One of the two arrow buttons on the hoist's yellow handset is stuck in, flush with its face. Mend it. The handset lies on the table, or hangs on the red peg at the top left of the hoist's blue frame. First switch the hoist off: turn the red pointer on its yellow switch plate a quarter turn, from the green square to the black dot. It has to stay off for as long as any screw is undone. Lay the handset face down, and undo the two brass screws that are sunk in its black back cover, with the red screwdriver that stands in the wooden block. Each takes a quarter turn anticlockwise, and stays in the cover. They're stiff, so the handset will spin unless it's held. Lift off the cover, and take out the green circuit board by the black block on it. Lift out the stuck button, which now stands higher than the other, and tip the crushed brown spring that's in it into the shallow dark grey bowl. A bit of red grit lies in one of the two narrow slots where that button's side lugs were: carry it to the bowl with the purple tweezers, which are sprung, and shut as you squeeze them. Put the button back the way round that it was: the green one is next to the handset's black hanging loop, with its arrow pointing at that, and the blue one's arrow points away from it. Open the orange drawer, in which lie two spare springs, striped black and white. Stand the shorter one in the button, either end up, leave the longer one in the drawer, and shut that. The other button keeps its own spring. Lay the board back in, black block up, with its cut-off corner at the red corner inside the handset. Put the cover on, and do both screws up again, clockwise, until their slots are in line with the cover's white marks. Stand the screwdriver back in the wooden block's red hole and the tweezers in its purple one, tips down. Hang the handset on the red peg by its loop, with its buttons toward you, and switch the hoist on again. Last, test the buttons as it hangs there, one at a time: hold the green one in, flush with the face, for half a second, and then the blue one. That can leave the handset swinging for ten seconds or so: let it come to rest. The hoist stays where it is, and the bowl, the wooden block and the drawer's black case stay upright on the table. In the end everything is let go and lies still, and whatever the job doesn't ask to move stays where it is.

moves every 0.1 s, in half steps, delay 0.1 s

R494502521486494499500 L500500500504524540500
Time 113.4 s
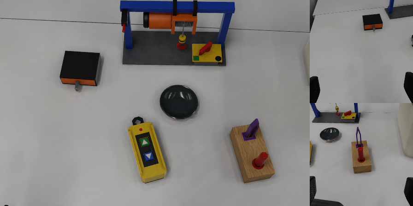C563 R565668274489552585599510507100 L421671284508552585599508486100

R485502539470486499500 L500500500505546580500
R479500562459484496491 L500500500508564610500
R476494574459486494491 L500500500509570620500
R477494582465494491487 L506504503501558584500
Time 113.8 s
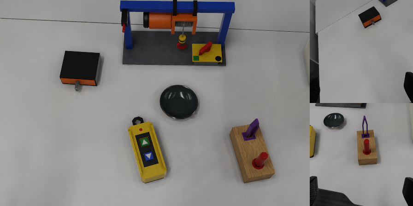C563 R563669281484567572599511512094 L421671284507552585580548464100

R473492585473496490491 L514508505494544547500
R474492589479502490495 L521512506488532519500
R486492566489506491500 L514508505491520509500
R486492564493506493491 L514506505491518509500
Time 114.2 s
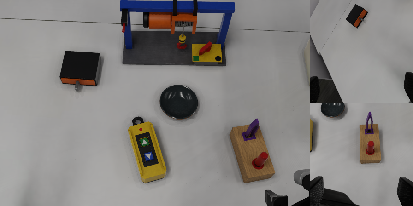C563 R558669294486580558599508513083 L423672285513556582552566446100

R482494572493506493491 L517506507489520509500
R477494584493508491495 L521508508485524511500
R484494568497506492500 L515504507489518509500
R484498568499508494491 L515504507491518509500
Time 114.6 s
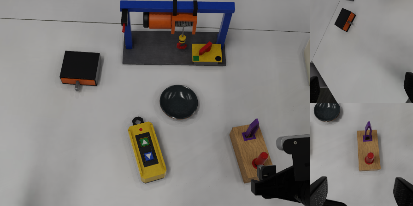C563 R555670305491584554599504510074 L426674286519562576542565437100

R480504574499508492491 L517504507489520511500
R477506584499510492495 L521506508487524511500
R482504568501506494500 L517502507491518509500
R484514568499508492491 L517504507491516511500
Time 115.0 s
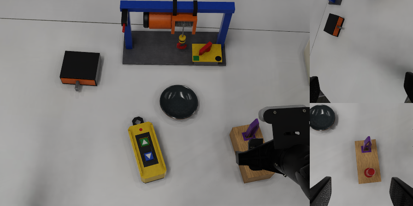C563 R552672317497586551600500505065 L429675287524568570531563428100

R482516572501508492491 L519506508489516513500
R477522582501510492495 L525506510487522515500
R484516564503508494500 L523502508491518509500
R483518562503508494491 L523502508491516509500
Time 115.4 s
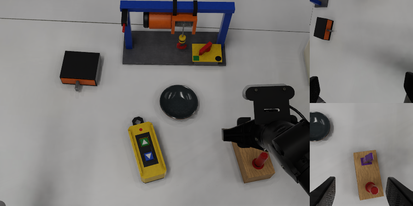C563 R549676328504587550600496500056 L431677288524574563518560422100

R482524568503508494491 L525504510491518511500
R479530578503508494495 L529504509489520513500
R483524562503506494500 L527500508493516511500
R483522562508506495490 L523500512495512512500
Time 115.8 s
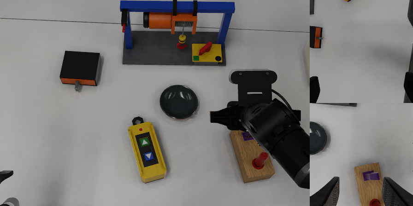C563 R546681338509586550600492495047 L434679288526580554505555417100

R482526568508506495491 L521504514495510516500
R477530578510508495500 L521508514492512519500
R481522562508506497500 L517506511493508515500
R481522562510506497492 L519506508493512515500
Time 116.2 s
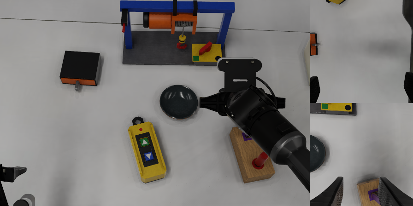C563 R543687348513585551599490491039 L438680291523584550493552415100

R482524568510506499492 L525506510493514517500
R479528578512506499500 L529508511494518521500
R483522560510504499500 L523506510495516516500
R485522562512506499500 L523506510497516516495
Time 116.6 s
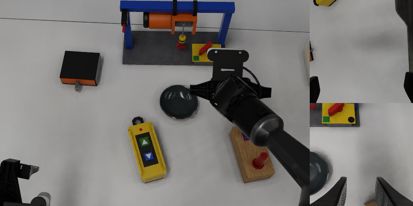C563 R540692359516583554599490487031 L441682292519588544482547414100

R484524568512506501500 L527506512498516518495
R479528578514508501500 L533508515496518520500
R483520562512504501500 L525504514497514514500
R485522562512504501500 L527506514497514514500
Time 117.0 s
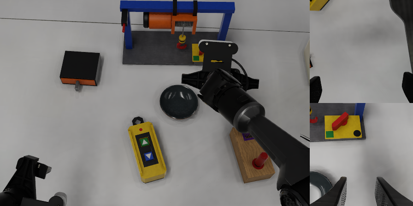C563 R536698369518580558598491483031 L445684293513591540470542414095

R484522570514504503500 L531510513500518518500
R481528580518506504500 L538512517500520520500
R487520561514504503500 L531508515501516514500
R489520561514506505500 L533508515501516514500
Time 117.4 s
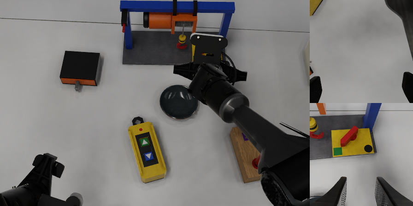C563 R533703379517576563598494480031 L448686295506593537458536417095

R488520569516506505500 L540510517502518518500
R485524582519506506500 L544512518502520522500
R492520563514504505500 L536508517501516516500
R499508536510502501500 L544516520504520520500
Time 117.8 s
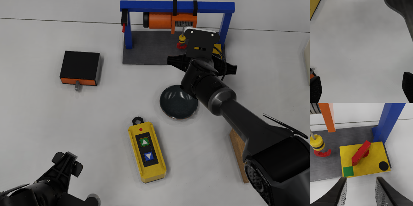C563 R529709389517572568597498478031 L454689297499593536447530421095

R505496516506502499500 L556522525504526526500
R507488509 L573528530507532532495
R507488509 L579532533509534531495
R507490507 L558522525508524521500
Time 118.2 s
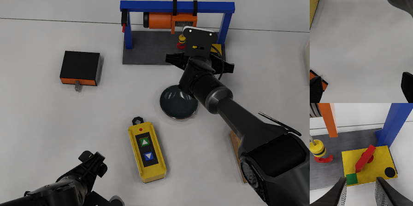C563 R529710391517570569597499477031 L460692300490592537435523427093

R507490507 L558522525510524519500
R507494505 L565526526510526521500
R506494503 L560524525510524519500
R504498502 L565526526510524517500
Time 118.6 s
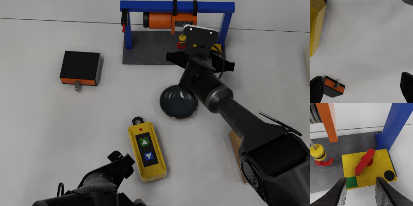C563 R529709392517569570597499477031 L471698305482588544422515439091

L571528528512526519500
L569526526512526517500
L571530528514526517500
L571530528513526515500
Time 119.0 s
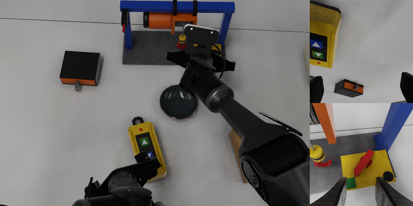C563 R529709392517569570597499477031 L481703309480584551414509450091

L571530528513524513500
L556522521511520511500
L544522516509518509500
L535522511507516509500
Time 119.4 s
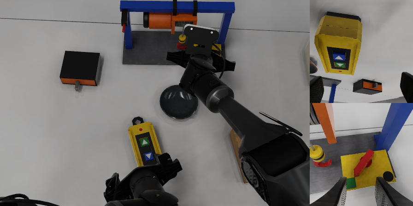C563 R529709392517569570597499477031 L491708313480579558408505461091

L531522509507514509500
L529518507505512508500
L525516506505510508500
L523514506505510506500
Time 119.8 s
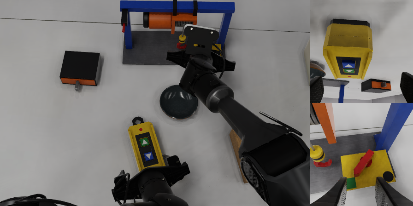C563 R529709392517569570597499477031 L494711314479576561406502466091

L523512506505510506500
L520512504505508506500
L522512504503508506500
L516508503502508504500
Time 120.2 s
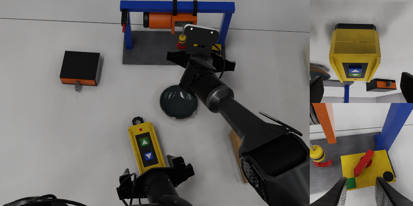C563 R529709392517569570597499477031 L497713315479575563405500469091

L512502501502506502500
L508500499
L508500499
L508502499
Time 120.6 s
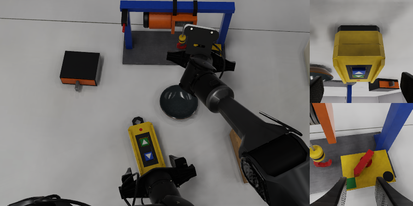C563 R529709392517569570597499477031 L497714316480574564404499471091

L506502497
L506502499
L504500500
hold
hold
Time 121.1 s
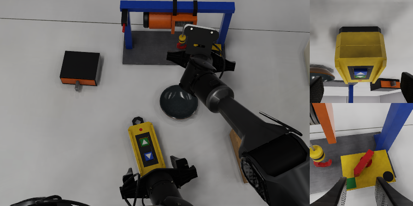C563 R529709392517569570597499477031 L498714315480574565404499472091

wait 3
R503514516
R509528531
R514542543
R516552545
R509538529
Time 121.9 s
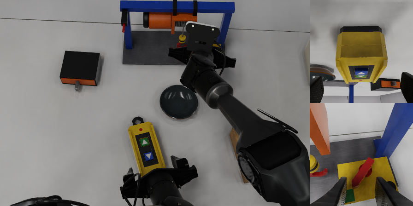C563 R531713398518568571597499476031 L498714315480574565404499472091

R499522512
R502510500500494502500
R510506497500488502500
R518506494500482502500
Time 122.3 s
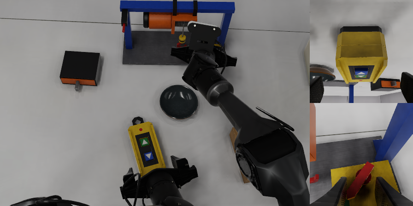C563 R533716400518569570597499477031 L498714315480574565404499472091

R524504494500480500500
R529504491498478498500
R536502493498480496500
R539502492498480496500
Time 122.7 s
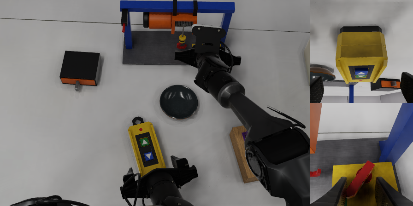C563 R533716400506568573599502490031 L498714315480574565404499472091

R546504494498482498500
R550502496498480498500
R552502495498478498500
R552502497498482496500
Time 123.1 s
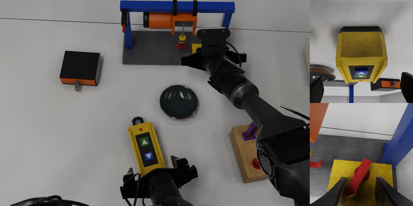C563 R534716399495568573600501506031 L498714315480574565404499472091

R554502501498486496500
R555504505498486496500
R555502507500484498500
R549502508500490500500
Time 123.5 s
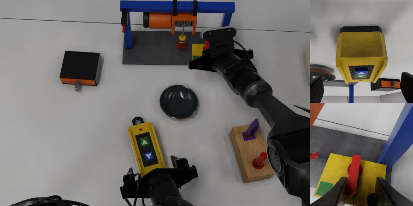C563 R537716398487569571598499518031 L498714315480574565404499472091

R541502506
R539502505
R539502507500506500500
R539502505500508500500
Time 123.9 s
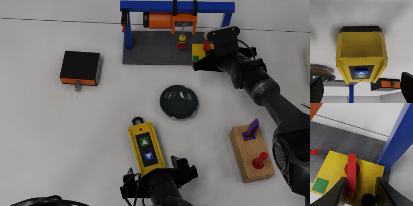C563 R538716398483569570597499525031 L498714315480574565404499472091

R539502505500508500500
R537502505500508502500
R535502505500506500500
R535502505500506500500
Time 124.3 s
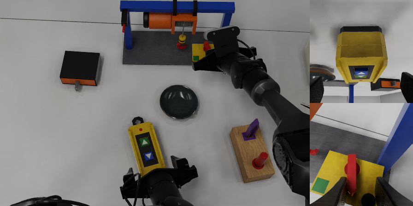C563 R538716398483569570597499524031 L498714315480574565404499472091

R533502505500506500500
R527502506
R516500505
R514500503
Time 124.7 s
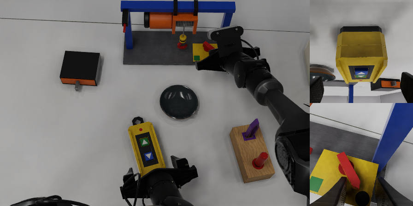C563 R540717398484569570597499523032 L498714315480574565404499472091

R514500503
R514502505
R514502505
R514500503
R514500503
R514502505
R514500505
R514500505
R501496494 L497520510
R487490485 L496538520
R491472467 L494542525
R492452451 L488538527
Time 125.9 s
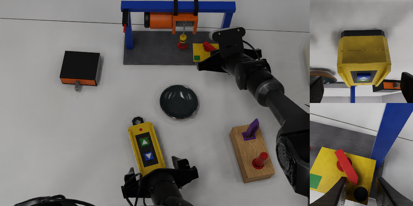C563 R542716397486570570598500520032 L499717317481573565404498474091

R487440445504496500500 L486532523
R465452463506492501500 L484532525
R444472479504488502500 L484536527
R435490488502486500500 L486528521
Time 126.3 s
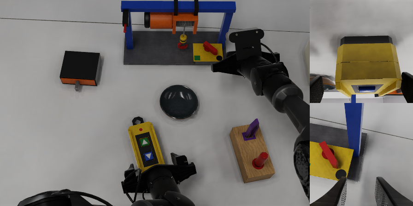C563 R550709391490570571599499515031 L498722320481573565403499474091

R433496490502486500500 L487518511
R431498490502486500500 L488508505
R431496490502486500500 L488506503
R441496491502488500500 L488506503498498502461
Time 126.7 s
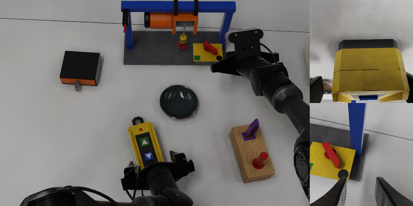C563 R548709390489569571599499516031 L498724322481573565403499474091

R459496494502492500500 L488506503498498502461
R482496498 L492504503500498500476
R496498500 L496504500500498500491
L494504501500498500490
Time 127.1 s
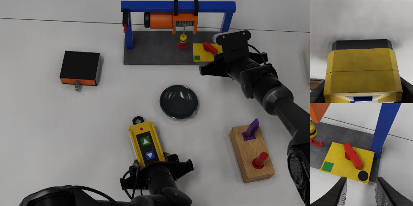C563 R542708389486569571598499521031 L497724322481573565404498473062

L496504500500498500490
L498492502
L500482504
L500474504
L500466504
L502462504
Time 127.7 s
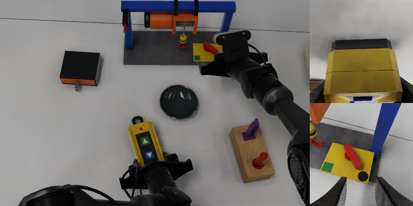C563 R542708389486569571598499521031 L497724323481574565404498473062

L504458504
L504454504
L507450505
L507446507
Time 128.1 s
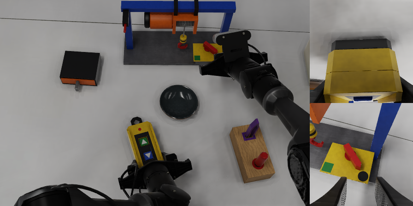C563 R542708389486569571598499521031 L496723322480575563404497473062

L507448507506498499490
L509454507506498497490
L509458507506498497490
L509462509506500497490
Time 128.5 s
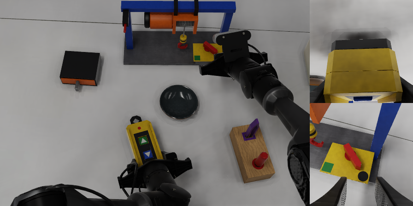C563 R542708389486569571598499521031 L496721322480575562404496473062

L509462509506500497490
L509462509508498497490
L507468507506498497490
L504482504
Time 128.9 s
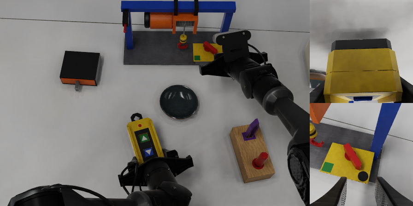C563 R542708389486569571598499521031 L497718323480575564404497473062

L502492502
hold
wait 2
L499480492493492489490
L497460484486486477490
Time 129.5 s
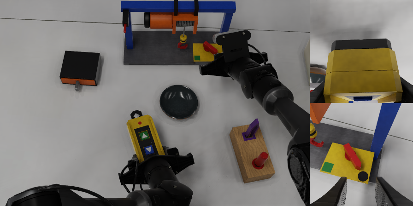C563 R542708389486569571598499521031 L497716323480574564404498472062

R492486475504492496508 L496454480483484471490
R483474447507486491508 L497458484483486471490
R476462432511480487500 L499466484484488473490
R478468452509484491500 L501484488488494481490
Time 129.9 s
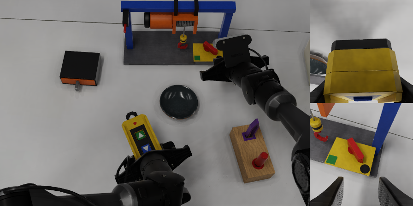C563 R541706384485568572597496524038 L496707321485581557408509463062

R478468452511484491509 L503484486488494479490
R479466444511482491509 L505482486488494475490
R474462430513478487505 L505474484485494471490
R480470452509484489500 L507484487488496479490
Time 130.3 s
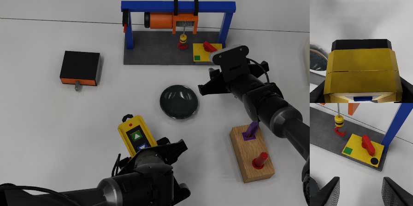C563 R538700374481565574594490533047 L495702319491585551411516457062

R478468452513482489509 L507482487490496479490
R479466442515482489509 L507478485488496475490
R474462430517478488505 L507470485487494469490
R480472452511486493500 L511480489490496475490
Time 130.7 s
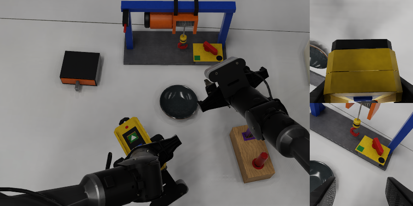C563 R535695364476561576588481543056 L493698317497589546416522451062

R480470452513486493508 L513478489492496475490
R479466444515482493508 L513474487489496471490
R478462434517478492505 L513468485489494467490
R476460430520476494509 L515462485489494463490
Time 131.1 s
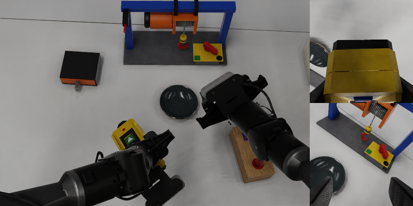C563 R531689355471556578583474549064 L492693315506591541421529446062

R474460428520476494508 L515458485491494463490
R472462432520476496500 L517460486491494463490
R472462432520474498509 L517456486490494461490
R472460430520472500508 L519454486492494459490
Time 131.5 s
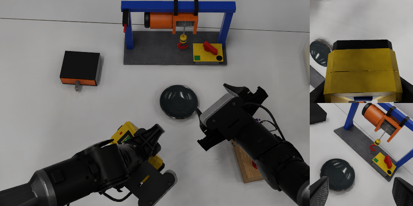C563 R528682342462548579575465557074 L491686312518592535429537440062

R474464436518474500500 L519456488492494461490
R474464434518474500508 L521452490494492458490
R474462430518472500508 L521446490494492456490
R474466436516474501500 L521448492496492460490
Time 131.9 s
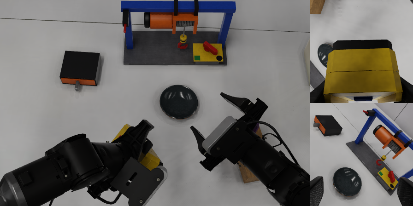C563 R525677332452540578567459562083 L490680310529590532437543436062

R474466432516472501500 L521444492496492458490
R474464428516472503500 L519440492496492456490
R476468436514474501500 L520444494496492458490
R476468436516472501500 L520440494498490456490
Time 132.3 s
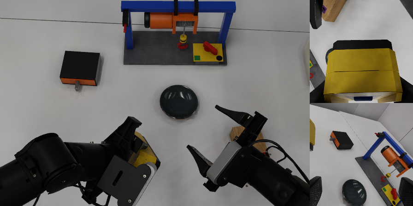C563 R521669319438531573556452568087 L489672306544585529449550430062

R476466432516470501500 L520434494498490452490
R479472440514474501500 L520438498498490456490
R479474444512476499500 L520436500500490456490
R480478452510478497500 L518438502500490458490
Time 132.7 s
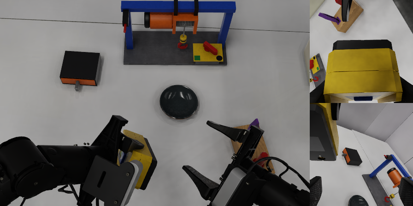C563 R517663308427524564544445571087 L489665303557577527460555427062

R480480458510480497500 L516440505500488460490
R481484466508482497500 L517446507501488464490
R478488480504484496500 L517458513504490474490
R475494490499486494500 L518468517504492480490
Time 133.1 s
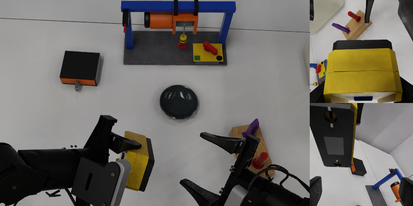C563 R515661301420522557535440572087 L489660301566570527469558425062

R476492498499488494500 L518474519505492484490
R476494504498490496500 L518476519505492484490
R478496506498492496500 L518476519505492484490
R478498506498492496500 L518476519505492484490
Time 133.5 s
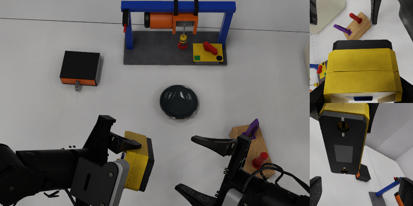C563 R511660299417523551528438574087 L489659301567569527470559425062

R478498506497492494500 L516478517505492486490
R483496508498494496500 L511484513503494490490
R489494507 L505492508501496494490
R493496507 L502498504
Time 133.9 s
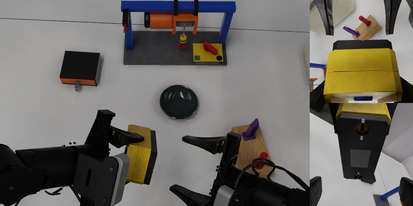C563 R509660299416527547522439576087 L491656303570564531476562425062

R495496507
R497496508
R497496508
R499496506
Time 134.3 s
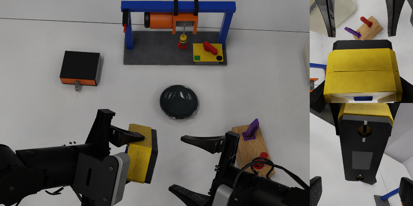C563 R508660299416527546522439576087 L491656303570564531477562425062

R498498504
hold
hold
hold
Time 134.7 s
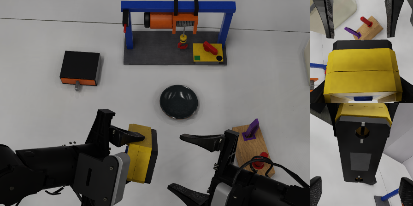C563 R508660300415527546522439576087 L491656303570564531477562425062

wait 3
R479506512503496506500
R456510520503492514500
R446508523505492514500
R448506521505494514500
R465496513505496510500
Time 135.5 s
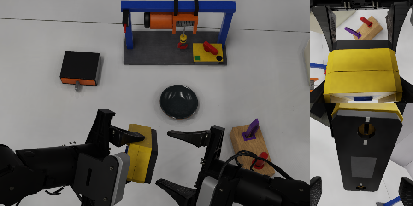C563 R502663303413524544522440577087 L491656303570564531477562425062

R469494511505496508500
R471494511503498506500
R471496509
R480494506
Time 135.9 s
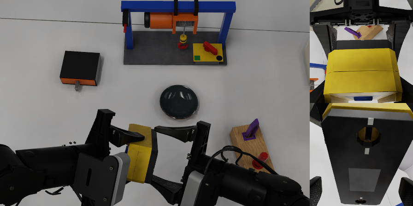C563 R496664305412522543523440577087 L491656303570564531477562425062

R484496505
R487498507
R485498507
R485498509
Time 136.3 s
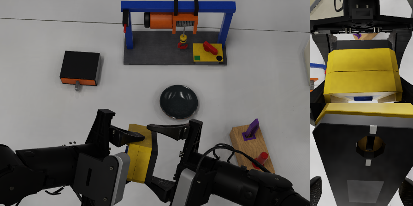C563 R494664306412521543523440577087 L491656303570564531477562425062

R485498507
R489498507
R494498505
R498498502
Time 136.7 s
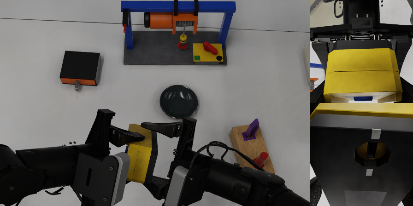C563 R491665307412521543523440577087 L491656303570564531477562425062

hold
R500496500
R500496500502500502465
R500496500502500502465
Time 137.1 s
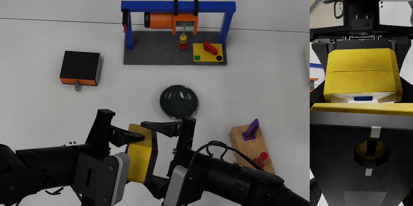C563 R491665308412521543523440576080 L491656303570564531477562425062

R498496498502498502479
R498498498500498500491
R498498496500498500491
R498498498500498502491
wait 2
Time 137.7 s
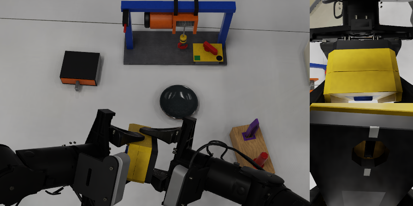C563 R491665308412520543523439576062 L491656303570564531477562425062

hold
R500496498
hold
hold
R500496498
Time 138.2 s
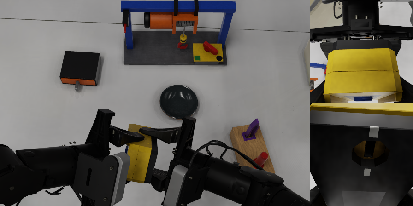C563 R491665308412521543523440576062 L491657303570564531477562425062

R500498498
hold
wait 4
L500498500500502500526
L500498500500500500526
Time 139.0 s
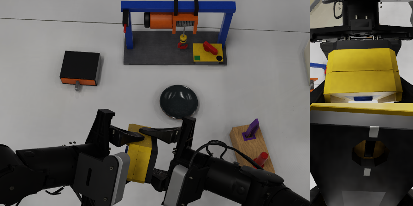C563 R491665308412520543523440576062 L491656303571564532477562425067

L500502498498500502517
R500494502 L495514494494500505500
R500494502 L495514494496500504500
R500494502 L495516494496502504500
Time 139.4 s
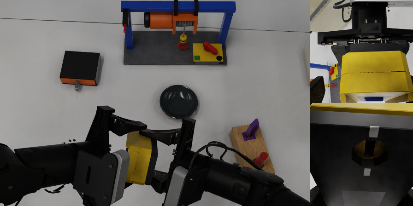C563 R491665307412521542522440577062 L491654304572561533479564426088

R500494502 L495514494496502504500
R500494502 L475496484496502504500
R500494502 L454476476
R500496502 L439458469
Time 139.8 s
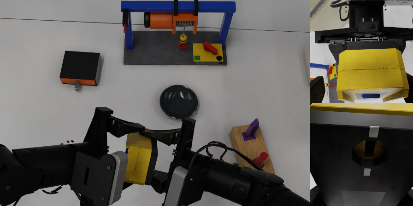C563 R491665307412521542522440577062 L489654302571563532478563425088

R500494502 L437446467
R500494502460510520490 L441442467
R500494502419518539490 L443444469
R500494502388524554490 L464464477
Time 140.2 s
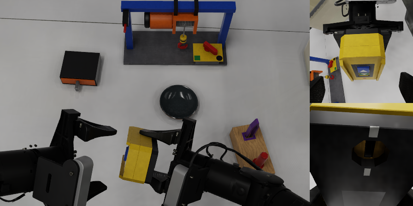C563 R491665308412521542527449582062 L478646298570564532478562425088

R500494502377528559490 L485480485
R500494502375528561490 L497492494
R500496502375528561490 L502494498
R502516504405530539490 L502494498
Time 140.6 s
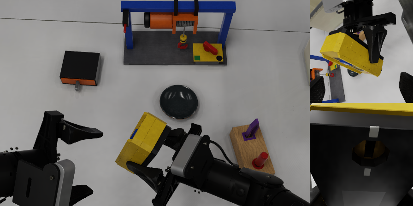C563 R492664309412522543547521586062 L475643296570564531477562425088

R507538505435532514490 L502494498
R511554507457532494490 L502494498
R515562509463532487490 L502496500
R517566509462530483490
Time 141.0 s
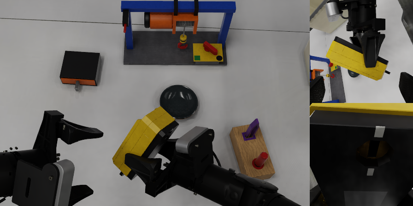C563 R492669311418531549557556560062 L475643296571563531477562425088

R515566507464526481490
R513562507464524481490
R509558507464522483490
R507554507465522485490
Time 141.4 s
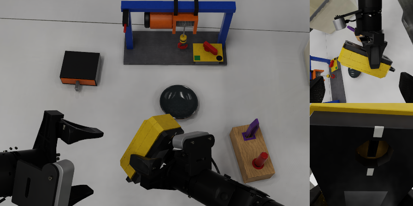C563 R495679312431549553571561535062 L475642296571563531477562425088

R507554507463524485490
R508554505462524483490
R508556505464526483490
R510556505464526483490
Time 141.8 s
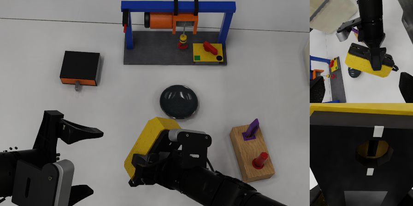C563 R496687314443565550579561511062 L475642296571563531477562425088

R511554507464526483490
R513552507464522483490
R512550505463524485490
R512550503461522485490
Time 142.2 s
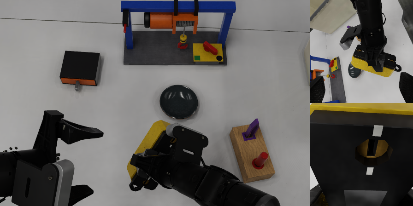C563 R497695314455578542582555485062 L475642296571563531477562425088

R517552507461522485490
R519550506459522488490
R518550504459522488490
R518548502457520490490
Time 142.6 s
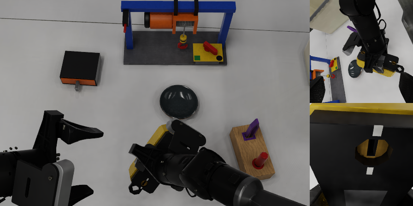C563 R498703315464589529580546462062 L475642296571563531477562425088

R520548500457518492490
R520548498455518494490
R520548496455518494490
R518546494453518496490
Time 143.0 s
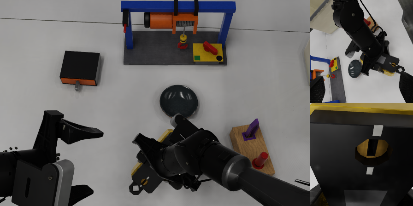C563 R500709316468594512575533442062 L475642296571563531477562425088

R520544494451518496490
R519542492452516500490
R519542490452516502490
R519542486450514504490
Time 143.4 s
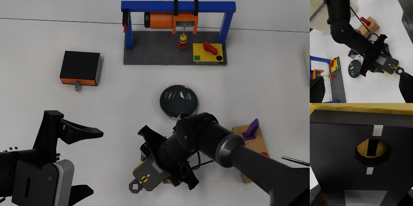C563 R501716317467594494566519427062 L475642296571563531477562425088

R517540484448514505490
R515536483462508501490
R512534481476502500490
R512532481486498499490
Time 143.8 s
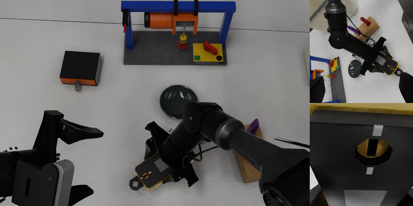C563 R502722318462590480557506418062 L475642296571563531477562425088

R510534481490496499490
R512528481492496497490
R514522481492496495490
R516516476490496495490
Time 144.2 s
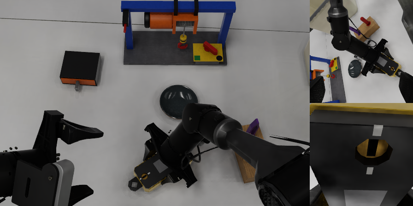C563 R501725319461590480557506418062 L475642296571563531477562425088

R516514476490496495490
R516514476490496495524
R516514476490496495524
R516514476490496497515
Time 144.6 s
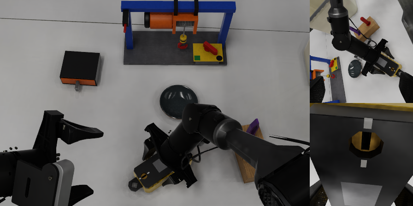C563 R501725319461590479557506418076 L475642296571563531477562425088

R514512481492496497500
R511510487494498497500
R505508493
R504506496
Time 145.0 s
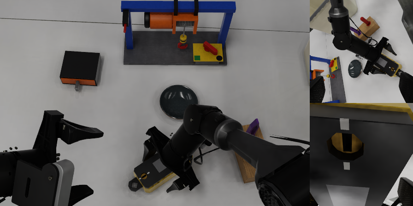C563 R502726317462589476559503419084 L475642296571563531477562425088

R510492499
R514482503
R519474506
R515468511
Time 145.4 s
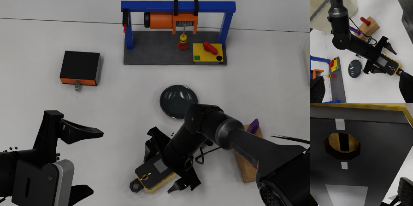C563 R504725316462589474559501419084 L475642296571563531477562425088

R511468513
R507468515
R505470516
R506470518
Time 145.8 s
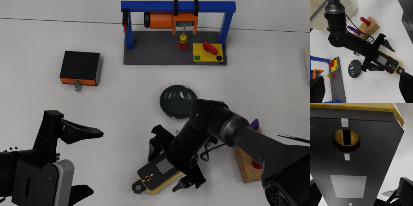C563 R506722316463589473559500419084 L475642296571563531477562425088

R504470518
R503474516506500501500
R499478514506500501500
R497484514506500501500
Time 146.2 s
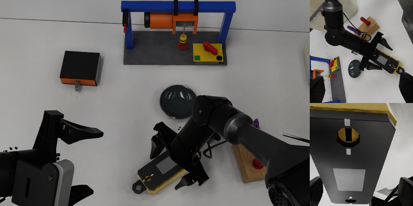C563 R507720317463589472559499419084 L475642296571563531477562425088

R497486514506500501500
R497486514506500501500
R497486514506500501500
R497488510
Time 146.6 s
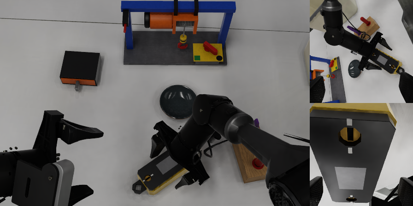C563 R507719317463589473559500419084 L475642296571563531477562425088

R499492506
R498496504
hold
hold
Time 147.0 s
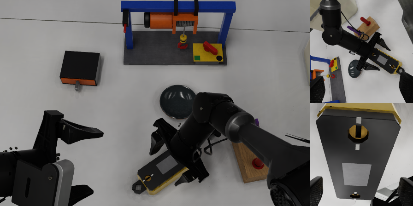C563 R507718319462589474559502419084 L475642296571563531477562425088

hold
hold
R500480498510488501500 L502528502495488492495
R500460498520476502500 L505558506489476485495
R500448498526468504492 L507582507486468477491
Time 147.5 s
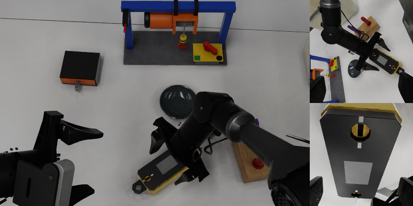C563 R507716319463590476560504420084 L475645296571562532481561423085

R500448496529466505492 L507588511486466477494
R498460496522472504495 L505566510492472481500
R500464496520474504494 L505564510492476481493
R502464496522474502495 L507568509492476479493
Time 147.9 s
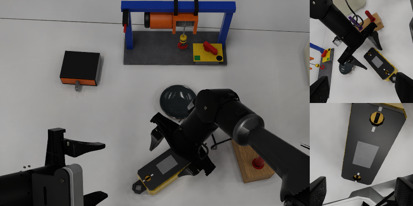C563 R507708320463592484571516432076 L477659297572558539501556417076

R502464496522474502500 L507570507492478479500
R512466495522474500494 L509574507490478479491
R520468494522474500494 L509576507490480479492
R528468494522474498500 L509580507490480479500
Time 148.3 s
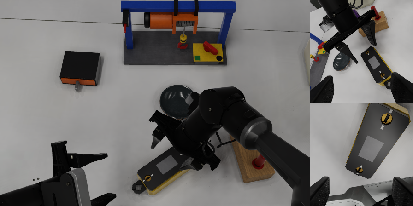C563 R508700321463593491579525444068 L478671298572552545518549415065

R521482492514482497500 L507556505493486487500
R536490495514482495491 L505558506491486489491
R552496497515482493491 L507568505487486489491
R566494498517478490500 L508586505483484487500
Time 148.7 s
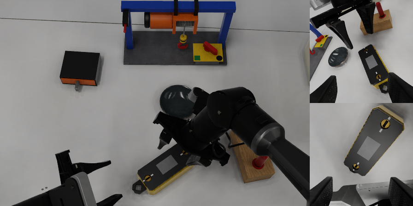C563 R512695320465594496584530455060 L479681299572549550530543415057

R550496500513482493500 L508564501487490489500
R554502499513482491491 L510562497487494489495
R564506498513480487491 L510570497485492489495
R578508501515476485495 L510580499481490488500
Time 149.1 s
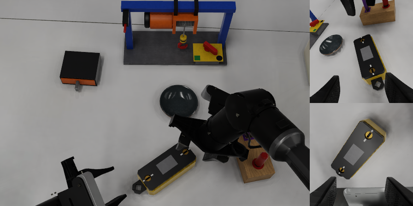C563 R520693321469595501589529466052 L480694300569550551539533414051

R560508501511482487500 L508560497485494491500
R564508500511480485490 L510556495485494489500
R572508500511478483490 L510564495481492490500
R584508501512476481495 L506574495477488488500
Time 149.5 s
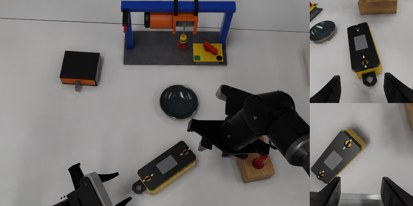C563 R531693322476597506594525477042 L481706301568553550546522414050

R590510500510474479500 L506570495475488486500
R592510498510474479500 L506564495477488486500
R590510498508474479500 L506558495476490484500
R562510497505480486500 L503538494483494487500
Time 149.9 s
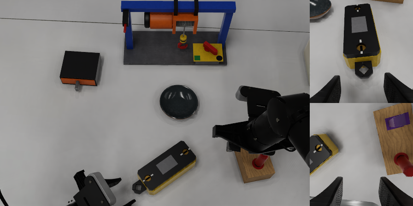C563 R545693322485598510598516490040 L482718302567556549555507417050

R552518497501480486500 L503516494491498491500
R546524496497480484500 L503502492
R546526496495480484500 L501498492
R540528496493482487500 L501498492
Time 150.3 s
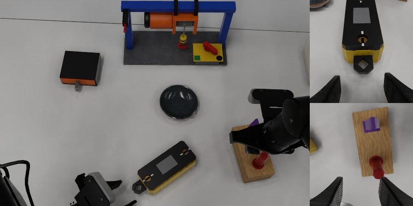C563 R554694323492599510600508500040 L482722302567556548557501418050

R526524496493486491500 L501500492
R514528495491486493500 L501500492
R507532493491486493500 L499500492
R505532493489484493500 L499500494
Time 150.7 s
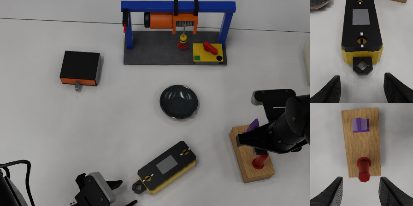C563 R558697323496600508600503507040 L483722302568555548557500418050

R503532494489484493500 L500502496
R501532494490484495500 L498502498
R500530496492484495500 L498500498
R500524496493486495500
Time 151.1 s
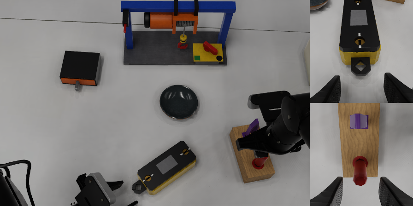C563 R559700323499600504599500513040 L483721301569555547556500417050

R498518496496490496500
R498514496496494498500
R496512496
R496512496
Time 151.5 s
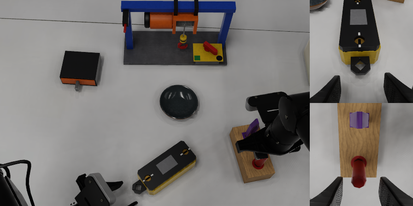C563 R559702323501600502599499516040 L483722301569555547556500417050

R496510496
R498508498
R498506498
R500504498
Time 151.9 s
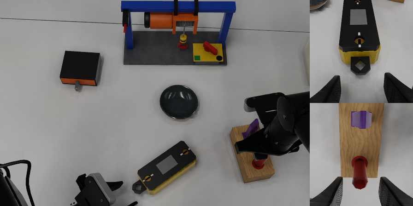C563 R559703322501600501598499518040 L483722301569555547556500417050

hold
hold
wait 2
R500506498500516500500 L509512507
R500510498500532500500 L517522515
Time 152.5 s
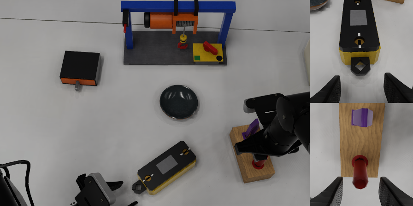C563 R559703322501600500598499518040 L483721301569555547556500417050

R500526498500534500500 L522528518
R498534502502526500500 L528520522
R498534504502516500500 L528510520
R499530506504510500500 L524504516
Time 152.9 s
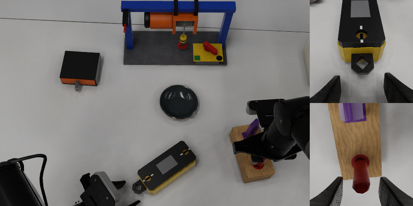C563 R559707321501600499600499503040 L485726303567558546557500418050

R501524506504506500500 L519502512
R501522506 L515500511
R501518506 L515500509
R499518506 L515500509
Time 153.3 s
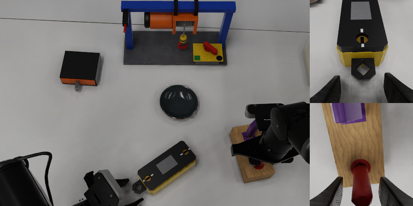C563 R559712321502600499600498501040 L486727304567557547557500418050

R499518506 L515502507
R501516506 L513502507
R501510506 L510502505
R501504506 L510500505
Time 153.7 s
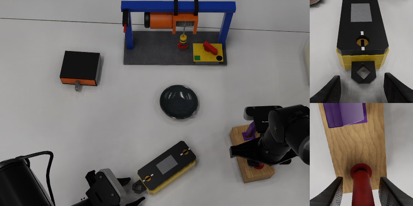C563 R559714321502600499600498501040 L487727305568557547557500418050

R500502504 L510500505
L510500505
L506502503500502500468
L504502500500502500468
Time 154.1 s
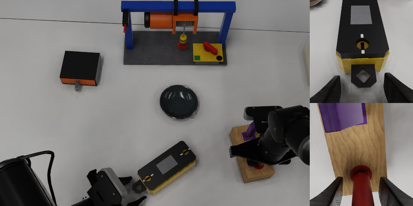C563 R559715321502600500600498501040 L488727305568556547557500418043

L500502500500500500482
L500502500500500500491
L500502500500500500491
L500502500500500500491
hold
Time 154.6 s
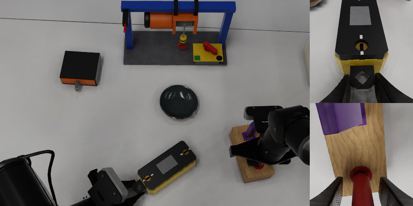C563 R559715321502600500600498500040 L488727305569556547556500417028

hold
hold
hold
R500500500500500500469
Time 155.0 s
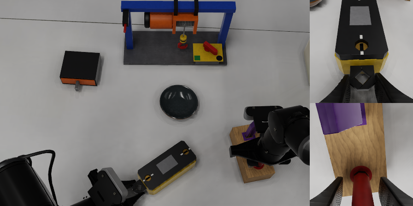C563 R559715321502600500600498500040 L488727305569556547556500417028

R500500500500500500469
R500500500500500500483
R500500500500500500492
R500500500500500500492
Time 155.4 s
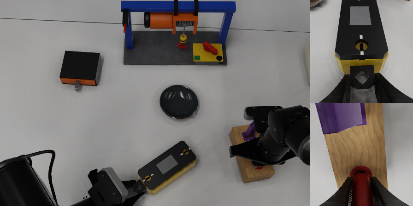C563 R559715321502600500600498500018 L488727305569556547556500417028

R500500500500500502492
R500490502
R498480504
R498468504
R497454506
R496442504
R498434504
R496432504
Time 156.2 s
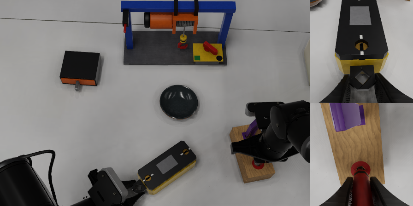C563 R559711322502600500600498500018 L488727305569556547556500417028

R496432504
R496450504
R496468502
R468480501504498504490
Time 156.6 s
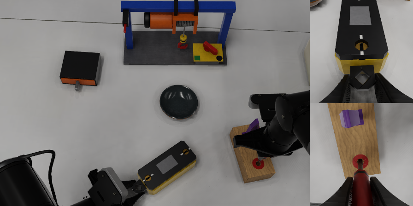C563 R559702322502600500600498500018 L488727305569556547556500417028

R444484499508500505490
R430484500510500505490
R448486503508502505490
R456490504507502505490
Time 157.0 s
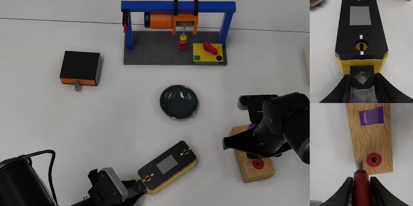C563 R552701321501600502600499501018 L488727305569556547556500417028

R460490504507502505490
R460490504508502505490
R462490505508500505490
R468490505507500505490
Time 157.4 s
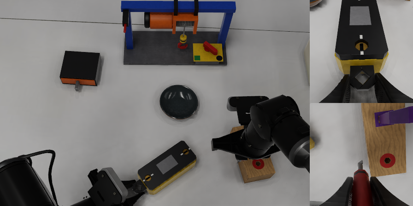C563 R546701321500600504600500500018 L488727305569556547556500417028

R474490502504500504490
R476490502
R474490504504502504490
R474490506506502503490
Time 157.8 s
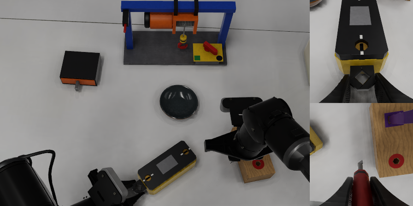C563 R543701320499600505600501501018 L488727305569556547556500417028

R481490508506500503490
R487490509504500504490
R493490509
R493490507
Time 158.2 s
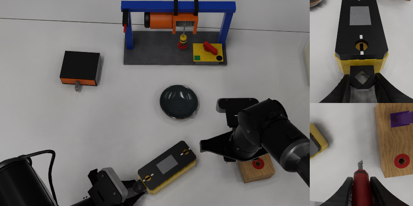C563 R541701320499600507600501500018 L488727305569556547556500417028

R493490507
R493490507
R495492507
R496496502
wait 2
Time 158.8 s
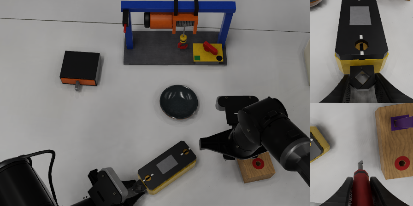C563 R540700321498600508600502500018 L488727305569556547556500417028

hold
R469498493
R441498487498502500490
R420498483
R446502485496504498490
R448504483494506499490
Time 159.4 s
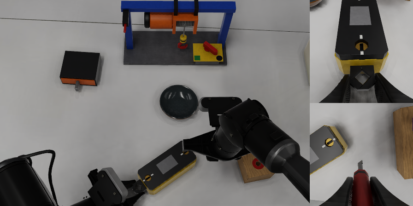C563 R530699320496600509600504500018 L488727305569556547556500417028

R442504481494508499490
R426502480494510501490
R448502485496508500490
R448502485496510500490
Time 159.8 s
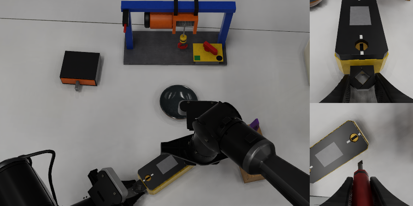C563 R519699318496600507600505497018 L488727305569556547556500417028

R440502481494510499490
R426502478494512501490
R448502483494508499490
R454502484496510500490
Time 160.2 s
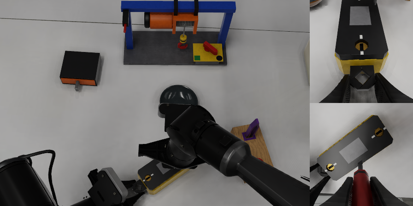C563 R508699316495600507600505493018 L488727305569556547556500417028

R459502486496510500490
R457504486496510500490
R463504485496510500490
R471504487496508498490
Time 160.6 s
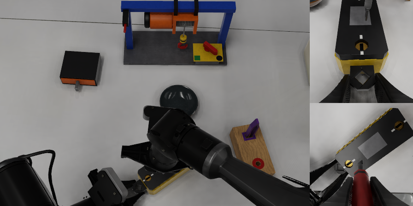C563 R501699314494600506599507488018 L488727305569556547556500417028

R477502490496506498490
R483502491496506498490
R489502493
R495504494
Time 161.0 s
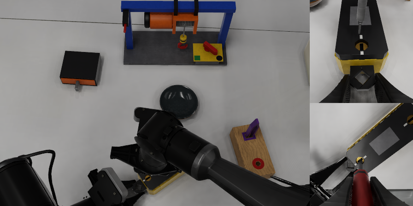C563 R496699313494600506599507485018 L488727305569556547556500417028

R501504494
R504510496
R504516496
R502520496
R504522496
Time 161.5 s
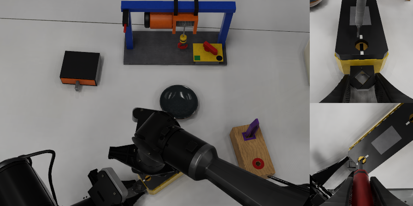C563 R495699313494600505599507485018 L488727305569556547556500417028

R506520495
R506516495
R506512495
R506512495
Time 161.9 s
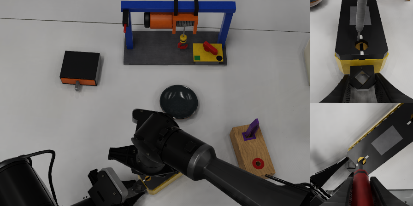C563 R495700313494600505599507485018 L488727305569556547556500417028

R506512495
R506510495
R504506498
hold
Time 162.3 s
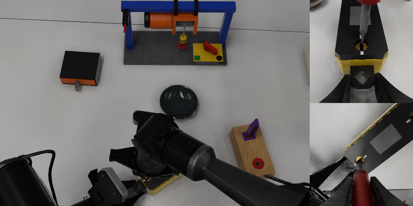C563 R496702312495600504599505484018 L488727305569556547556500417028

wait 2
R500502500
R498506498
R498510498498502498490
R498512500
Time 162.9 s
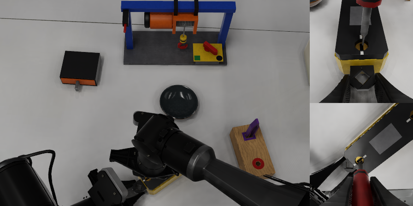C563 R496702312495600504599505484018 L488727305569556547556500417028

R498514500498500496490
R496512500
R496508500
R496508500
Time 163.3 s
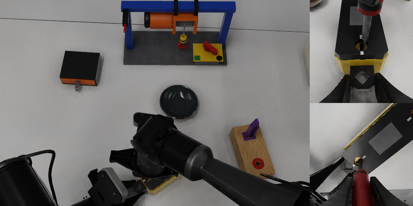C563 R496704312496600503598504483018 L488727305569556547556500417028

R496508500
R496508500
R496508500
R498508500
R500506498
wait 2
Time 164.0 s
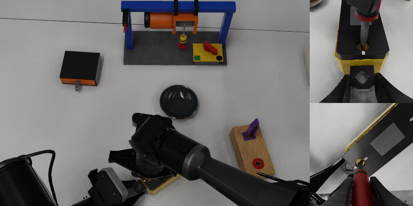C563 R496705312497600503599504483018 L488727305569556547556500417028

R500502500
R498502502
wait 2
R500502502502470498490
R500502500504440498490
R500502502506418495490
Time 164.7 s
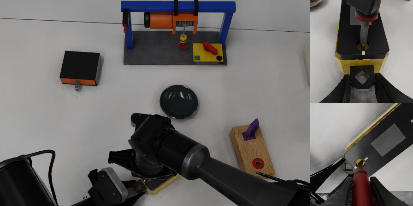C563 R495705312497600502599504485018 L488727305569556547556500417028

R502502502506410495490
R502502502506408497490
R502502502506406497490
R502502502506406497490
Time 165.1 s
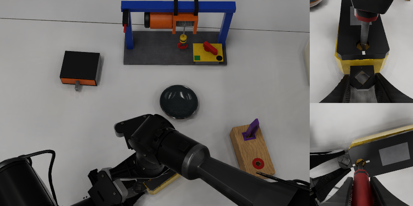C563 R494705312497600503593502537018 L488727305569556547556500417028

R502502504506406497490
R502502504506406497490
R502502504506406497490
R502502504508406497490
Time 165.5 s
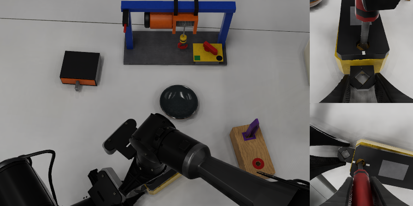C563 R494705311497600503563500577018 L488727305569556547556500417028

R503502506508406497490
R503502506506406497490
R501502506506406497490
R501502506504436498490
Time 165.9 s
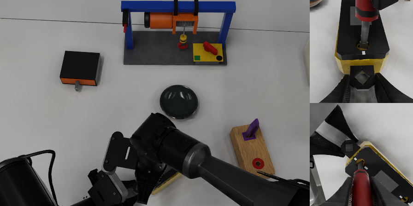C563 R494705310497600504517497598018 L488727305569556547556500417028

R500502504504464500490
R500502504502486500490
R500502504502494500490
R500502504
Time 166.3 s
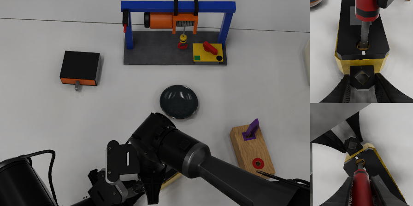C563 R494705309497600504498496600018 L488727305569556547556500417028

R500502504
R500502504
R500502504
R500502504
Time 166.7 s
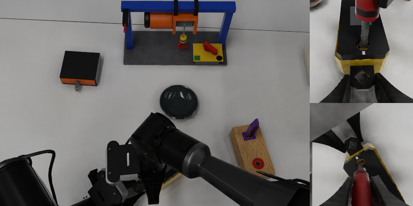C563 R494705309497600504496496600018 L488727305569556547556500417028

R500502504
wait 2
R500502502500516502490
R500502502498532502490
R500478500498528502490
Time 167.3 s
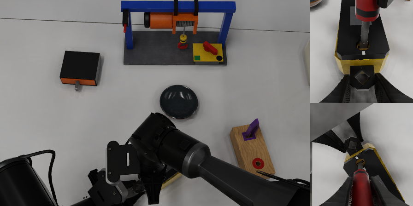C563 R494705309496600504498496600018 L488727305569556547556500417028

R500454498498520502490
R502456498498512500490
R502460498500508502490
R502468496500506502490
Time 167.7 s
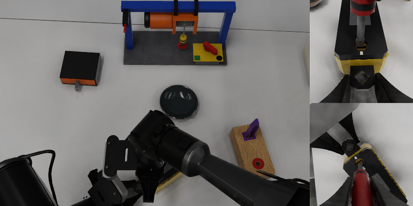C563 R493703310496600504506496600018 L488727305569556547556500417028

R504472496500506502490
R504472496496552504490
R504472496494598505490
R502474496493632507490
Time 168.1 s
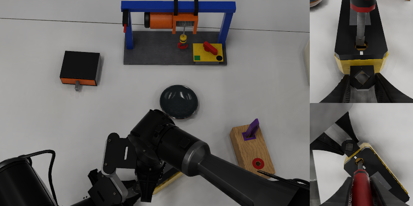C563 R494703310497600504519497598018 L488727305569556547556500417028

R502476498493642507490
R502478498493644507490
R502478498495644507490
R527478514495612507490
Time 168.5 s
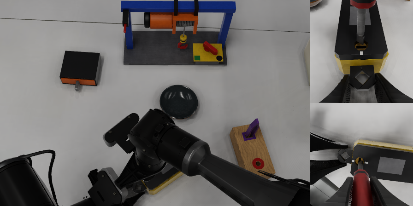C563 R494702312497600503582500557018 L488727305569556547556500417028

R551478530497580506490
R557478531498548504490
R567482534496542502490
R567484532496540504490
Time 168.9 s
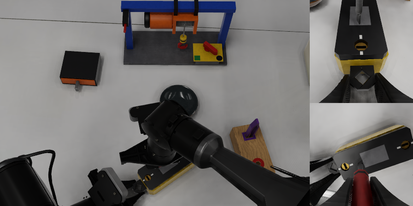C563 R501701318497600503599502517018 L488727305569556547556500417028

R561486527496536504490
R552486523498532504490
R542486520500528504490
R536484517501526506490
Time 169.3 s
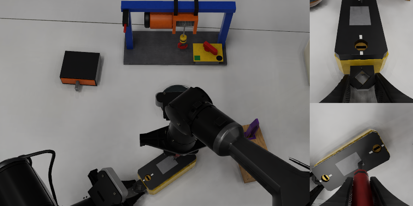C563 R511701323498600503600502500018 L488727305569556547556500417028

R531484513501522506490
R525486510500520504490
R521486506500516504490
R514486503498514504490
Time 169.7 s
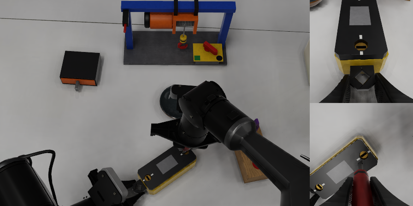C563 R516700327497600503599504490018 L488727305569556547556500417028

R510486499498510504490
R504488498500506504490
R502492496498506502490
R500498498
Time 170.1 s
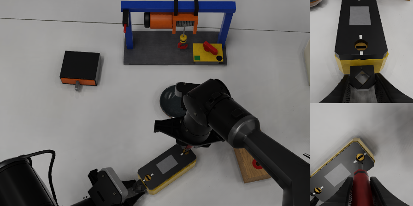C563 R518700327496600503599504487018 L488727305569556547556500417028

R500504498498504500490
R500506498
hold
hold
R500496496
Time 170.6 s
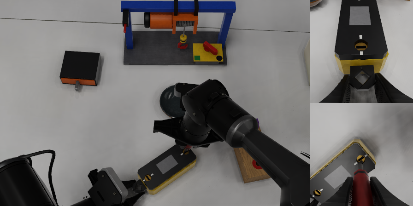C563 R517702328496600503599504487018 L488727305569556547556500417028

R501496494
R502496496
R502496496
R500496496
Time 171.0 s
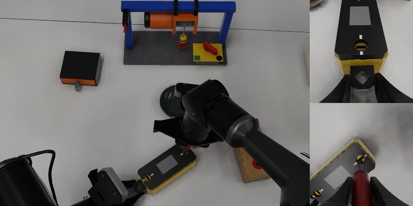C563 R518702328496600503599504486018 L488727305569556547556500417028

R500496498
R500496498
hold
hold
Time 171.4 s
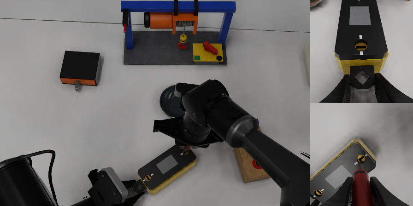C563 R517702328496600503599504485018 L488727305569556547556500417028

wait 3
R504500502
R506502503
R506502503498500500490
R504502504
R504506502
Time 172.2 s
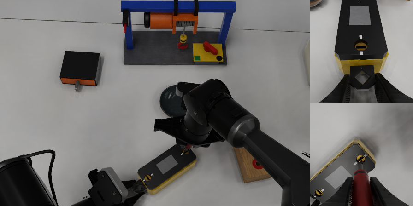C563 R518701328496600503599505484018 L488727305569556547556500417028

R502508502498498498490
R500512502
R500516504496498496490
R500520504496498496490
R500520504496498496490
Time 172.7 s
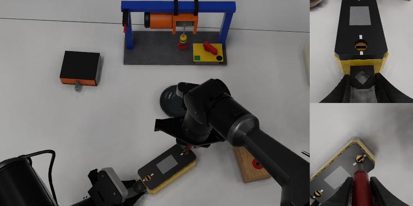C563 R518702328496600502599504484018 L488727305569556547556500417028

R499512506
R499508506
R499506506
R499506506
R499506506
R499506506
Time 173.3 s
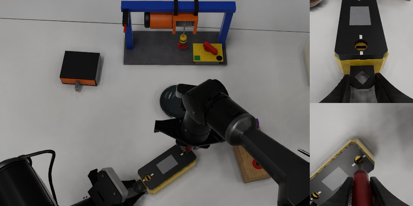C563 R518704328497600500599503484018 L488727305569556547556500417028

R500506504
R500506502
R502506502
R502506500
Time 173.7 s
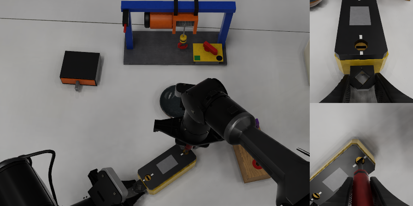C563 R518704328497600500599503485018 L488727305569556547556500417028

R502506500
R502504500
R502504500
R502504498
R502504498
R502504500
R502504500
R502504498
R502504500
R504504500498500498490
R504504500
R504504502
R504504504
R504504504
R504506502
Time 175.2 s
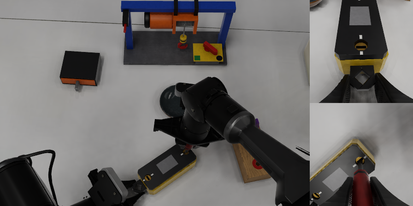C563 R518704328497600499599503485018 L488727305569555547556500417028

R504510500
R504510500
R504510500
R502508500
R504508500
R504510500
R504510500
R504510500
R504510500
R504510500
R504510500
R504508500
R504510500
R504510500
R504508502
R506506501
R504506504
R504506504
R506504503
R507504505
R507504505
R507504507
R505506506
R504510502
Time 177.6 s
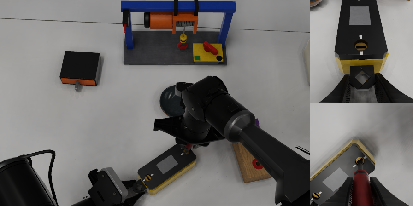C563 R518704329497600499599503485018 L488727305569555547556500417028

R504508502
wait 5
R500504502
R496506502
R496506502
R498506502
R498506502502470498490
R498506502504440498490
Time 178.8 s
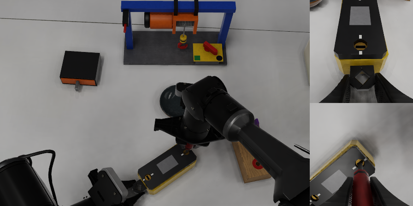C563 R518705329497600498599502486018 L488727305569555547556500417028

R498506502504418498490
R498506502504410498490
R500506502504406498490
R500506502504404498490
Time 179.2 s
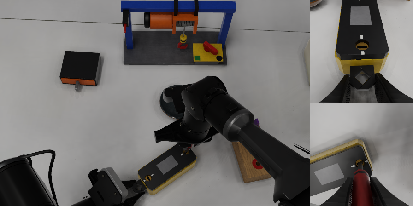C563 R517705329497600499597503526018 L488727305569555547556500417028

R500506502504404498490
R500506502504406498490
R500506502504406498490
R500506504504406498490
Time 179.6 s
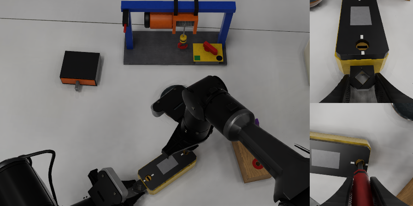C563 R516705328497600500572502570018 L488727305569555547556500417028

R500506504504406498490
R500506504504406498490
R500506504504406498490
R500506504504406500490
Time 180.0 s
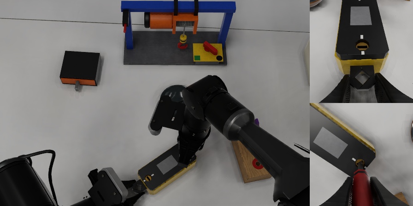C563 R516705327497600500529501596018 L488727305569555547556500417028

R500506504502434500490
R500506504502464500490
R500506504500486500490
R500506504500492498490
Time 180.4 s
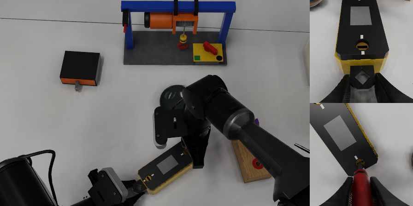C563 R516705326496600500497500600018 L488727305569555547556500417028

R502506504500494498490
R502506504
R500506502
R502506504
R502506504
R502506504
R500506502
R500506502
R502506504
R502506502500510498490
R500506502498526498490
R502482502498524498490
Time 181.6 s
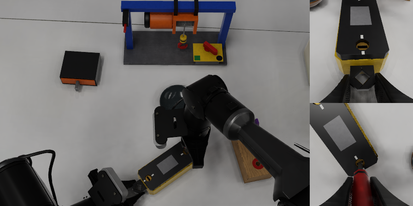C563 R516705326496600500499500600018 L488727305569555547556500417028

R502458502500516498490
R500460502500506500490
R500462504
R498466504
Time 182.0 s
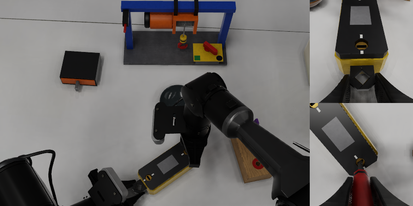C563 R517704326498600499507502600018 L488727305569555547556500417028

R498470504
R496470504
R496470504
R494472505506500503490
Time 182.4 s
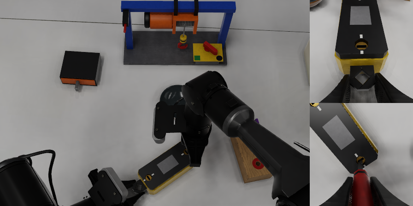C563 R517703326498600498507502600018 L488727305569555547556500417028

R494478505
R496488502
R496496500
hold
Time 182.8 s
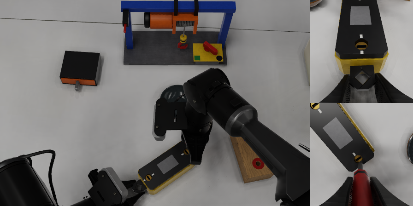C563 R517700327497600500507500600018 L488727305569555547556500417028

hold
hold
R514488499504516502490 L500500500500500500523
R528476496508530505490 L500500500500500500523
R537482493506536503490 L487470491500500500516
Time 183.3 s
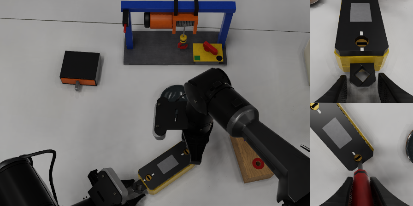C563 R518699327496600502511499599018 L488728305568557546557500418042

R543494492502538502490 L478436484502502500500
R546504494500536500490 L468420475
R545508492498534500490 L455430464497502506509
R545508492498534500490 L446438459493502511508
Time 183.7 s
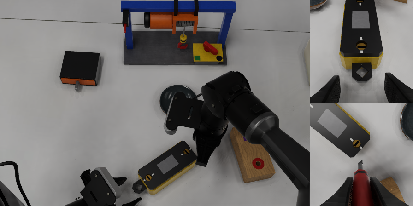C563 R524696326496600504531497595018 L484720302567559546557499418054

R543508492498534500490 L442444457491502513500
R549508492500540502490 L478450482488502521507
R555508491500546502490 L515454507484502525508
R561508491500550502490 L547464532481502530509
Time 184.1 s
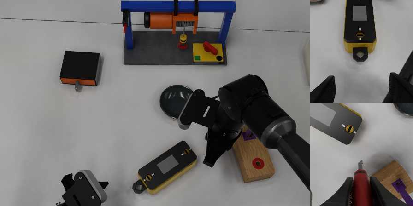C563 R531696325497600505550498586018 L477712298560569541557499418064

R561508491500550500490 L562472541481504532505
R561510489500550500490 L564484543477504534507
R561510489500550502490 L563492537475506536505
R559510489500552502490 L561494537473504535500
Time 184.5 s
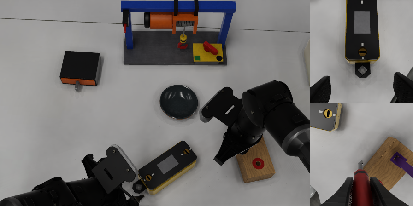C563 R542696324498600506572497569018 L487708304544584531557500418075

R557510491500550502490 L558494539475504534500
R539510492500534500490 L539494529484504524500
R534512493500530500490 L532494525488502519500
R532512493500526500490 L530494525490502519500
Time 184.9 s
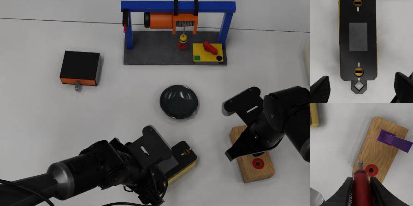C563 R550696323499600507587498549018 L495708310528594517557498418076

R532512493500528502490 L533492527489502517500
R528512494500524500490 L528492526493502515500
R522516496498520500490 L520496520493502513500
R518520496496518500490 L515500515493502511500
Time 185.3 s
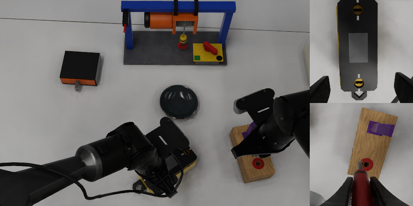C563 R554696322500600507593498536018 L500709313517598510556498417076

R516522497494518501490 L513502513495502510500
R514526495494518499490 L511502513495502508500
R514528495494516499490 L511500513495502508500
R513530493492516499490 L513500513495502508500
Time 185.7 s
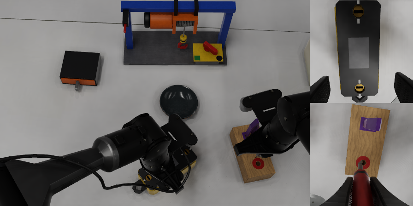C563 R557698322500600506596498527018 L502711314510599504556498417076

R512526495494510499490 L509496509496502504500
R508520495496506498490 L507492507
R504516498 L505490508
R504516498 L507490509
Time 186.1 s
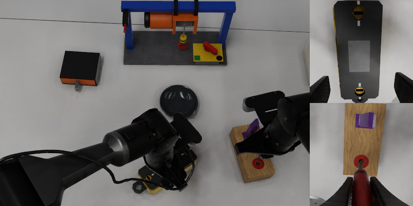C563 R558699322501600505598498522018 L503712315505600501556498418076

R504516496 L507490509504502496500
R504514496 L507488509504502496500
R502512498 L505490508
R502508500 L505492506
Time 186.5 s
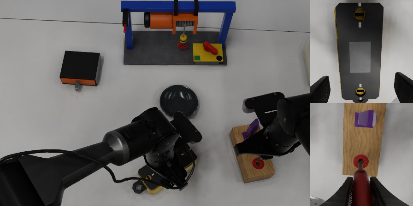C563 R558700322501600504598498522018 L503712315506600501557498418076

R502504500 L502494502
L502494502
L502494502
L502496500
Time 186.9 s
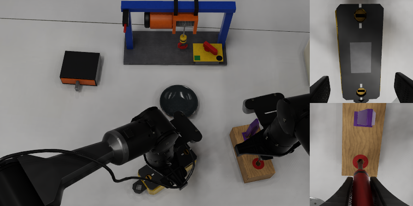C563 R558701322501600503598498521018 L503712316506600502556498417076

hold
hold
hold
hold
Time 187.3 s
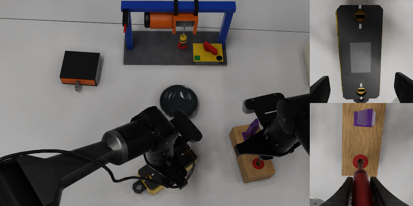C563 R558701322501600503598498521018 L503711316506600502556498417076

hold
R502502498 L504520502
R506504495498502500490 L506538503
R504508496496502500490 L504550504
R502510498494500501490 L498560498
R500514498494500501490 L496548496
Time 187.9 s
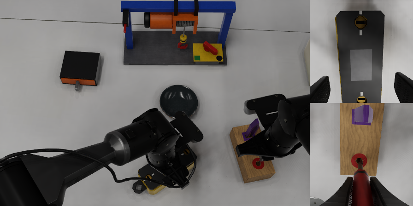C563 R559702321502600502598498521018 L504714317508600503556498417076

R500514496494500501490 L496530496
R498512496494500501490 L496518496
R498514496494500501490 L496514496
R498510496 L496514496498500502471
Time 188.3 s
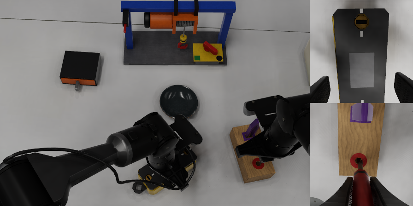C563 R559704321502600500598498520018 L504718317508600503556498417076

R498508498 L496514496498500502471
R498508498 L496514496498500502484
R498508498 L496512496498500502491
R498508498 L496510496498500502491
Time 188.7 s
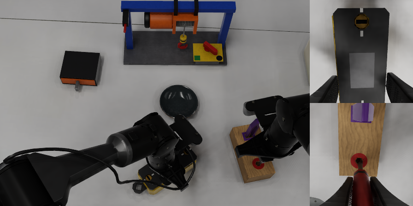C563 R559704321502600499598498520018 L504718317508600503556498417056

R498508498 L498510496498500502491
R498506498 L498500498
L500490500
R498496498 L500484500
R498494498 L500478500
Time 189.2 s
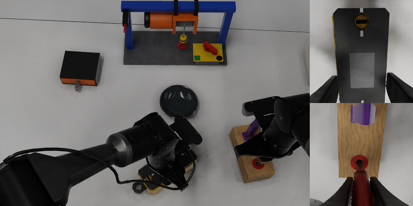C563 R559706321502600498598498520018 L504718317508600503556498417056

R498496498 L502472500
R500496500 L502468500
R500496500 L502462502
R500496498 L504458504
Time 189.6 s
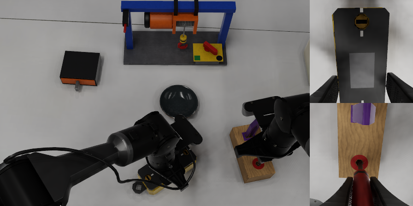C563 R559706321502600498598498520018 L504717316506600502556498417056

L504460504
L504464502
L504466504
L504468504
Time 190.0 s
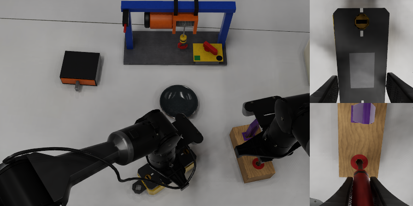C563 R559705321502600499598498520018 L504716316506600502556498417056

L504466504
L504466504
L504472504
L506482503
L504492502
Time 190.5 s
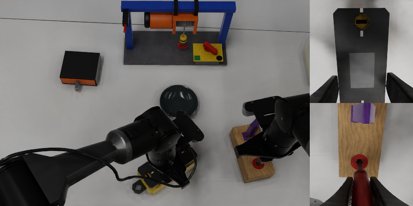C563 R559705321502600499598498520018 L504713317506600502556498417056

hold
hold
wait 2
R500516500 L474484500504502496490
R498530500500498500490 L450468500505502492490
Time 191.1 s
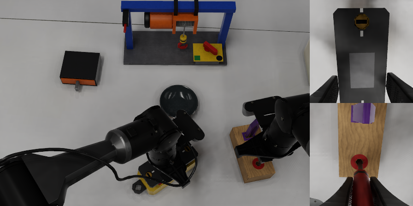C563 R559705321502600499598498520018 L504712317507600502556498417056

R498534500 L446470499505502490490
R498538502498496498490 L438486502505498492490
R498542502 L430500500505498493490
R498544502 L424506499504496496490
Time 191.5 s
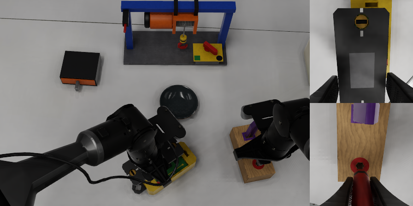C563 R559709321502600499598499521018 L494706316511599505556499417056

R500532502 L422510499504496496490
R500518500 L420510499506494495490
R500510500 L422512499506494495490
R500508500 L428528498502494498490
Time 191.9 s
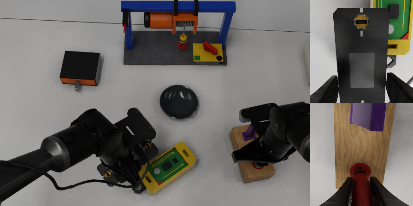C563 R559713321502600499598499521018 L480707316512599508558500418056

R500508500 L432544500498494500490
R500508500 L442550499498496502490
R500508500500498500519 L464566499494502505490
R500506500500498500519 L486578499493508507490
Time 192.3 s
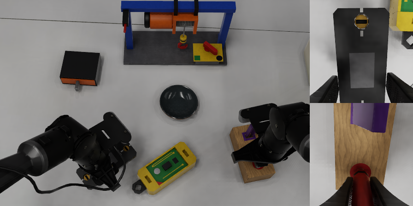C563 R559714321502600498598499521020 L469712316510599508560500420056

R500502502500498500513 L498590498489510509490
R496484522514500503500 L500578496493508507490
R492468543529504505500 L498562496494504503490
R487454559539506509500 L500540496
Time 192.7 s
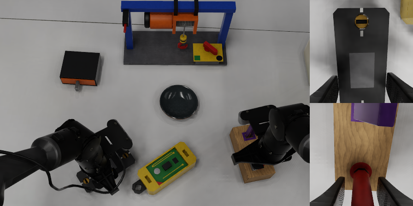C563 R559714321501600499598499522036 L468723316506600503556499417056

R486446566545506510500 L498526496
R490460547533506507500 L497518494498498500517
R494476527518504504500 L495514494498498500517
R497488510508504503500 L495514492498498502511
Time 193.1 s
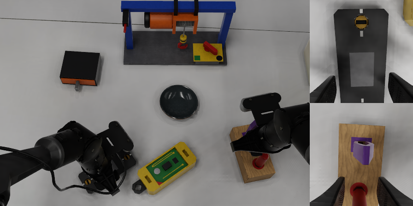C563 R557708329498598518598498520036 L468725316507600504555499416066

R499492506504502502500 L495516492
R499490506504502502500 L495514492
R499490506504502502500 L495510494
R499490506504502502500 L498504496
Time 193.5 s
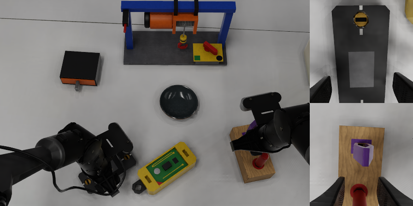C563 R557708329498598519598498520036 L468727316506600503555499416072

R499494506 L502472500
R498496504 L504440500
R498496504 L504434500
R500498502 L532440503502502498485
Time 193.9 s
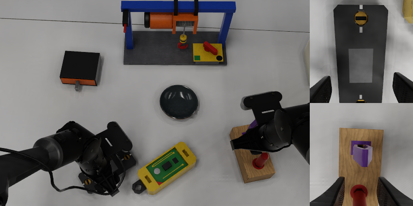C563 R557707330498598520598498519036 L468723316507600503556499417072

L559452505506506495485
L575456505505506493492
L581462507505506493484
L583468505504504496485
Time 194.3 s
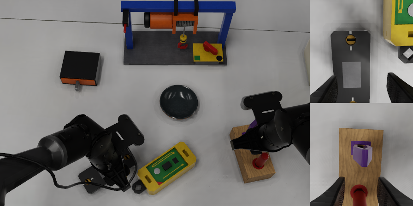C563 R557707330498598520598498519036 L477716317510599505555499417053

L583472503504504496493
L583478503504502498487
L581482503502502498488
L573486504502502498494
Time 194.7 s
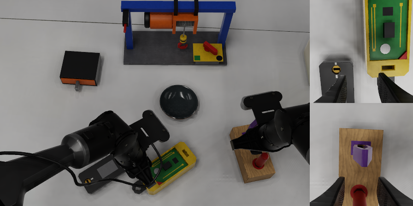C563 R557707330498598520598498519036 L491713318514599507554499416034

L554488501
L542496502500500502500
L536502501
L532506501
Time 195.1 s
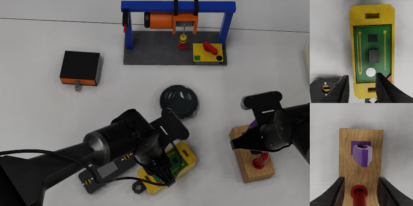C563 R557707330498598520598498519036 L500713319514599507555498416030

L528504500498500502500
L522500500
L520498498
L520498498
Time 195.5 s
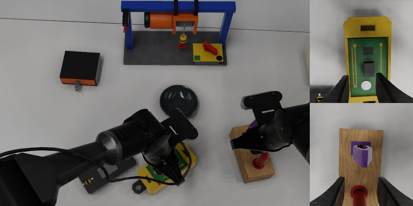C563 R557707330498598520598498519036 L504715319514599507555498417030

L520498498500500502500
L520498498
L514496497
L508494497
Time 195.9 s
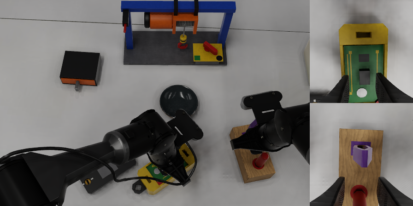C563 R557707330498598520598498519036 L507716319513599507556498417030

L504492498
L504492500
L504490500
L502492500
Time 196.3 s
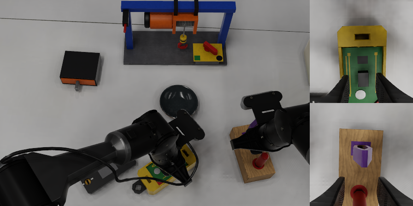C563 R557707330498598520598498519036 L507716319513599507556498417030

L500496498
hold
hold
hold
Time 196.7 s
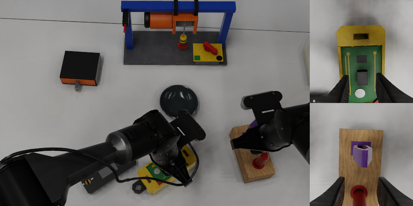C563 R557707330498598520598498519036 L507715319513599507556499417030

hold
R497504512 L500510498500498500500
R494508525 L498524496
R493512535 L498534496
R493518535 L498540496
R493520535 L500532498
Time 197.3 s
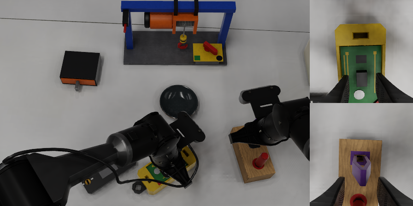C563 R556707334497598521598498519036 L507718319512599507556499417030

R493520535 L500520500
R494516523 L500512500
R497512510 L500510500
R498510500 L500510500500498498477
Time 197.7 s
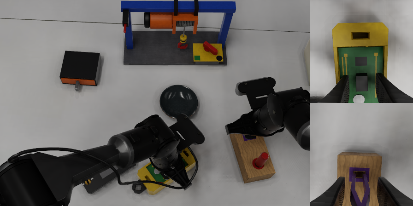C563 R555709340497598521598498519036 L507720318512599507556499417030

R498508498 L500510500500498498477
R498508498 L498508500500500500490
R498508498 L498508500500500500494
R498508496 L498506500500500500495
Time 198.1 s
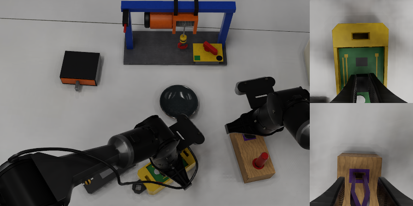C563 R555709340497598521598498519036 L507720318512599507556499417013

R500506498 L498506500500500500495
L500498500
L502488502
R500500498500500500479 L502482502
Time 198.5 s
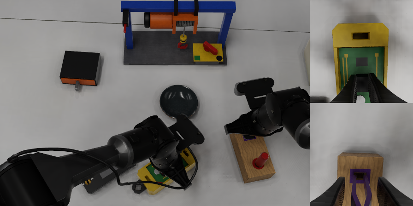C563 R555710340497598520598499519036 L507720318513599507556499417013

R500500498500500500479 L502476502
R500500498500500500489 L502472502
L502466502
L502462502
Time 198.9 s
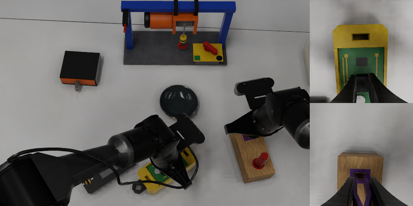C563 R555710340497598520598499519016 L507719319513599507556499417013

L502460502
L502462502
L502466502
L504470502
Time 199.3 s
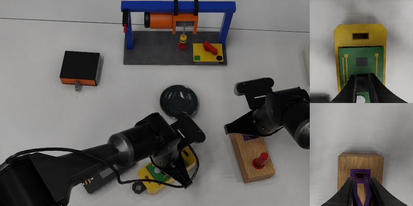C563 R555710340497598520598499519016 L507718319512599506556499417013

L504472504
L502472504
L502472502
L502478502
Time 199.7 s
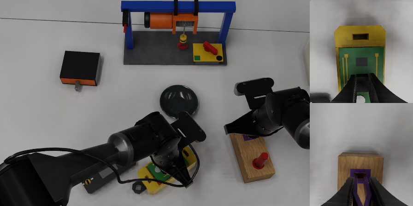C563 R555710340497598520598499519016 L507716319512599507556499417013

L502486502
L500494500
hold
hold
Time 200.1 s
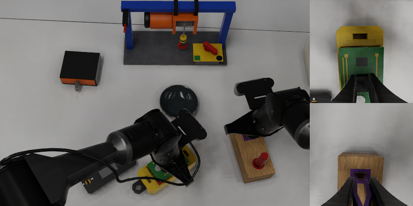C563 R555710340497598521598499519016 L508714319512599507556498417013

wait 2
R500492500 L497472506503500494490
R500484502 L493442513509500485490
R500476502 L489422517512502481490
R500456502 L478420542514498481490
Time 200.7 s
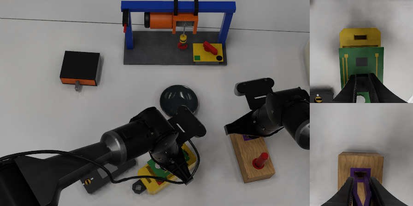C563 R555709339497598520598499519016 L507708319516598510556499417013

R500438504 L470422567516494478490
R500432504 L468474571511492487490
R500436504 L472522567504492496490
R500444502 L479552554498494502490
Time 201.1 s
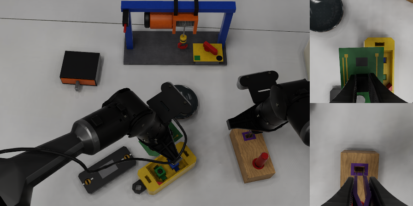C563 R555701339498598520598498519016 L502698329524595518559500419013

R500462502 L485576539493498507490
R500478502 L495586529491502509490
R498488504 L500588524491504509490
R498490504 L502590520491506507490
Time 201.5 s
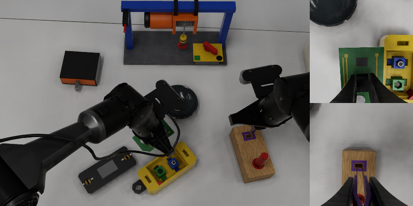C563 R555697339498598520598498519016 L499709334518597514559500419013

R499490506 L502590520491506507490
R499490506 L502588520493506507490
R498492504 L503572516494502503490
R500496502 L503556512
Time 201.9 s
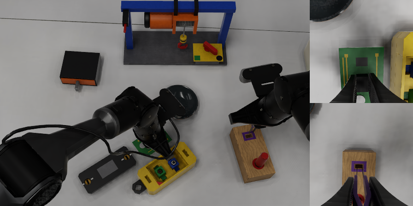C563 R555696340498598520598498519016 L498723335512599507556499417013

L505532510
L505516510
L503510506502500498514
L502510504500500498513
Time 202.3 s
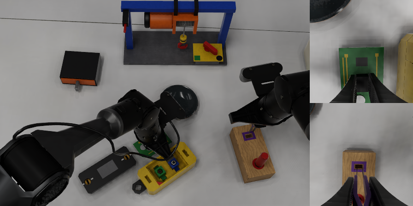C563 R555695340498598520598498519016 L498728336512599507556499417015

L502510504500500498509
L502510504
L500508504
L500506502
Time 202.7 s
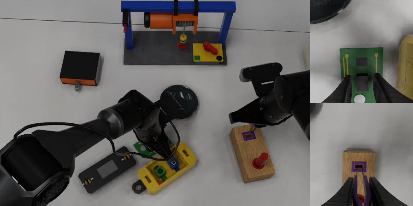C563 R555695340498598520598498519016 L499728337513599507556499417025

L500472502502498498500
L500442500506498495500
L498436498506498495500
L499436490515496487500
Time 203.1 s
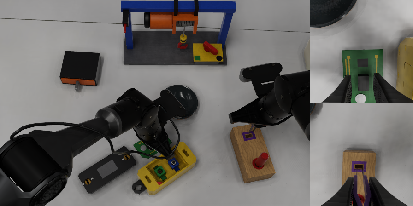C563 R555695340498598520598498519016 L499725337515598509556499417025

L498446482520494480500
L509460463528494473500
L525468446531500467500
L532478435529504467500
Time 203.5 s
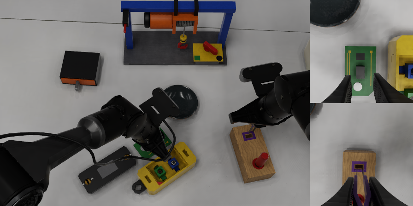C563 R555695340498598520598498519016 L499717334525594521559502419025

L531486439525506470500
L528488449520506472500
L519488468512504481500
L516494476509504483500
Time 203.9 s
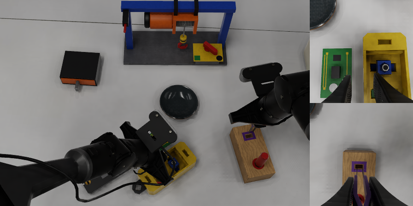C563 R555695340498598520598498519016 L502716324540586531558503418025

L514500477507502485500
L514504475507504485500
L512502477507502487500
L510500479505504488500
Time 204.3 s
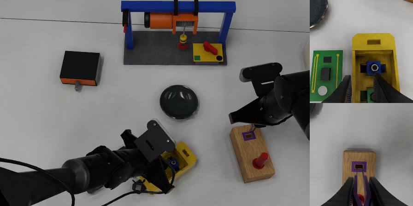C563 R555695340498598520598498519016 L504718321546582534557501418025

L510500481505504488500
L510502481503504488500
L510502481503504488500
L509500483501506490500
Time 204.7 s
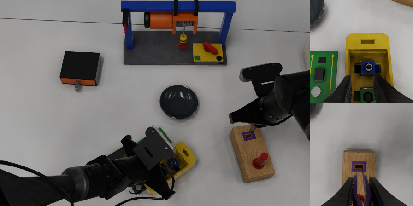C563 R555695340498598520598498519016 L505718319550578537558501418025

L505500488502504496500
L503500490
L501500492
L503500490
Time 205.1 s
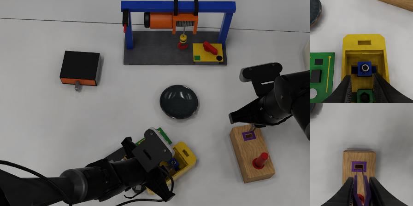C563 R555695340498598520598498519016 L505718319553577537557500418025

L503500490
L501500492
hold
hold
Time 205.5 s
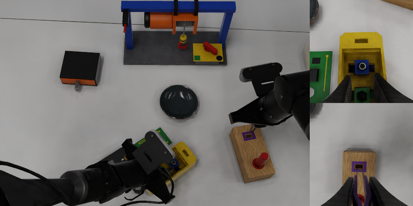C563 R555695340498598520598498519016 L505719317553577536557500418025

hold
hold
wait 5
L500510500
L500516500
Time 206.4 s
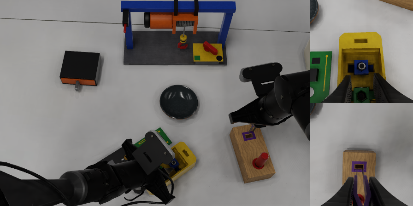C563 R555695340498598520598498519016 L505719317553577536556500417025

L500522500
L498524498
L498526498
L498526498
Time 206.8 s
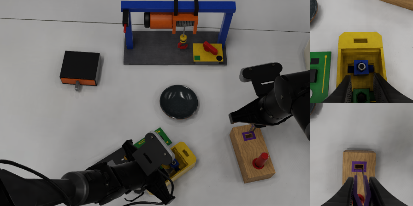C563 R555695340498598520598498519016 L506720317554576537556500417025

L498528498
L498524498
L498518498
L498514498
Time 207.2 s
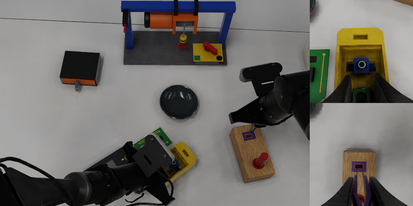C563 R555695340498598520598498519016 L506722317554576537556500417025

L498512498
L498512498
L498510498
L498506500
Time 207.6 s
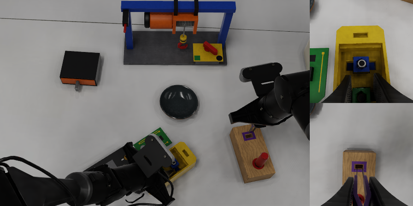C563 R555695340498598520598498519016 L505724317553576537556500417025

hold
hold
hold
L500498500498500500485
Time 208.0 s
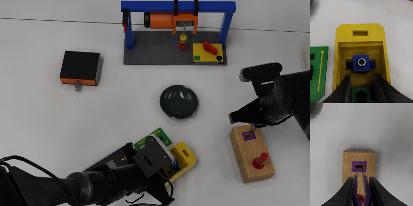C563 R555695340498598520598498519016 L505724317553577536556500417025

L500500500498500500485
L500500500500500500491
L498500502500500500491
L498500502500502500492
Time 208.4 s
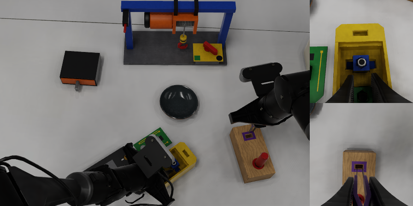C563 R555695340498598520598498519016 L505724317553577536556500417019

L502494504
L507488505
L507484505
L507478507
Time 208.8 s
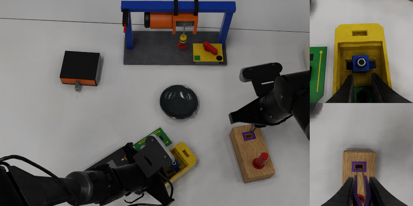C563 R555695340498598520598498519016 L505724317553577535555499417019

L507470507
L507466507
L507444505
L508424505
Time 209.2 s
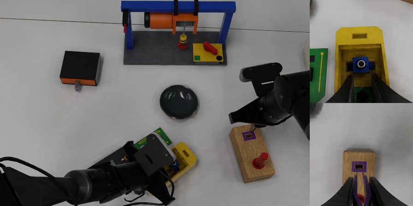C563 R555695340498598520598498519016 L506722317553578534555499417019

L507438505
L505462506
L504482502
L504488502
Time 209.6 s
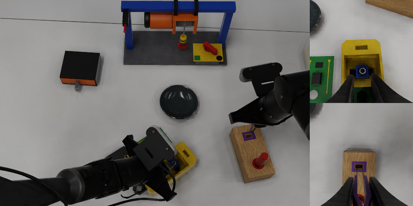C563 R555695340498598520598498519016 L506714318553577536556500417019

L504486502
L504486504
L504488504
L502492502
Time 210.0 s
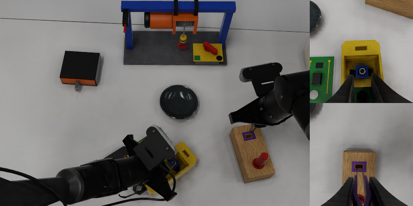C563 R555695340498598520598498519016 L506714318553577536556500417019

hold
hold
hold
hold
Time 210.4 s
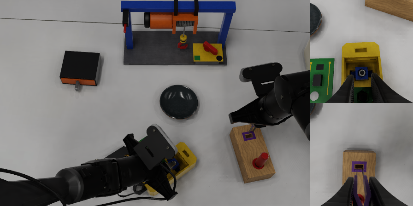C563 R555695340498598520598498519016 L506713318553576536556500417019

hold
L503492514510512497490
L508484527520524494490
L513476537529532491490
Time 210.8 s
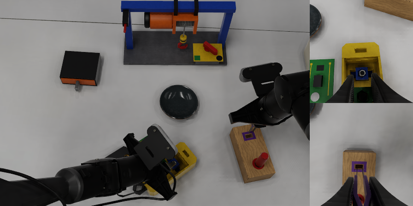C563 R555695340498598520598498519016 L507712319555576536554502416019

L516474541533534491490
L518476541536534493490
L516478541536532495490
L516478543538532495490
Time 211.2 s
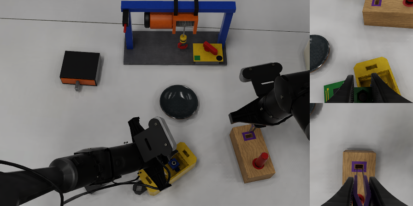C563 R555695340498598520598498519016 L508708326564567538538516409019

L516478541538532495490
L516480541540532494490
L516482541540530494490
L516482541540530494490
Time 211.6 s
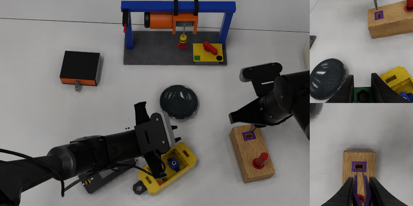C563 R555695340498598520598498519016 L511704333572557539522535409019

L514482541542528496490
L514484541542528496490
L514486543542526494490
R473500486502494500500 L513490537538524495490
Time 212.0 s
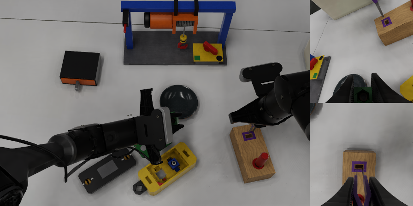C563 R555695340498598520598498519016 L513701340579547539509555417019

R445500473502488500500 L511492531532520495490
R426502462502482500500 L510494527528518496490
R445504471500488500500 L508496519520512496490
R447506471500488498500 L506498518520510496490
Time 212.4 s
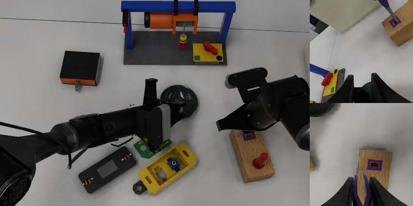C563 R546695336495598521596499526016 L515700345584539538501569427019

R441506467502486498500 L506498522522512496490
R428506460502482500500 L506498526526514496490
R447506469502486500500 L504500520520510494490
R447506471502486500500 L504500518520510494490
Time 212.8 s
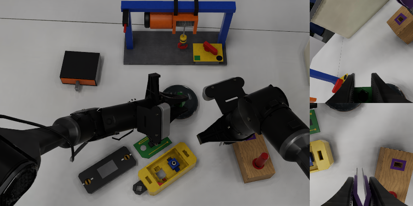C563 R535695330493598520594499535016 L516699349587533537498577436019

R441508467502484500500 L506500522522510494490
R430508462502482498500 L506498526526512494490
R449508470502486498500 L504500520520510496490
R449510470502488498500 L504500518520510494490
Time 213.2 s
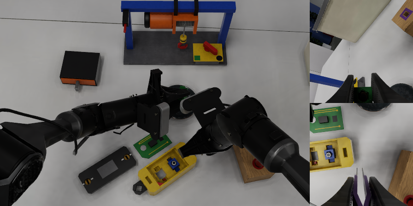C563 R525695325490598520590500544016 L517699352589527536496584447019

R443512469502486498500 L504502520522510494490
R431516464502482498500 L504500524526512494490
R447516473500486498500 L502502518520508494490
R446520477500488498500 L502502518522508494490
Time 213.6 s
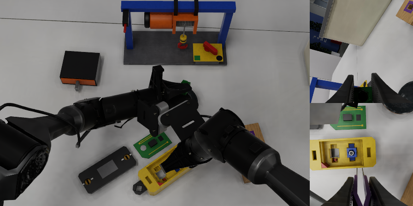C563 R515696319489598519586500552016 L518698356592522533494590458019

R442522477500490498500 L504502518524508494490
R440524477500490498500 L504502520524510494490
R450522480500490498500 L501502516520508494490
R471514493502494500500 L502502522525510492490
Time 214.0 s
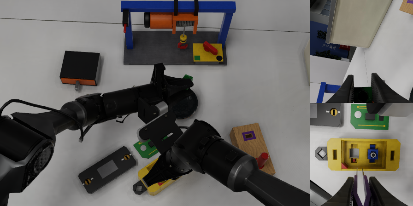C563 R506699314488598517582500557016 L519699359594516531494595470019

R486506501 L504502526533512491490
R494504505 L502502522527508492490
R496512504 L499508516527508492490
R496520504 L499514512525510492490
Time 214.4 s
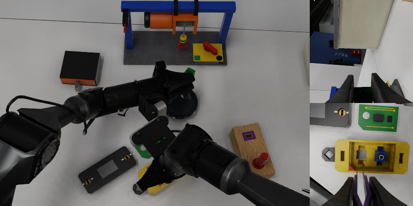C563 R503700313488598517581500558016 L520699363596508528496599486019

R498524504 L499516512527510492490
R502524502 L497512508518506494490
R504524500 L494506505510504495490
R504526500 L494502501
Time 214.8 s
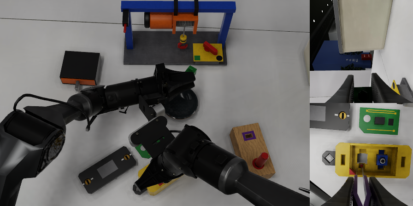C563 R502702313487598518581501558016 L521701365597503525498600498019

R504530500 L494502501
R504528500 L494502501
R506522499 L494504501537500507490
R506516499 L496504500576498515490
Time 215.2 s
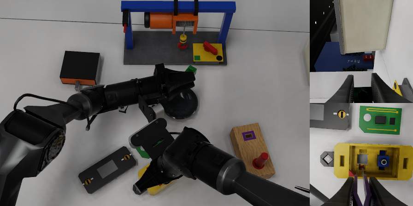C563 R502704313487598517581501558016 L521701365597502524498600501019

R506514499 L498502500607496525490
R506514499 L498502500617496526490
R506514499 L498502500617496526490
R504510498 L498500502617494526490
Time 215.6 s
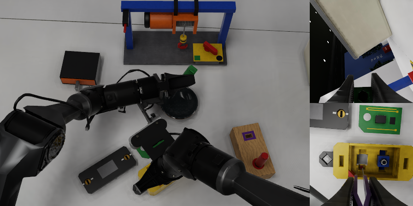C563 R503705313487598518581500558016 L521701365597501524486582555019

R502506498 L498500502578496517490
L498502502539496509490
L498502500510498501490
hold
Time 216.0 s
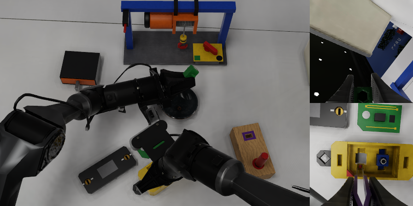C563 R503706313488598518581499558016 L521700365597500524479551584019

hold
hold
hold
hold
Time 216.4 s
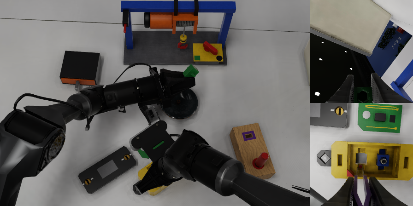C563 R503706313488598518581499558016 L520700365597500525479550584019

hold
hold
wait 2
R502500504 L500502500461500491490
R503500508500502500500 L500502500422502481490
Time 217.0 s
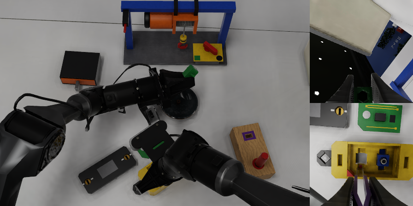C563 R503706313488598518581499558016 L520700365597499525479552583019

R503500508 L500500500393504473490
R503498508 L500500500381504472490
R501496506 L500500500379504473490
R501496506 L502500500379506471490
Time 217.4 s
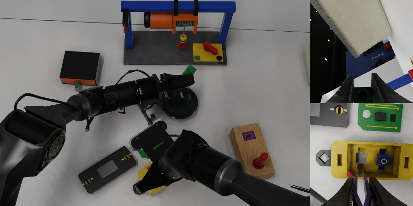C563 R503707313488598517581499558016 L520701365597500525487586549019

R501496506 L490500505406492482490
R501496506 L479500512433480494490
R501496506 L470502519454470504490
R501496506 L464496525460466506490
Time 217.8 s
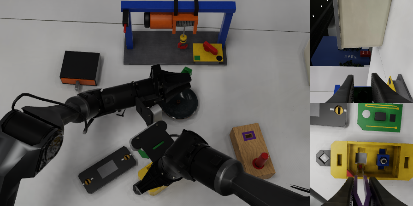C563 R503707313489598517581499558016 L518702365595504530498600492019

R500496504 L462496525462464503490
R498496504 L464496523462464503490
L466496519462464501490
L466496519462464501490
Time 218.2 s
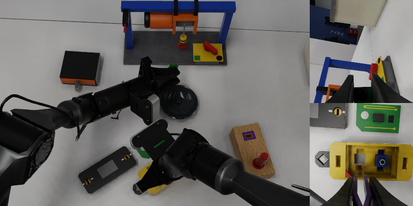C563 R503706314488598518582499558016 L511702369587514547500596472019

L463498515462464499490
L461500514462464497490
L461500508461464495490
L458500504461464495490
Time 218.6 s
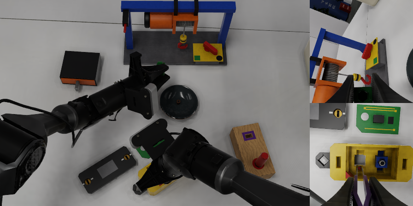C563 R503706314488598518582499558016 L504702371576525560507588454019

L460502498461464493490
L459502494461464493490
L461504489461466491490
L461504485461466489490
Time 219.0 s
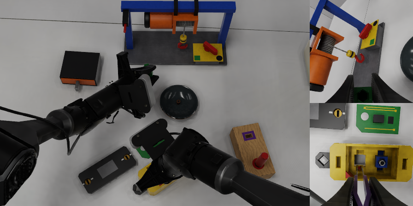C563 R503706314488598518582499558016 L497703371564536568521577440019

L462504481461466489490
L464506479461466487490
L468506475461468487490
L467506473461468485490
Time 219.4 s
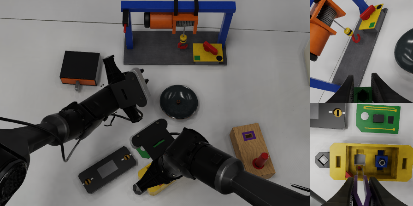C563 R503706314488598518582499558016 L491704368552547571538562431019

L469506471460468483490
L469506471460468483490
L471506470462468483490
L471506470462468481490
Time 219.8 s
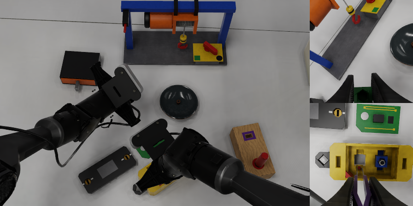C563 R503706314488598518582499558016 L485705365544558569556543429019

L471506468462470481490
L473506468462470479490
L480502480475480486490
L480502482477482490490
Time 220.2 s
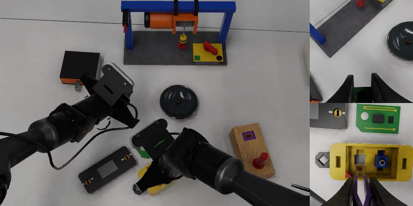C563 R503706314488598518582499558016 L481706360539566564572522434019

L478502484479482492490
L476502484479480492490
L481500490486486495490
L481498490486488495490
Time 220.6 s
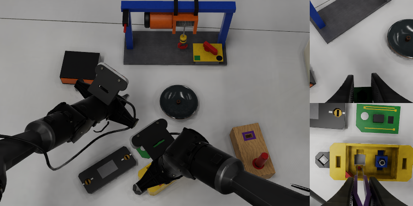C563 R503706314488598518582499558016 L479707357536571561579511440019

L481498490485488493490
L481498488483486491490
L481500488483486491490
L485498489486490495490
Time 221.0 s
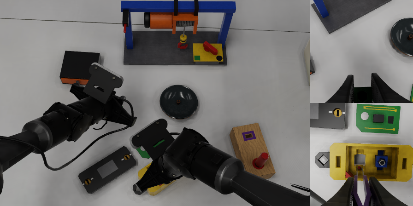C563 R503706314488598518582499558016 L476708356534574558584504446019

L491496493492494497490
L495494494
L498492498
L498492498
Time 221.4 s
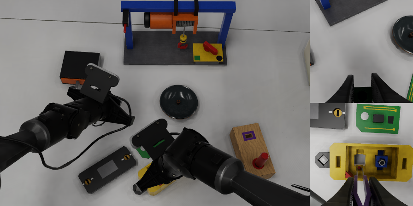C563 R503706314488598518582499558016 L475708355533576556586500449019

L498494498
L498494498
L498496500
hold
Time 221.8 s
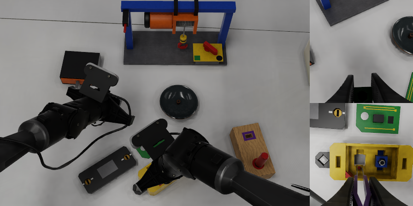C563 R503706314488598518582499558016 L475708355533576556587499450019

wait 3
R498504496
R495506494500498498500
R495510494
R496516496498500496500
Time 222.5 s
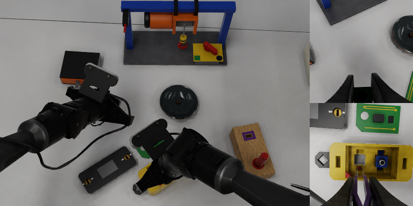C563 R503707314489598518582499558016 L475708355533576556586499450019

R496512498
R494514499498498496500
R494514499
R496512498
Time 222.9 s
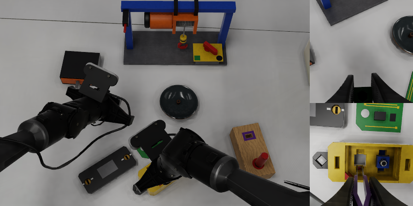C563 R503709314490598516582499558016 L475708355533576556586499450019

R496506498
R496504498
R496504498
R498504496
R498504496
R498504496
R498504498
R498504498
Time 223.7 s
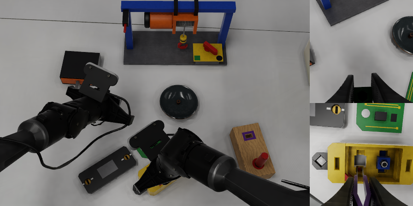C563 R503709314491598516581498558016 L475707355533576556586499450019

R498504498
R498504498
R500504498
hold
R502504498
R502504498
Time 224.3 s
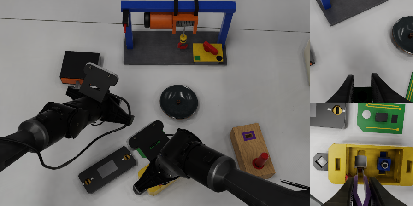C563 R502709314490598516581498559016 L475707355533576556586499450019

R502502498
R502502498
hold
R502500498
R502498498498500498484
R502500498498500498484
R502498498498500498488
R502498498498500498489
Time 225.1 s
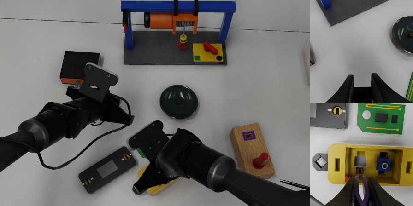C563 R502710314490598516581498559012 L475707355533576556586499450019

R502500498498500498489
R500490500
R498482502
R498464502
R498448502
R498434502
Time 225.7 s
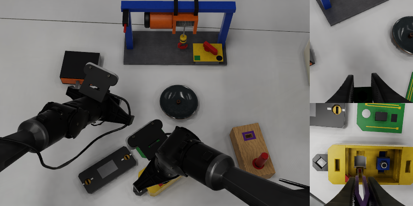C563 R502709314492599515581498558013 L475707355533576556586499450019

R496424502505500506490
R496438502505500506490
R494456505505500506490
R495470507505500506490
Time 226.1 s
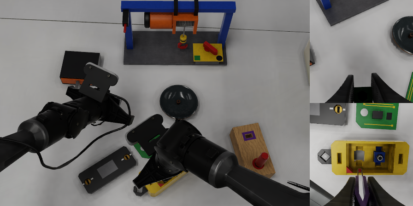C563 R503702313494599513581497558013 L475707355533576556586499450019

R495474507505498506490
R495474507505498506490
R495474507507500507490
R495478507505500506490
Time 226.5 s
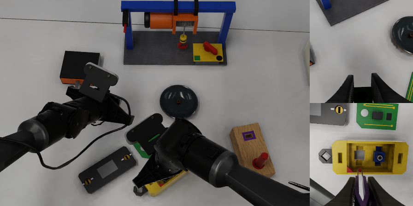C563 R503701314494599514581497558013 L475707355533576556586499450019

R497486506
R498494504
hold
hold
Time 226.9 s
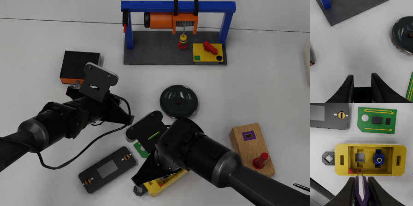C563 R502699314492598515581498558013 L475707355533576556586499450019

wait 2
R507494530502504502490
R513488557504510502490
R519484575504512502490
R523490582502512502490
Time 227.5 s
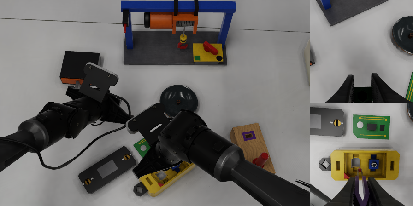C563 R502696319490598518583498556013 L475707355533576556586499450019

R525496582500512500490
R523498580500510500490
R523506580500510500490
R521512582500510500490
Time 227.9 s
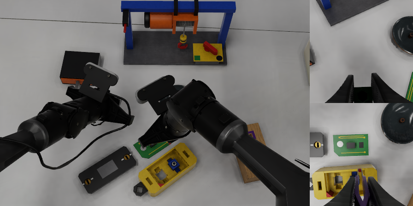C563 R506694333490597520586499550013 L475707355533576556586499450019

R521516578500508500490
R521522578498508498490
R523528578498506498490
R523532574496506498490
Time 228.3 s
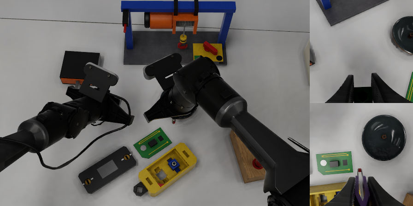C563 R509696347490597521589499546013 L475707355533576556586499450019

R522540572
R520546572
R518548567
R514534541 L518502476500508500490
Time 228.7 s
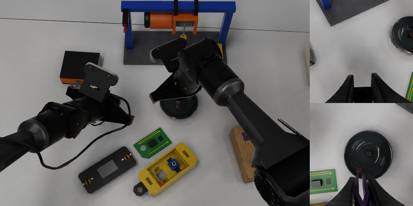C563 R512702360491597521590499544013 L475707355533576556586499450019

R508520517 L538504452500514498490
R502508504 L547506440500516496490
R500504500 L554510431500518496490
R500506500 L556508429500520498490
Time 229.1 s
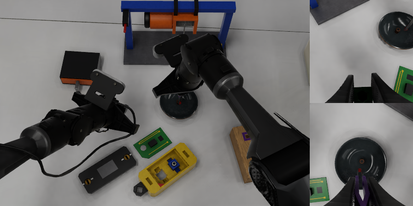C563 R513704364491597520590499544013 L480707349537576553583499444019

R500506500 L552508433502520498490
R500506500 L552506431502520498490
R502506500 L552508431502520498490
L550508433502520498490
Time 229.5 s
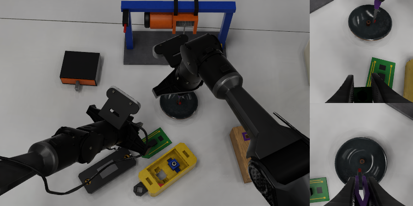C563 R513705364491598520590499544013 L489708338543576549576499435019

L550508433502520498490
L552508431504522498490
L548508433502520496490
L543514440502518498490
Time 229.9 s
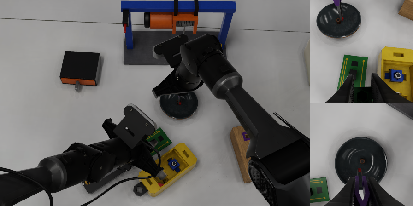C563 R513705363491598520590499544013 L497709328549575544568499426019

L538518448500516500490
L532522455500514500490
L525526460498512502490
L519526466498510502490
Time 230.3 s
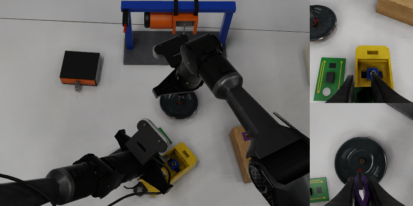C563 R513705364491598520590499544013 L504709320553574541561500421019

L510522477498506502490
L503518486
L499522490
L499528492
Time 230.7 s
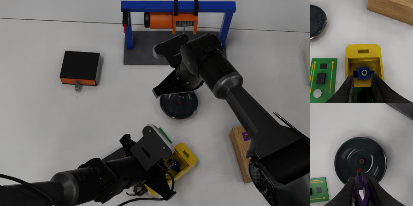C563 R513705364491598520590499544013 L505711318554575539559500419019

L499532492
L499532490
L499532490
L499532490
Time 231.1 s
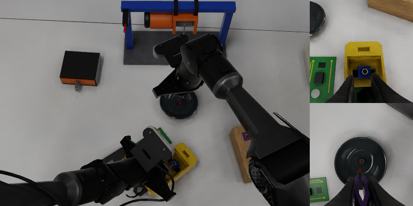C563 R513705364491598520590499544013 L505714318554575539559500419019

L499526490
L499520490
L499516490
L499514490
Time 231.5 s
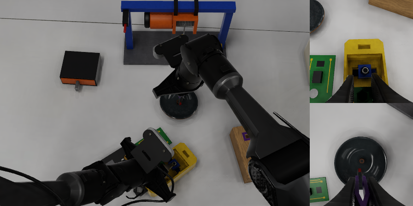C563 R513705363491598519590499544013 L505715318554575539559500419019

L499514490
L499514490
L499512492
L499508494
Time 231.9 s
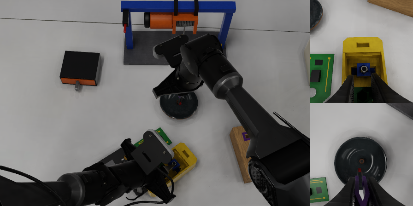C563 R513705364491598520590499544013 L505717317554575539558500419019

L500504498
hold
hold
hold
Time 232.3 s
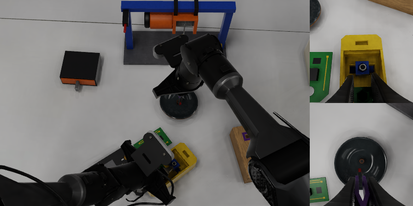C563 R513705364491598520590499544013 L505717317554575538558500419019

R502516498 L500500498
R504530496 L500502496
R504530496 L500502496
R502524500
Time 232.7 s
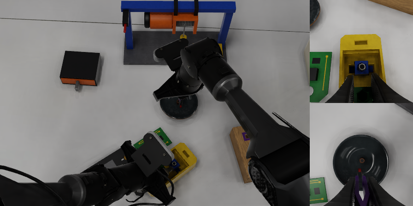C563 R514709363492598519590499544013 L505717316554575538558500419019

R500518502 L500502498
R498512502
R500510500 L500506500498500500490
R500510500 L500512502
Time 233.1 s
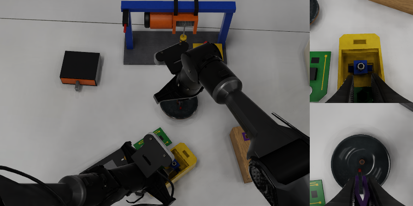C563 R514711363491598520590499544013 L505718316554575538558500419019

R500510498 L500514502496500502490
R502510498 L500514504
R502510498498502498514 L501514506498498504490
R502508498 L501514506
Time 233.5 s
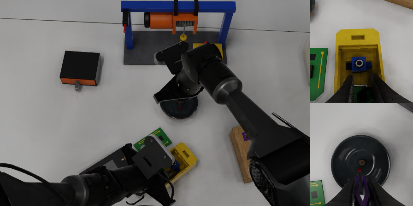C563 R514711363491597520590499544013 L505720315553576537557499418019

R502508498 L501514506
R500498500500500498490 L498514502
R498490502502500500490 L498510500
R498490502502500500495 L498504500
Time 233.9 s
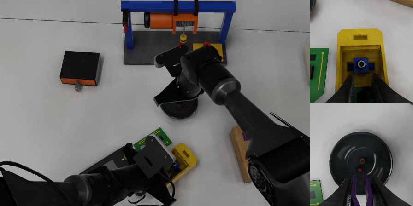C563 R514713362492598519590499544019 L506721316553576537558500419019

R498490502
R498492502
R500492502
R500492502
R502494502
R500494502
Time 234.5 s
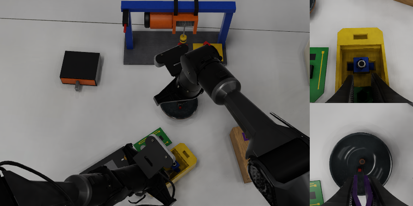C563 R514713363492598519590499544017 L506722316552577537558500419019

hold
hold
hold
hold
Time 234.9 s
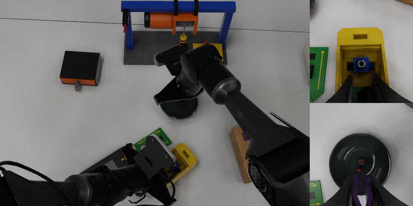C563 R514712363492598519590499544017 L506722316552577537558500419019

R500486500 L500510502
R500472498 L500520500
R502460498 L500516500
R502456498 L502506502
R523460484500504500494 L502498502
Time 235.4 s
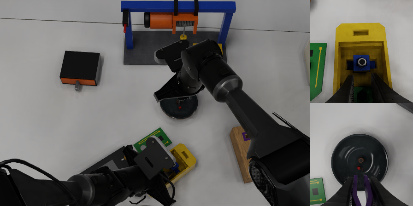C563 R514708363492598519590499544017 L505724316551578536558500419019

R548464470500506500494 L502498502
R557472463500508500500 L502498502
R567476464500510500500 L504496502502500498514
R569478464502510502500 L502496502502502498506
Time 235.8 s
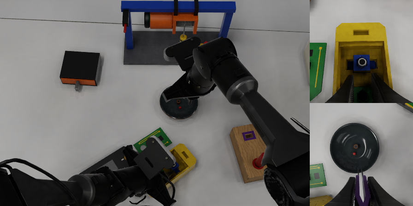C563 R521700358492598520591499541012 L505724316551578536559500419021

R565480466502510502500 L502496502
R567484464504510502494 L504490502
R569488462504512502494 L504482504
R565492462504512502500 L505478506
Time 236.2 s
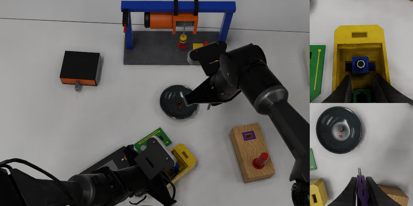C563 R532695352493597522594499535008 L506724316552577536558500418025

R567498462502512502493 L499460512498496500500
R571504460502514502493 L493444517498494498500
R569508462502514502494 L488438519496492498500
R561520464500514500494 L469448535494486499500
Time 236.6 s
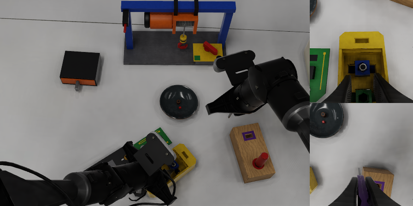C563 R544693345495597524596499527007 L505719317551578536559499419025

R553528469498512500494 L452460548492478501500
R532526481496508500494 L461474540492484497500
R534528481496508500494 L460476542490484495500
R525522486 L471480533492490495500
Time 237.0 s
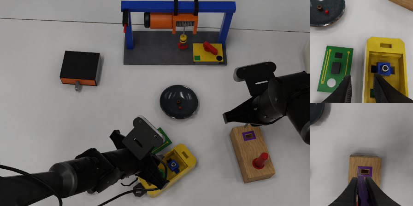C563 R552695341496597524598499521007 L499714323547579539567497426025

R517518488 L462480542490488495500
R506512495 L454480550487484493500
R500510498 L447478557485480493500
R500510498 L462480542490484495500
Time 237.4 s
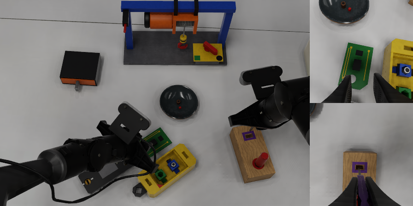C563 R555696339497597523598498519007 L491713331545581539574492433025

R500510498 L462482542490484497500
R500510498 L454484546488482499500
R500508498 L445486557486478499500
R498506498 L456492542490484499500
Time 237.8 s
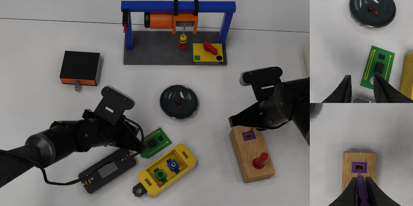C563 R555697339497597523598498519007 L484711339541582539581487442025

R498504500 L456498542488484503500
L450500547488482503500
L443498555486478505500
L452498542490484505500
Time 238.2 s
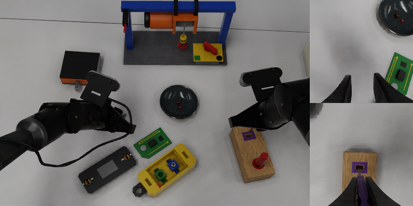C563 R555697339497597523598499519007 L475710347536585539587486452025

L451498540488482505500
L448500545489482507500
L439500556489478507500
L451500540491482507500
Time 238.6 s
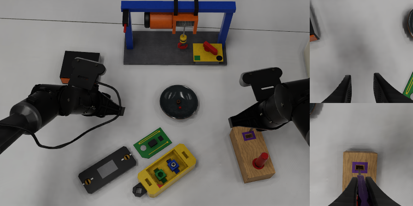C563 R555697339497597523598499519007 L467711356529588539592486463025

L449504541491482507500
L446508545489480509500
L442508549489480511500
L449506541491482509500
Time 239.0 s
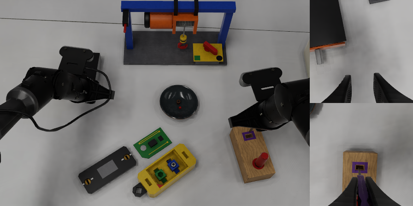C563 R555697339497597523598499519007 L459712364521590538596489474025

L459512532491486509500
L468518523491488509500
L472520519491490509500
L475516516491490509500
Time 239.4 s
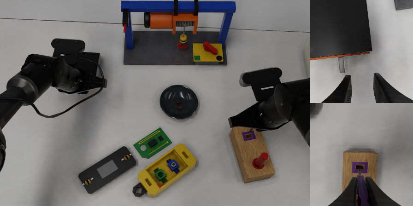C563 R555697339497597523598499519007 L453715369513592536598493482025

L477510514493492507500
L481506512495492507500
L483506510495494507500
L483506510494494505500
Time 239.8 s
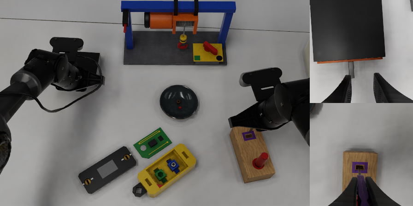C563 R555697339497597523598499519007 L451718372509594533599496486025

L483506510494494505500
L485504507494494505500
L488500503496496504500
L492496501
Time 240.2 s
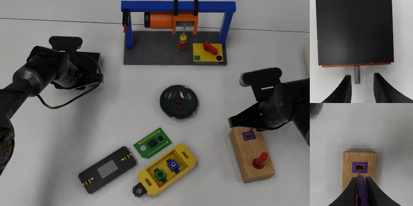C563 R555697339497597523598499519007 L449719373506595532599498489025

L494494501
L494494501
L496496498
L496496498
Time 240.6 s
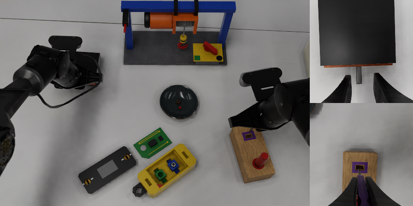C563 R555697339497597523598499519007 L449719374505595532599498489025

L496498500
hold
hold
hold
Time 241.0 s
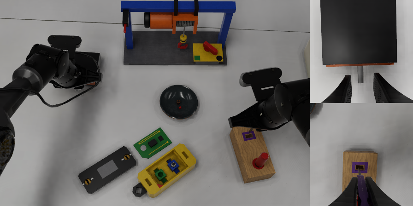C563 R555697339497597523598499519007 L448719374504595531599499490025

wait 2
R500500498 L500518496
R502502496 L497538492
R502502496 L498548496
R500504496 L500552500
R500508496496500498494 L500534504
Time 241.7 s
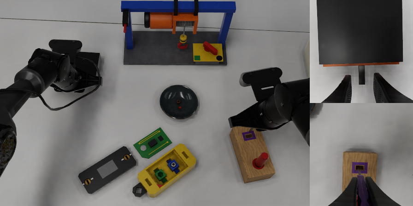C563 R555697339497597523598499519007 L448724373504595530599499490025

R500512498 L500518502
R500516498 L500506502
R500514498494500499494
R500514500 L500504500502500498482
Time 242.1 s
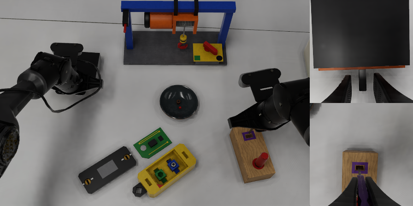C563 R555699339497598522598499519007 L448726373504595530599499490025

R500514500 L500504500502500498482
R500512502496500498494 L500504476502500498493
R500512502 L498506454
R500508502 L498504458
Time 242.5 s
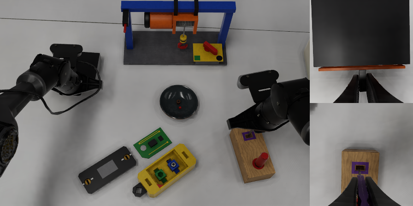C563 R555702339497598519598499519007 L447727372505595532599499489008

R500506502498500498494 L498504458
R498506504 L498504456
R498506504498500500494 L498504454
R498502502 L499504468
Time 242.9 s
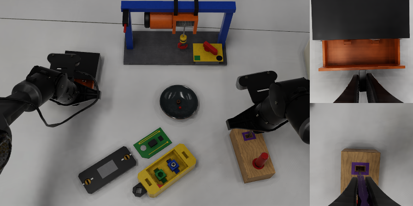C563 R555703339498598517598499519007 L447727365505595532599498489008

L500504472
L500504472
L500504472
L500504472
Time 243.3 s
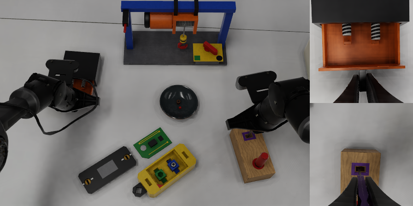C563 R555704339498599517598499519007 L446727362505594533599498489008

L500502474
L500502474
L500504474
L500502480
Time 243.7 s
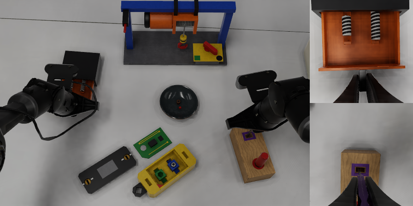C563 R555703340498598517598499519007 L446727359505594533599498489008

L501502486
L501502490
L501502490
L499502490
L499502490
L499502492
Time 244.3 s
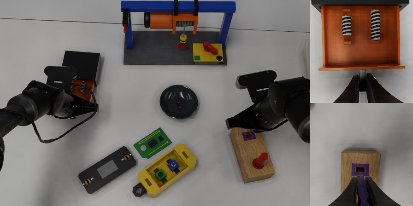C563 R555703340498598517598499519007 L446727357505594533599498489008

L499502494
L500502496
L500502496
L500502496
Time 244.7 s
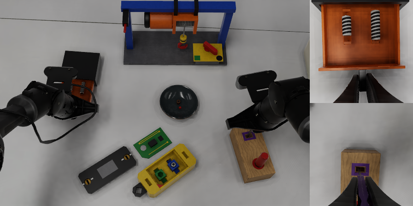C563 R555703339498598517598499519007 L446727357505594533599498489008

L500502496
hold
hold
R500512500 L500502498496500500514
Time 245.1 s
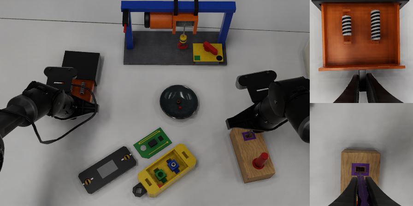C563 R555703339498598517598499519007 L446727357505594532599498490008

R500524500 L500502498498500500514
R500534502 L500482500500502500508
R500542500 L502462504
R500534500 L502446504
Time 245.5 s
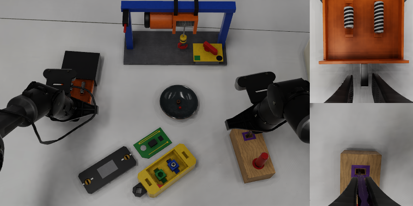C563 R555706340498598517598499519007 L446727355504595530600498492021

R502520500 L505434506
R500510500 L505448516515504491500
R500508500 L508462525526504480500
R502508500500500500530 L507476534538504477500
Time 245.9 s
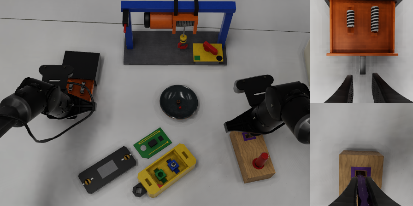C563 R555708340498599517598499519007 L446720354507595531600495492021

R502508500500500500530 L503482538544502480500
R506496473504500500520 L504478544551500489500
R511486447506500499500 L502474546554500497500
R512472437500500500500 L500474542548500502500
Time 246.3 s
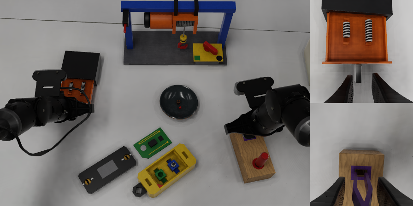C563 R555709337498598517598499519035 L446721356516586548599486492021

R511464445496500498500 L503472536540502502500
R510466455494500499500 L509474529532504503500
R510474457492500497500 L510478525526504504500
R509480461492500497500 L508482523522504504500
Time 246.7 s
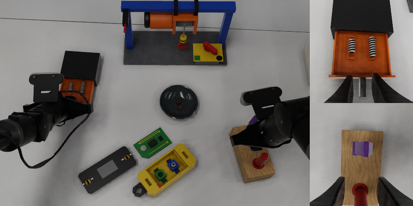C563 R556704331498598518598499519035 L445720359514577562599488492021

R509484469492500497500 L506484520518504504500
R507490471488500497500 L506488518519504508500
R508496473484500495500 L506492518521504510500
R506498473482500496500 L506492518521502514500
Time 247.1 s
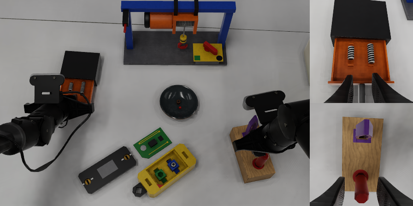C563 R557702326498599513598499519035 L446719361513572568599490491021

R506498477482500496500 L504492518521502514500
R506498479480500496500 L504492518521502514500
R505498486486500497500 L503490516517502511500
R503496492492500497500 L503490514513502509500
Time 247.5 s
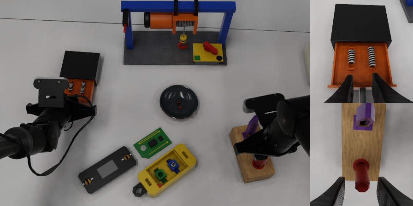C563 R558703322500600504598499519035 L446720362509567574600496491021

R504496496 L503488512508502505500
R502496500 L503490510508502505500
R502496500 L505490510507504505500
R502494500 L505490510507504505500
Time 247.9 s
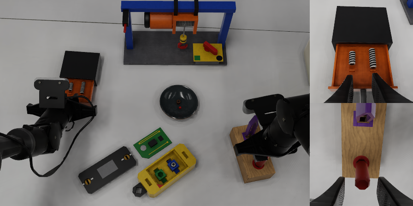C563 R558703322501600502598499519035 L446719362508566575600498492021

R502496500 L503490508506502503500
L503492508
L503494506
L500498504
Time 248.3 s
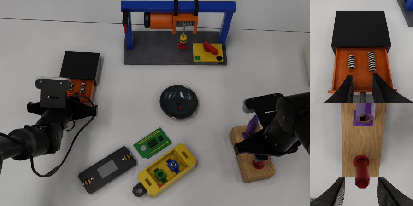C563 R558702322501600501598499519036 L446719363508564576600500490021

hold
hold
L500498502
L500496502
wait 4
R500514498 L496502518
R502530498 L489506535
R502546496 L484512546
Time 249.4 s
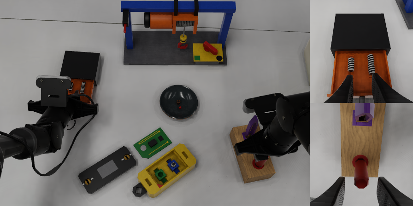C563 R559703322501600501598499519036 L447718365508563577600500490021

R502552496 L482516542
R500540498 L486516525
R500534498 L491520513494502501500
R500532498 L494524505
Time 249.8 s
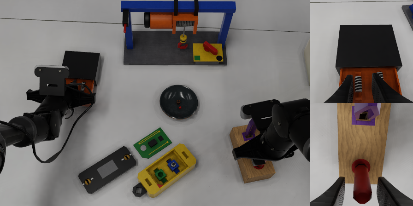C563 R559709321501600500598499520036 L445719372508562578600500490021

R502532498 L496526500
R502530496 L494522501
R502522496 L494516501
R502514496 L494514501
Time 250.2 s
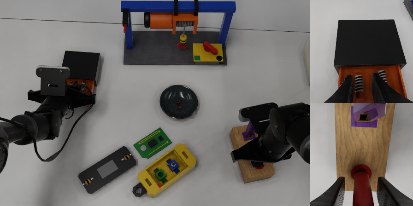C563 R558713322501600500598499520036 L444722372508563577599500489021

R502508496 L496518500
R502506496 L496520500
R502508496 L496516500
R502508496 L496510500
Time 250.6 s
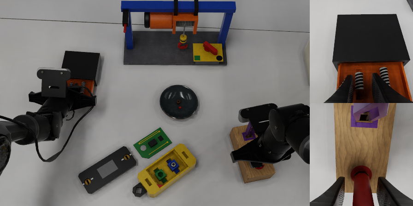C563 R558714322501600501598499520036 L444725372508564576599500489021

R502506496 L496504500
R502502498 L496504500
L496504500
L496504500
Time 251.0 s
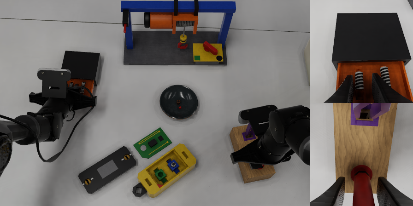C563 R559715321501600500598499520036 L444725372508564576599500489021

L496502500
L496500500
hold
hold
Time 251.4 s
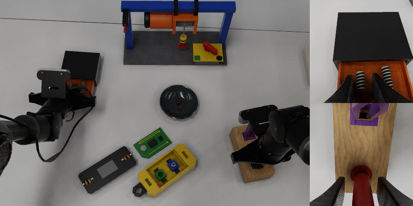C563 R559715321501600500598499519036 L444726373508564576599500490021

hold
hold
R500500500500498500473 L500500500500500500479
R500500500500498500473 L500500500500500500479
R500500500500498500486 L502500498500500500491
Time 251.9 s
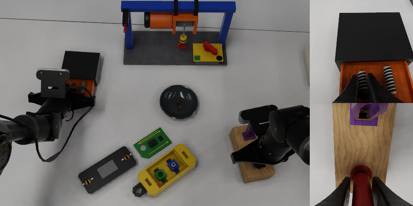C563 R559715321501600500598499519020 L444725373508564577599500490009

R500500500500500500493 L502502498500500500492
R500500500500500500492 L502502498500500500492
R500500500500500500492
R498492500 L500488502
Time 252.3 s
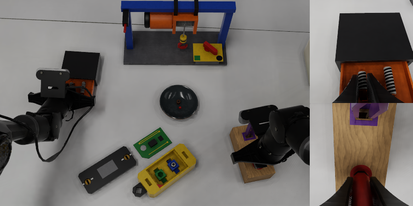C563 R559715321501600500598499519017 L444725373508564577599500490009

R498482502 L500476504
R498468502 L502448498498500498492
R499454506 L503424492495498494492
R499442506 L511440465486494483492
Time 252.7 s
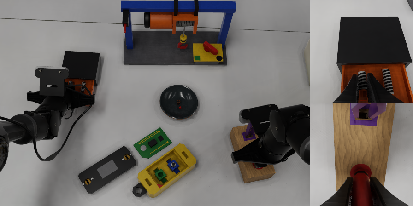C563 R559713321501600500598499519017 L444721372508564576600499490009

R498438504 L519468438477490472492
R498436502 L525494415469486467492
R498434502 L529508401463484463492
R498452502 L524506428474490476492
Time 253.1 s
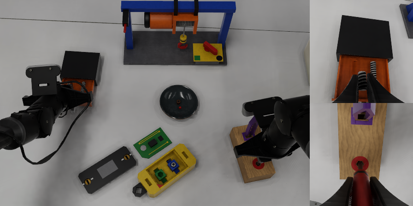C563 R559705322502600500598498519017 L445715364512570570599484498009

R496470502 L522504430474490476492
R496484502 L525502423472490476492
R496486502 L520502436476490480492
R496486502 L522506428474490478492
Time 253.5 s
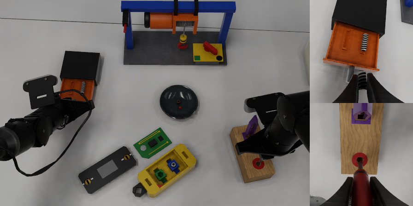C563 R559701321502600500598498519017 L449715354517577561595471509009

R496486504 L523506420470488477492
R496490502 L520504432474492480492
R498494502 L522504426472490478492
L525504417470488479492
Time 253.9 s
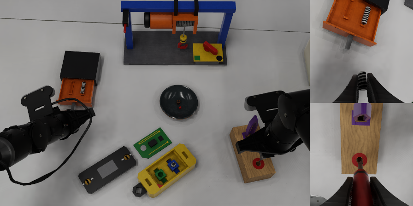C563 R559700322502600501598498519017 L451715344522582552591463521009

L522504428474490482492
L527504423470490483492
L533502419467492485492
L529502425469492487492
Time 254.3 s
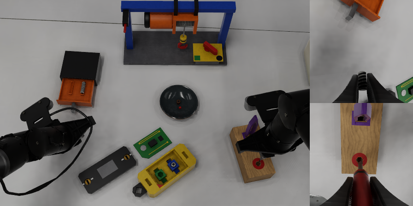C563 R559700322502600501598498519017 L454714334527586543584457533009

L540504426467494489492
L552504427465496489492
L552502433467496489492
L564496448465496491492
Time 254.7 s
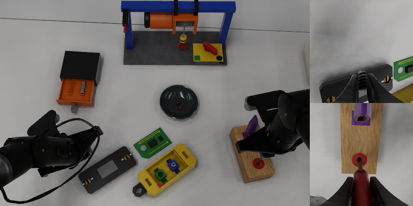C563 R559700322502600501598498519017 L461715323531591529579459545009

L577494461465496493492
L579498467465496493492
L580502469464494497492
L582502473464494499492
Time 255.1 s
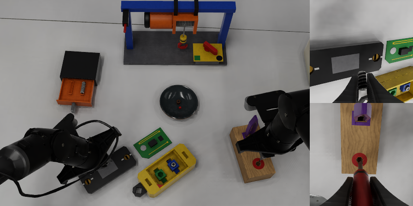C563 R559700322502600501598498519017 L471714319535592517575462554009

L586500474462492499492
L586500474464492503492
L582500475466494505492
L572500476470494507492
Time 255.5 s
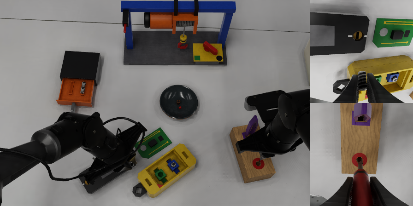C563 R559700322502600501598498519017 L487714317536593501571473565009

L558500477474494506492
L534502481480498506492
L526506482482498506492
L522510482483498508492
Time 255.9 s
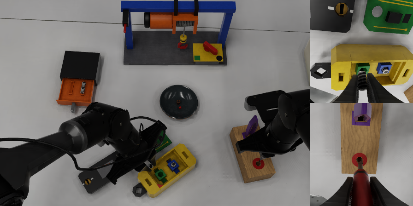C563 R559700322502600501598498519017 L497714317534594492569481570009

L524512482483496508492
L520510482485498507492
L517508484487498507492
L515506485487500507492
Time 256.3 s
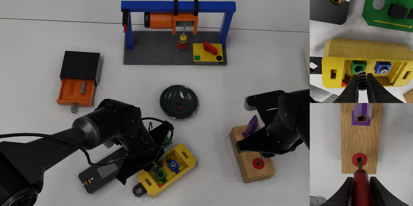C563 R559700322502600501598498519017 L501716316532594487566488574009

L515506485487500507492
L513506483487500507492
L509504483488500505492
L503502484492502505492
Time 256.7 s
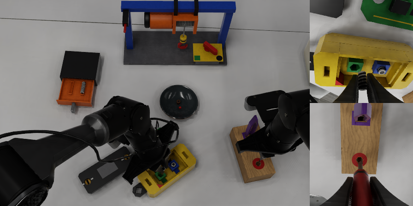C563 R559700322502600501598498519017 L504717316530594483565493576009

L501500486494504503492
L501500486494504503492
L499498486496504502492
L499498486496504502492
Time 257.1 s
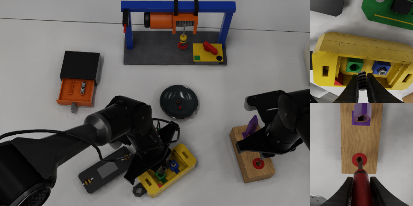C563 R559700322502600501598498519017 L504718316529594482564494576009

L499498488
L499498492
hold
hold
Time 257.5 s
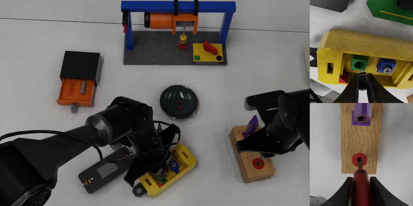C563 R559700322502600501598498519017 L504718314528594480566496575009

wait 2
L496504502
L494510503
L492514505
L492516503
L494520503
L494522503
L496522504
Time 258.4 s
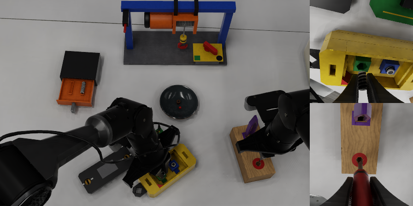C563 R559700322502600501598498519017 L503719314528594479566497575009

L498516504
L498514504
L498510504
L498510504
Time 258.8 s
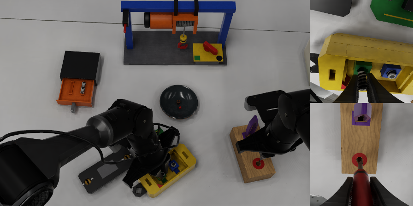C563 R559700322502600501598498519017 L503720314527594480567497575009

L498510504
L498510504
L498508502
L498504502
hold
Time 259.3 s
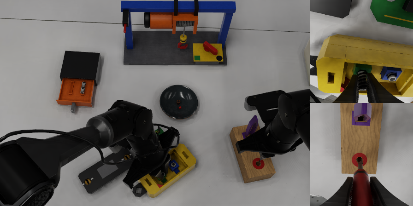C563 R559700322502600501598498519017 L503721314528594480566497575009

hold
hold
L498502500493498495492
L498502500489500487492
L498502500484500483492
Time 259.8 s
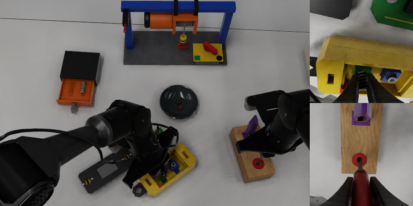C563 R559700322502600501598498519017 L503721314530593479565496576009

L498502500482502481492
L498500500482502481492
L498500500482504480492
L498500498487504485492
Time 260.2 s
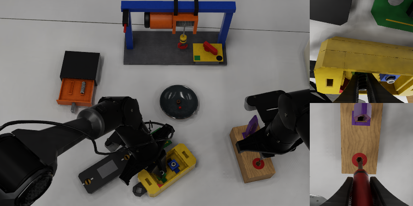C563 R559700322502600501598498519017 L503722315540587471565496576009

L500500498493502493492
L500502498498502498514
L500502498498502500509
L500502498498500500505
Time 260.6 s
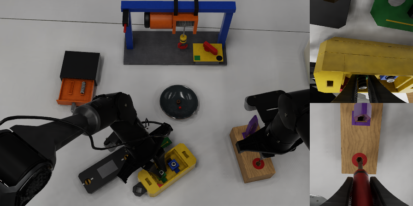C563 R559700322502600501598498519017 L502722315543584467565496576015

hold
hold
hold
L500470496
L500440496
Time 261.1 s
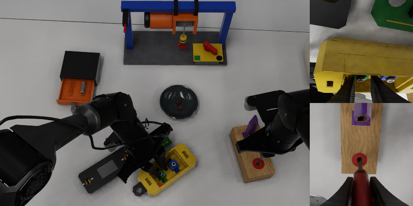C563 R559700322502600501598498519017 L502722315544584467565496576018

L500444498
L500456502
L500476502
L498484502
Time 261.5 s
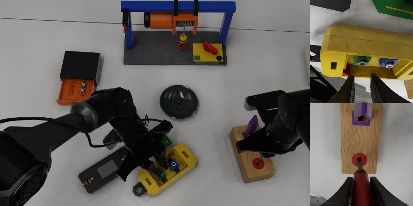C563 R559700322502600501598498519017 L502717314543583466565498576018

L500484502
L500484502
L500486502
L500490502
L500496500
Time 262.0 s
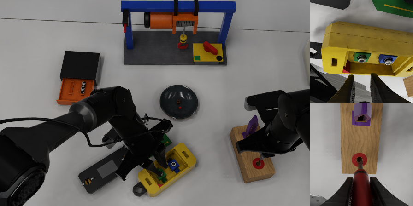C563 R559700322502600501598498519017 L502715315543584466565497576018

hold
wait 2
L479490514516504501500
L456482530532508501500
L439482542542512502495
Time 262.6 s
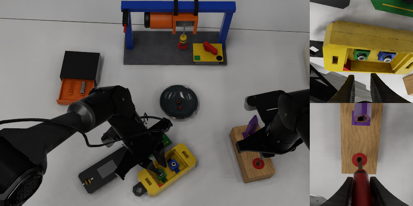C563 R559700322502600501598498519017 L501713315543585469566494575018

L430488550547514504495
L426496553547518508495
L424498553547520510500
L423502555545522512500
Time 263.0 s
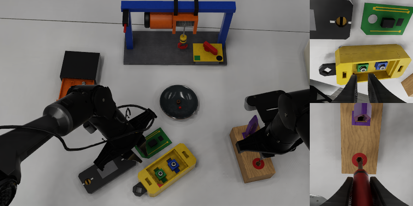C563 R559700322502600501598498519017 L490710322539591486573479565011

L421504555545522514500
L445506541531516509500
L445506539529516511500
L438508544531518513500
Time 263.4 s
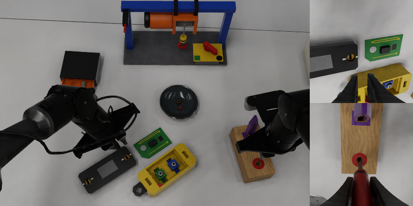C563 R559700322502600501598498519017 L479709329533594501580471552011

L449506535527514512500
L443506541529518513500
L438506546532520517500
L449506537525516514500
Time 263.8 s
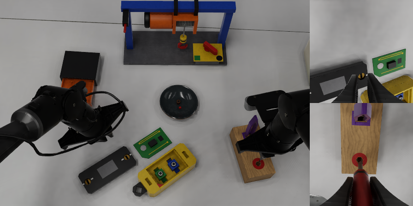C563 R559700322502600501598498519017 L470709334527596512587470540011

L443508541525518516490
L438512544526522520490
L447510537522518516500
L443516539522522520500
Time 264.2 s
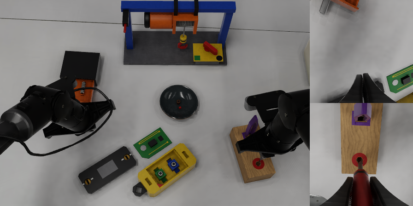C563 R559700322502600501598498519017 L461710340520596522593474528000

L440522544522524522500
L447522539518522519500
L453534532514522519500
L462542525510522519500
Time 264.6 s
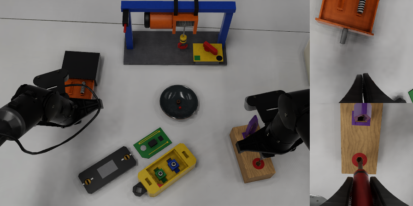C563 R559700322502600501598498519017 L452712346513595530597482515000

L466546523508522519500
L472538519505518516500
L481536512503518512500
L489536507501518510500
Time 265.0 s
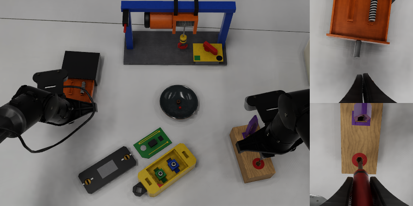C563 R559700322502600501598498519017 L447717349508595532599490504000

L494534505501516508500
L496532502501514508500
L496530502501512508500
L496530502501514508500
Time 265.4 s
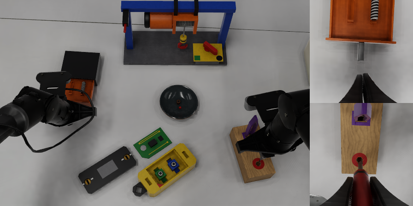C563 R559700322502600501598498519017 L446720350506595531600495497000

L496530502501514508500
L498524502500510504500
L500520500500506502500
L502516500
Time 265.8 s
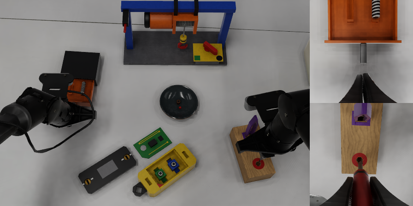C563 R559700322502600501598498519018 L446723350504595531600498492000

L502514500
L502512500
L502512500
L500510498
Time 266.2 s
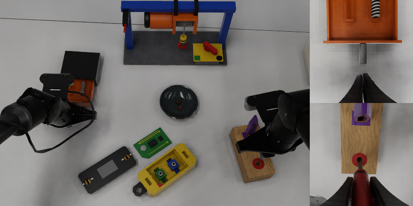C563 R559700322502600501598498519018 L446724350505595531600498492000

L500506498
hold
hold
hold
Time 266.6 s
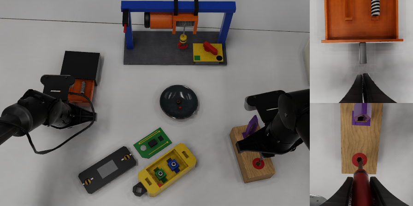C563 R559700322502600501598498519018 L446725350505595531600498491000

L501504512
L504506526
L506502548
L508494564
L502492546
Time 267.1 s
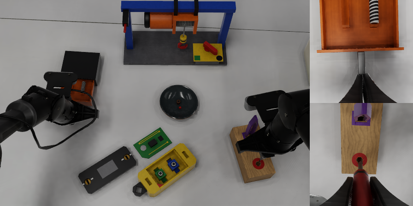C563 R559700322502600501598498519018 L446726354504595531599499489000

L502492542
L502492542
L502492544
L503490532
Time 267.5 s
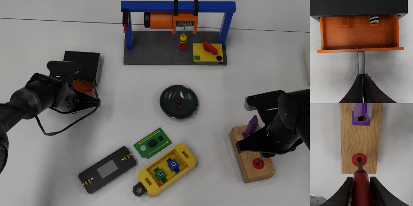C563 R559700322502600501598498519018 L447726361504595531599499489000

L502492526
L502492524
L502490526
L502490524
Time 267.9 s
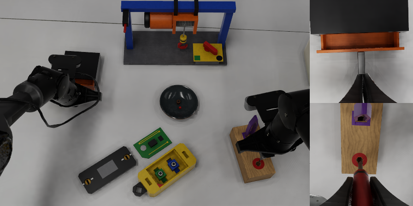C563 R559700322502600501598498519018 L447727365504595530599499489000

L502490524
L502490524
L502490522
L501490516
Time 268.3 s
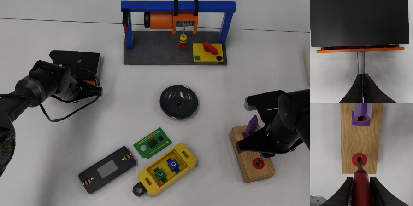C563 R559700322502600501598498519018 L448727368504595530599499489000

L501490510
L501490510
L501490510
L501490510
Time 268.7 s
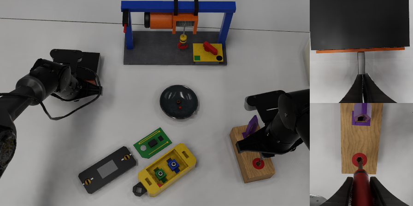C563 R559700322502600501598498519018 L448727369504596529599499489000

L501490510
L501490510
L501490508
L501492508
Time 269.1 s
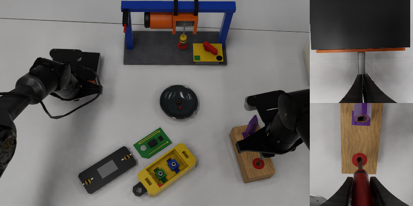C563 R559700322502600501598498519018 L448727369504596528600499490000

L501492508
L501492508
L501492508
L501494506
L502494504
L502496504
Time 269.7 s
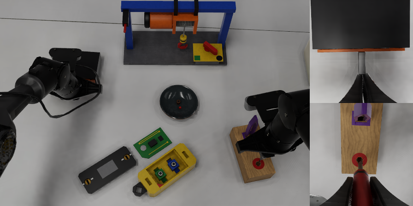C563 R559700322502600501598498519018 L447726369504596529600498490000

L500496504
L500496504
L502496502
L502496502
L500498502
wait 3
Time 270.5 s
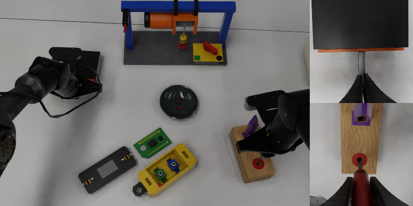C563 R559700322502600501598498519018 L448726370505595530600498490000

hold
L512486475500508502514
L524472454498514502506
L547478440492524505505
L566504428485532507500
L564524424479532510500
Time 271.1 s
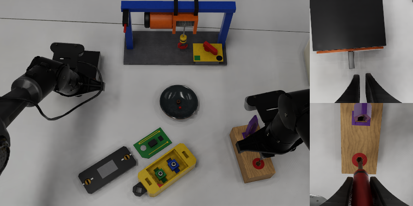C563 R559700322502600501598498519018 L452718368508593536598498483007

L563530418475532512507
L565530416475534512507
L557528423477530512500
L561524422477532510507
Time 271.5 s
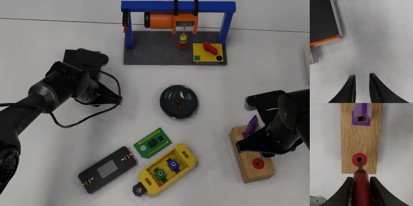C563 R559700322502600501598498519018 L464718362511595531594501465015

L563522422479534510507
L558520429479532510500
L560520428481534512507
L562520426481534512506
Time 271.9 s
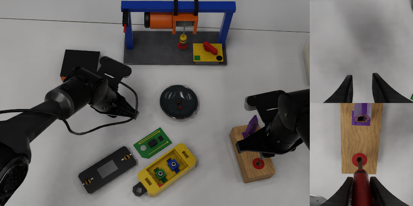C563 R559700322502600501598498519018 L475718355514596526586501449024

L556524429481532512500
L556528425481532512500
L552530427481532512500
L548532429481530514500
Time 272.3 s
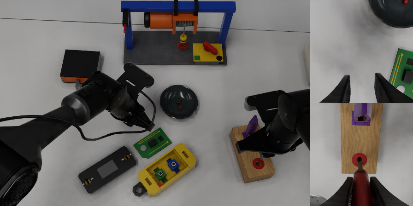C563 R559700322502600501598498519018 L486716349516596522575502434028

L531532439481522514500
L521536444481518514500
L515540448481516514500
L514542449481516514500
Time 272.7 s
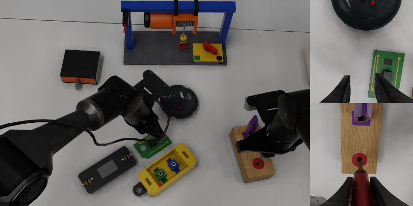C563 R559700322502600501598498519018 L494717345517597519567502426028

L510542451481514514500
L504540453481512514500
L502538456481512514500
L502536456483510512500
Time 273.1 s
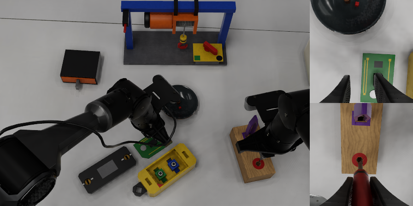C563 R559700322502600501598498519018 L497718343517597516562502422028

L502536454483510512500
L500536456483510512500
L496534458483508514500
L490532461483506514500
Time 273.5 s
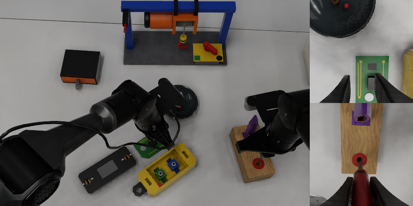C563 R559700322502600501598498519018 L499720342517597514558501419028

L487530463485504511500
L487530465485502511500
L487530463485502511500
L487530465485502511500
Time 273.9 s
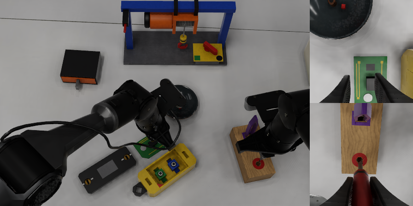C563 R559700322502600501598498519018 L500720341517598513557501418028

L487526469487502509500
L490518479491500507500
L493510487494500505500
L495506492
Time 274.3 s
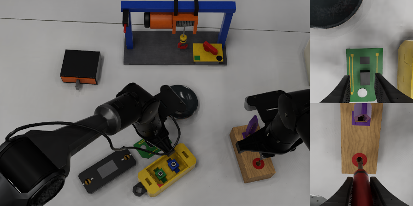C563 R559700322502600501598498519018 L499723338513599508557499418028

L498504496
hold
hold
hold
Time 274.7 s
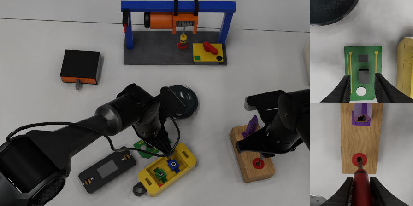C563 R559700322502600501598498519018 L498723337512599507556499417028

hold
L500514496
L499530492
L499538494
L504540502
L507524507506500495500
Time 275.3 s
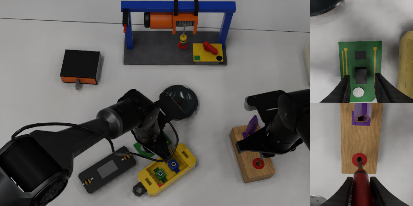C563 R559700322502600501598498519018 L497728335511599505556498417028

L507510509506500495500
L509500507504498496500
L507500507
L507500505504500498479
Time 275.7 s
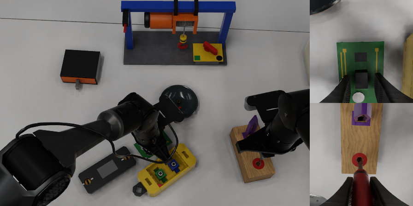C563 R559700322502600501598498519018 L497730335511599506556499417028

L507500505504500496479
L505500506502500498491
L502500504502500498494
L502500504502500498494
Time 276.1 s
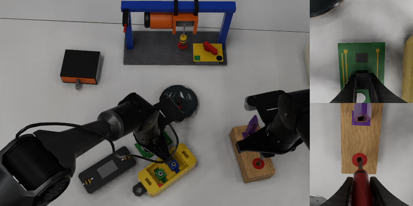C563 R559700322502600501598498519018 L498730336512599507556499417013

L502500502502500498494
L502492504
L502482504
L502456504500498498490
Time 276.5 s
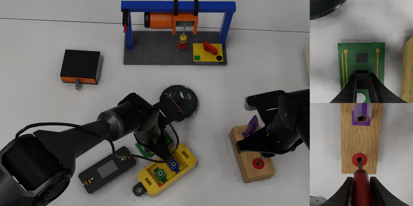C563 R559700322502600501598498519018 L498730336513599507556499417013

L502430504498496498490
L507404487497494492490
L509388469497490488490
L515416444493494491490
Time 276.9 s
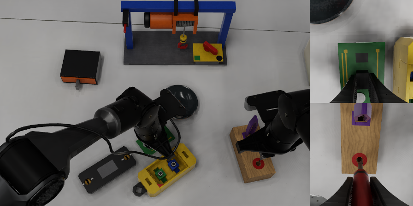C563 R559700322502600501598498519018 L499721335515599507558497418013

L518452428490498497490
L515480424486502503490
L509488439488502503490
L504494453490502505490
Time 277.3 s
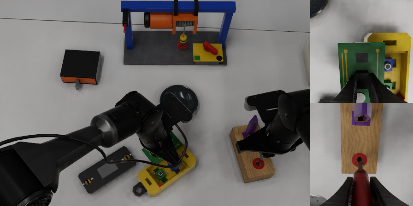C563 R559700322502600501598498519018 L503714327519598505558493419013

L503496462490500505490
L501500466490500505490
L501502468490500505490
L500502472490500505490
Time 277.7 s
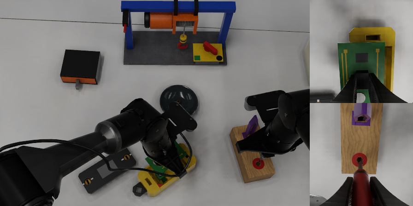C563 R559700322502600501598498519018 L505715321518598501558490419013

L498504474491500507490
L496506474493500507490
L498504476493500507490
L498502478492500505490
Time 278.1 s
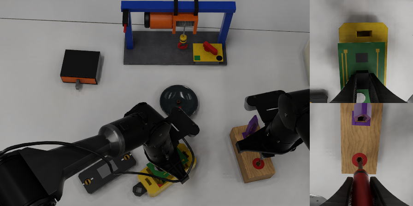C563 R559700322502600501598498519018 L506716318517599498558489419013

L494500482492500505490
L493498489494500505490
L493498491496500504490
L493498491
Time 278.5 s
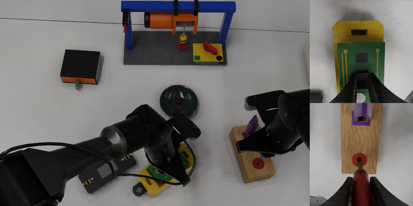C563 R559700322502600501598498519018 L506717317517599497558488420013

L493496491
L491496491
L493496493
L496496496
L498496500
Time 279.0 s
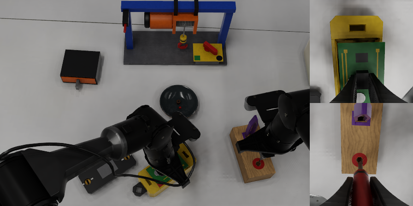C563 R559700322502600501598498519018 L506717316515599495559487420013

L500496502
L500496502
L500496502
L500496502
L500496502
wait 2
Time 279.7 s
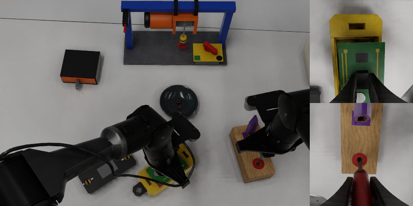C563 R559700322502600501598498519018 L505716316515599495559487420013

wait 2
L500506500
L500512498
L500512496
L500518496
L502520500
L502520504
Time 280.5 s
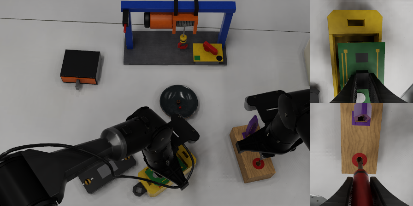C563 R559700322502600501598498519018 L505717315514599495559487420013

L502518504
L502516502
L502514502
L502514502
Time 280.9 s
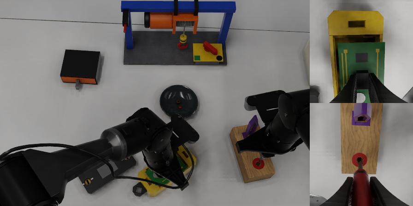C563 R559700322502600501598498519018 L505718315515599495559487420013

L502514502
L502512502
L502510500
L500506500
hold
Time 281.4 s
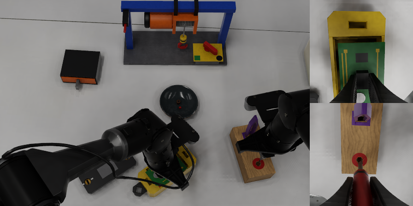C563 R559700322502600501598498519018 L505719315514599495559488420013

hold
L494500505
L491500511
L491500511
L491500511
L487498513
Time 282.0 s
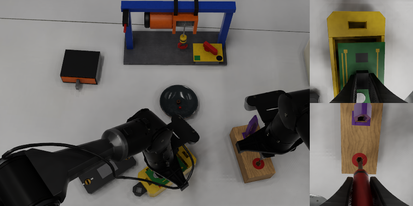C563 R559700322502600501598498519018 L505719315515599495558488419013

L491498515
L497498516
L502496518
L506496518
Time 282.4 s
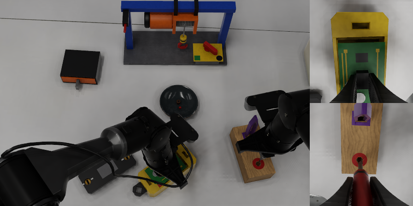C563 R559700322502600501598498519018 L505719316515599496558488420013

L503496514
L499496510
L497492508
L497492508
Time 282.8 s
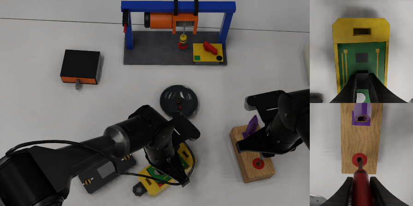C563 R559700322502600501598498519018 L506720317515599495558487420013

L497492508
L497492508
L497492508
L499494506
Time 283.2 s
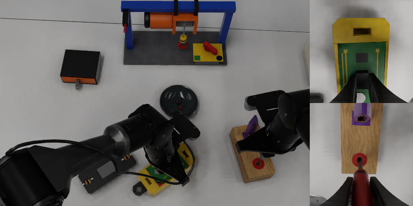C563 R559700322502600501598498519018 L506720318515599495558487420013

L500496504
hold
hold
hold
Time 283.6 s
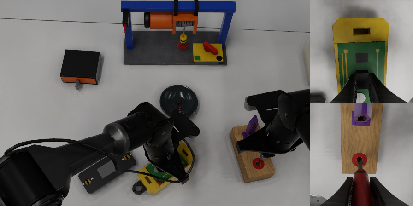C563 R559700322502600501598498519018 L506719318514599495559487420013

hold
L500500500502502500518
L500500500502502500518
L500500500500500500512
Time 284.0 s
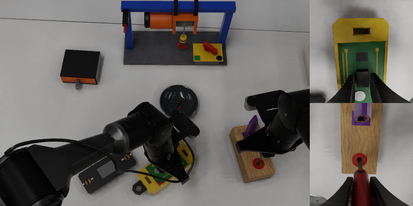C563 R559700322502600501598498519018 L506719318514599495558487420023

hold
hold
hold
L500458498504502498500
L500416498507504493500
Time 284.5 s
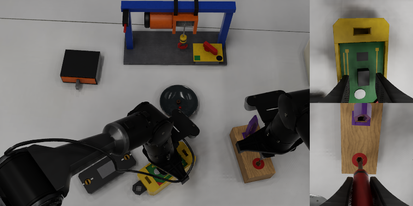C563 R559700322502600501598498519018 L506719318515599495558487420030

L466400503515504491519
L432404504519502490519
L410448504516498497523
L406484508512496501515
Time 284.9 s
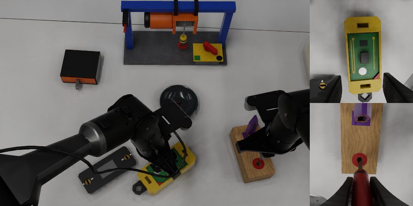C563 R559700322502600501598498519018 L500703319520598503557491418052

L411502510508494503507
L434504506506496501500
L440518507502496504512
L438534507501496508512
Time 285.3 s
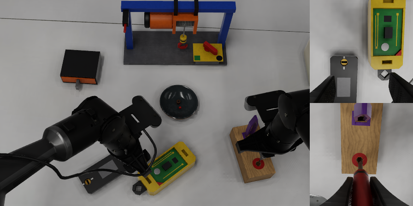C563 R559700322502600501598498519018 L486703320518598508559495420065

L432544506501496510505
L450532504501498508500
L474536502499502506500
L490540501499506506500
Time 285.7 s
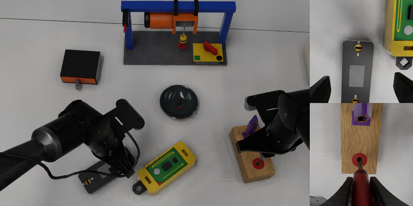C563 R559700322502600501598498519018 L477708321513599508561498421074

L496546498497506506500
L496546496495506508500
L496540496495506507500
L498534496497506506500
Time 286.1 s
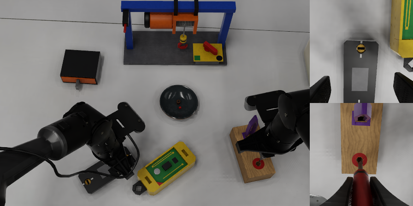C563 R559700322502600501598498519018 L476714322510599506559498419074

L500530496496504504500
L500528496496504504500
L498526496496504504500
L500524498
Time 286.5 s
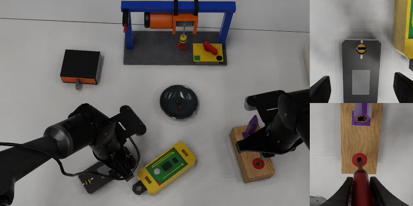C563 R559700322502600501598498519018 L476717322508600504557498418074

L500520498
L500514498
L500510498
L500508496
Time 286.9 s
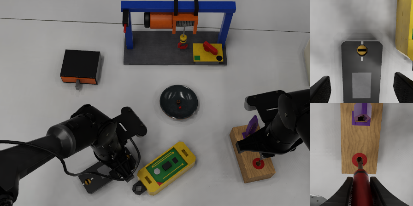C563 R559700322502600501598498519018 L476719322508600503557498418074

L498510496
L498508496
L498506496
L500504496
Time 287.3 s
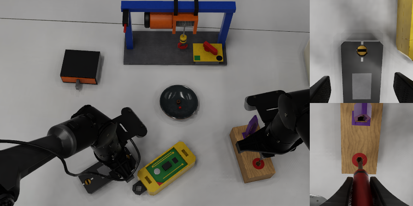C563 R559700322502600501598498519018 L476720322507600503557498418074

hold
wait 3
L500516498500502500500
L500534498500504500500
L502544498
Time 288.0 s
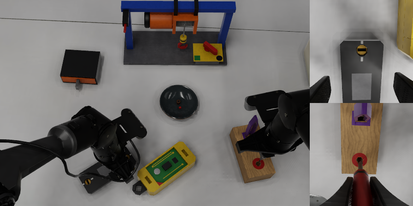C563 R559700322502600501598498519018 L475722321507600503556498417074

L502544500
L502528502
L504512502
hold
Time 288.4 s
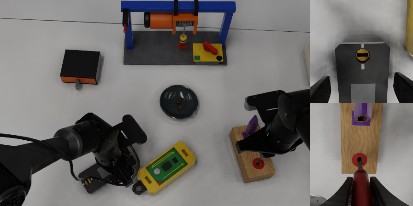C563 R559700322502600501598498519018 L475728321507600503555499416074

hold
L502498500500500500473
L502498500500500500473
L502498500500500500486
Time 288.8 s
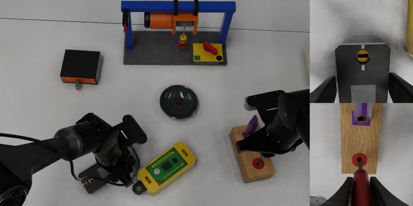C563 R559700322502600501598498519018 L475728321507600503555499416058

L502498500500500500491
L502498500500500500491
L502498500500500500491
L502486502
L505474506
L516440505502496496490
L528408503503492494490
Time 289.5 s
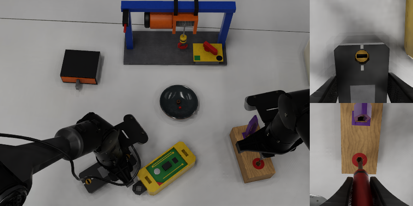C563 R559700322502600501598498519018 L476727322507600503554499416056

L551408504505494493490
L566424500503496494490
L572442500504498496490
L552460499
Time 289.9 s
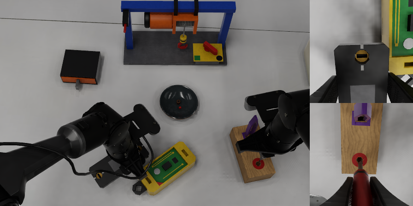C563 R559700322502600501598498519018 L485714322511599506556499417056

L554478499
L562490498
L570492500
L562492500
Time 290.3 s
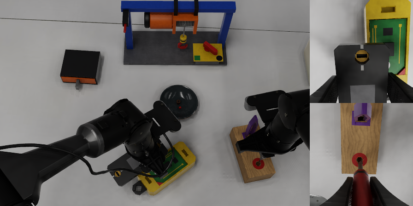C563 R559700322502600501598498519018 L496711322511599506556499417056

L548498502496496502490
L536504501496496504490
L530508501496496504490
L524506500498496504490
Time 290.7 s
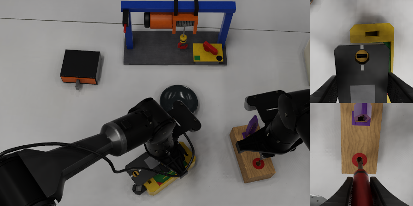C563 R559700322502600501598498519018 L505712322510599505557498418056

L520502500
L516500503498496504490
L514498503
L514500503
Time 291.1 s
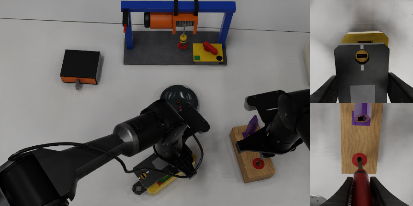C563 R559700322502600501598498519018 L509714322509600504558498418056

L514500501
L510498501
L504494502
L500492504
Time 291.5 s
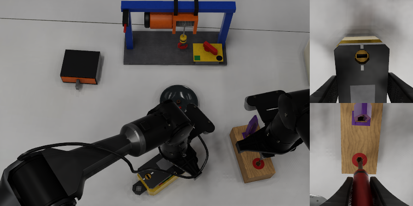C563 R559700322502600501598498519018 L511715322508600503558498419056

L498492504
L498492504
L498492504
L498494502
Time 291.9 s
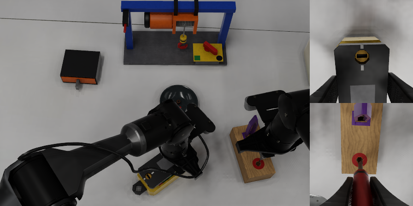C563 R559700322502600501598498519018 L511715322508600503558498419056

L498496502
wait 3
L500500498
L500502496
L500510498
L500516496
L498518496
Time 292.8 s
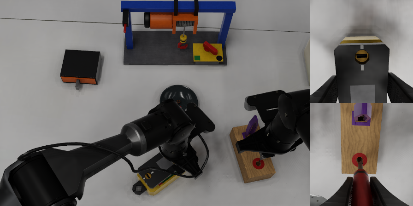C563 R559700322502600501598498519018 L511715322507600503559498419056

L500520498
L502524498
L502522498
L502524498
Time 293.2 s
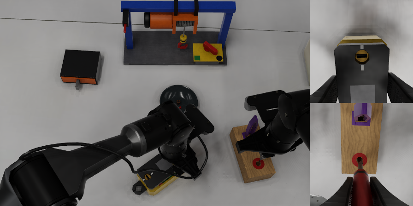C563 R559700322502600501598498519018 L511716322507600503559499419056

L502524498
L502522498
L500518498
L500514498
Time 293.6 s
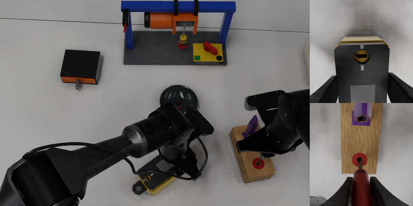C563 R559700322502600501598498519018 L511718322507600503559499419056

L502510498
L502510498
L500510498
L500510498
L500506498
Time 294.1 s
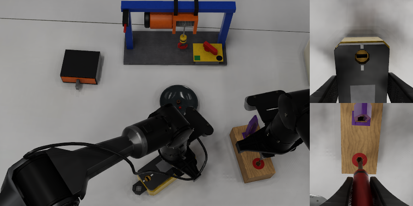C563 R559700322502600501598498519018 L511719322507600503559499419056

hold
hold
hold
L500502498500500500523
L500502498500500500523
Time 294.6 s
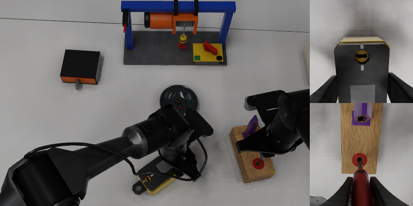C563 R559700322502600501598498519018 L511720322507600504559499419060

L500500500500500500514
hold
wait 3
L500464500502500496500
L500430500505500492500
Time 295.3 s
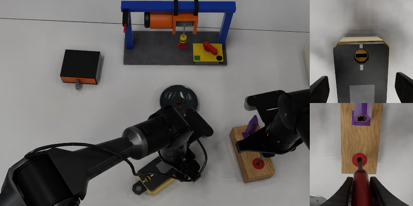C563 R559700322502600501598498519018 L511720321507600504559499419078

L491424493512498481495
L481434486519498470495
L468462475523496464493
L463478471525496460495
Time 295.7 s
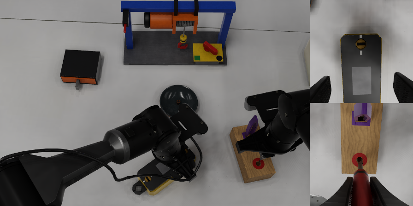C563 R559700322502600501598498519018 L508710320518598511559499419072

L461486467526496458493
L463486467526496456495
L463486467528496455493
L461486467530498455495
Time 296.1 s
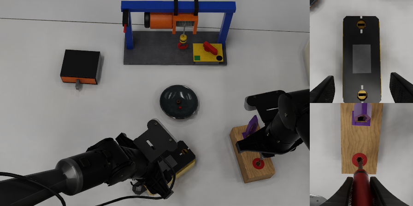C563 R559700322502600501598498519018 L499709313537590525560497420063

L459488466530498455493
L455488466530498457495
L452498462528498457493
L454504460527500461495
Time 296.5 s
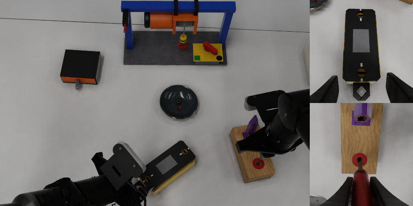C563 R559700322502600501598498519018 L490710306555574538560497420054

L463504469521500470500
L479512486518500478500
L492522497513500487500
L498530500509500493500
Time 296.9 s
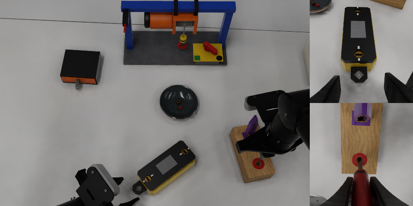C563 R559700322502600501598498519018 L484713301565561545559497419051

L498526502508500495500
L496522502508498497500
L496518502506498497500
L496516502506498497500
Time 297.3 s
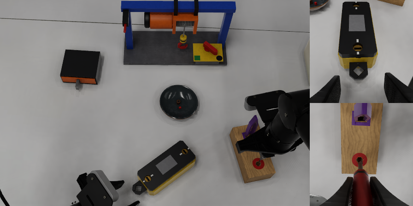C563 R559700322502600501598498519018 L484718300567558546558498418051

L494516503
L494516503
L494516503504498498500
L494510503
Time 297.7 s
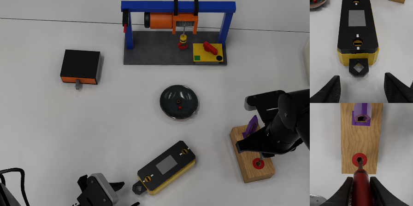C563 R559700322502600501598498519018 L484721300568557547558499418051

L496504502
L496500502
L494500503
L494500503
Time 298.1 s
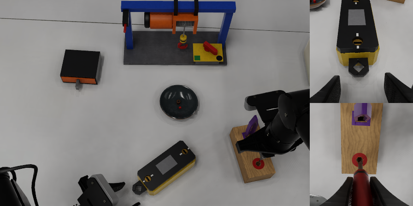C563 R559700322502600501598498519018 L484722301568556548558499418051

L494500503
L496500502
hold
hold
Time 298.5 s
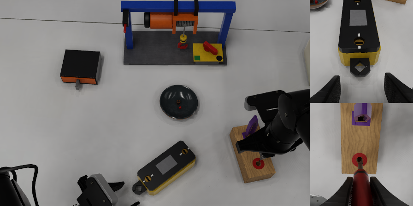C563 R559700322502600501598498519018 L484722301568555548558499419051

hold
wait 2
L507510505
L513518511
L513516511
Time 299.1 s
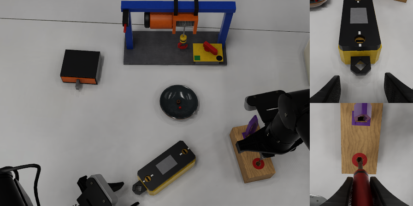C563 R559700322502600501598498519018 L483723301567556548558500419051

L520508516
L522506516
L522506516
L518504517
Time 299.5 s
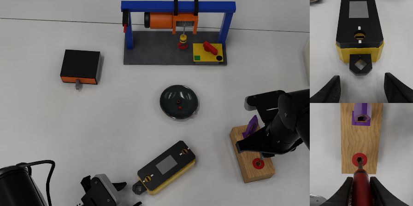C563 R559700322502600501598498519018 L485726302567557548558500419051

L518502517
L520502516
L519500514
L515498511
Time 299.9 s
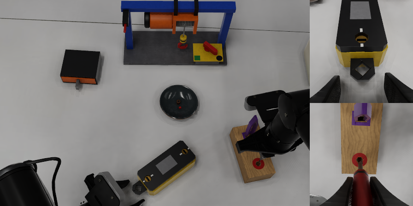C563 R559700322502600501598498519018 L487727304567556549559500419051

L511498507
L507500505
L507500505
L507500505500502500467
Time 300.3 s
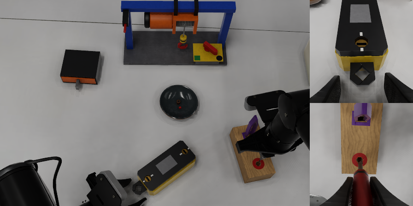C563 R559700322502600501598498519018 L488727304567556549559500419051

L506500503500502500467
L504502502500502500482
L502502502500500502491
L502502502500500502491
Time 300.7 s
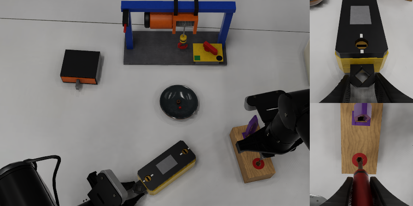C563 R559700322502600501598498519018 L488727305568555549559500419028

L502502500500500502491
hold
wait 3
R476500496500484500490
R451500492500468498490
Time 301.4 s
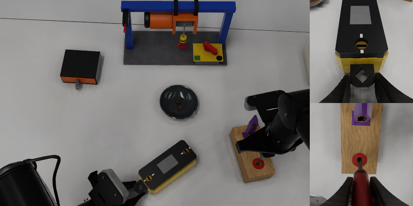C563 R559700322502600501598498520018 L489727305568555549559500419028

R433498488500456498490
R425498489500452500490
R427500488500450500490
R427502486500450498490
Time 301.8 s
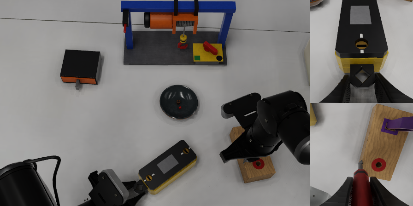C563 R547699320501600502591498541018 L489727305567555549559500419028

R423504487500452498490
R423504487500452498490
R423502487500452498490
R421502487500450498490
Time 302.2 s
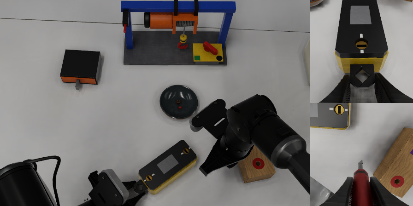C563 R534699317500600503577498564018 L489727305567555549559500419028

R420502485500450500490
R418502485502450500490
R416502483502452500490
R414502484502452500490
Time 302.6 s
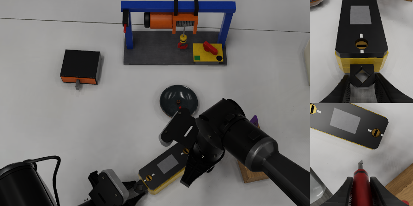C563 R520699315498600505556497583018 L489727305567555549559500419028

R443504489502468500490
R443504489502468500490
R439504489502466500490
R443502491502470500490
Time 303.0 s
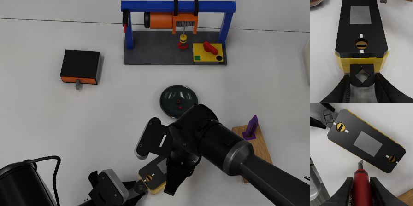C563 R509699312496600506538496592018 L489727305567555549559500419028

R449502488502472500490
R457504490502476500490
R461504491502478500490
R467504493500482500490
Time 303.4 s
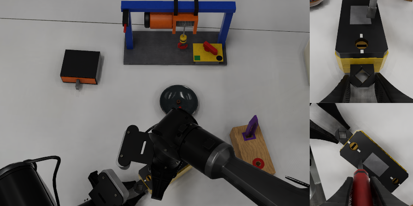C563 R500698311494600507524495597018 L489727305567555549559500419028

R471504495500486500490
R477504494500488498490
R483504493500490498490
R492504495500494498490
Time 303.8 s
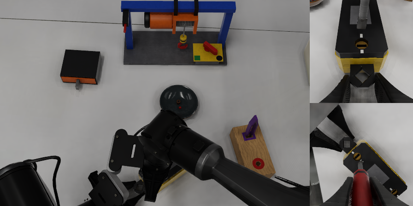C563 R496698310493599507517494598018 L489727305567555549559500419028

R496504496
R498510498
R498516498
R498520498
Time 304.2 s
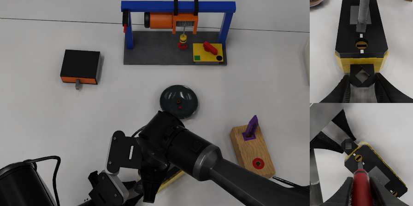C563 R495699310493599507516494599018 L489727305567555549559500419028

R500522498
R500520498
R500516496
R500512496
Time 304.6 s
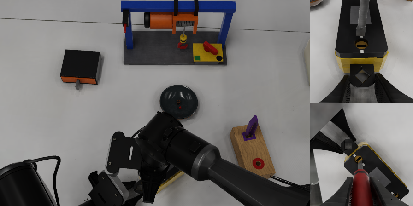C563 R495700310493600507516494599018 L489727305567555549559500419028

R502512496
R502512496
R500512496
R500510498
R500506498
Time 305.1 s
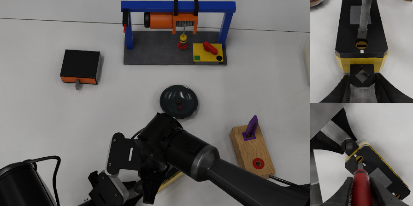C563 R495701309494600507515494599018 L489727305567555549559500419028

hold
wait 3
R504502504
R508502505
R507502505
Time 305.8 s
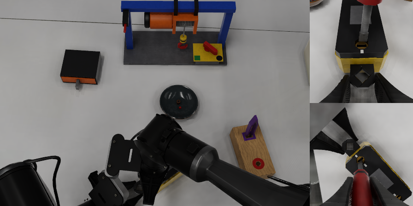C563 R495702309494600506515495599018 L489727305567555549559500419028

R504502504500502498490
R502502504
R502504504
R503508506498502498490
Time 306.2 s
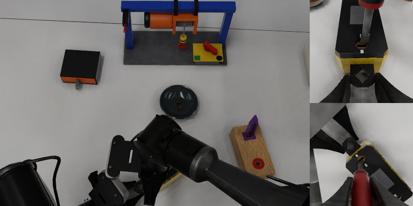C563 R495702309495600506514495599018 L489727305567555549559500419028

R503510506
R501512506498502498490
R501512506
R501510506
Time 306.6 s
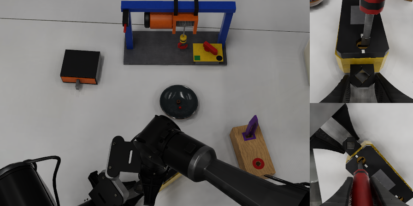C563 R495703309495600505514495599018 L489727305567555549559500419028

R501510506
R501510506
R501510506
R501510506
R501510506
R501510506
R502504502
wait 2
R500502502
R498504502
R498504500
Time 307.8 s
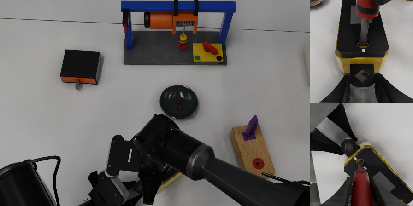C563 R495705310495600505514496599018 L489727305567556549559500419028

hold
R500504500498530500490
R500504498496558500490
R500504498494580503490
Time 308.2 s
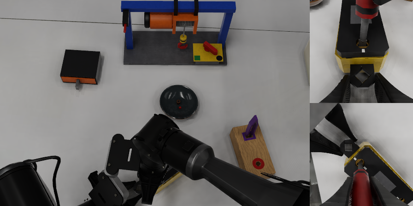C563 R495705310496600505522496598018 L489727305567556549559500419028

R500504498494588503490
R501504494492592503490
R501504494492594503490
R499504494492592503490
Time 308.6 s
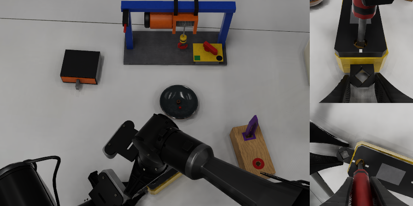C563 R494705311496600505564499577018 L489727305567556549559500419028

R499504492494592503490
R499504492494592503490
R497504492492594503490
R497504492492592503490
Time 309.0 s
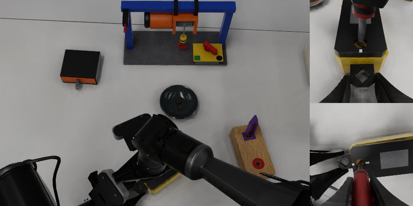C563 R495705312496600504593502536018 L489727305567556549559500419028

R497504492492592503490
R497504492494592503490
R495504492494594503490
R495504492494564501490
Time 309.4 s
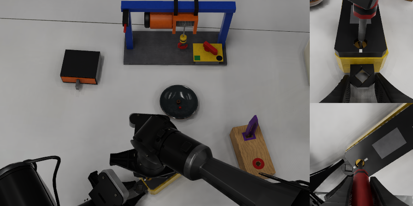C563 R496705313496600504599504487018 L489727305567556549559500419028

R497504494496534500490
R497504494498512500490
R497504492498508500490
R497504492498508500490
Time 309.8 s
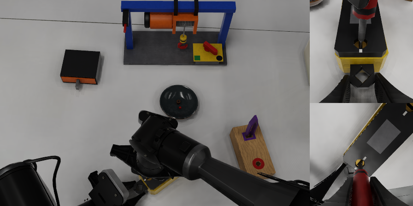C563 R496705313497600503595504469018 L489727305567556549559500419028

R497504494498508500490
R497504494498508500490
R497504494498508500490
R497504494498508500490
R497504494498506500490
R497504492498506500490
R497504494498506500490
R497504494498506500490
R497504494500490498490
R497504494500474498490
R497480492500478498490
R497456492500486498490
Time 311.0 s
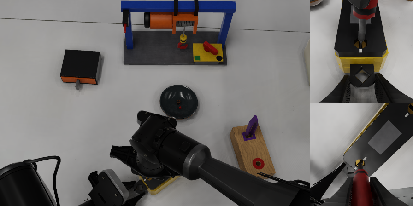C563 R496705313497600503597504474018 L489727305567556549559500419028

R499458492500494500490
R497462494
R497470494
R495470494
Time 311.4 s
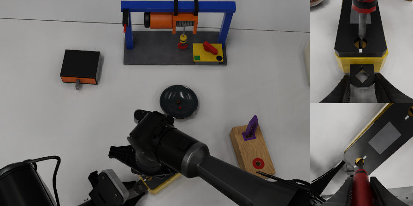C563 R496703313498600502597502477018 L489727305567556549559500419028

R495470494504452502490
R495470494506406499490
R495474494508372497490
R498478496510360497490
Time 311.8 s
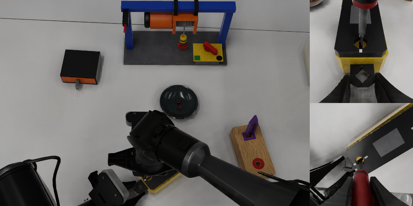C563 R495702312498600502600502507018 L489727305567556549559500419028

R498480496510358497490
R498480498510358497490
R524480516510390497490
R547478534510422499490
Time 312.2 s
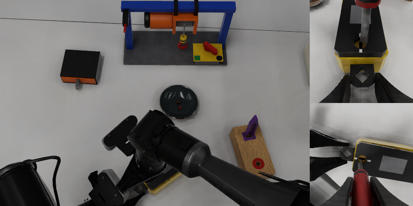C563 R494702311498600503566499575018 L489727305567556549559500419028

R552478538508454499490
R558482541508462499490
R560484543508462499490
R556486539508464501490
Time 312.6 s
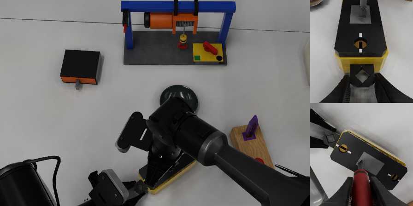C563 R503700316498600503541498591018 L489727305567556549559500419028

R551486536508468501490
R541488529508472501490
R534488523508476499490
R528488520508480499490
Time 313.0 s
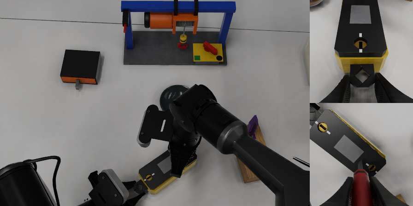C563 R512700322497600505525496597018 L489727305567556549559500419028

R522488516506482501490
R519488512506486501490
R515488509506488501490
R506488503504494502490
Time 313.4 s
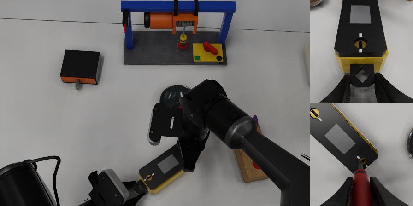C563 R516700325497600506517494598018 L489727305567556549559500419028

R502486502
R500492500
R498498500
R498504500
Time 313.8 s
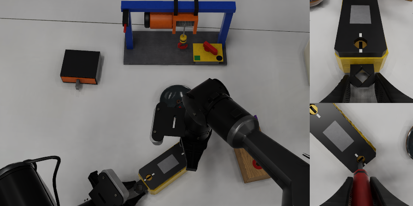C563 R516700325497600506515494599018 L489727305567556549559500419028

R498506500
hold
hold
hold
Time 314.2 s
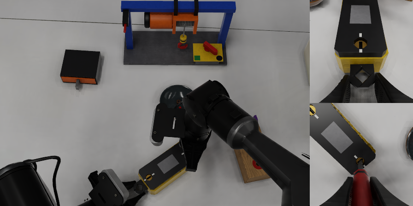C563 R516701325497600507515493599018 L489727305567556549559500419028

hold
R500496498
R500496498
R498494500
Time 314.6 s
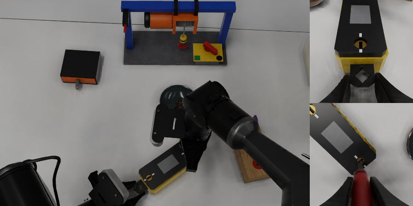C563 R516702325497600507515494599018 L489727305567556549559500419028

R498494500
R498494500
R498496500
hold
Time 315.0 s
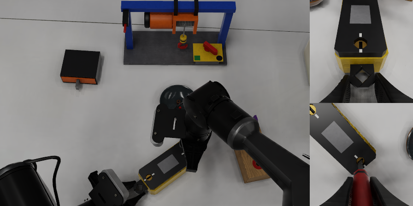C563 R516701325497600507515493599018 L489727305567556549559500419028

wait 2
R504500502
R506502501500504500490
R506502501
R504504500
R504506500
R504508500498502498490
R502512502
R502516502496502496490
R502520502496502496490
R502522502496502496490
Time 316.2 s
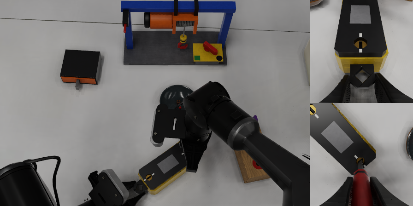C563 R516702325497600507515493599018 L489727305567556549559500419028

R502516504
R500510504
R500508504
R500508504
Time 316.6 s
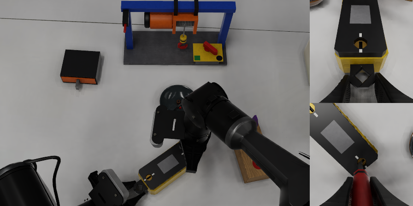C563 R516703325497600506515494599018 L489727305567556549559500419028

R500508504
R500506504
R500506504
R500506502
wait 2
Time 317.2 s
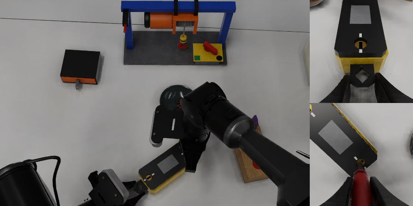C563 R516705326498600506515495599018 L489727305567556549559500419028

hold
R502502502
R500504504
R500504504
R500504502
R500504500498530500490
R500504500496558502490
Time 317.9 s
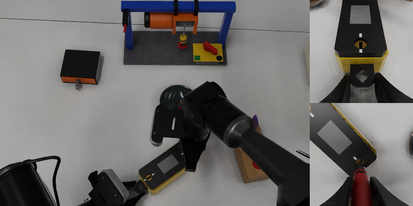C563 R516705326498600506518495598018 L489727305567556549559500419028

R500504498496580504490
R502502498496586504490
R500504498496590504490
R500504496496592504490
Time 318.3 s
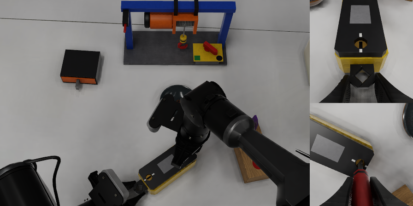C563 R516704327499600505555497583018 L489727305567556549559500419028

R500504496496592504490
R500504496496592504490
R498504496496592504490
R498504496496592504490
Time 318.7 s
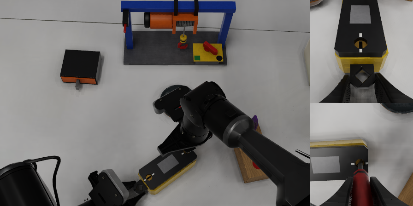C563 R517704328499600505589499546018 L489727305567556549559500419028

R498504496496590504490
R498504496496590504490
R496502496496592504490
R496502496497592506490
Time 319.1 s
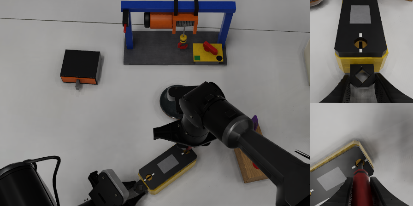C563 R518704329499600504600501497018 L489727305567556549559500419028

R496502496498564504490
R496504496498534502490
R496504496498512500490
R496502496500508500490
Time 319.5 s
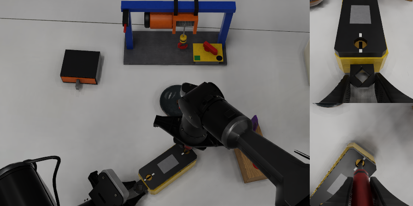C563 R518704329499600504595502467018 L489727305567556549559500419028

R496502496500508500490
R496504496500508500490
R498502498500506500490
hold
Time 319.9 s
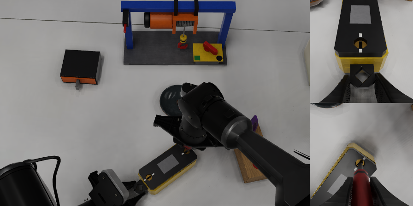C563 R518704329500600504594502466018 L489727305567556549559500419028

hold
hold
hold
hold
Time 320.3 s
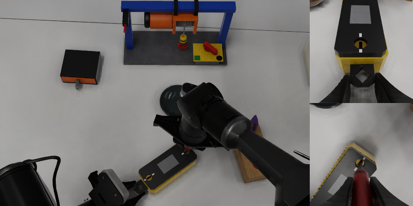C563 R518704329500600504593501464018 L489727305567556549559500419028

R500502498500486500490 L500500500500500498523
R500502498500468500490 L500500500500500498523
R500478500500470500490 L487454491502504496516
R502454498500474500490 L476406482507506489500
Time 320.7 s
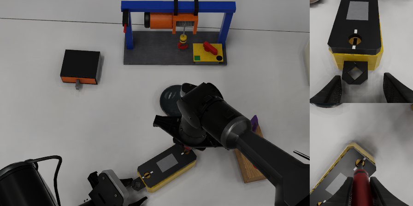C563 R518704329500600504595501468018 L488727305567557548558500419050

R502456498500482500490 L478388484515512483508
R502464496500484500490 L487394491520516478508
R502476496500486500490 L496408498520516478500
R502480496500486500490 L500406500524518476507
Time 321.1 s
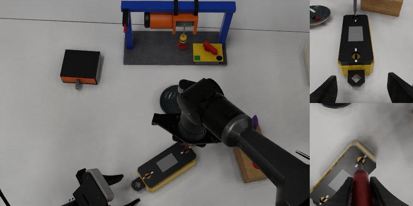C563 R518701329499600505596502471018 L484714302572551547554501416059

R502480496500486500490 L500404498528518475506
R502482496500486500490 L500416498524516480500
R532484493500478498490 L502418496526514480507
R561488491500472498490 L502418498528514481507
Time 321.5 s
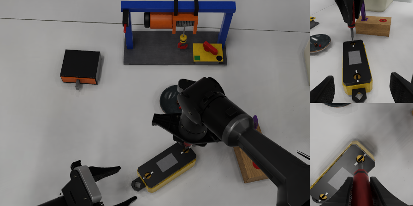C563 R518700329499600504597502474018 L483701302581537545546508411067

R585494486500470496490 L502416498530514481500
R567502488500478496490 L502432498523512484500
R565502486500478496490 L504432498525512484506
R571502490502478498490 L504426500527512484506
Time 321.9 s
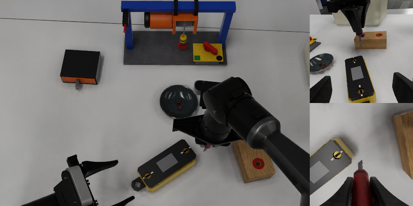C563 R529698327500600503599500487017 L483693301586528543540517410073

R585500488502474498490 L504416500533512483500
R566502492502480498490 L504428502527510484500
R564502492502480498490 L504428500527510486505
R571504490504480498490 L504424502531510487505
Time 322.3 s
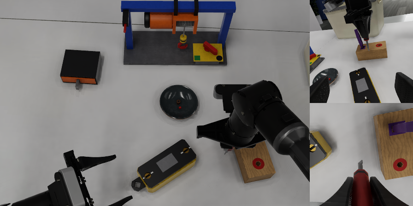C563 R540697325500600504600500498017 L482685301589520541536526410078

R583504489504478498490 L504418500535512487500
R564504492504484500490 L502434500527510488500
R559518491500478498490 L502426498531510491505
R563534490496474496490 L502416496539512492505
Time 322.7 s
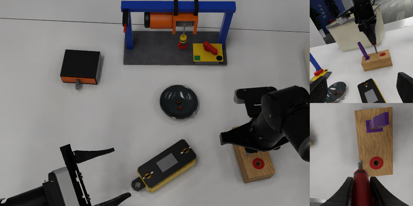C563 R552696323500600505600499507017 L482678302591512539532538413083

R553534491494476497490 L502426496534510493500
R532522495496484498490 L500426496536512497500
R512512497498492498490 L497418494542514498500
R504512498 L497410494548514500500
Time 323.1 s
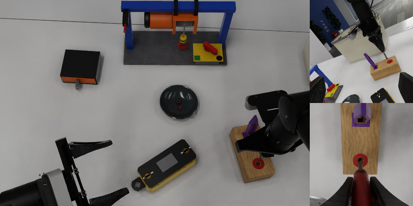C563 R559699322501600503598498517017 L482669302593506536528554421086

R502512498 L499408490548516502500
R502512498 L499412488549514506500
R502512498 L499414488549514508500
R502510498 L499438488532512503500
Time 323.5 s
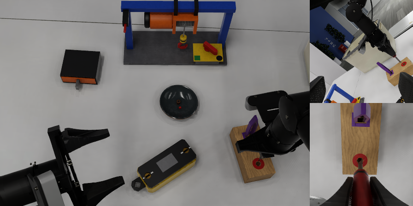C563 R559699322501600503598498518017 L481657303595502532520575436086

R502506498 L499444488528510503500
L499446486529510505500
L499444488529510505500
L499456488520508502500
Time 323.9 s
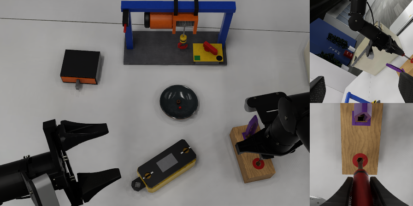C563 R559700322501600502598498518017 L481650303596503528513585450086

L499462488516508501500
L499464488516508501500
L499462488516506503500
L499462488516506503500
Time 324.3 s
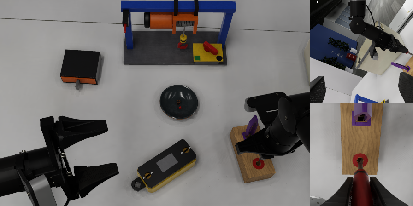C563 R559700322501600502598498518017 L481647303596504527508590457086

L499464488516506503500
L497466490514506503500
L497470490512506501500
L499476490508506497500
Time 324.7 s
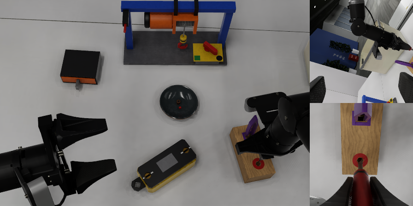C563 R559700322501600502598498518017 L481644302596505526504593465086

L501480488504506496500
L501482488502504496500
L501482490
L501482490
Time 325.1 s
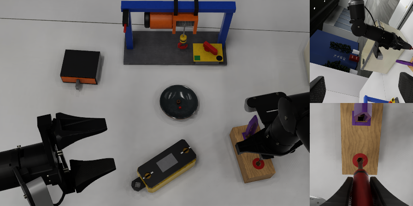C563 R559700322501600502598498518018 L481643302597505526504594466086

L499484492
L499488492
L500494496
hold
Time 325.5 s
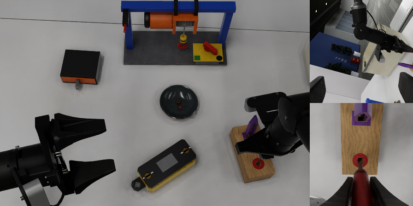C563 R559700322501600502598498518018 L481641301597504524505594467086

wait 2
R500502502
hold
R500506502
R500508502498500500490
R500512500
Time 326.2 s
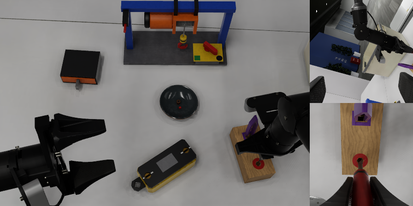C563 R559701322501600502598498518018 L481641301597504524505594466086

R500512500496500500490
R500512500
R500512500496500500490
R500512498496500500490
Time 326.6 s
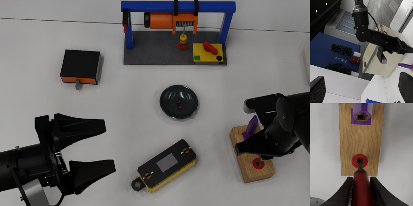C563 R559703322502600500598498519018 L481641301597504524505594466086

R500512498494500499490
R498508498
R498504500
hold
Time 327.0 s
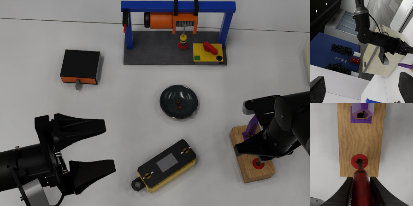C563 R559705321502600498598498519018 L481641301597504524505594466086

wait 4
R498498502
R498496502
R500496502
hold
hold
hold
R498518500
R498536502
R498552500
R500562498
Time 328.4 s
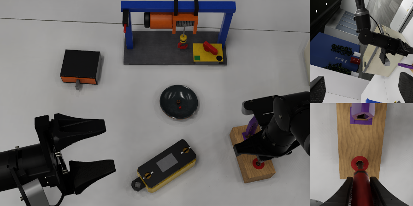C563 R559707322502600497598498519018 L481641301597504524505594466086

R500544498
R500526496
R502512496
R502508496
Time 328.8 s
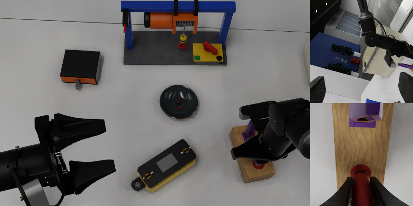C563 R559713322502600497598499518018 L481641301597504524505594466086

R502508496500500500519
R502508496500500500519
R502506496500500500513
R502504496
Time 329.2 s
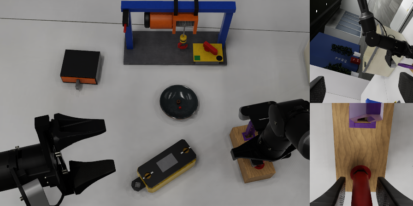C563 R559713322502600498598499518035 L481641301597504524505594466086

R500502496
hold
hold
R500466500502498500520
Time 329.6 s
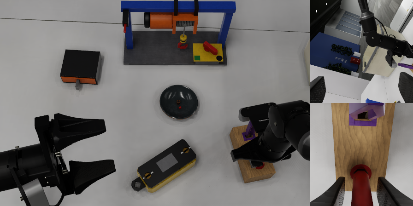C563 R559714321502600497598499518035 L481641301597504524505594466086

R500432500504498502520
R492406501508502501525
R484398501510506503517
R456418502510518505512
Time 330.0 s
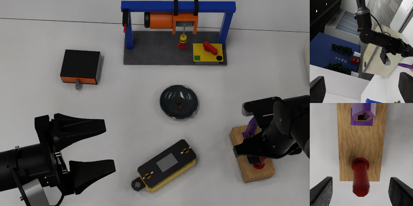C563 R558705322501600501598498518066 L481641301597504524505594466086

R432440504513530507505
R436462504511530507500
R432472504509532509500
R424476505507536509500
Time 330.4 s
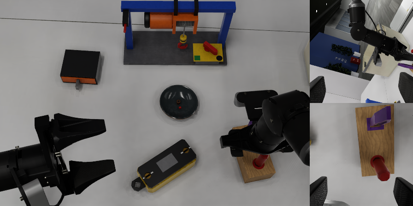C563 R550697322500600506600500504074 L481641301597504524505594466086

R430478506505532510500
R424484507503534510507
R418490505501538510507
R430492504501532508500
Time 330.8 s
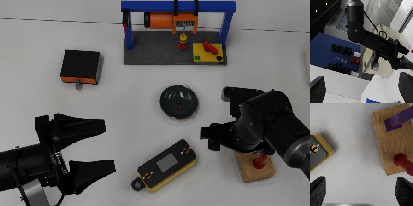C563 R539694323497600509599504486079 L481641301597504524505594466086

R428498504499536510500
R424502505497538510500
R438500503499532508500
R434508504497536506507
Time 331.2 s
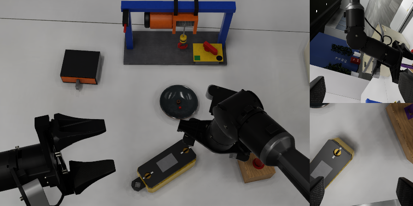C563 R528695323496599509594507466081 L481641301597504524505594466086

R428518506495540507507
R428532506492548505500
R438540505490548503500
R458528506494534503500
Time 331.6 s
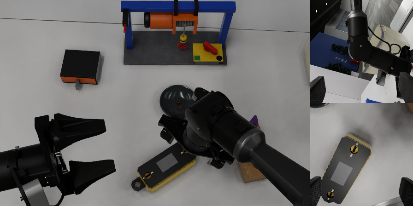C563 R519699323496600507586507449087 L481641301597504524505594466086

R466526505494530503500
R470524505494528503500
R470526505494528501500
R474518504496522502500
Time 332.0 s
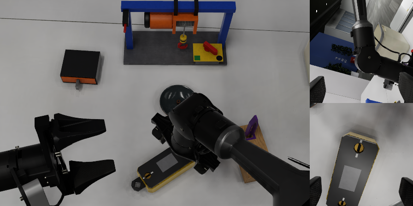C563 R515706324499600504574504433087 L481641301597504524505594466086

R478514504496518502500
R482512502498516502500
R484512501498516502500
R484512501496516500500
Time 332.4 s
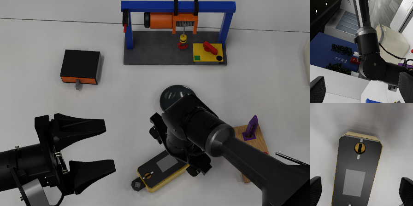C563 R513710324500600501565501424087 L481641301597504524505594466086

R484512501496516500500
R486510501496514500500
R486508499498512502500
R488502499498508502500
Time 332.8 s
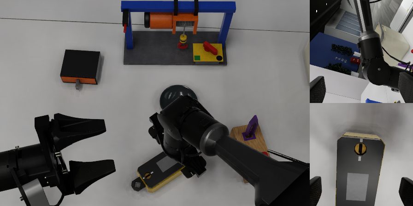C563 R512713324502600500559499419087 L481641301597504524505594466086

R488498501
R490496499
R490494501
R490494501
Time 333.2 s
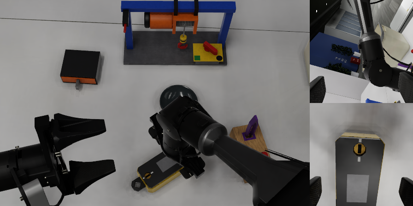C563 R512714324502600500557499418087 L481641301597504524505594466086

R488494501
R490496499
R494498499
hold
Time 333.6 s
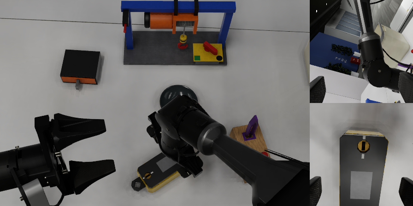C563 R511713324501600500557500418087 L481641301597504524505594466086

hold
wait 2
R502520500500502500500
R504542500500504500500
R504554500
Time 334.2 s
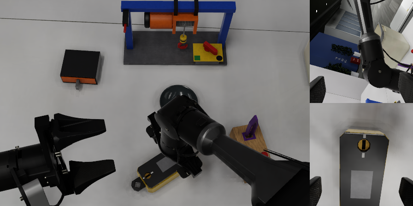C563 R511714324500600500557499418087 L481641301597504524505594466086

R504558498
R506554497
R506550497
R506534497
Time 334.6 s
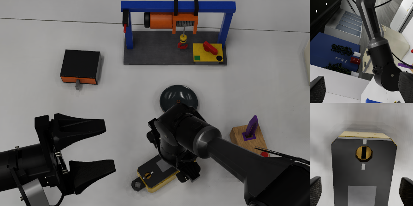C563 R511722324501600500556499417087 L481641301597504524505594466086

R506520497
R506508499
R506506497
R506506497500502500465
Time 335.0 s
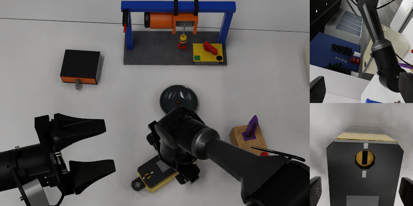C563 R511725324500600500556500417087 L481641301597504524505594466086

R506506497500502500465
R506504497500500500479
R504502498500500498491
R504502498500500498491
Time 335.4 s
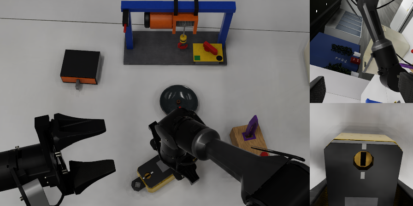C563 R511725324500600500556500417062 L481641301597504524505594466086

R502502498498500500491
R502492502
R498482502
R498458502
R496434504
R495438508
R489446513506500503490
R489460515507500505490
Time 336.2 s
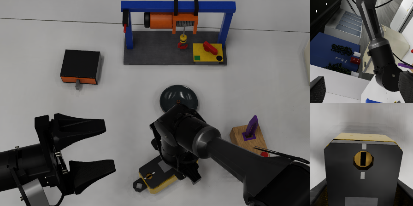C563 R512722323503600497555496417062 L481641301597504524505594466086

R489468513507500505490
R489468513507500505490
R489468513507500505490
R491472511504500504490
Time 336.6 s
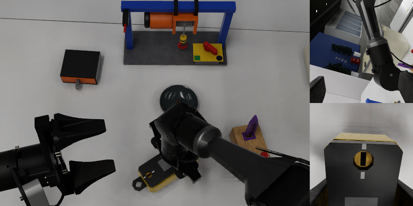C563 R511720323502600498555497417062 L481641301597504524505594466086

R493482507
R496492502
hold
hold
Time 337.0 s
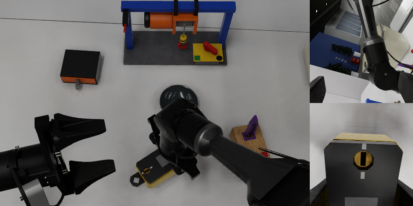C563 R510717324501600499555499417062 L481641301597504524505594466086

hold
R498476496497500516490
R497452492495500531490
R495434488498496540490
R495430488500496544490
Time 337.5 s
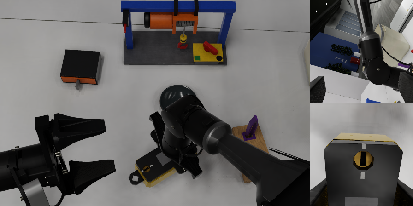C563 R510712324491600498555503416062 L481641301597504524505594466086

R493432487504494546490
R491432489508494547490
R491430489514496545490
R491428491516496545490
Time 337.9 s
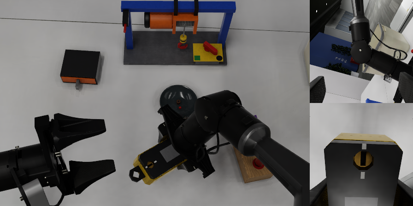C563 R510700321467594498554518418062 L481641301597504524505594466086

R491426493520498544490
R490426495522498544490
R490426495526500542490
R490424497528500542490
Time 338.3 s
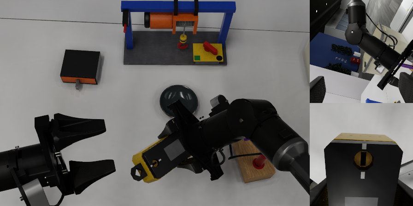C563 R509687319445583506549538422062 L481641301597504524505594466086

R492422497530502540490
R494422499531504537490
R494422499533506537490
R494422501533506535490
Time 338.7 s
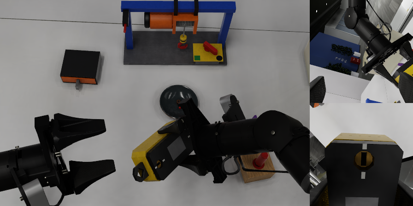C563 R508674316429568517540560430062 L481641301597504524505594466086

R496420500535506535490
R496418502535508533490
R498416500537508533490
R498414500537508531490
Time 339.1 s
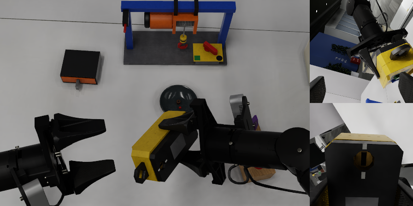C563 R507660314418549529526578444062 L481641301597504524505594466086

R500414500537510531490
R500412500537510529490
R500440502524508520490
R498470504511506511490
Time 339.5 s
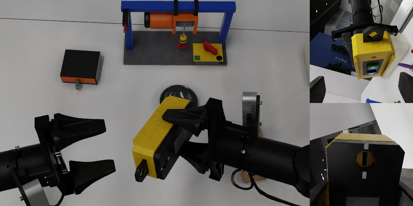C563 R507646313413528540511591461062 L481641301597504524505594466086

R499494506503504506490
R499502506
R498502504
R499500506
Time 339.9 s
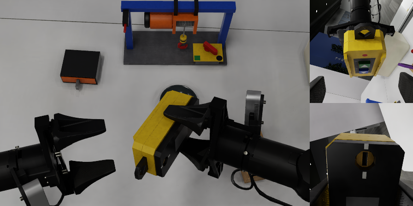C563 R507644314413524542508593464062 L481641301597504524505594466086

R500500504
hold
hold
hold
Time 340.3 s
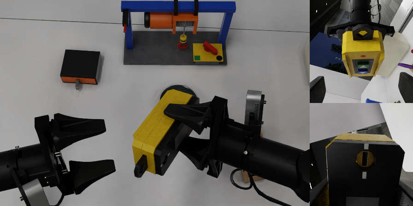C563 R507644314413523543507593464062 L481641301597504524505594466086

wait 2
L524502504
L549504506498502500500
L563504510
L560506515
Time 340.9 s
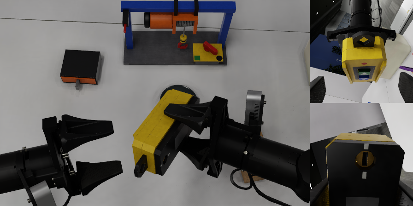C563 R507644314413523543507593464062 L485640300597503523505594467086

L541506512
L535506511
L535502509498502498500
L535502507
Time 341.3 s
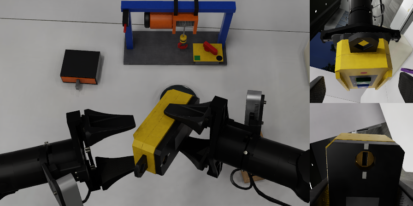C563 R507644314413523543507593464062 L492641303597504524505594466086

L525502506
L520504504
L520504502
L522504502
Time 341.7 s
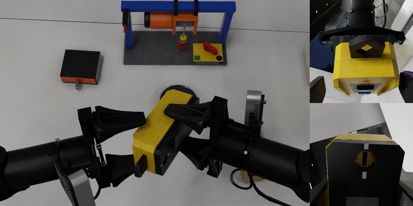C563 R507644314413523543507593464062 L495641304597503524505594466086

L522502502
L522502504
L518504502
L514504501
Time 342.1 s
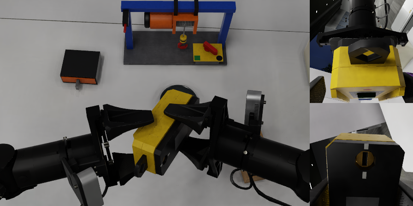C563 R507644314413523543507593464062 L498641305597503524505594466086

L510504499
L508504497
L506504497
L506504497500502500466
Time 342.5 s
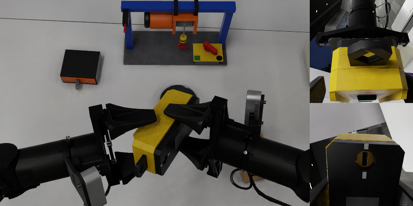C563 R507644314413523543507593464062 L499641305597503524505594466086

L504502498500502500466
L504502498500502500480
L502498498500500500491
L502498498500500500491
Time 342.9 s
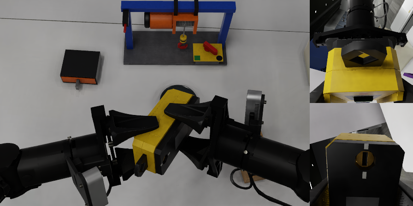C563 R507644314413523544506593464062 L500642305597504523505594465062

L502498498500500500491
hold
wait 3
R498500500500498500527
R498500500500500500527
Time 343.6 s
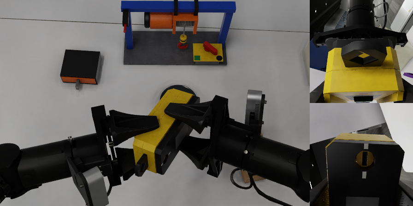C563 R507644314413523544506593464066 L500642305597504524505594465062

R498502498500500500518 L498496498
R500504500 L496490498
R502506504 L496490496
R502506504 L496490496
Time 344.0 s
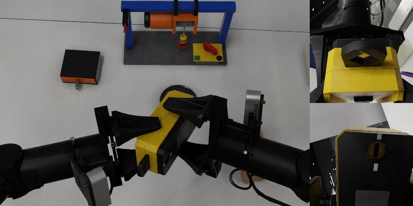C563 R506643314412522543506593464088 L500643305597506524503593465062

R502504504 L498490496
R529498489 L498492496
R554492477 L498494498
R571490464 L498494498
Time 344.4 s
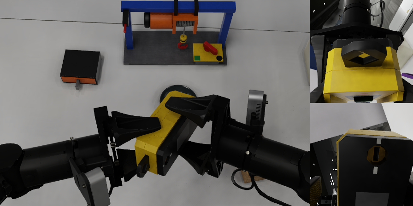C563 R509642314413521544505593465088 L500643305597505523504593465062

R574494455 L498496500
R553520489499498484493 L495510514490494501490
R532546525499502470493 L493524531478486504490
R518552541499504468500 L491530535476484506490
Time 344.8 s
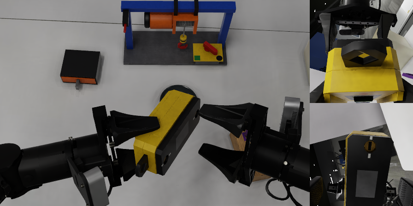C563 R520641310414524544508594466083 L500643305597504524505593463062

R517554557501506466493 L490538545472478506490
R520556565503506464493 L488546551468476507490
R517550559503506468500 L490544547470478507490
R517552561507504465493 L488546549468476505490
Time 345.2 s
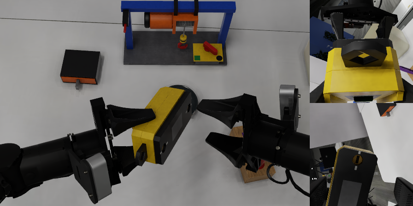C563 R522649318420539547524591466075 L498647310594510532507587452062

R518554565509502463493 L488546551466474505490
R515548559509502467500 L488542547470476505490
R517550561509502465492 L488544549470476505490
R518552567511500463493 L488544551468474505490
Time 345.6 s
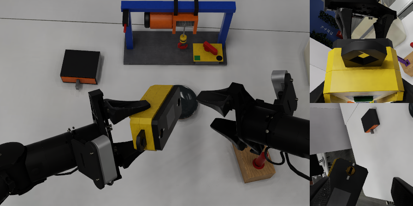C563 R524656327429550549540586469067 L496652316590517541512579440062

R515546561509500467500 L490538547472476502490
R518548563511498465493 L488536549472476502490
R518550565513496463493 L488534551472474502490
R517544559511496467500 L490528545476476500490
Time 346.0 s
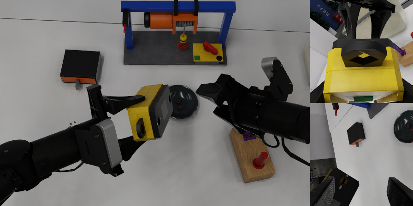C563 R526664337438560551555579473057 L494659323584526548519569430062

R517546561511496467492 L488532549476474502490
R520550565513496465492 L488536551474474502490
R517544559513496467500 L490530547476476502490
R518546563515494467493 L490532547476474500490
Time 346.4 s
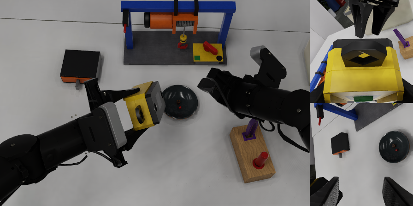C563 R529672346449568553569569478048 L492664329577533554529558424062

R518546567515492465493 L488536547476474502490
R515540561515492469500 L490532543480476502490
R518542563515492467493 L488534545478474502490
R518546567517490464493 L488534549478472502490
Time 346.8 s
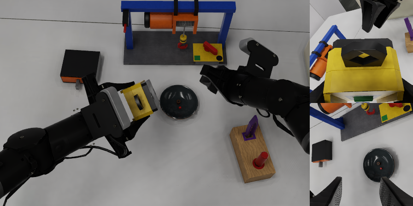C563 R531680355458572555580558485040 L490670336569540560539548422062

R517540561515492469500 L490530543480474500490
R518542563515490469495 L490532545480474502490
R516542567517488466495 L490534547480472502490
R513538561517490470500 L490530541482474502490
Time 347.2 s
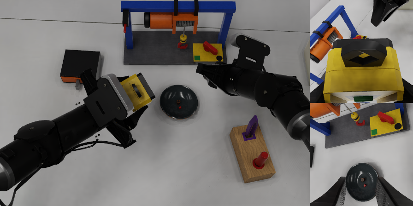C563 R533687365468575558589544493032 L489675342561547564552537423062

R516540563517488468500 L488532541484474503490
R516542569519486468500 L488536545482472502490
R514536563518486472500 L492530541484474501490
R516538565517486470500 L490532541484472501490
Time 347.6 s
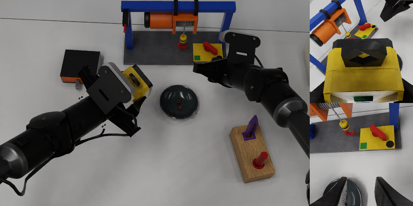C563 R535695374476575562596529503031 L487680349551554567563529428062

R518540569519486470500 L488534545484470501490
R516536565518486472500 L490530541486472501490
R516538567520486472500 L488532541486470501490
R520540570522484472500 L488534543486468501490
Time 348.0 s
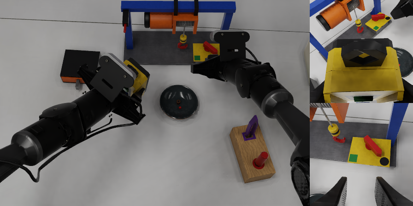C563 R535703383481573565598514513031 L485686355541560569575521437062

R522534564520486474500 L489530539488472501490
R518518543513492485500 L486534545488468501490
R512502525509496491500 L483536552488462499490
R507492513506498497500 L481538562488454497490
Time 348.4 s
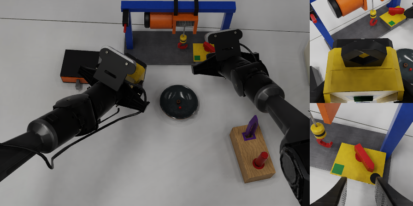C563 R537710390485571569598501521031 L483692362531565570585514449062

R505492512 L480538566490452497490
R505494510 L484524546494466501490
R505494510 L486514541496470500490
R505496508 L486508543498472498490
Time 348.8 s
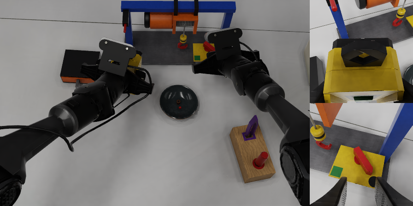C563 R537709391485570570598500522031 L482698371518568571595507469062

R502498504 L486506545500470498490
L487502531500478500490
L486500527502482502490
L486496527502484502490
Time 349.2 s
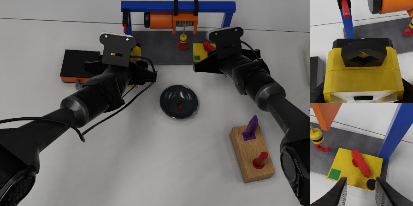C563 R538709392485569571598500522031 L482700376512569571598503481062

L486494527504484502490
L486494525504484504490
L486492525504484504490
L486492525504486504490
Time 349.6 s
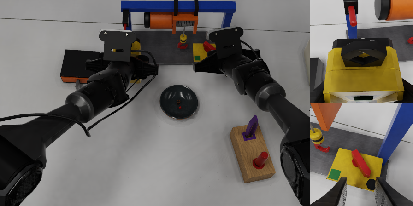C563 R538709392485569571598500522031 L483700379508569572599499489062

L486490523504486504490
L486490519503490506490
L485492513503492506490
L485492507503496508490
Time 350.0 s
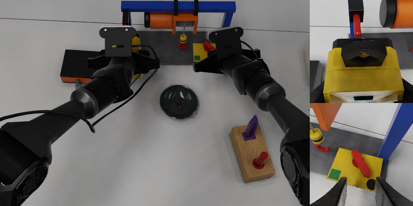C563 R538709392485569571598500522031 L483700382506568573600497495062

L484494505503496510490
L486492505503498510490
L484492505503498510490
L488492505503498508490
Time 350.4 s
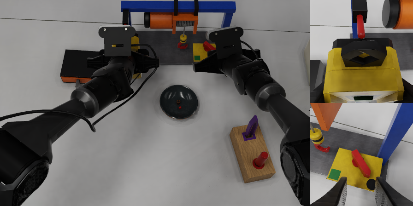C563 R538709392485569571598500522031 L482700382504568573600498496062

L494494505503500506490
L496496504
L500498502
hold
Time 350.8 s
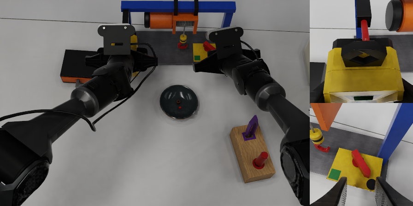C563 R538709392485569571598500522031 L481699383502568574600500497062

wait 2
L504504496
L510506495
L509508493
L507508493
L509504493
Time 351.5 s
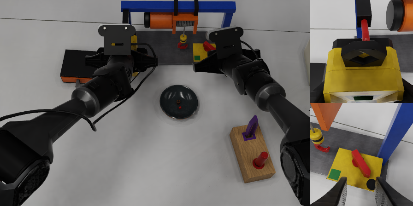C563 R538709392485569571598500522031 L481700383502567574600501496062

L507504493
L507504493
L507504493
L505504493
L506504495
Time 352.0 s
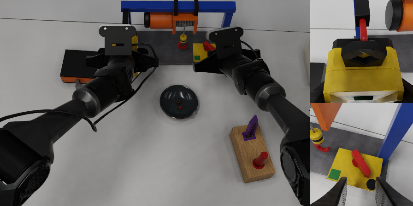C563 R538709392485569571598500522031 L481700383502567574600501496062

L502504496
hold
hold
hold
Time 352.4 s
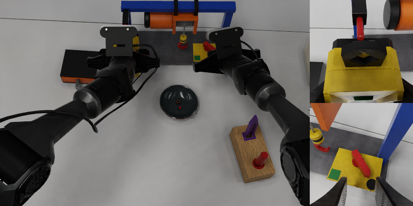C563 R538709392485569571598500522031 L482700383502567574600501496062

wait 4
L497498508
L493498515
L494498521
L496496522
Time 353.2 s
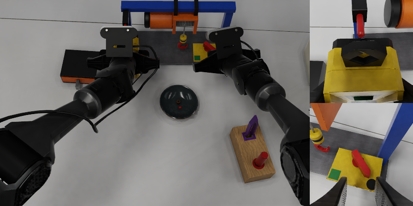C563 R538709392485569571598500522031 L482701383502568574600502496062

L494494525
L496494524
L497494528
L497496528
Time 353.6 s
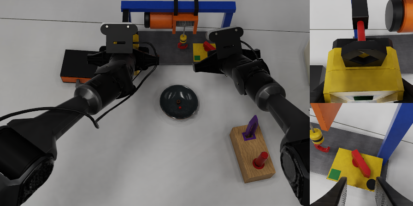C563 R538709392485569571598500522031 L482701386502568573600502496062

L496496524
L496498522
L494498523
L494498525
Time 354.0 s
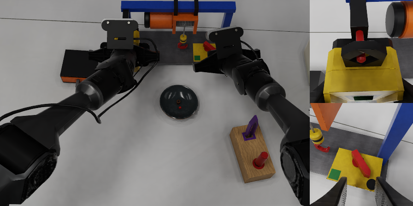C563 R538709392485569571598500522031 L482702388502568573600502495062

L494496525
L496494518
L495494512
L497492508
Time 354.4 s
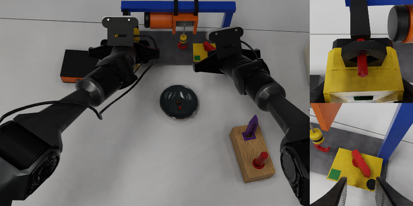C563 R538709392485569571598500522031 L482703391502568573600502496062

L497492508
L495492508
L497492508
L497492506
L498494504
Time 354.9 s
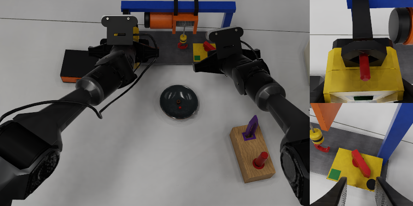C563 R538709392485569571598500522031 L482702391502568573600501496062

hold
hold
hold
R497514516 L500506504
R495530533 L501514506
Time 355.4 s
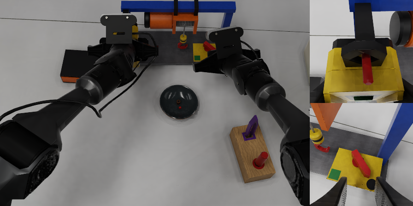C563 R538709392485569570598500522031 L481702392502568573600501496062

R494538547 L501512506
R494538551 L502508504
R497520534 L502504504502500500524
R502506518 L502504502502500500524
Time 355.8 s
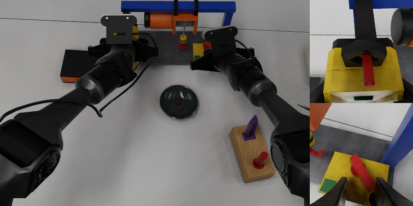C563 R536717398485569570598500522031 L481703392502568573600501496066

R503494508 L500506500502500500515
R503490506 L498518496
R503492506 L497524494
R503492506 L497522492
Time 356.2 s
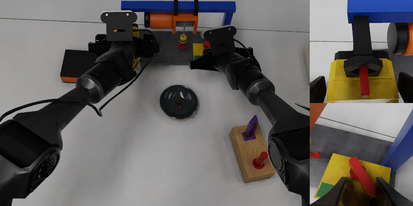C563 R536717399485569570598500522031 L482700394503565576600500496085

R502494504 L497520492
R494498499500504500500 L498500476
R483500493500510500500 L498478460
R477500490500514500500 L500458450
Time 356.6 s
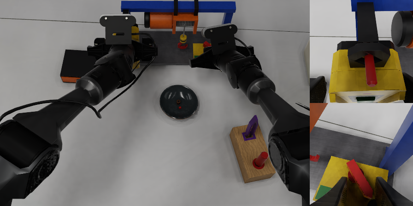C563 R537717400486569571598500520031 L480703391502567574600501497085

R469502487500514500500 L505446447
R473502486500510500500 L504458459
R471502485500512500500 L500478476
R462504483498512500500 L499492488
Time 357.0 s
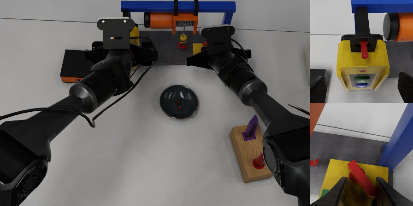C563 R536716400493569572599500510031 L481696385503566575600499496085

R454504482498514500500 L497498492
R448502483498514500500 L497496494
R450502484500508502500 L499496494
R449502486502512502500 L499496494
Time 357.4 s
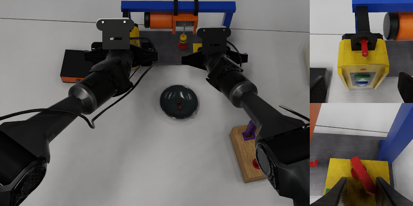C563 R535716398502570572600499499031 L481695384503566575600500496085

R447502489502514502500 L500496496
R445502491502516502500 L500496498
R443500493500516502500
R441500495500516502500
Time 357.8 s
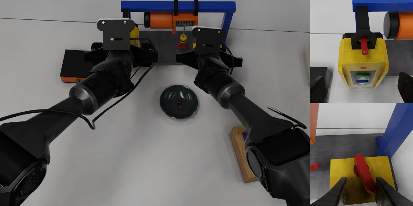C563 R534717398512570571599498485031 L481695384502567574600501497085

R440500497502516504500
R440500497503506506500
R444500497505498506500
R446500497505490506500
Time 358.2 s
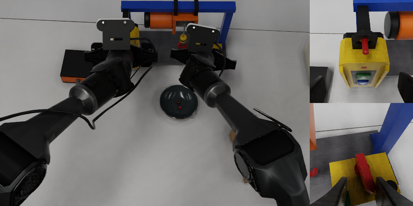C563 R533717398522570568596496472031 L481695384502567574600501497085

R447500497505490506500
R450498498505488506500
R452500498503488506500
R458498500502490504500
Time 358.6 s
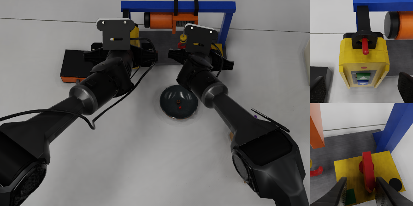C563 R531717398521570568596498473031 L481695384502567574600501497085

R470498499502492502500
R474498498502494502500
R478498498502494502500
R480500500502494502500
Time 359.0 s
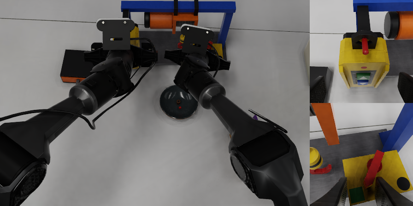C563 R529717398520569569597498474031 L481695384502567574600501497085

R484500499
R488500499
R490500499
R488500499
R488500499
R490500499
R490500499
R490500499
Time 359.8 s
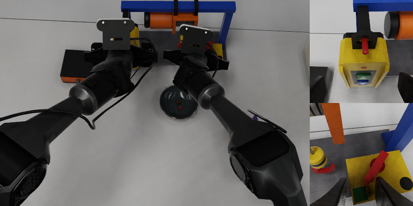C563 R528717398519569570597499475031 L481695384502567574600501497085

R490500499
R490500499
R490500499
R508500501 L501500490495512490488
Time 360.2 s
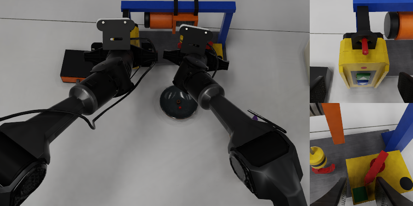C563 R528717398519569570597499475031 L481695384502567575600501497085

R524500504 L502500480492524481488
R518480480 L502504474494530474477
R512460459 L496510474496528472482
R514450451 L496510476498524476492
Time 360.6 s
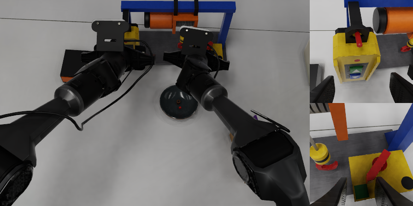C563 R526716396514569571598501480031 L482694380517568571598490485060

R554450449498512496518 L498522480506520477473
R602456451495518492518 L498530482514518475474
R621468461495522490510 L499532486516514476487
R631474464497522490513 L498532496520510482476
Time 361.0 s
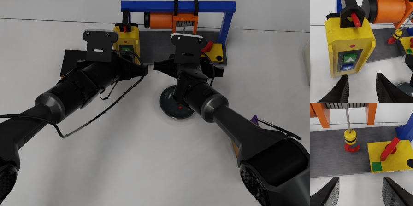C563 R521708386507569572599503487048 L481698376534563569594478474031

R632478468497522490512 L498528504523506488477
R630480470497522492505 L495528508523500492490
R622482477499522492500 L491532509519498492500
R603488487499522492500 L489534515524492500495
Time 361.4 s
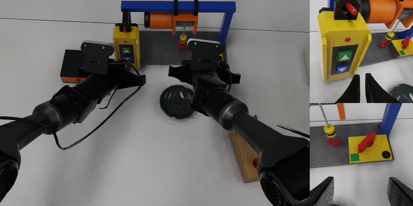C563 R529705380508569572599503486060 L482701376542552574591475466005

R590492496499522490500 L490530521529488505495
R581494503497520490500 L488524519527488510500
R579496503497520490500 L489518517525486512500
R579496503497520490500 L491512515523486514500
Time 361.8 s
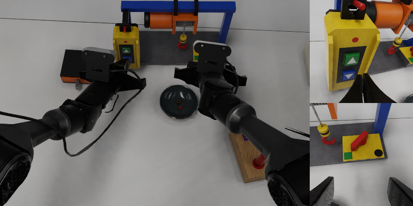C563 R531704378508569572599504486060 L482704379537542583593481468000

R581496503497522490500 L489512517523484514500
R568496502497518492500 L490508519524482516500
R548500498497514492500 L490504521526480518500
R526502498497508494500 L492500519524482518500
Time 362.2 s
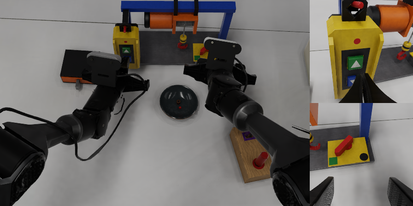C563 R539703379513569571598502480060 L482706381528534590596492473000

R510502497 L491502513517486513500
L491504507508492505500
L492504505504496502500
L494504503
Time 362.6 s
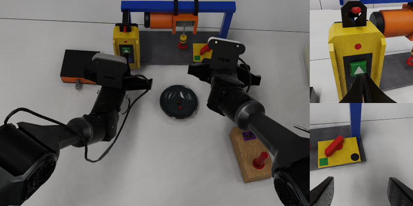C563 R541703379516569570597500478060 L481705383521528594598500478000

L494504503
L492504503
L494504503
L496504502
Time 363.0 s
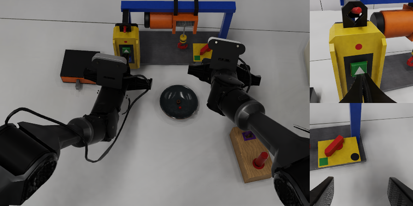C563 R541703379516569570597500477060 L481706383521527594598500478000

L496504500
hold
hold
hold
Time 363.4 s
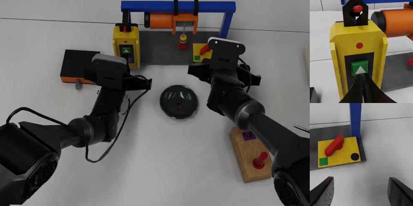C563 R541703379516569570597500477060 L481706383521527594598501479000

hold
L501502506
L503502510
L503504516
L502504520
L500508520
L498510520
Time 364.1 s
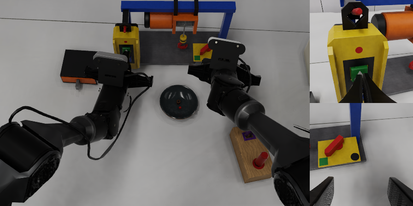C563 R541703379516569570597500477060 L482706386520526595598500479000

L499508516
L501506514
L503504512
L503502512
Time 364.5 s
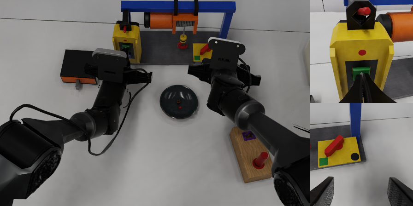C563 R541703379516569570597500477060 L481707388520526595598499480000

L501502514
L501502510
L499500508
L499500506
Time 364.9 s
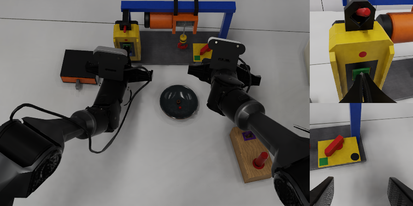C563 R541703379516569570597500477060 L481707389520526594598499480000

L499500506
L499500506
L498502504
hold
hold
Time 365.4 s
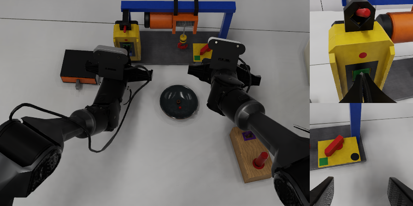C563 R541703379516569570597500477060 L481707390520527594598499479000

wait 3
L500500496
L499500492
L499500488
L499500484
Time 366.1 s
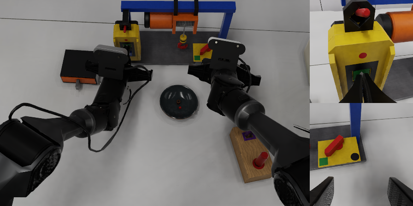C563 R541703379516569570597500477060 L481707390521527594598500479000

L500500482
L502494480
L502488480
L502486480
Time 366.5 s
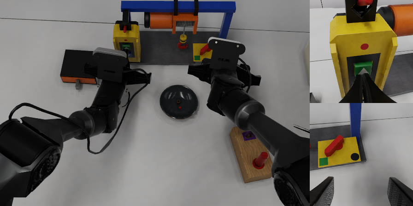C563 R541703379516569570597500477060 L480709388520529594598501479000

L506486477
L508488477
L508488475
L508488475
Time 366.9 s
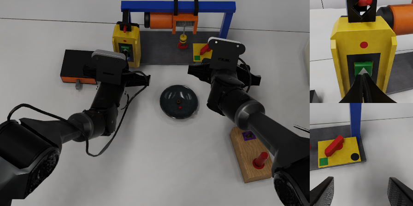C563 R541703379516569570597500477060 L480708387520528594598502479000

L508504479
L509518483
L507528485
L507526485
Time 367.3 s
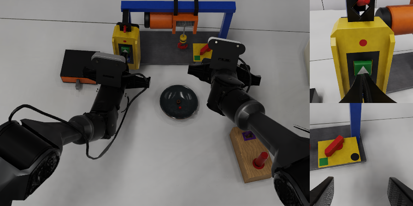C563 R541703379516569570597500477060 L480709386520527594598501479000

L509524485
L511520487
L511520487
L513520487
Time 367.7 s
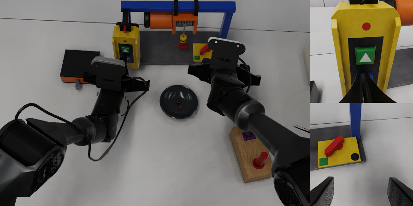C563 R541703379516569570597500477060 L479713385519528594598501480000

L513518487
L513516489
L513512489
L513504489
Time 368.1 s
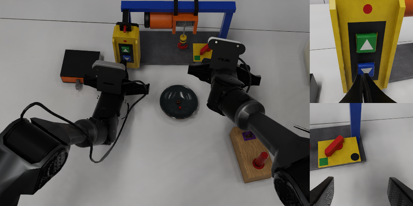C563 R541703379516569570597500477060 L479716385519528594598501480000

L513498489
L513496491
L513496491
L513496491
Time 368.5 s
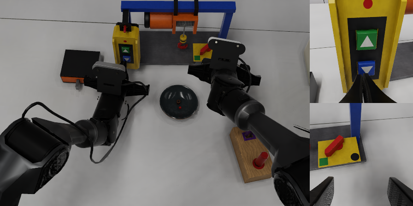C563 R541703379516569570597500477060 L479717385519528594598501480000

L511498491
L507500491
L501502494
L500502496
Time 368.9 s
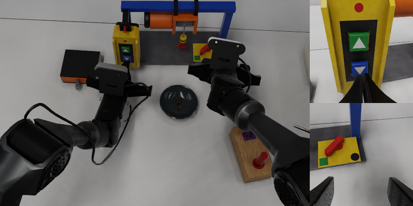C563 R541703379516569570597500477060 L481716384520527594598500479000

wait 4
L501498506
L501498510
L502498518
L500498524
L500504528
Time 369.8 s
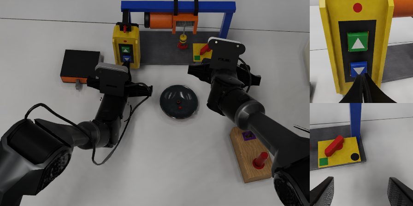C563 R541703379516569570597500477060 L482716384520526594598500479000

L498508528
L497510528
L494508527
L494506523
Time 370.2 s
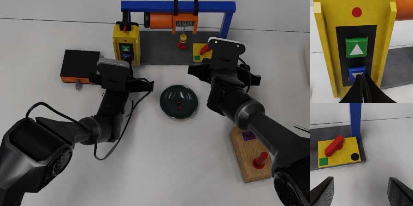C563 R541703379516569570597500477060 L482716388521526594598499479000

L494504521
L494504521
L494504521
L494502523
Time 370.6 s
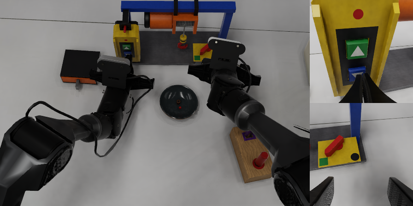C563 R541703379516569570597500477060 L483716390521526594598499478000

L492502519
L491502515
L491500513
L491500513
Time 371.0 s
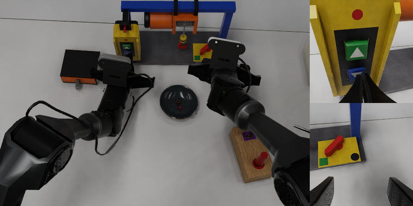C563 R541703379516569570597500477060 L483717390521527594598499478000

L491500513
L491500513
L491500511
L491500509
L493500507
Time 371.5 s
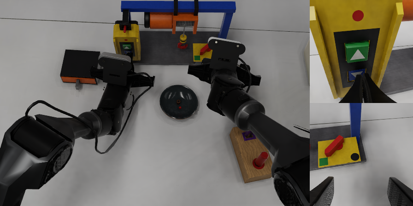C563 R541703379516569570597500477060 L483717391521527594598500478000

L492500505
L492500505
L492498505
L492498505
L494498505
L494498505
L494498505
L494498503
L494498503
L494498503
L494498503
L494498499
L493498495
L493498493
L493498489
L495498484
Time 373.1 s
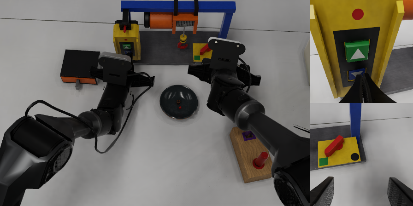C563 R541703379516569570597500477060 L483717391521528594597500478000

L496496482
L500490480
L504488480
L506486479
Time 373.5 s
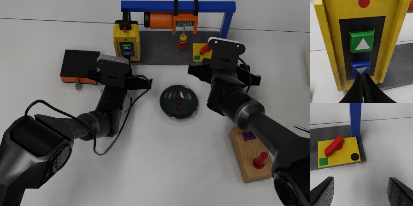C563 R541703379516569570597500477060 L481719390520529594598502478000

L508486477
L510486475
L512486473
L514488473
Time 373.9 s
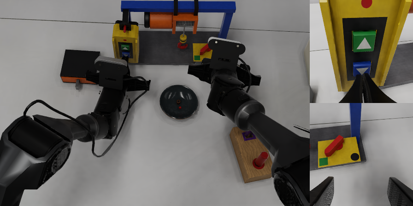C563 R541703379516569570597500477060 L480718389520528594598502479000

L516488473
L517490470
L519490470
L510484455502502498540
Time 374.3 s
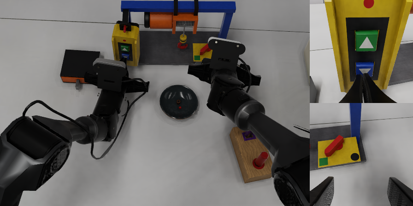C563 R541703379516569570597500477060 L479718388519528594598502480000

L503480444502502498540
L501478440502502498530
L506482455502502496510
L508482459502504496520
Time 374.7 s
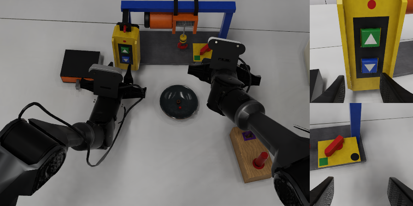C563 R541703379516569570597500477060 L477716382518528594598502480041

L509484461500504498518
L509486461500504498509
L511486463
L513488463
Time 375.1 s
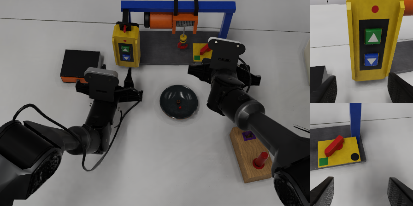C563 R541703379516569570597500477060 L475714379518528594598502481060

L513488465
L511488465
L511488467
L514490473
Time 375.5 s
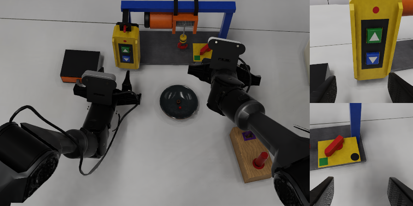C563 R541703379516569570597500477060 L474713376518528594598502481060

L518492476
L518492478
L518494478
L518494480
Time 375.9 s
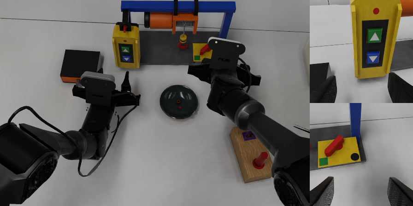C563 R541703379516569570597500477060 L474713376518528594598502481060

L518494480
L515494485
L507496491
L502498496
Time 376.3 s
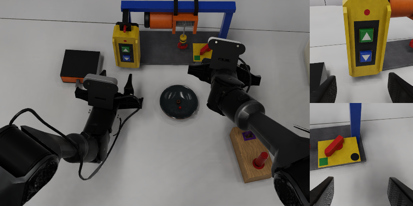C563 R541703379516569570597500477060 L476712374520527594598501479060

hold
hold
hold
hold
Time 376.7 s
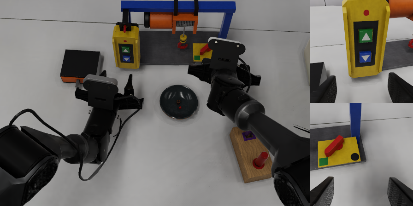C563 R541703379516569570597500477060 L476712373520527594598501479060

hold
hold
hold
hold
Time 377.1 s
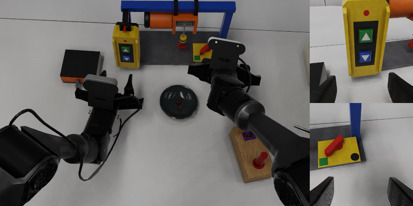C563 R541703379516569570597500477060 L476712373520527594598501479060

hold
hold
hold
hold
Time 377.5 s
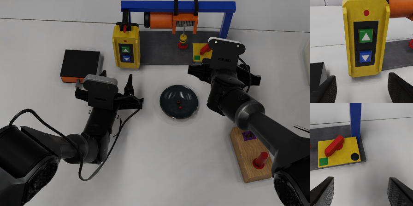C563 R541703379516569570597500477060 L476712373520527594598501479060

done
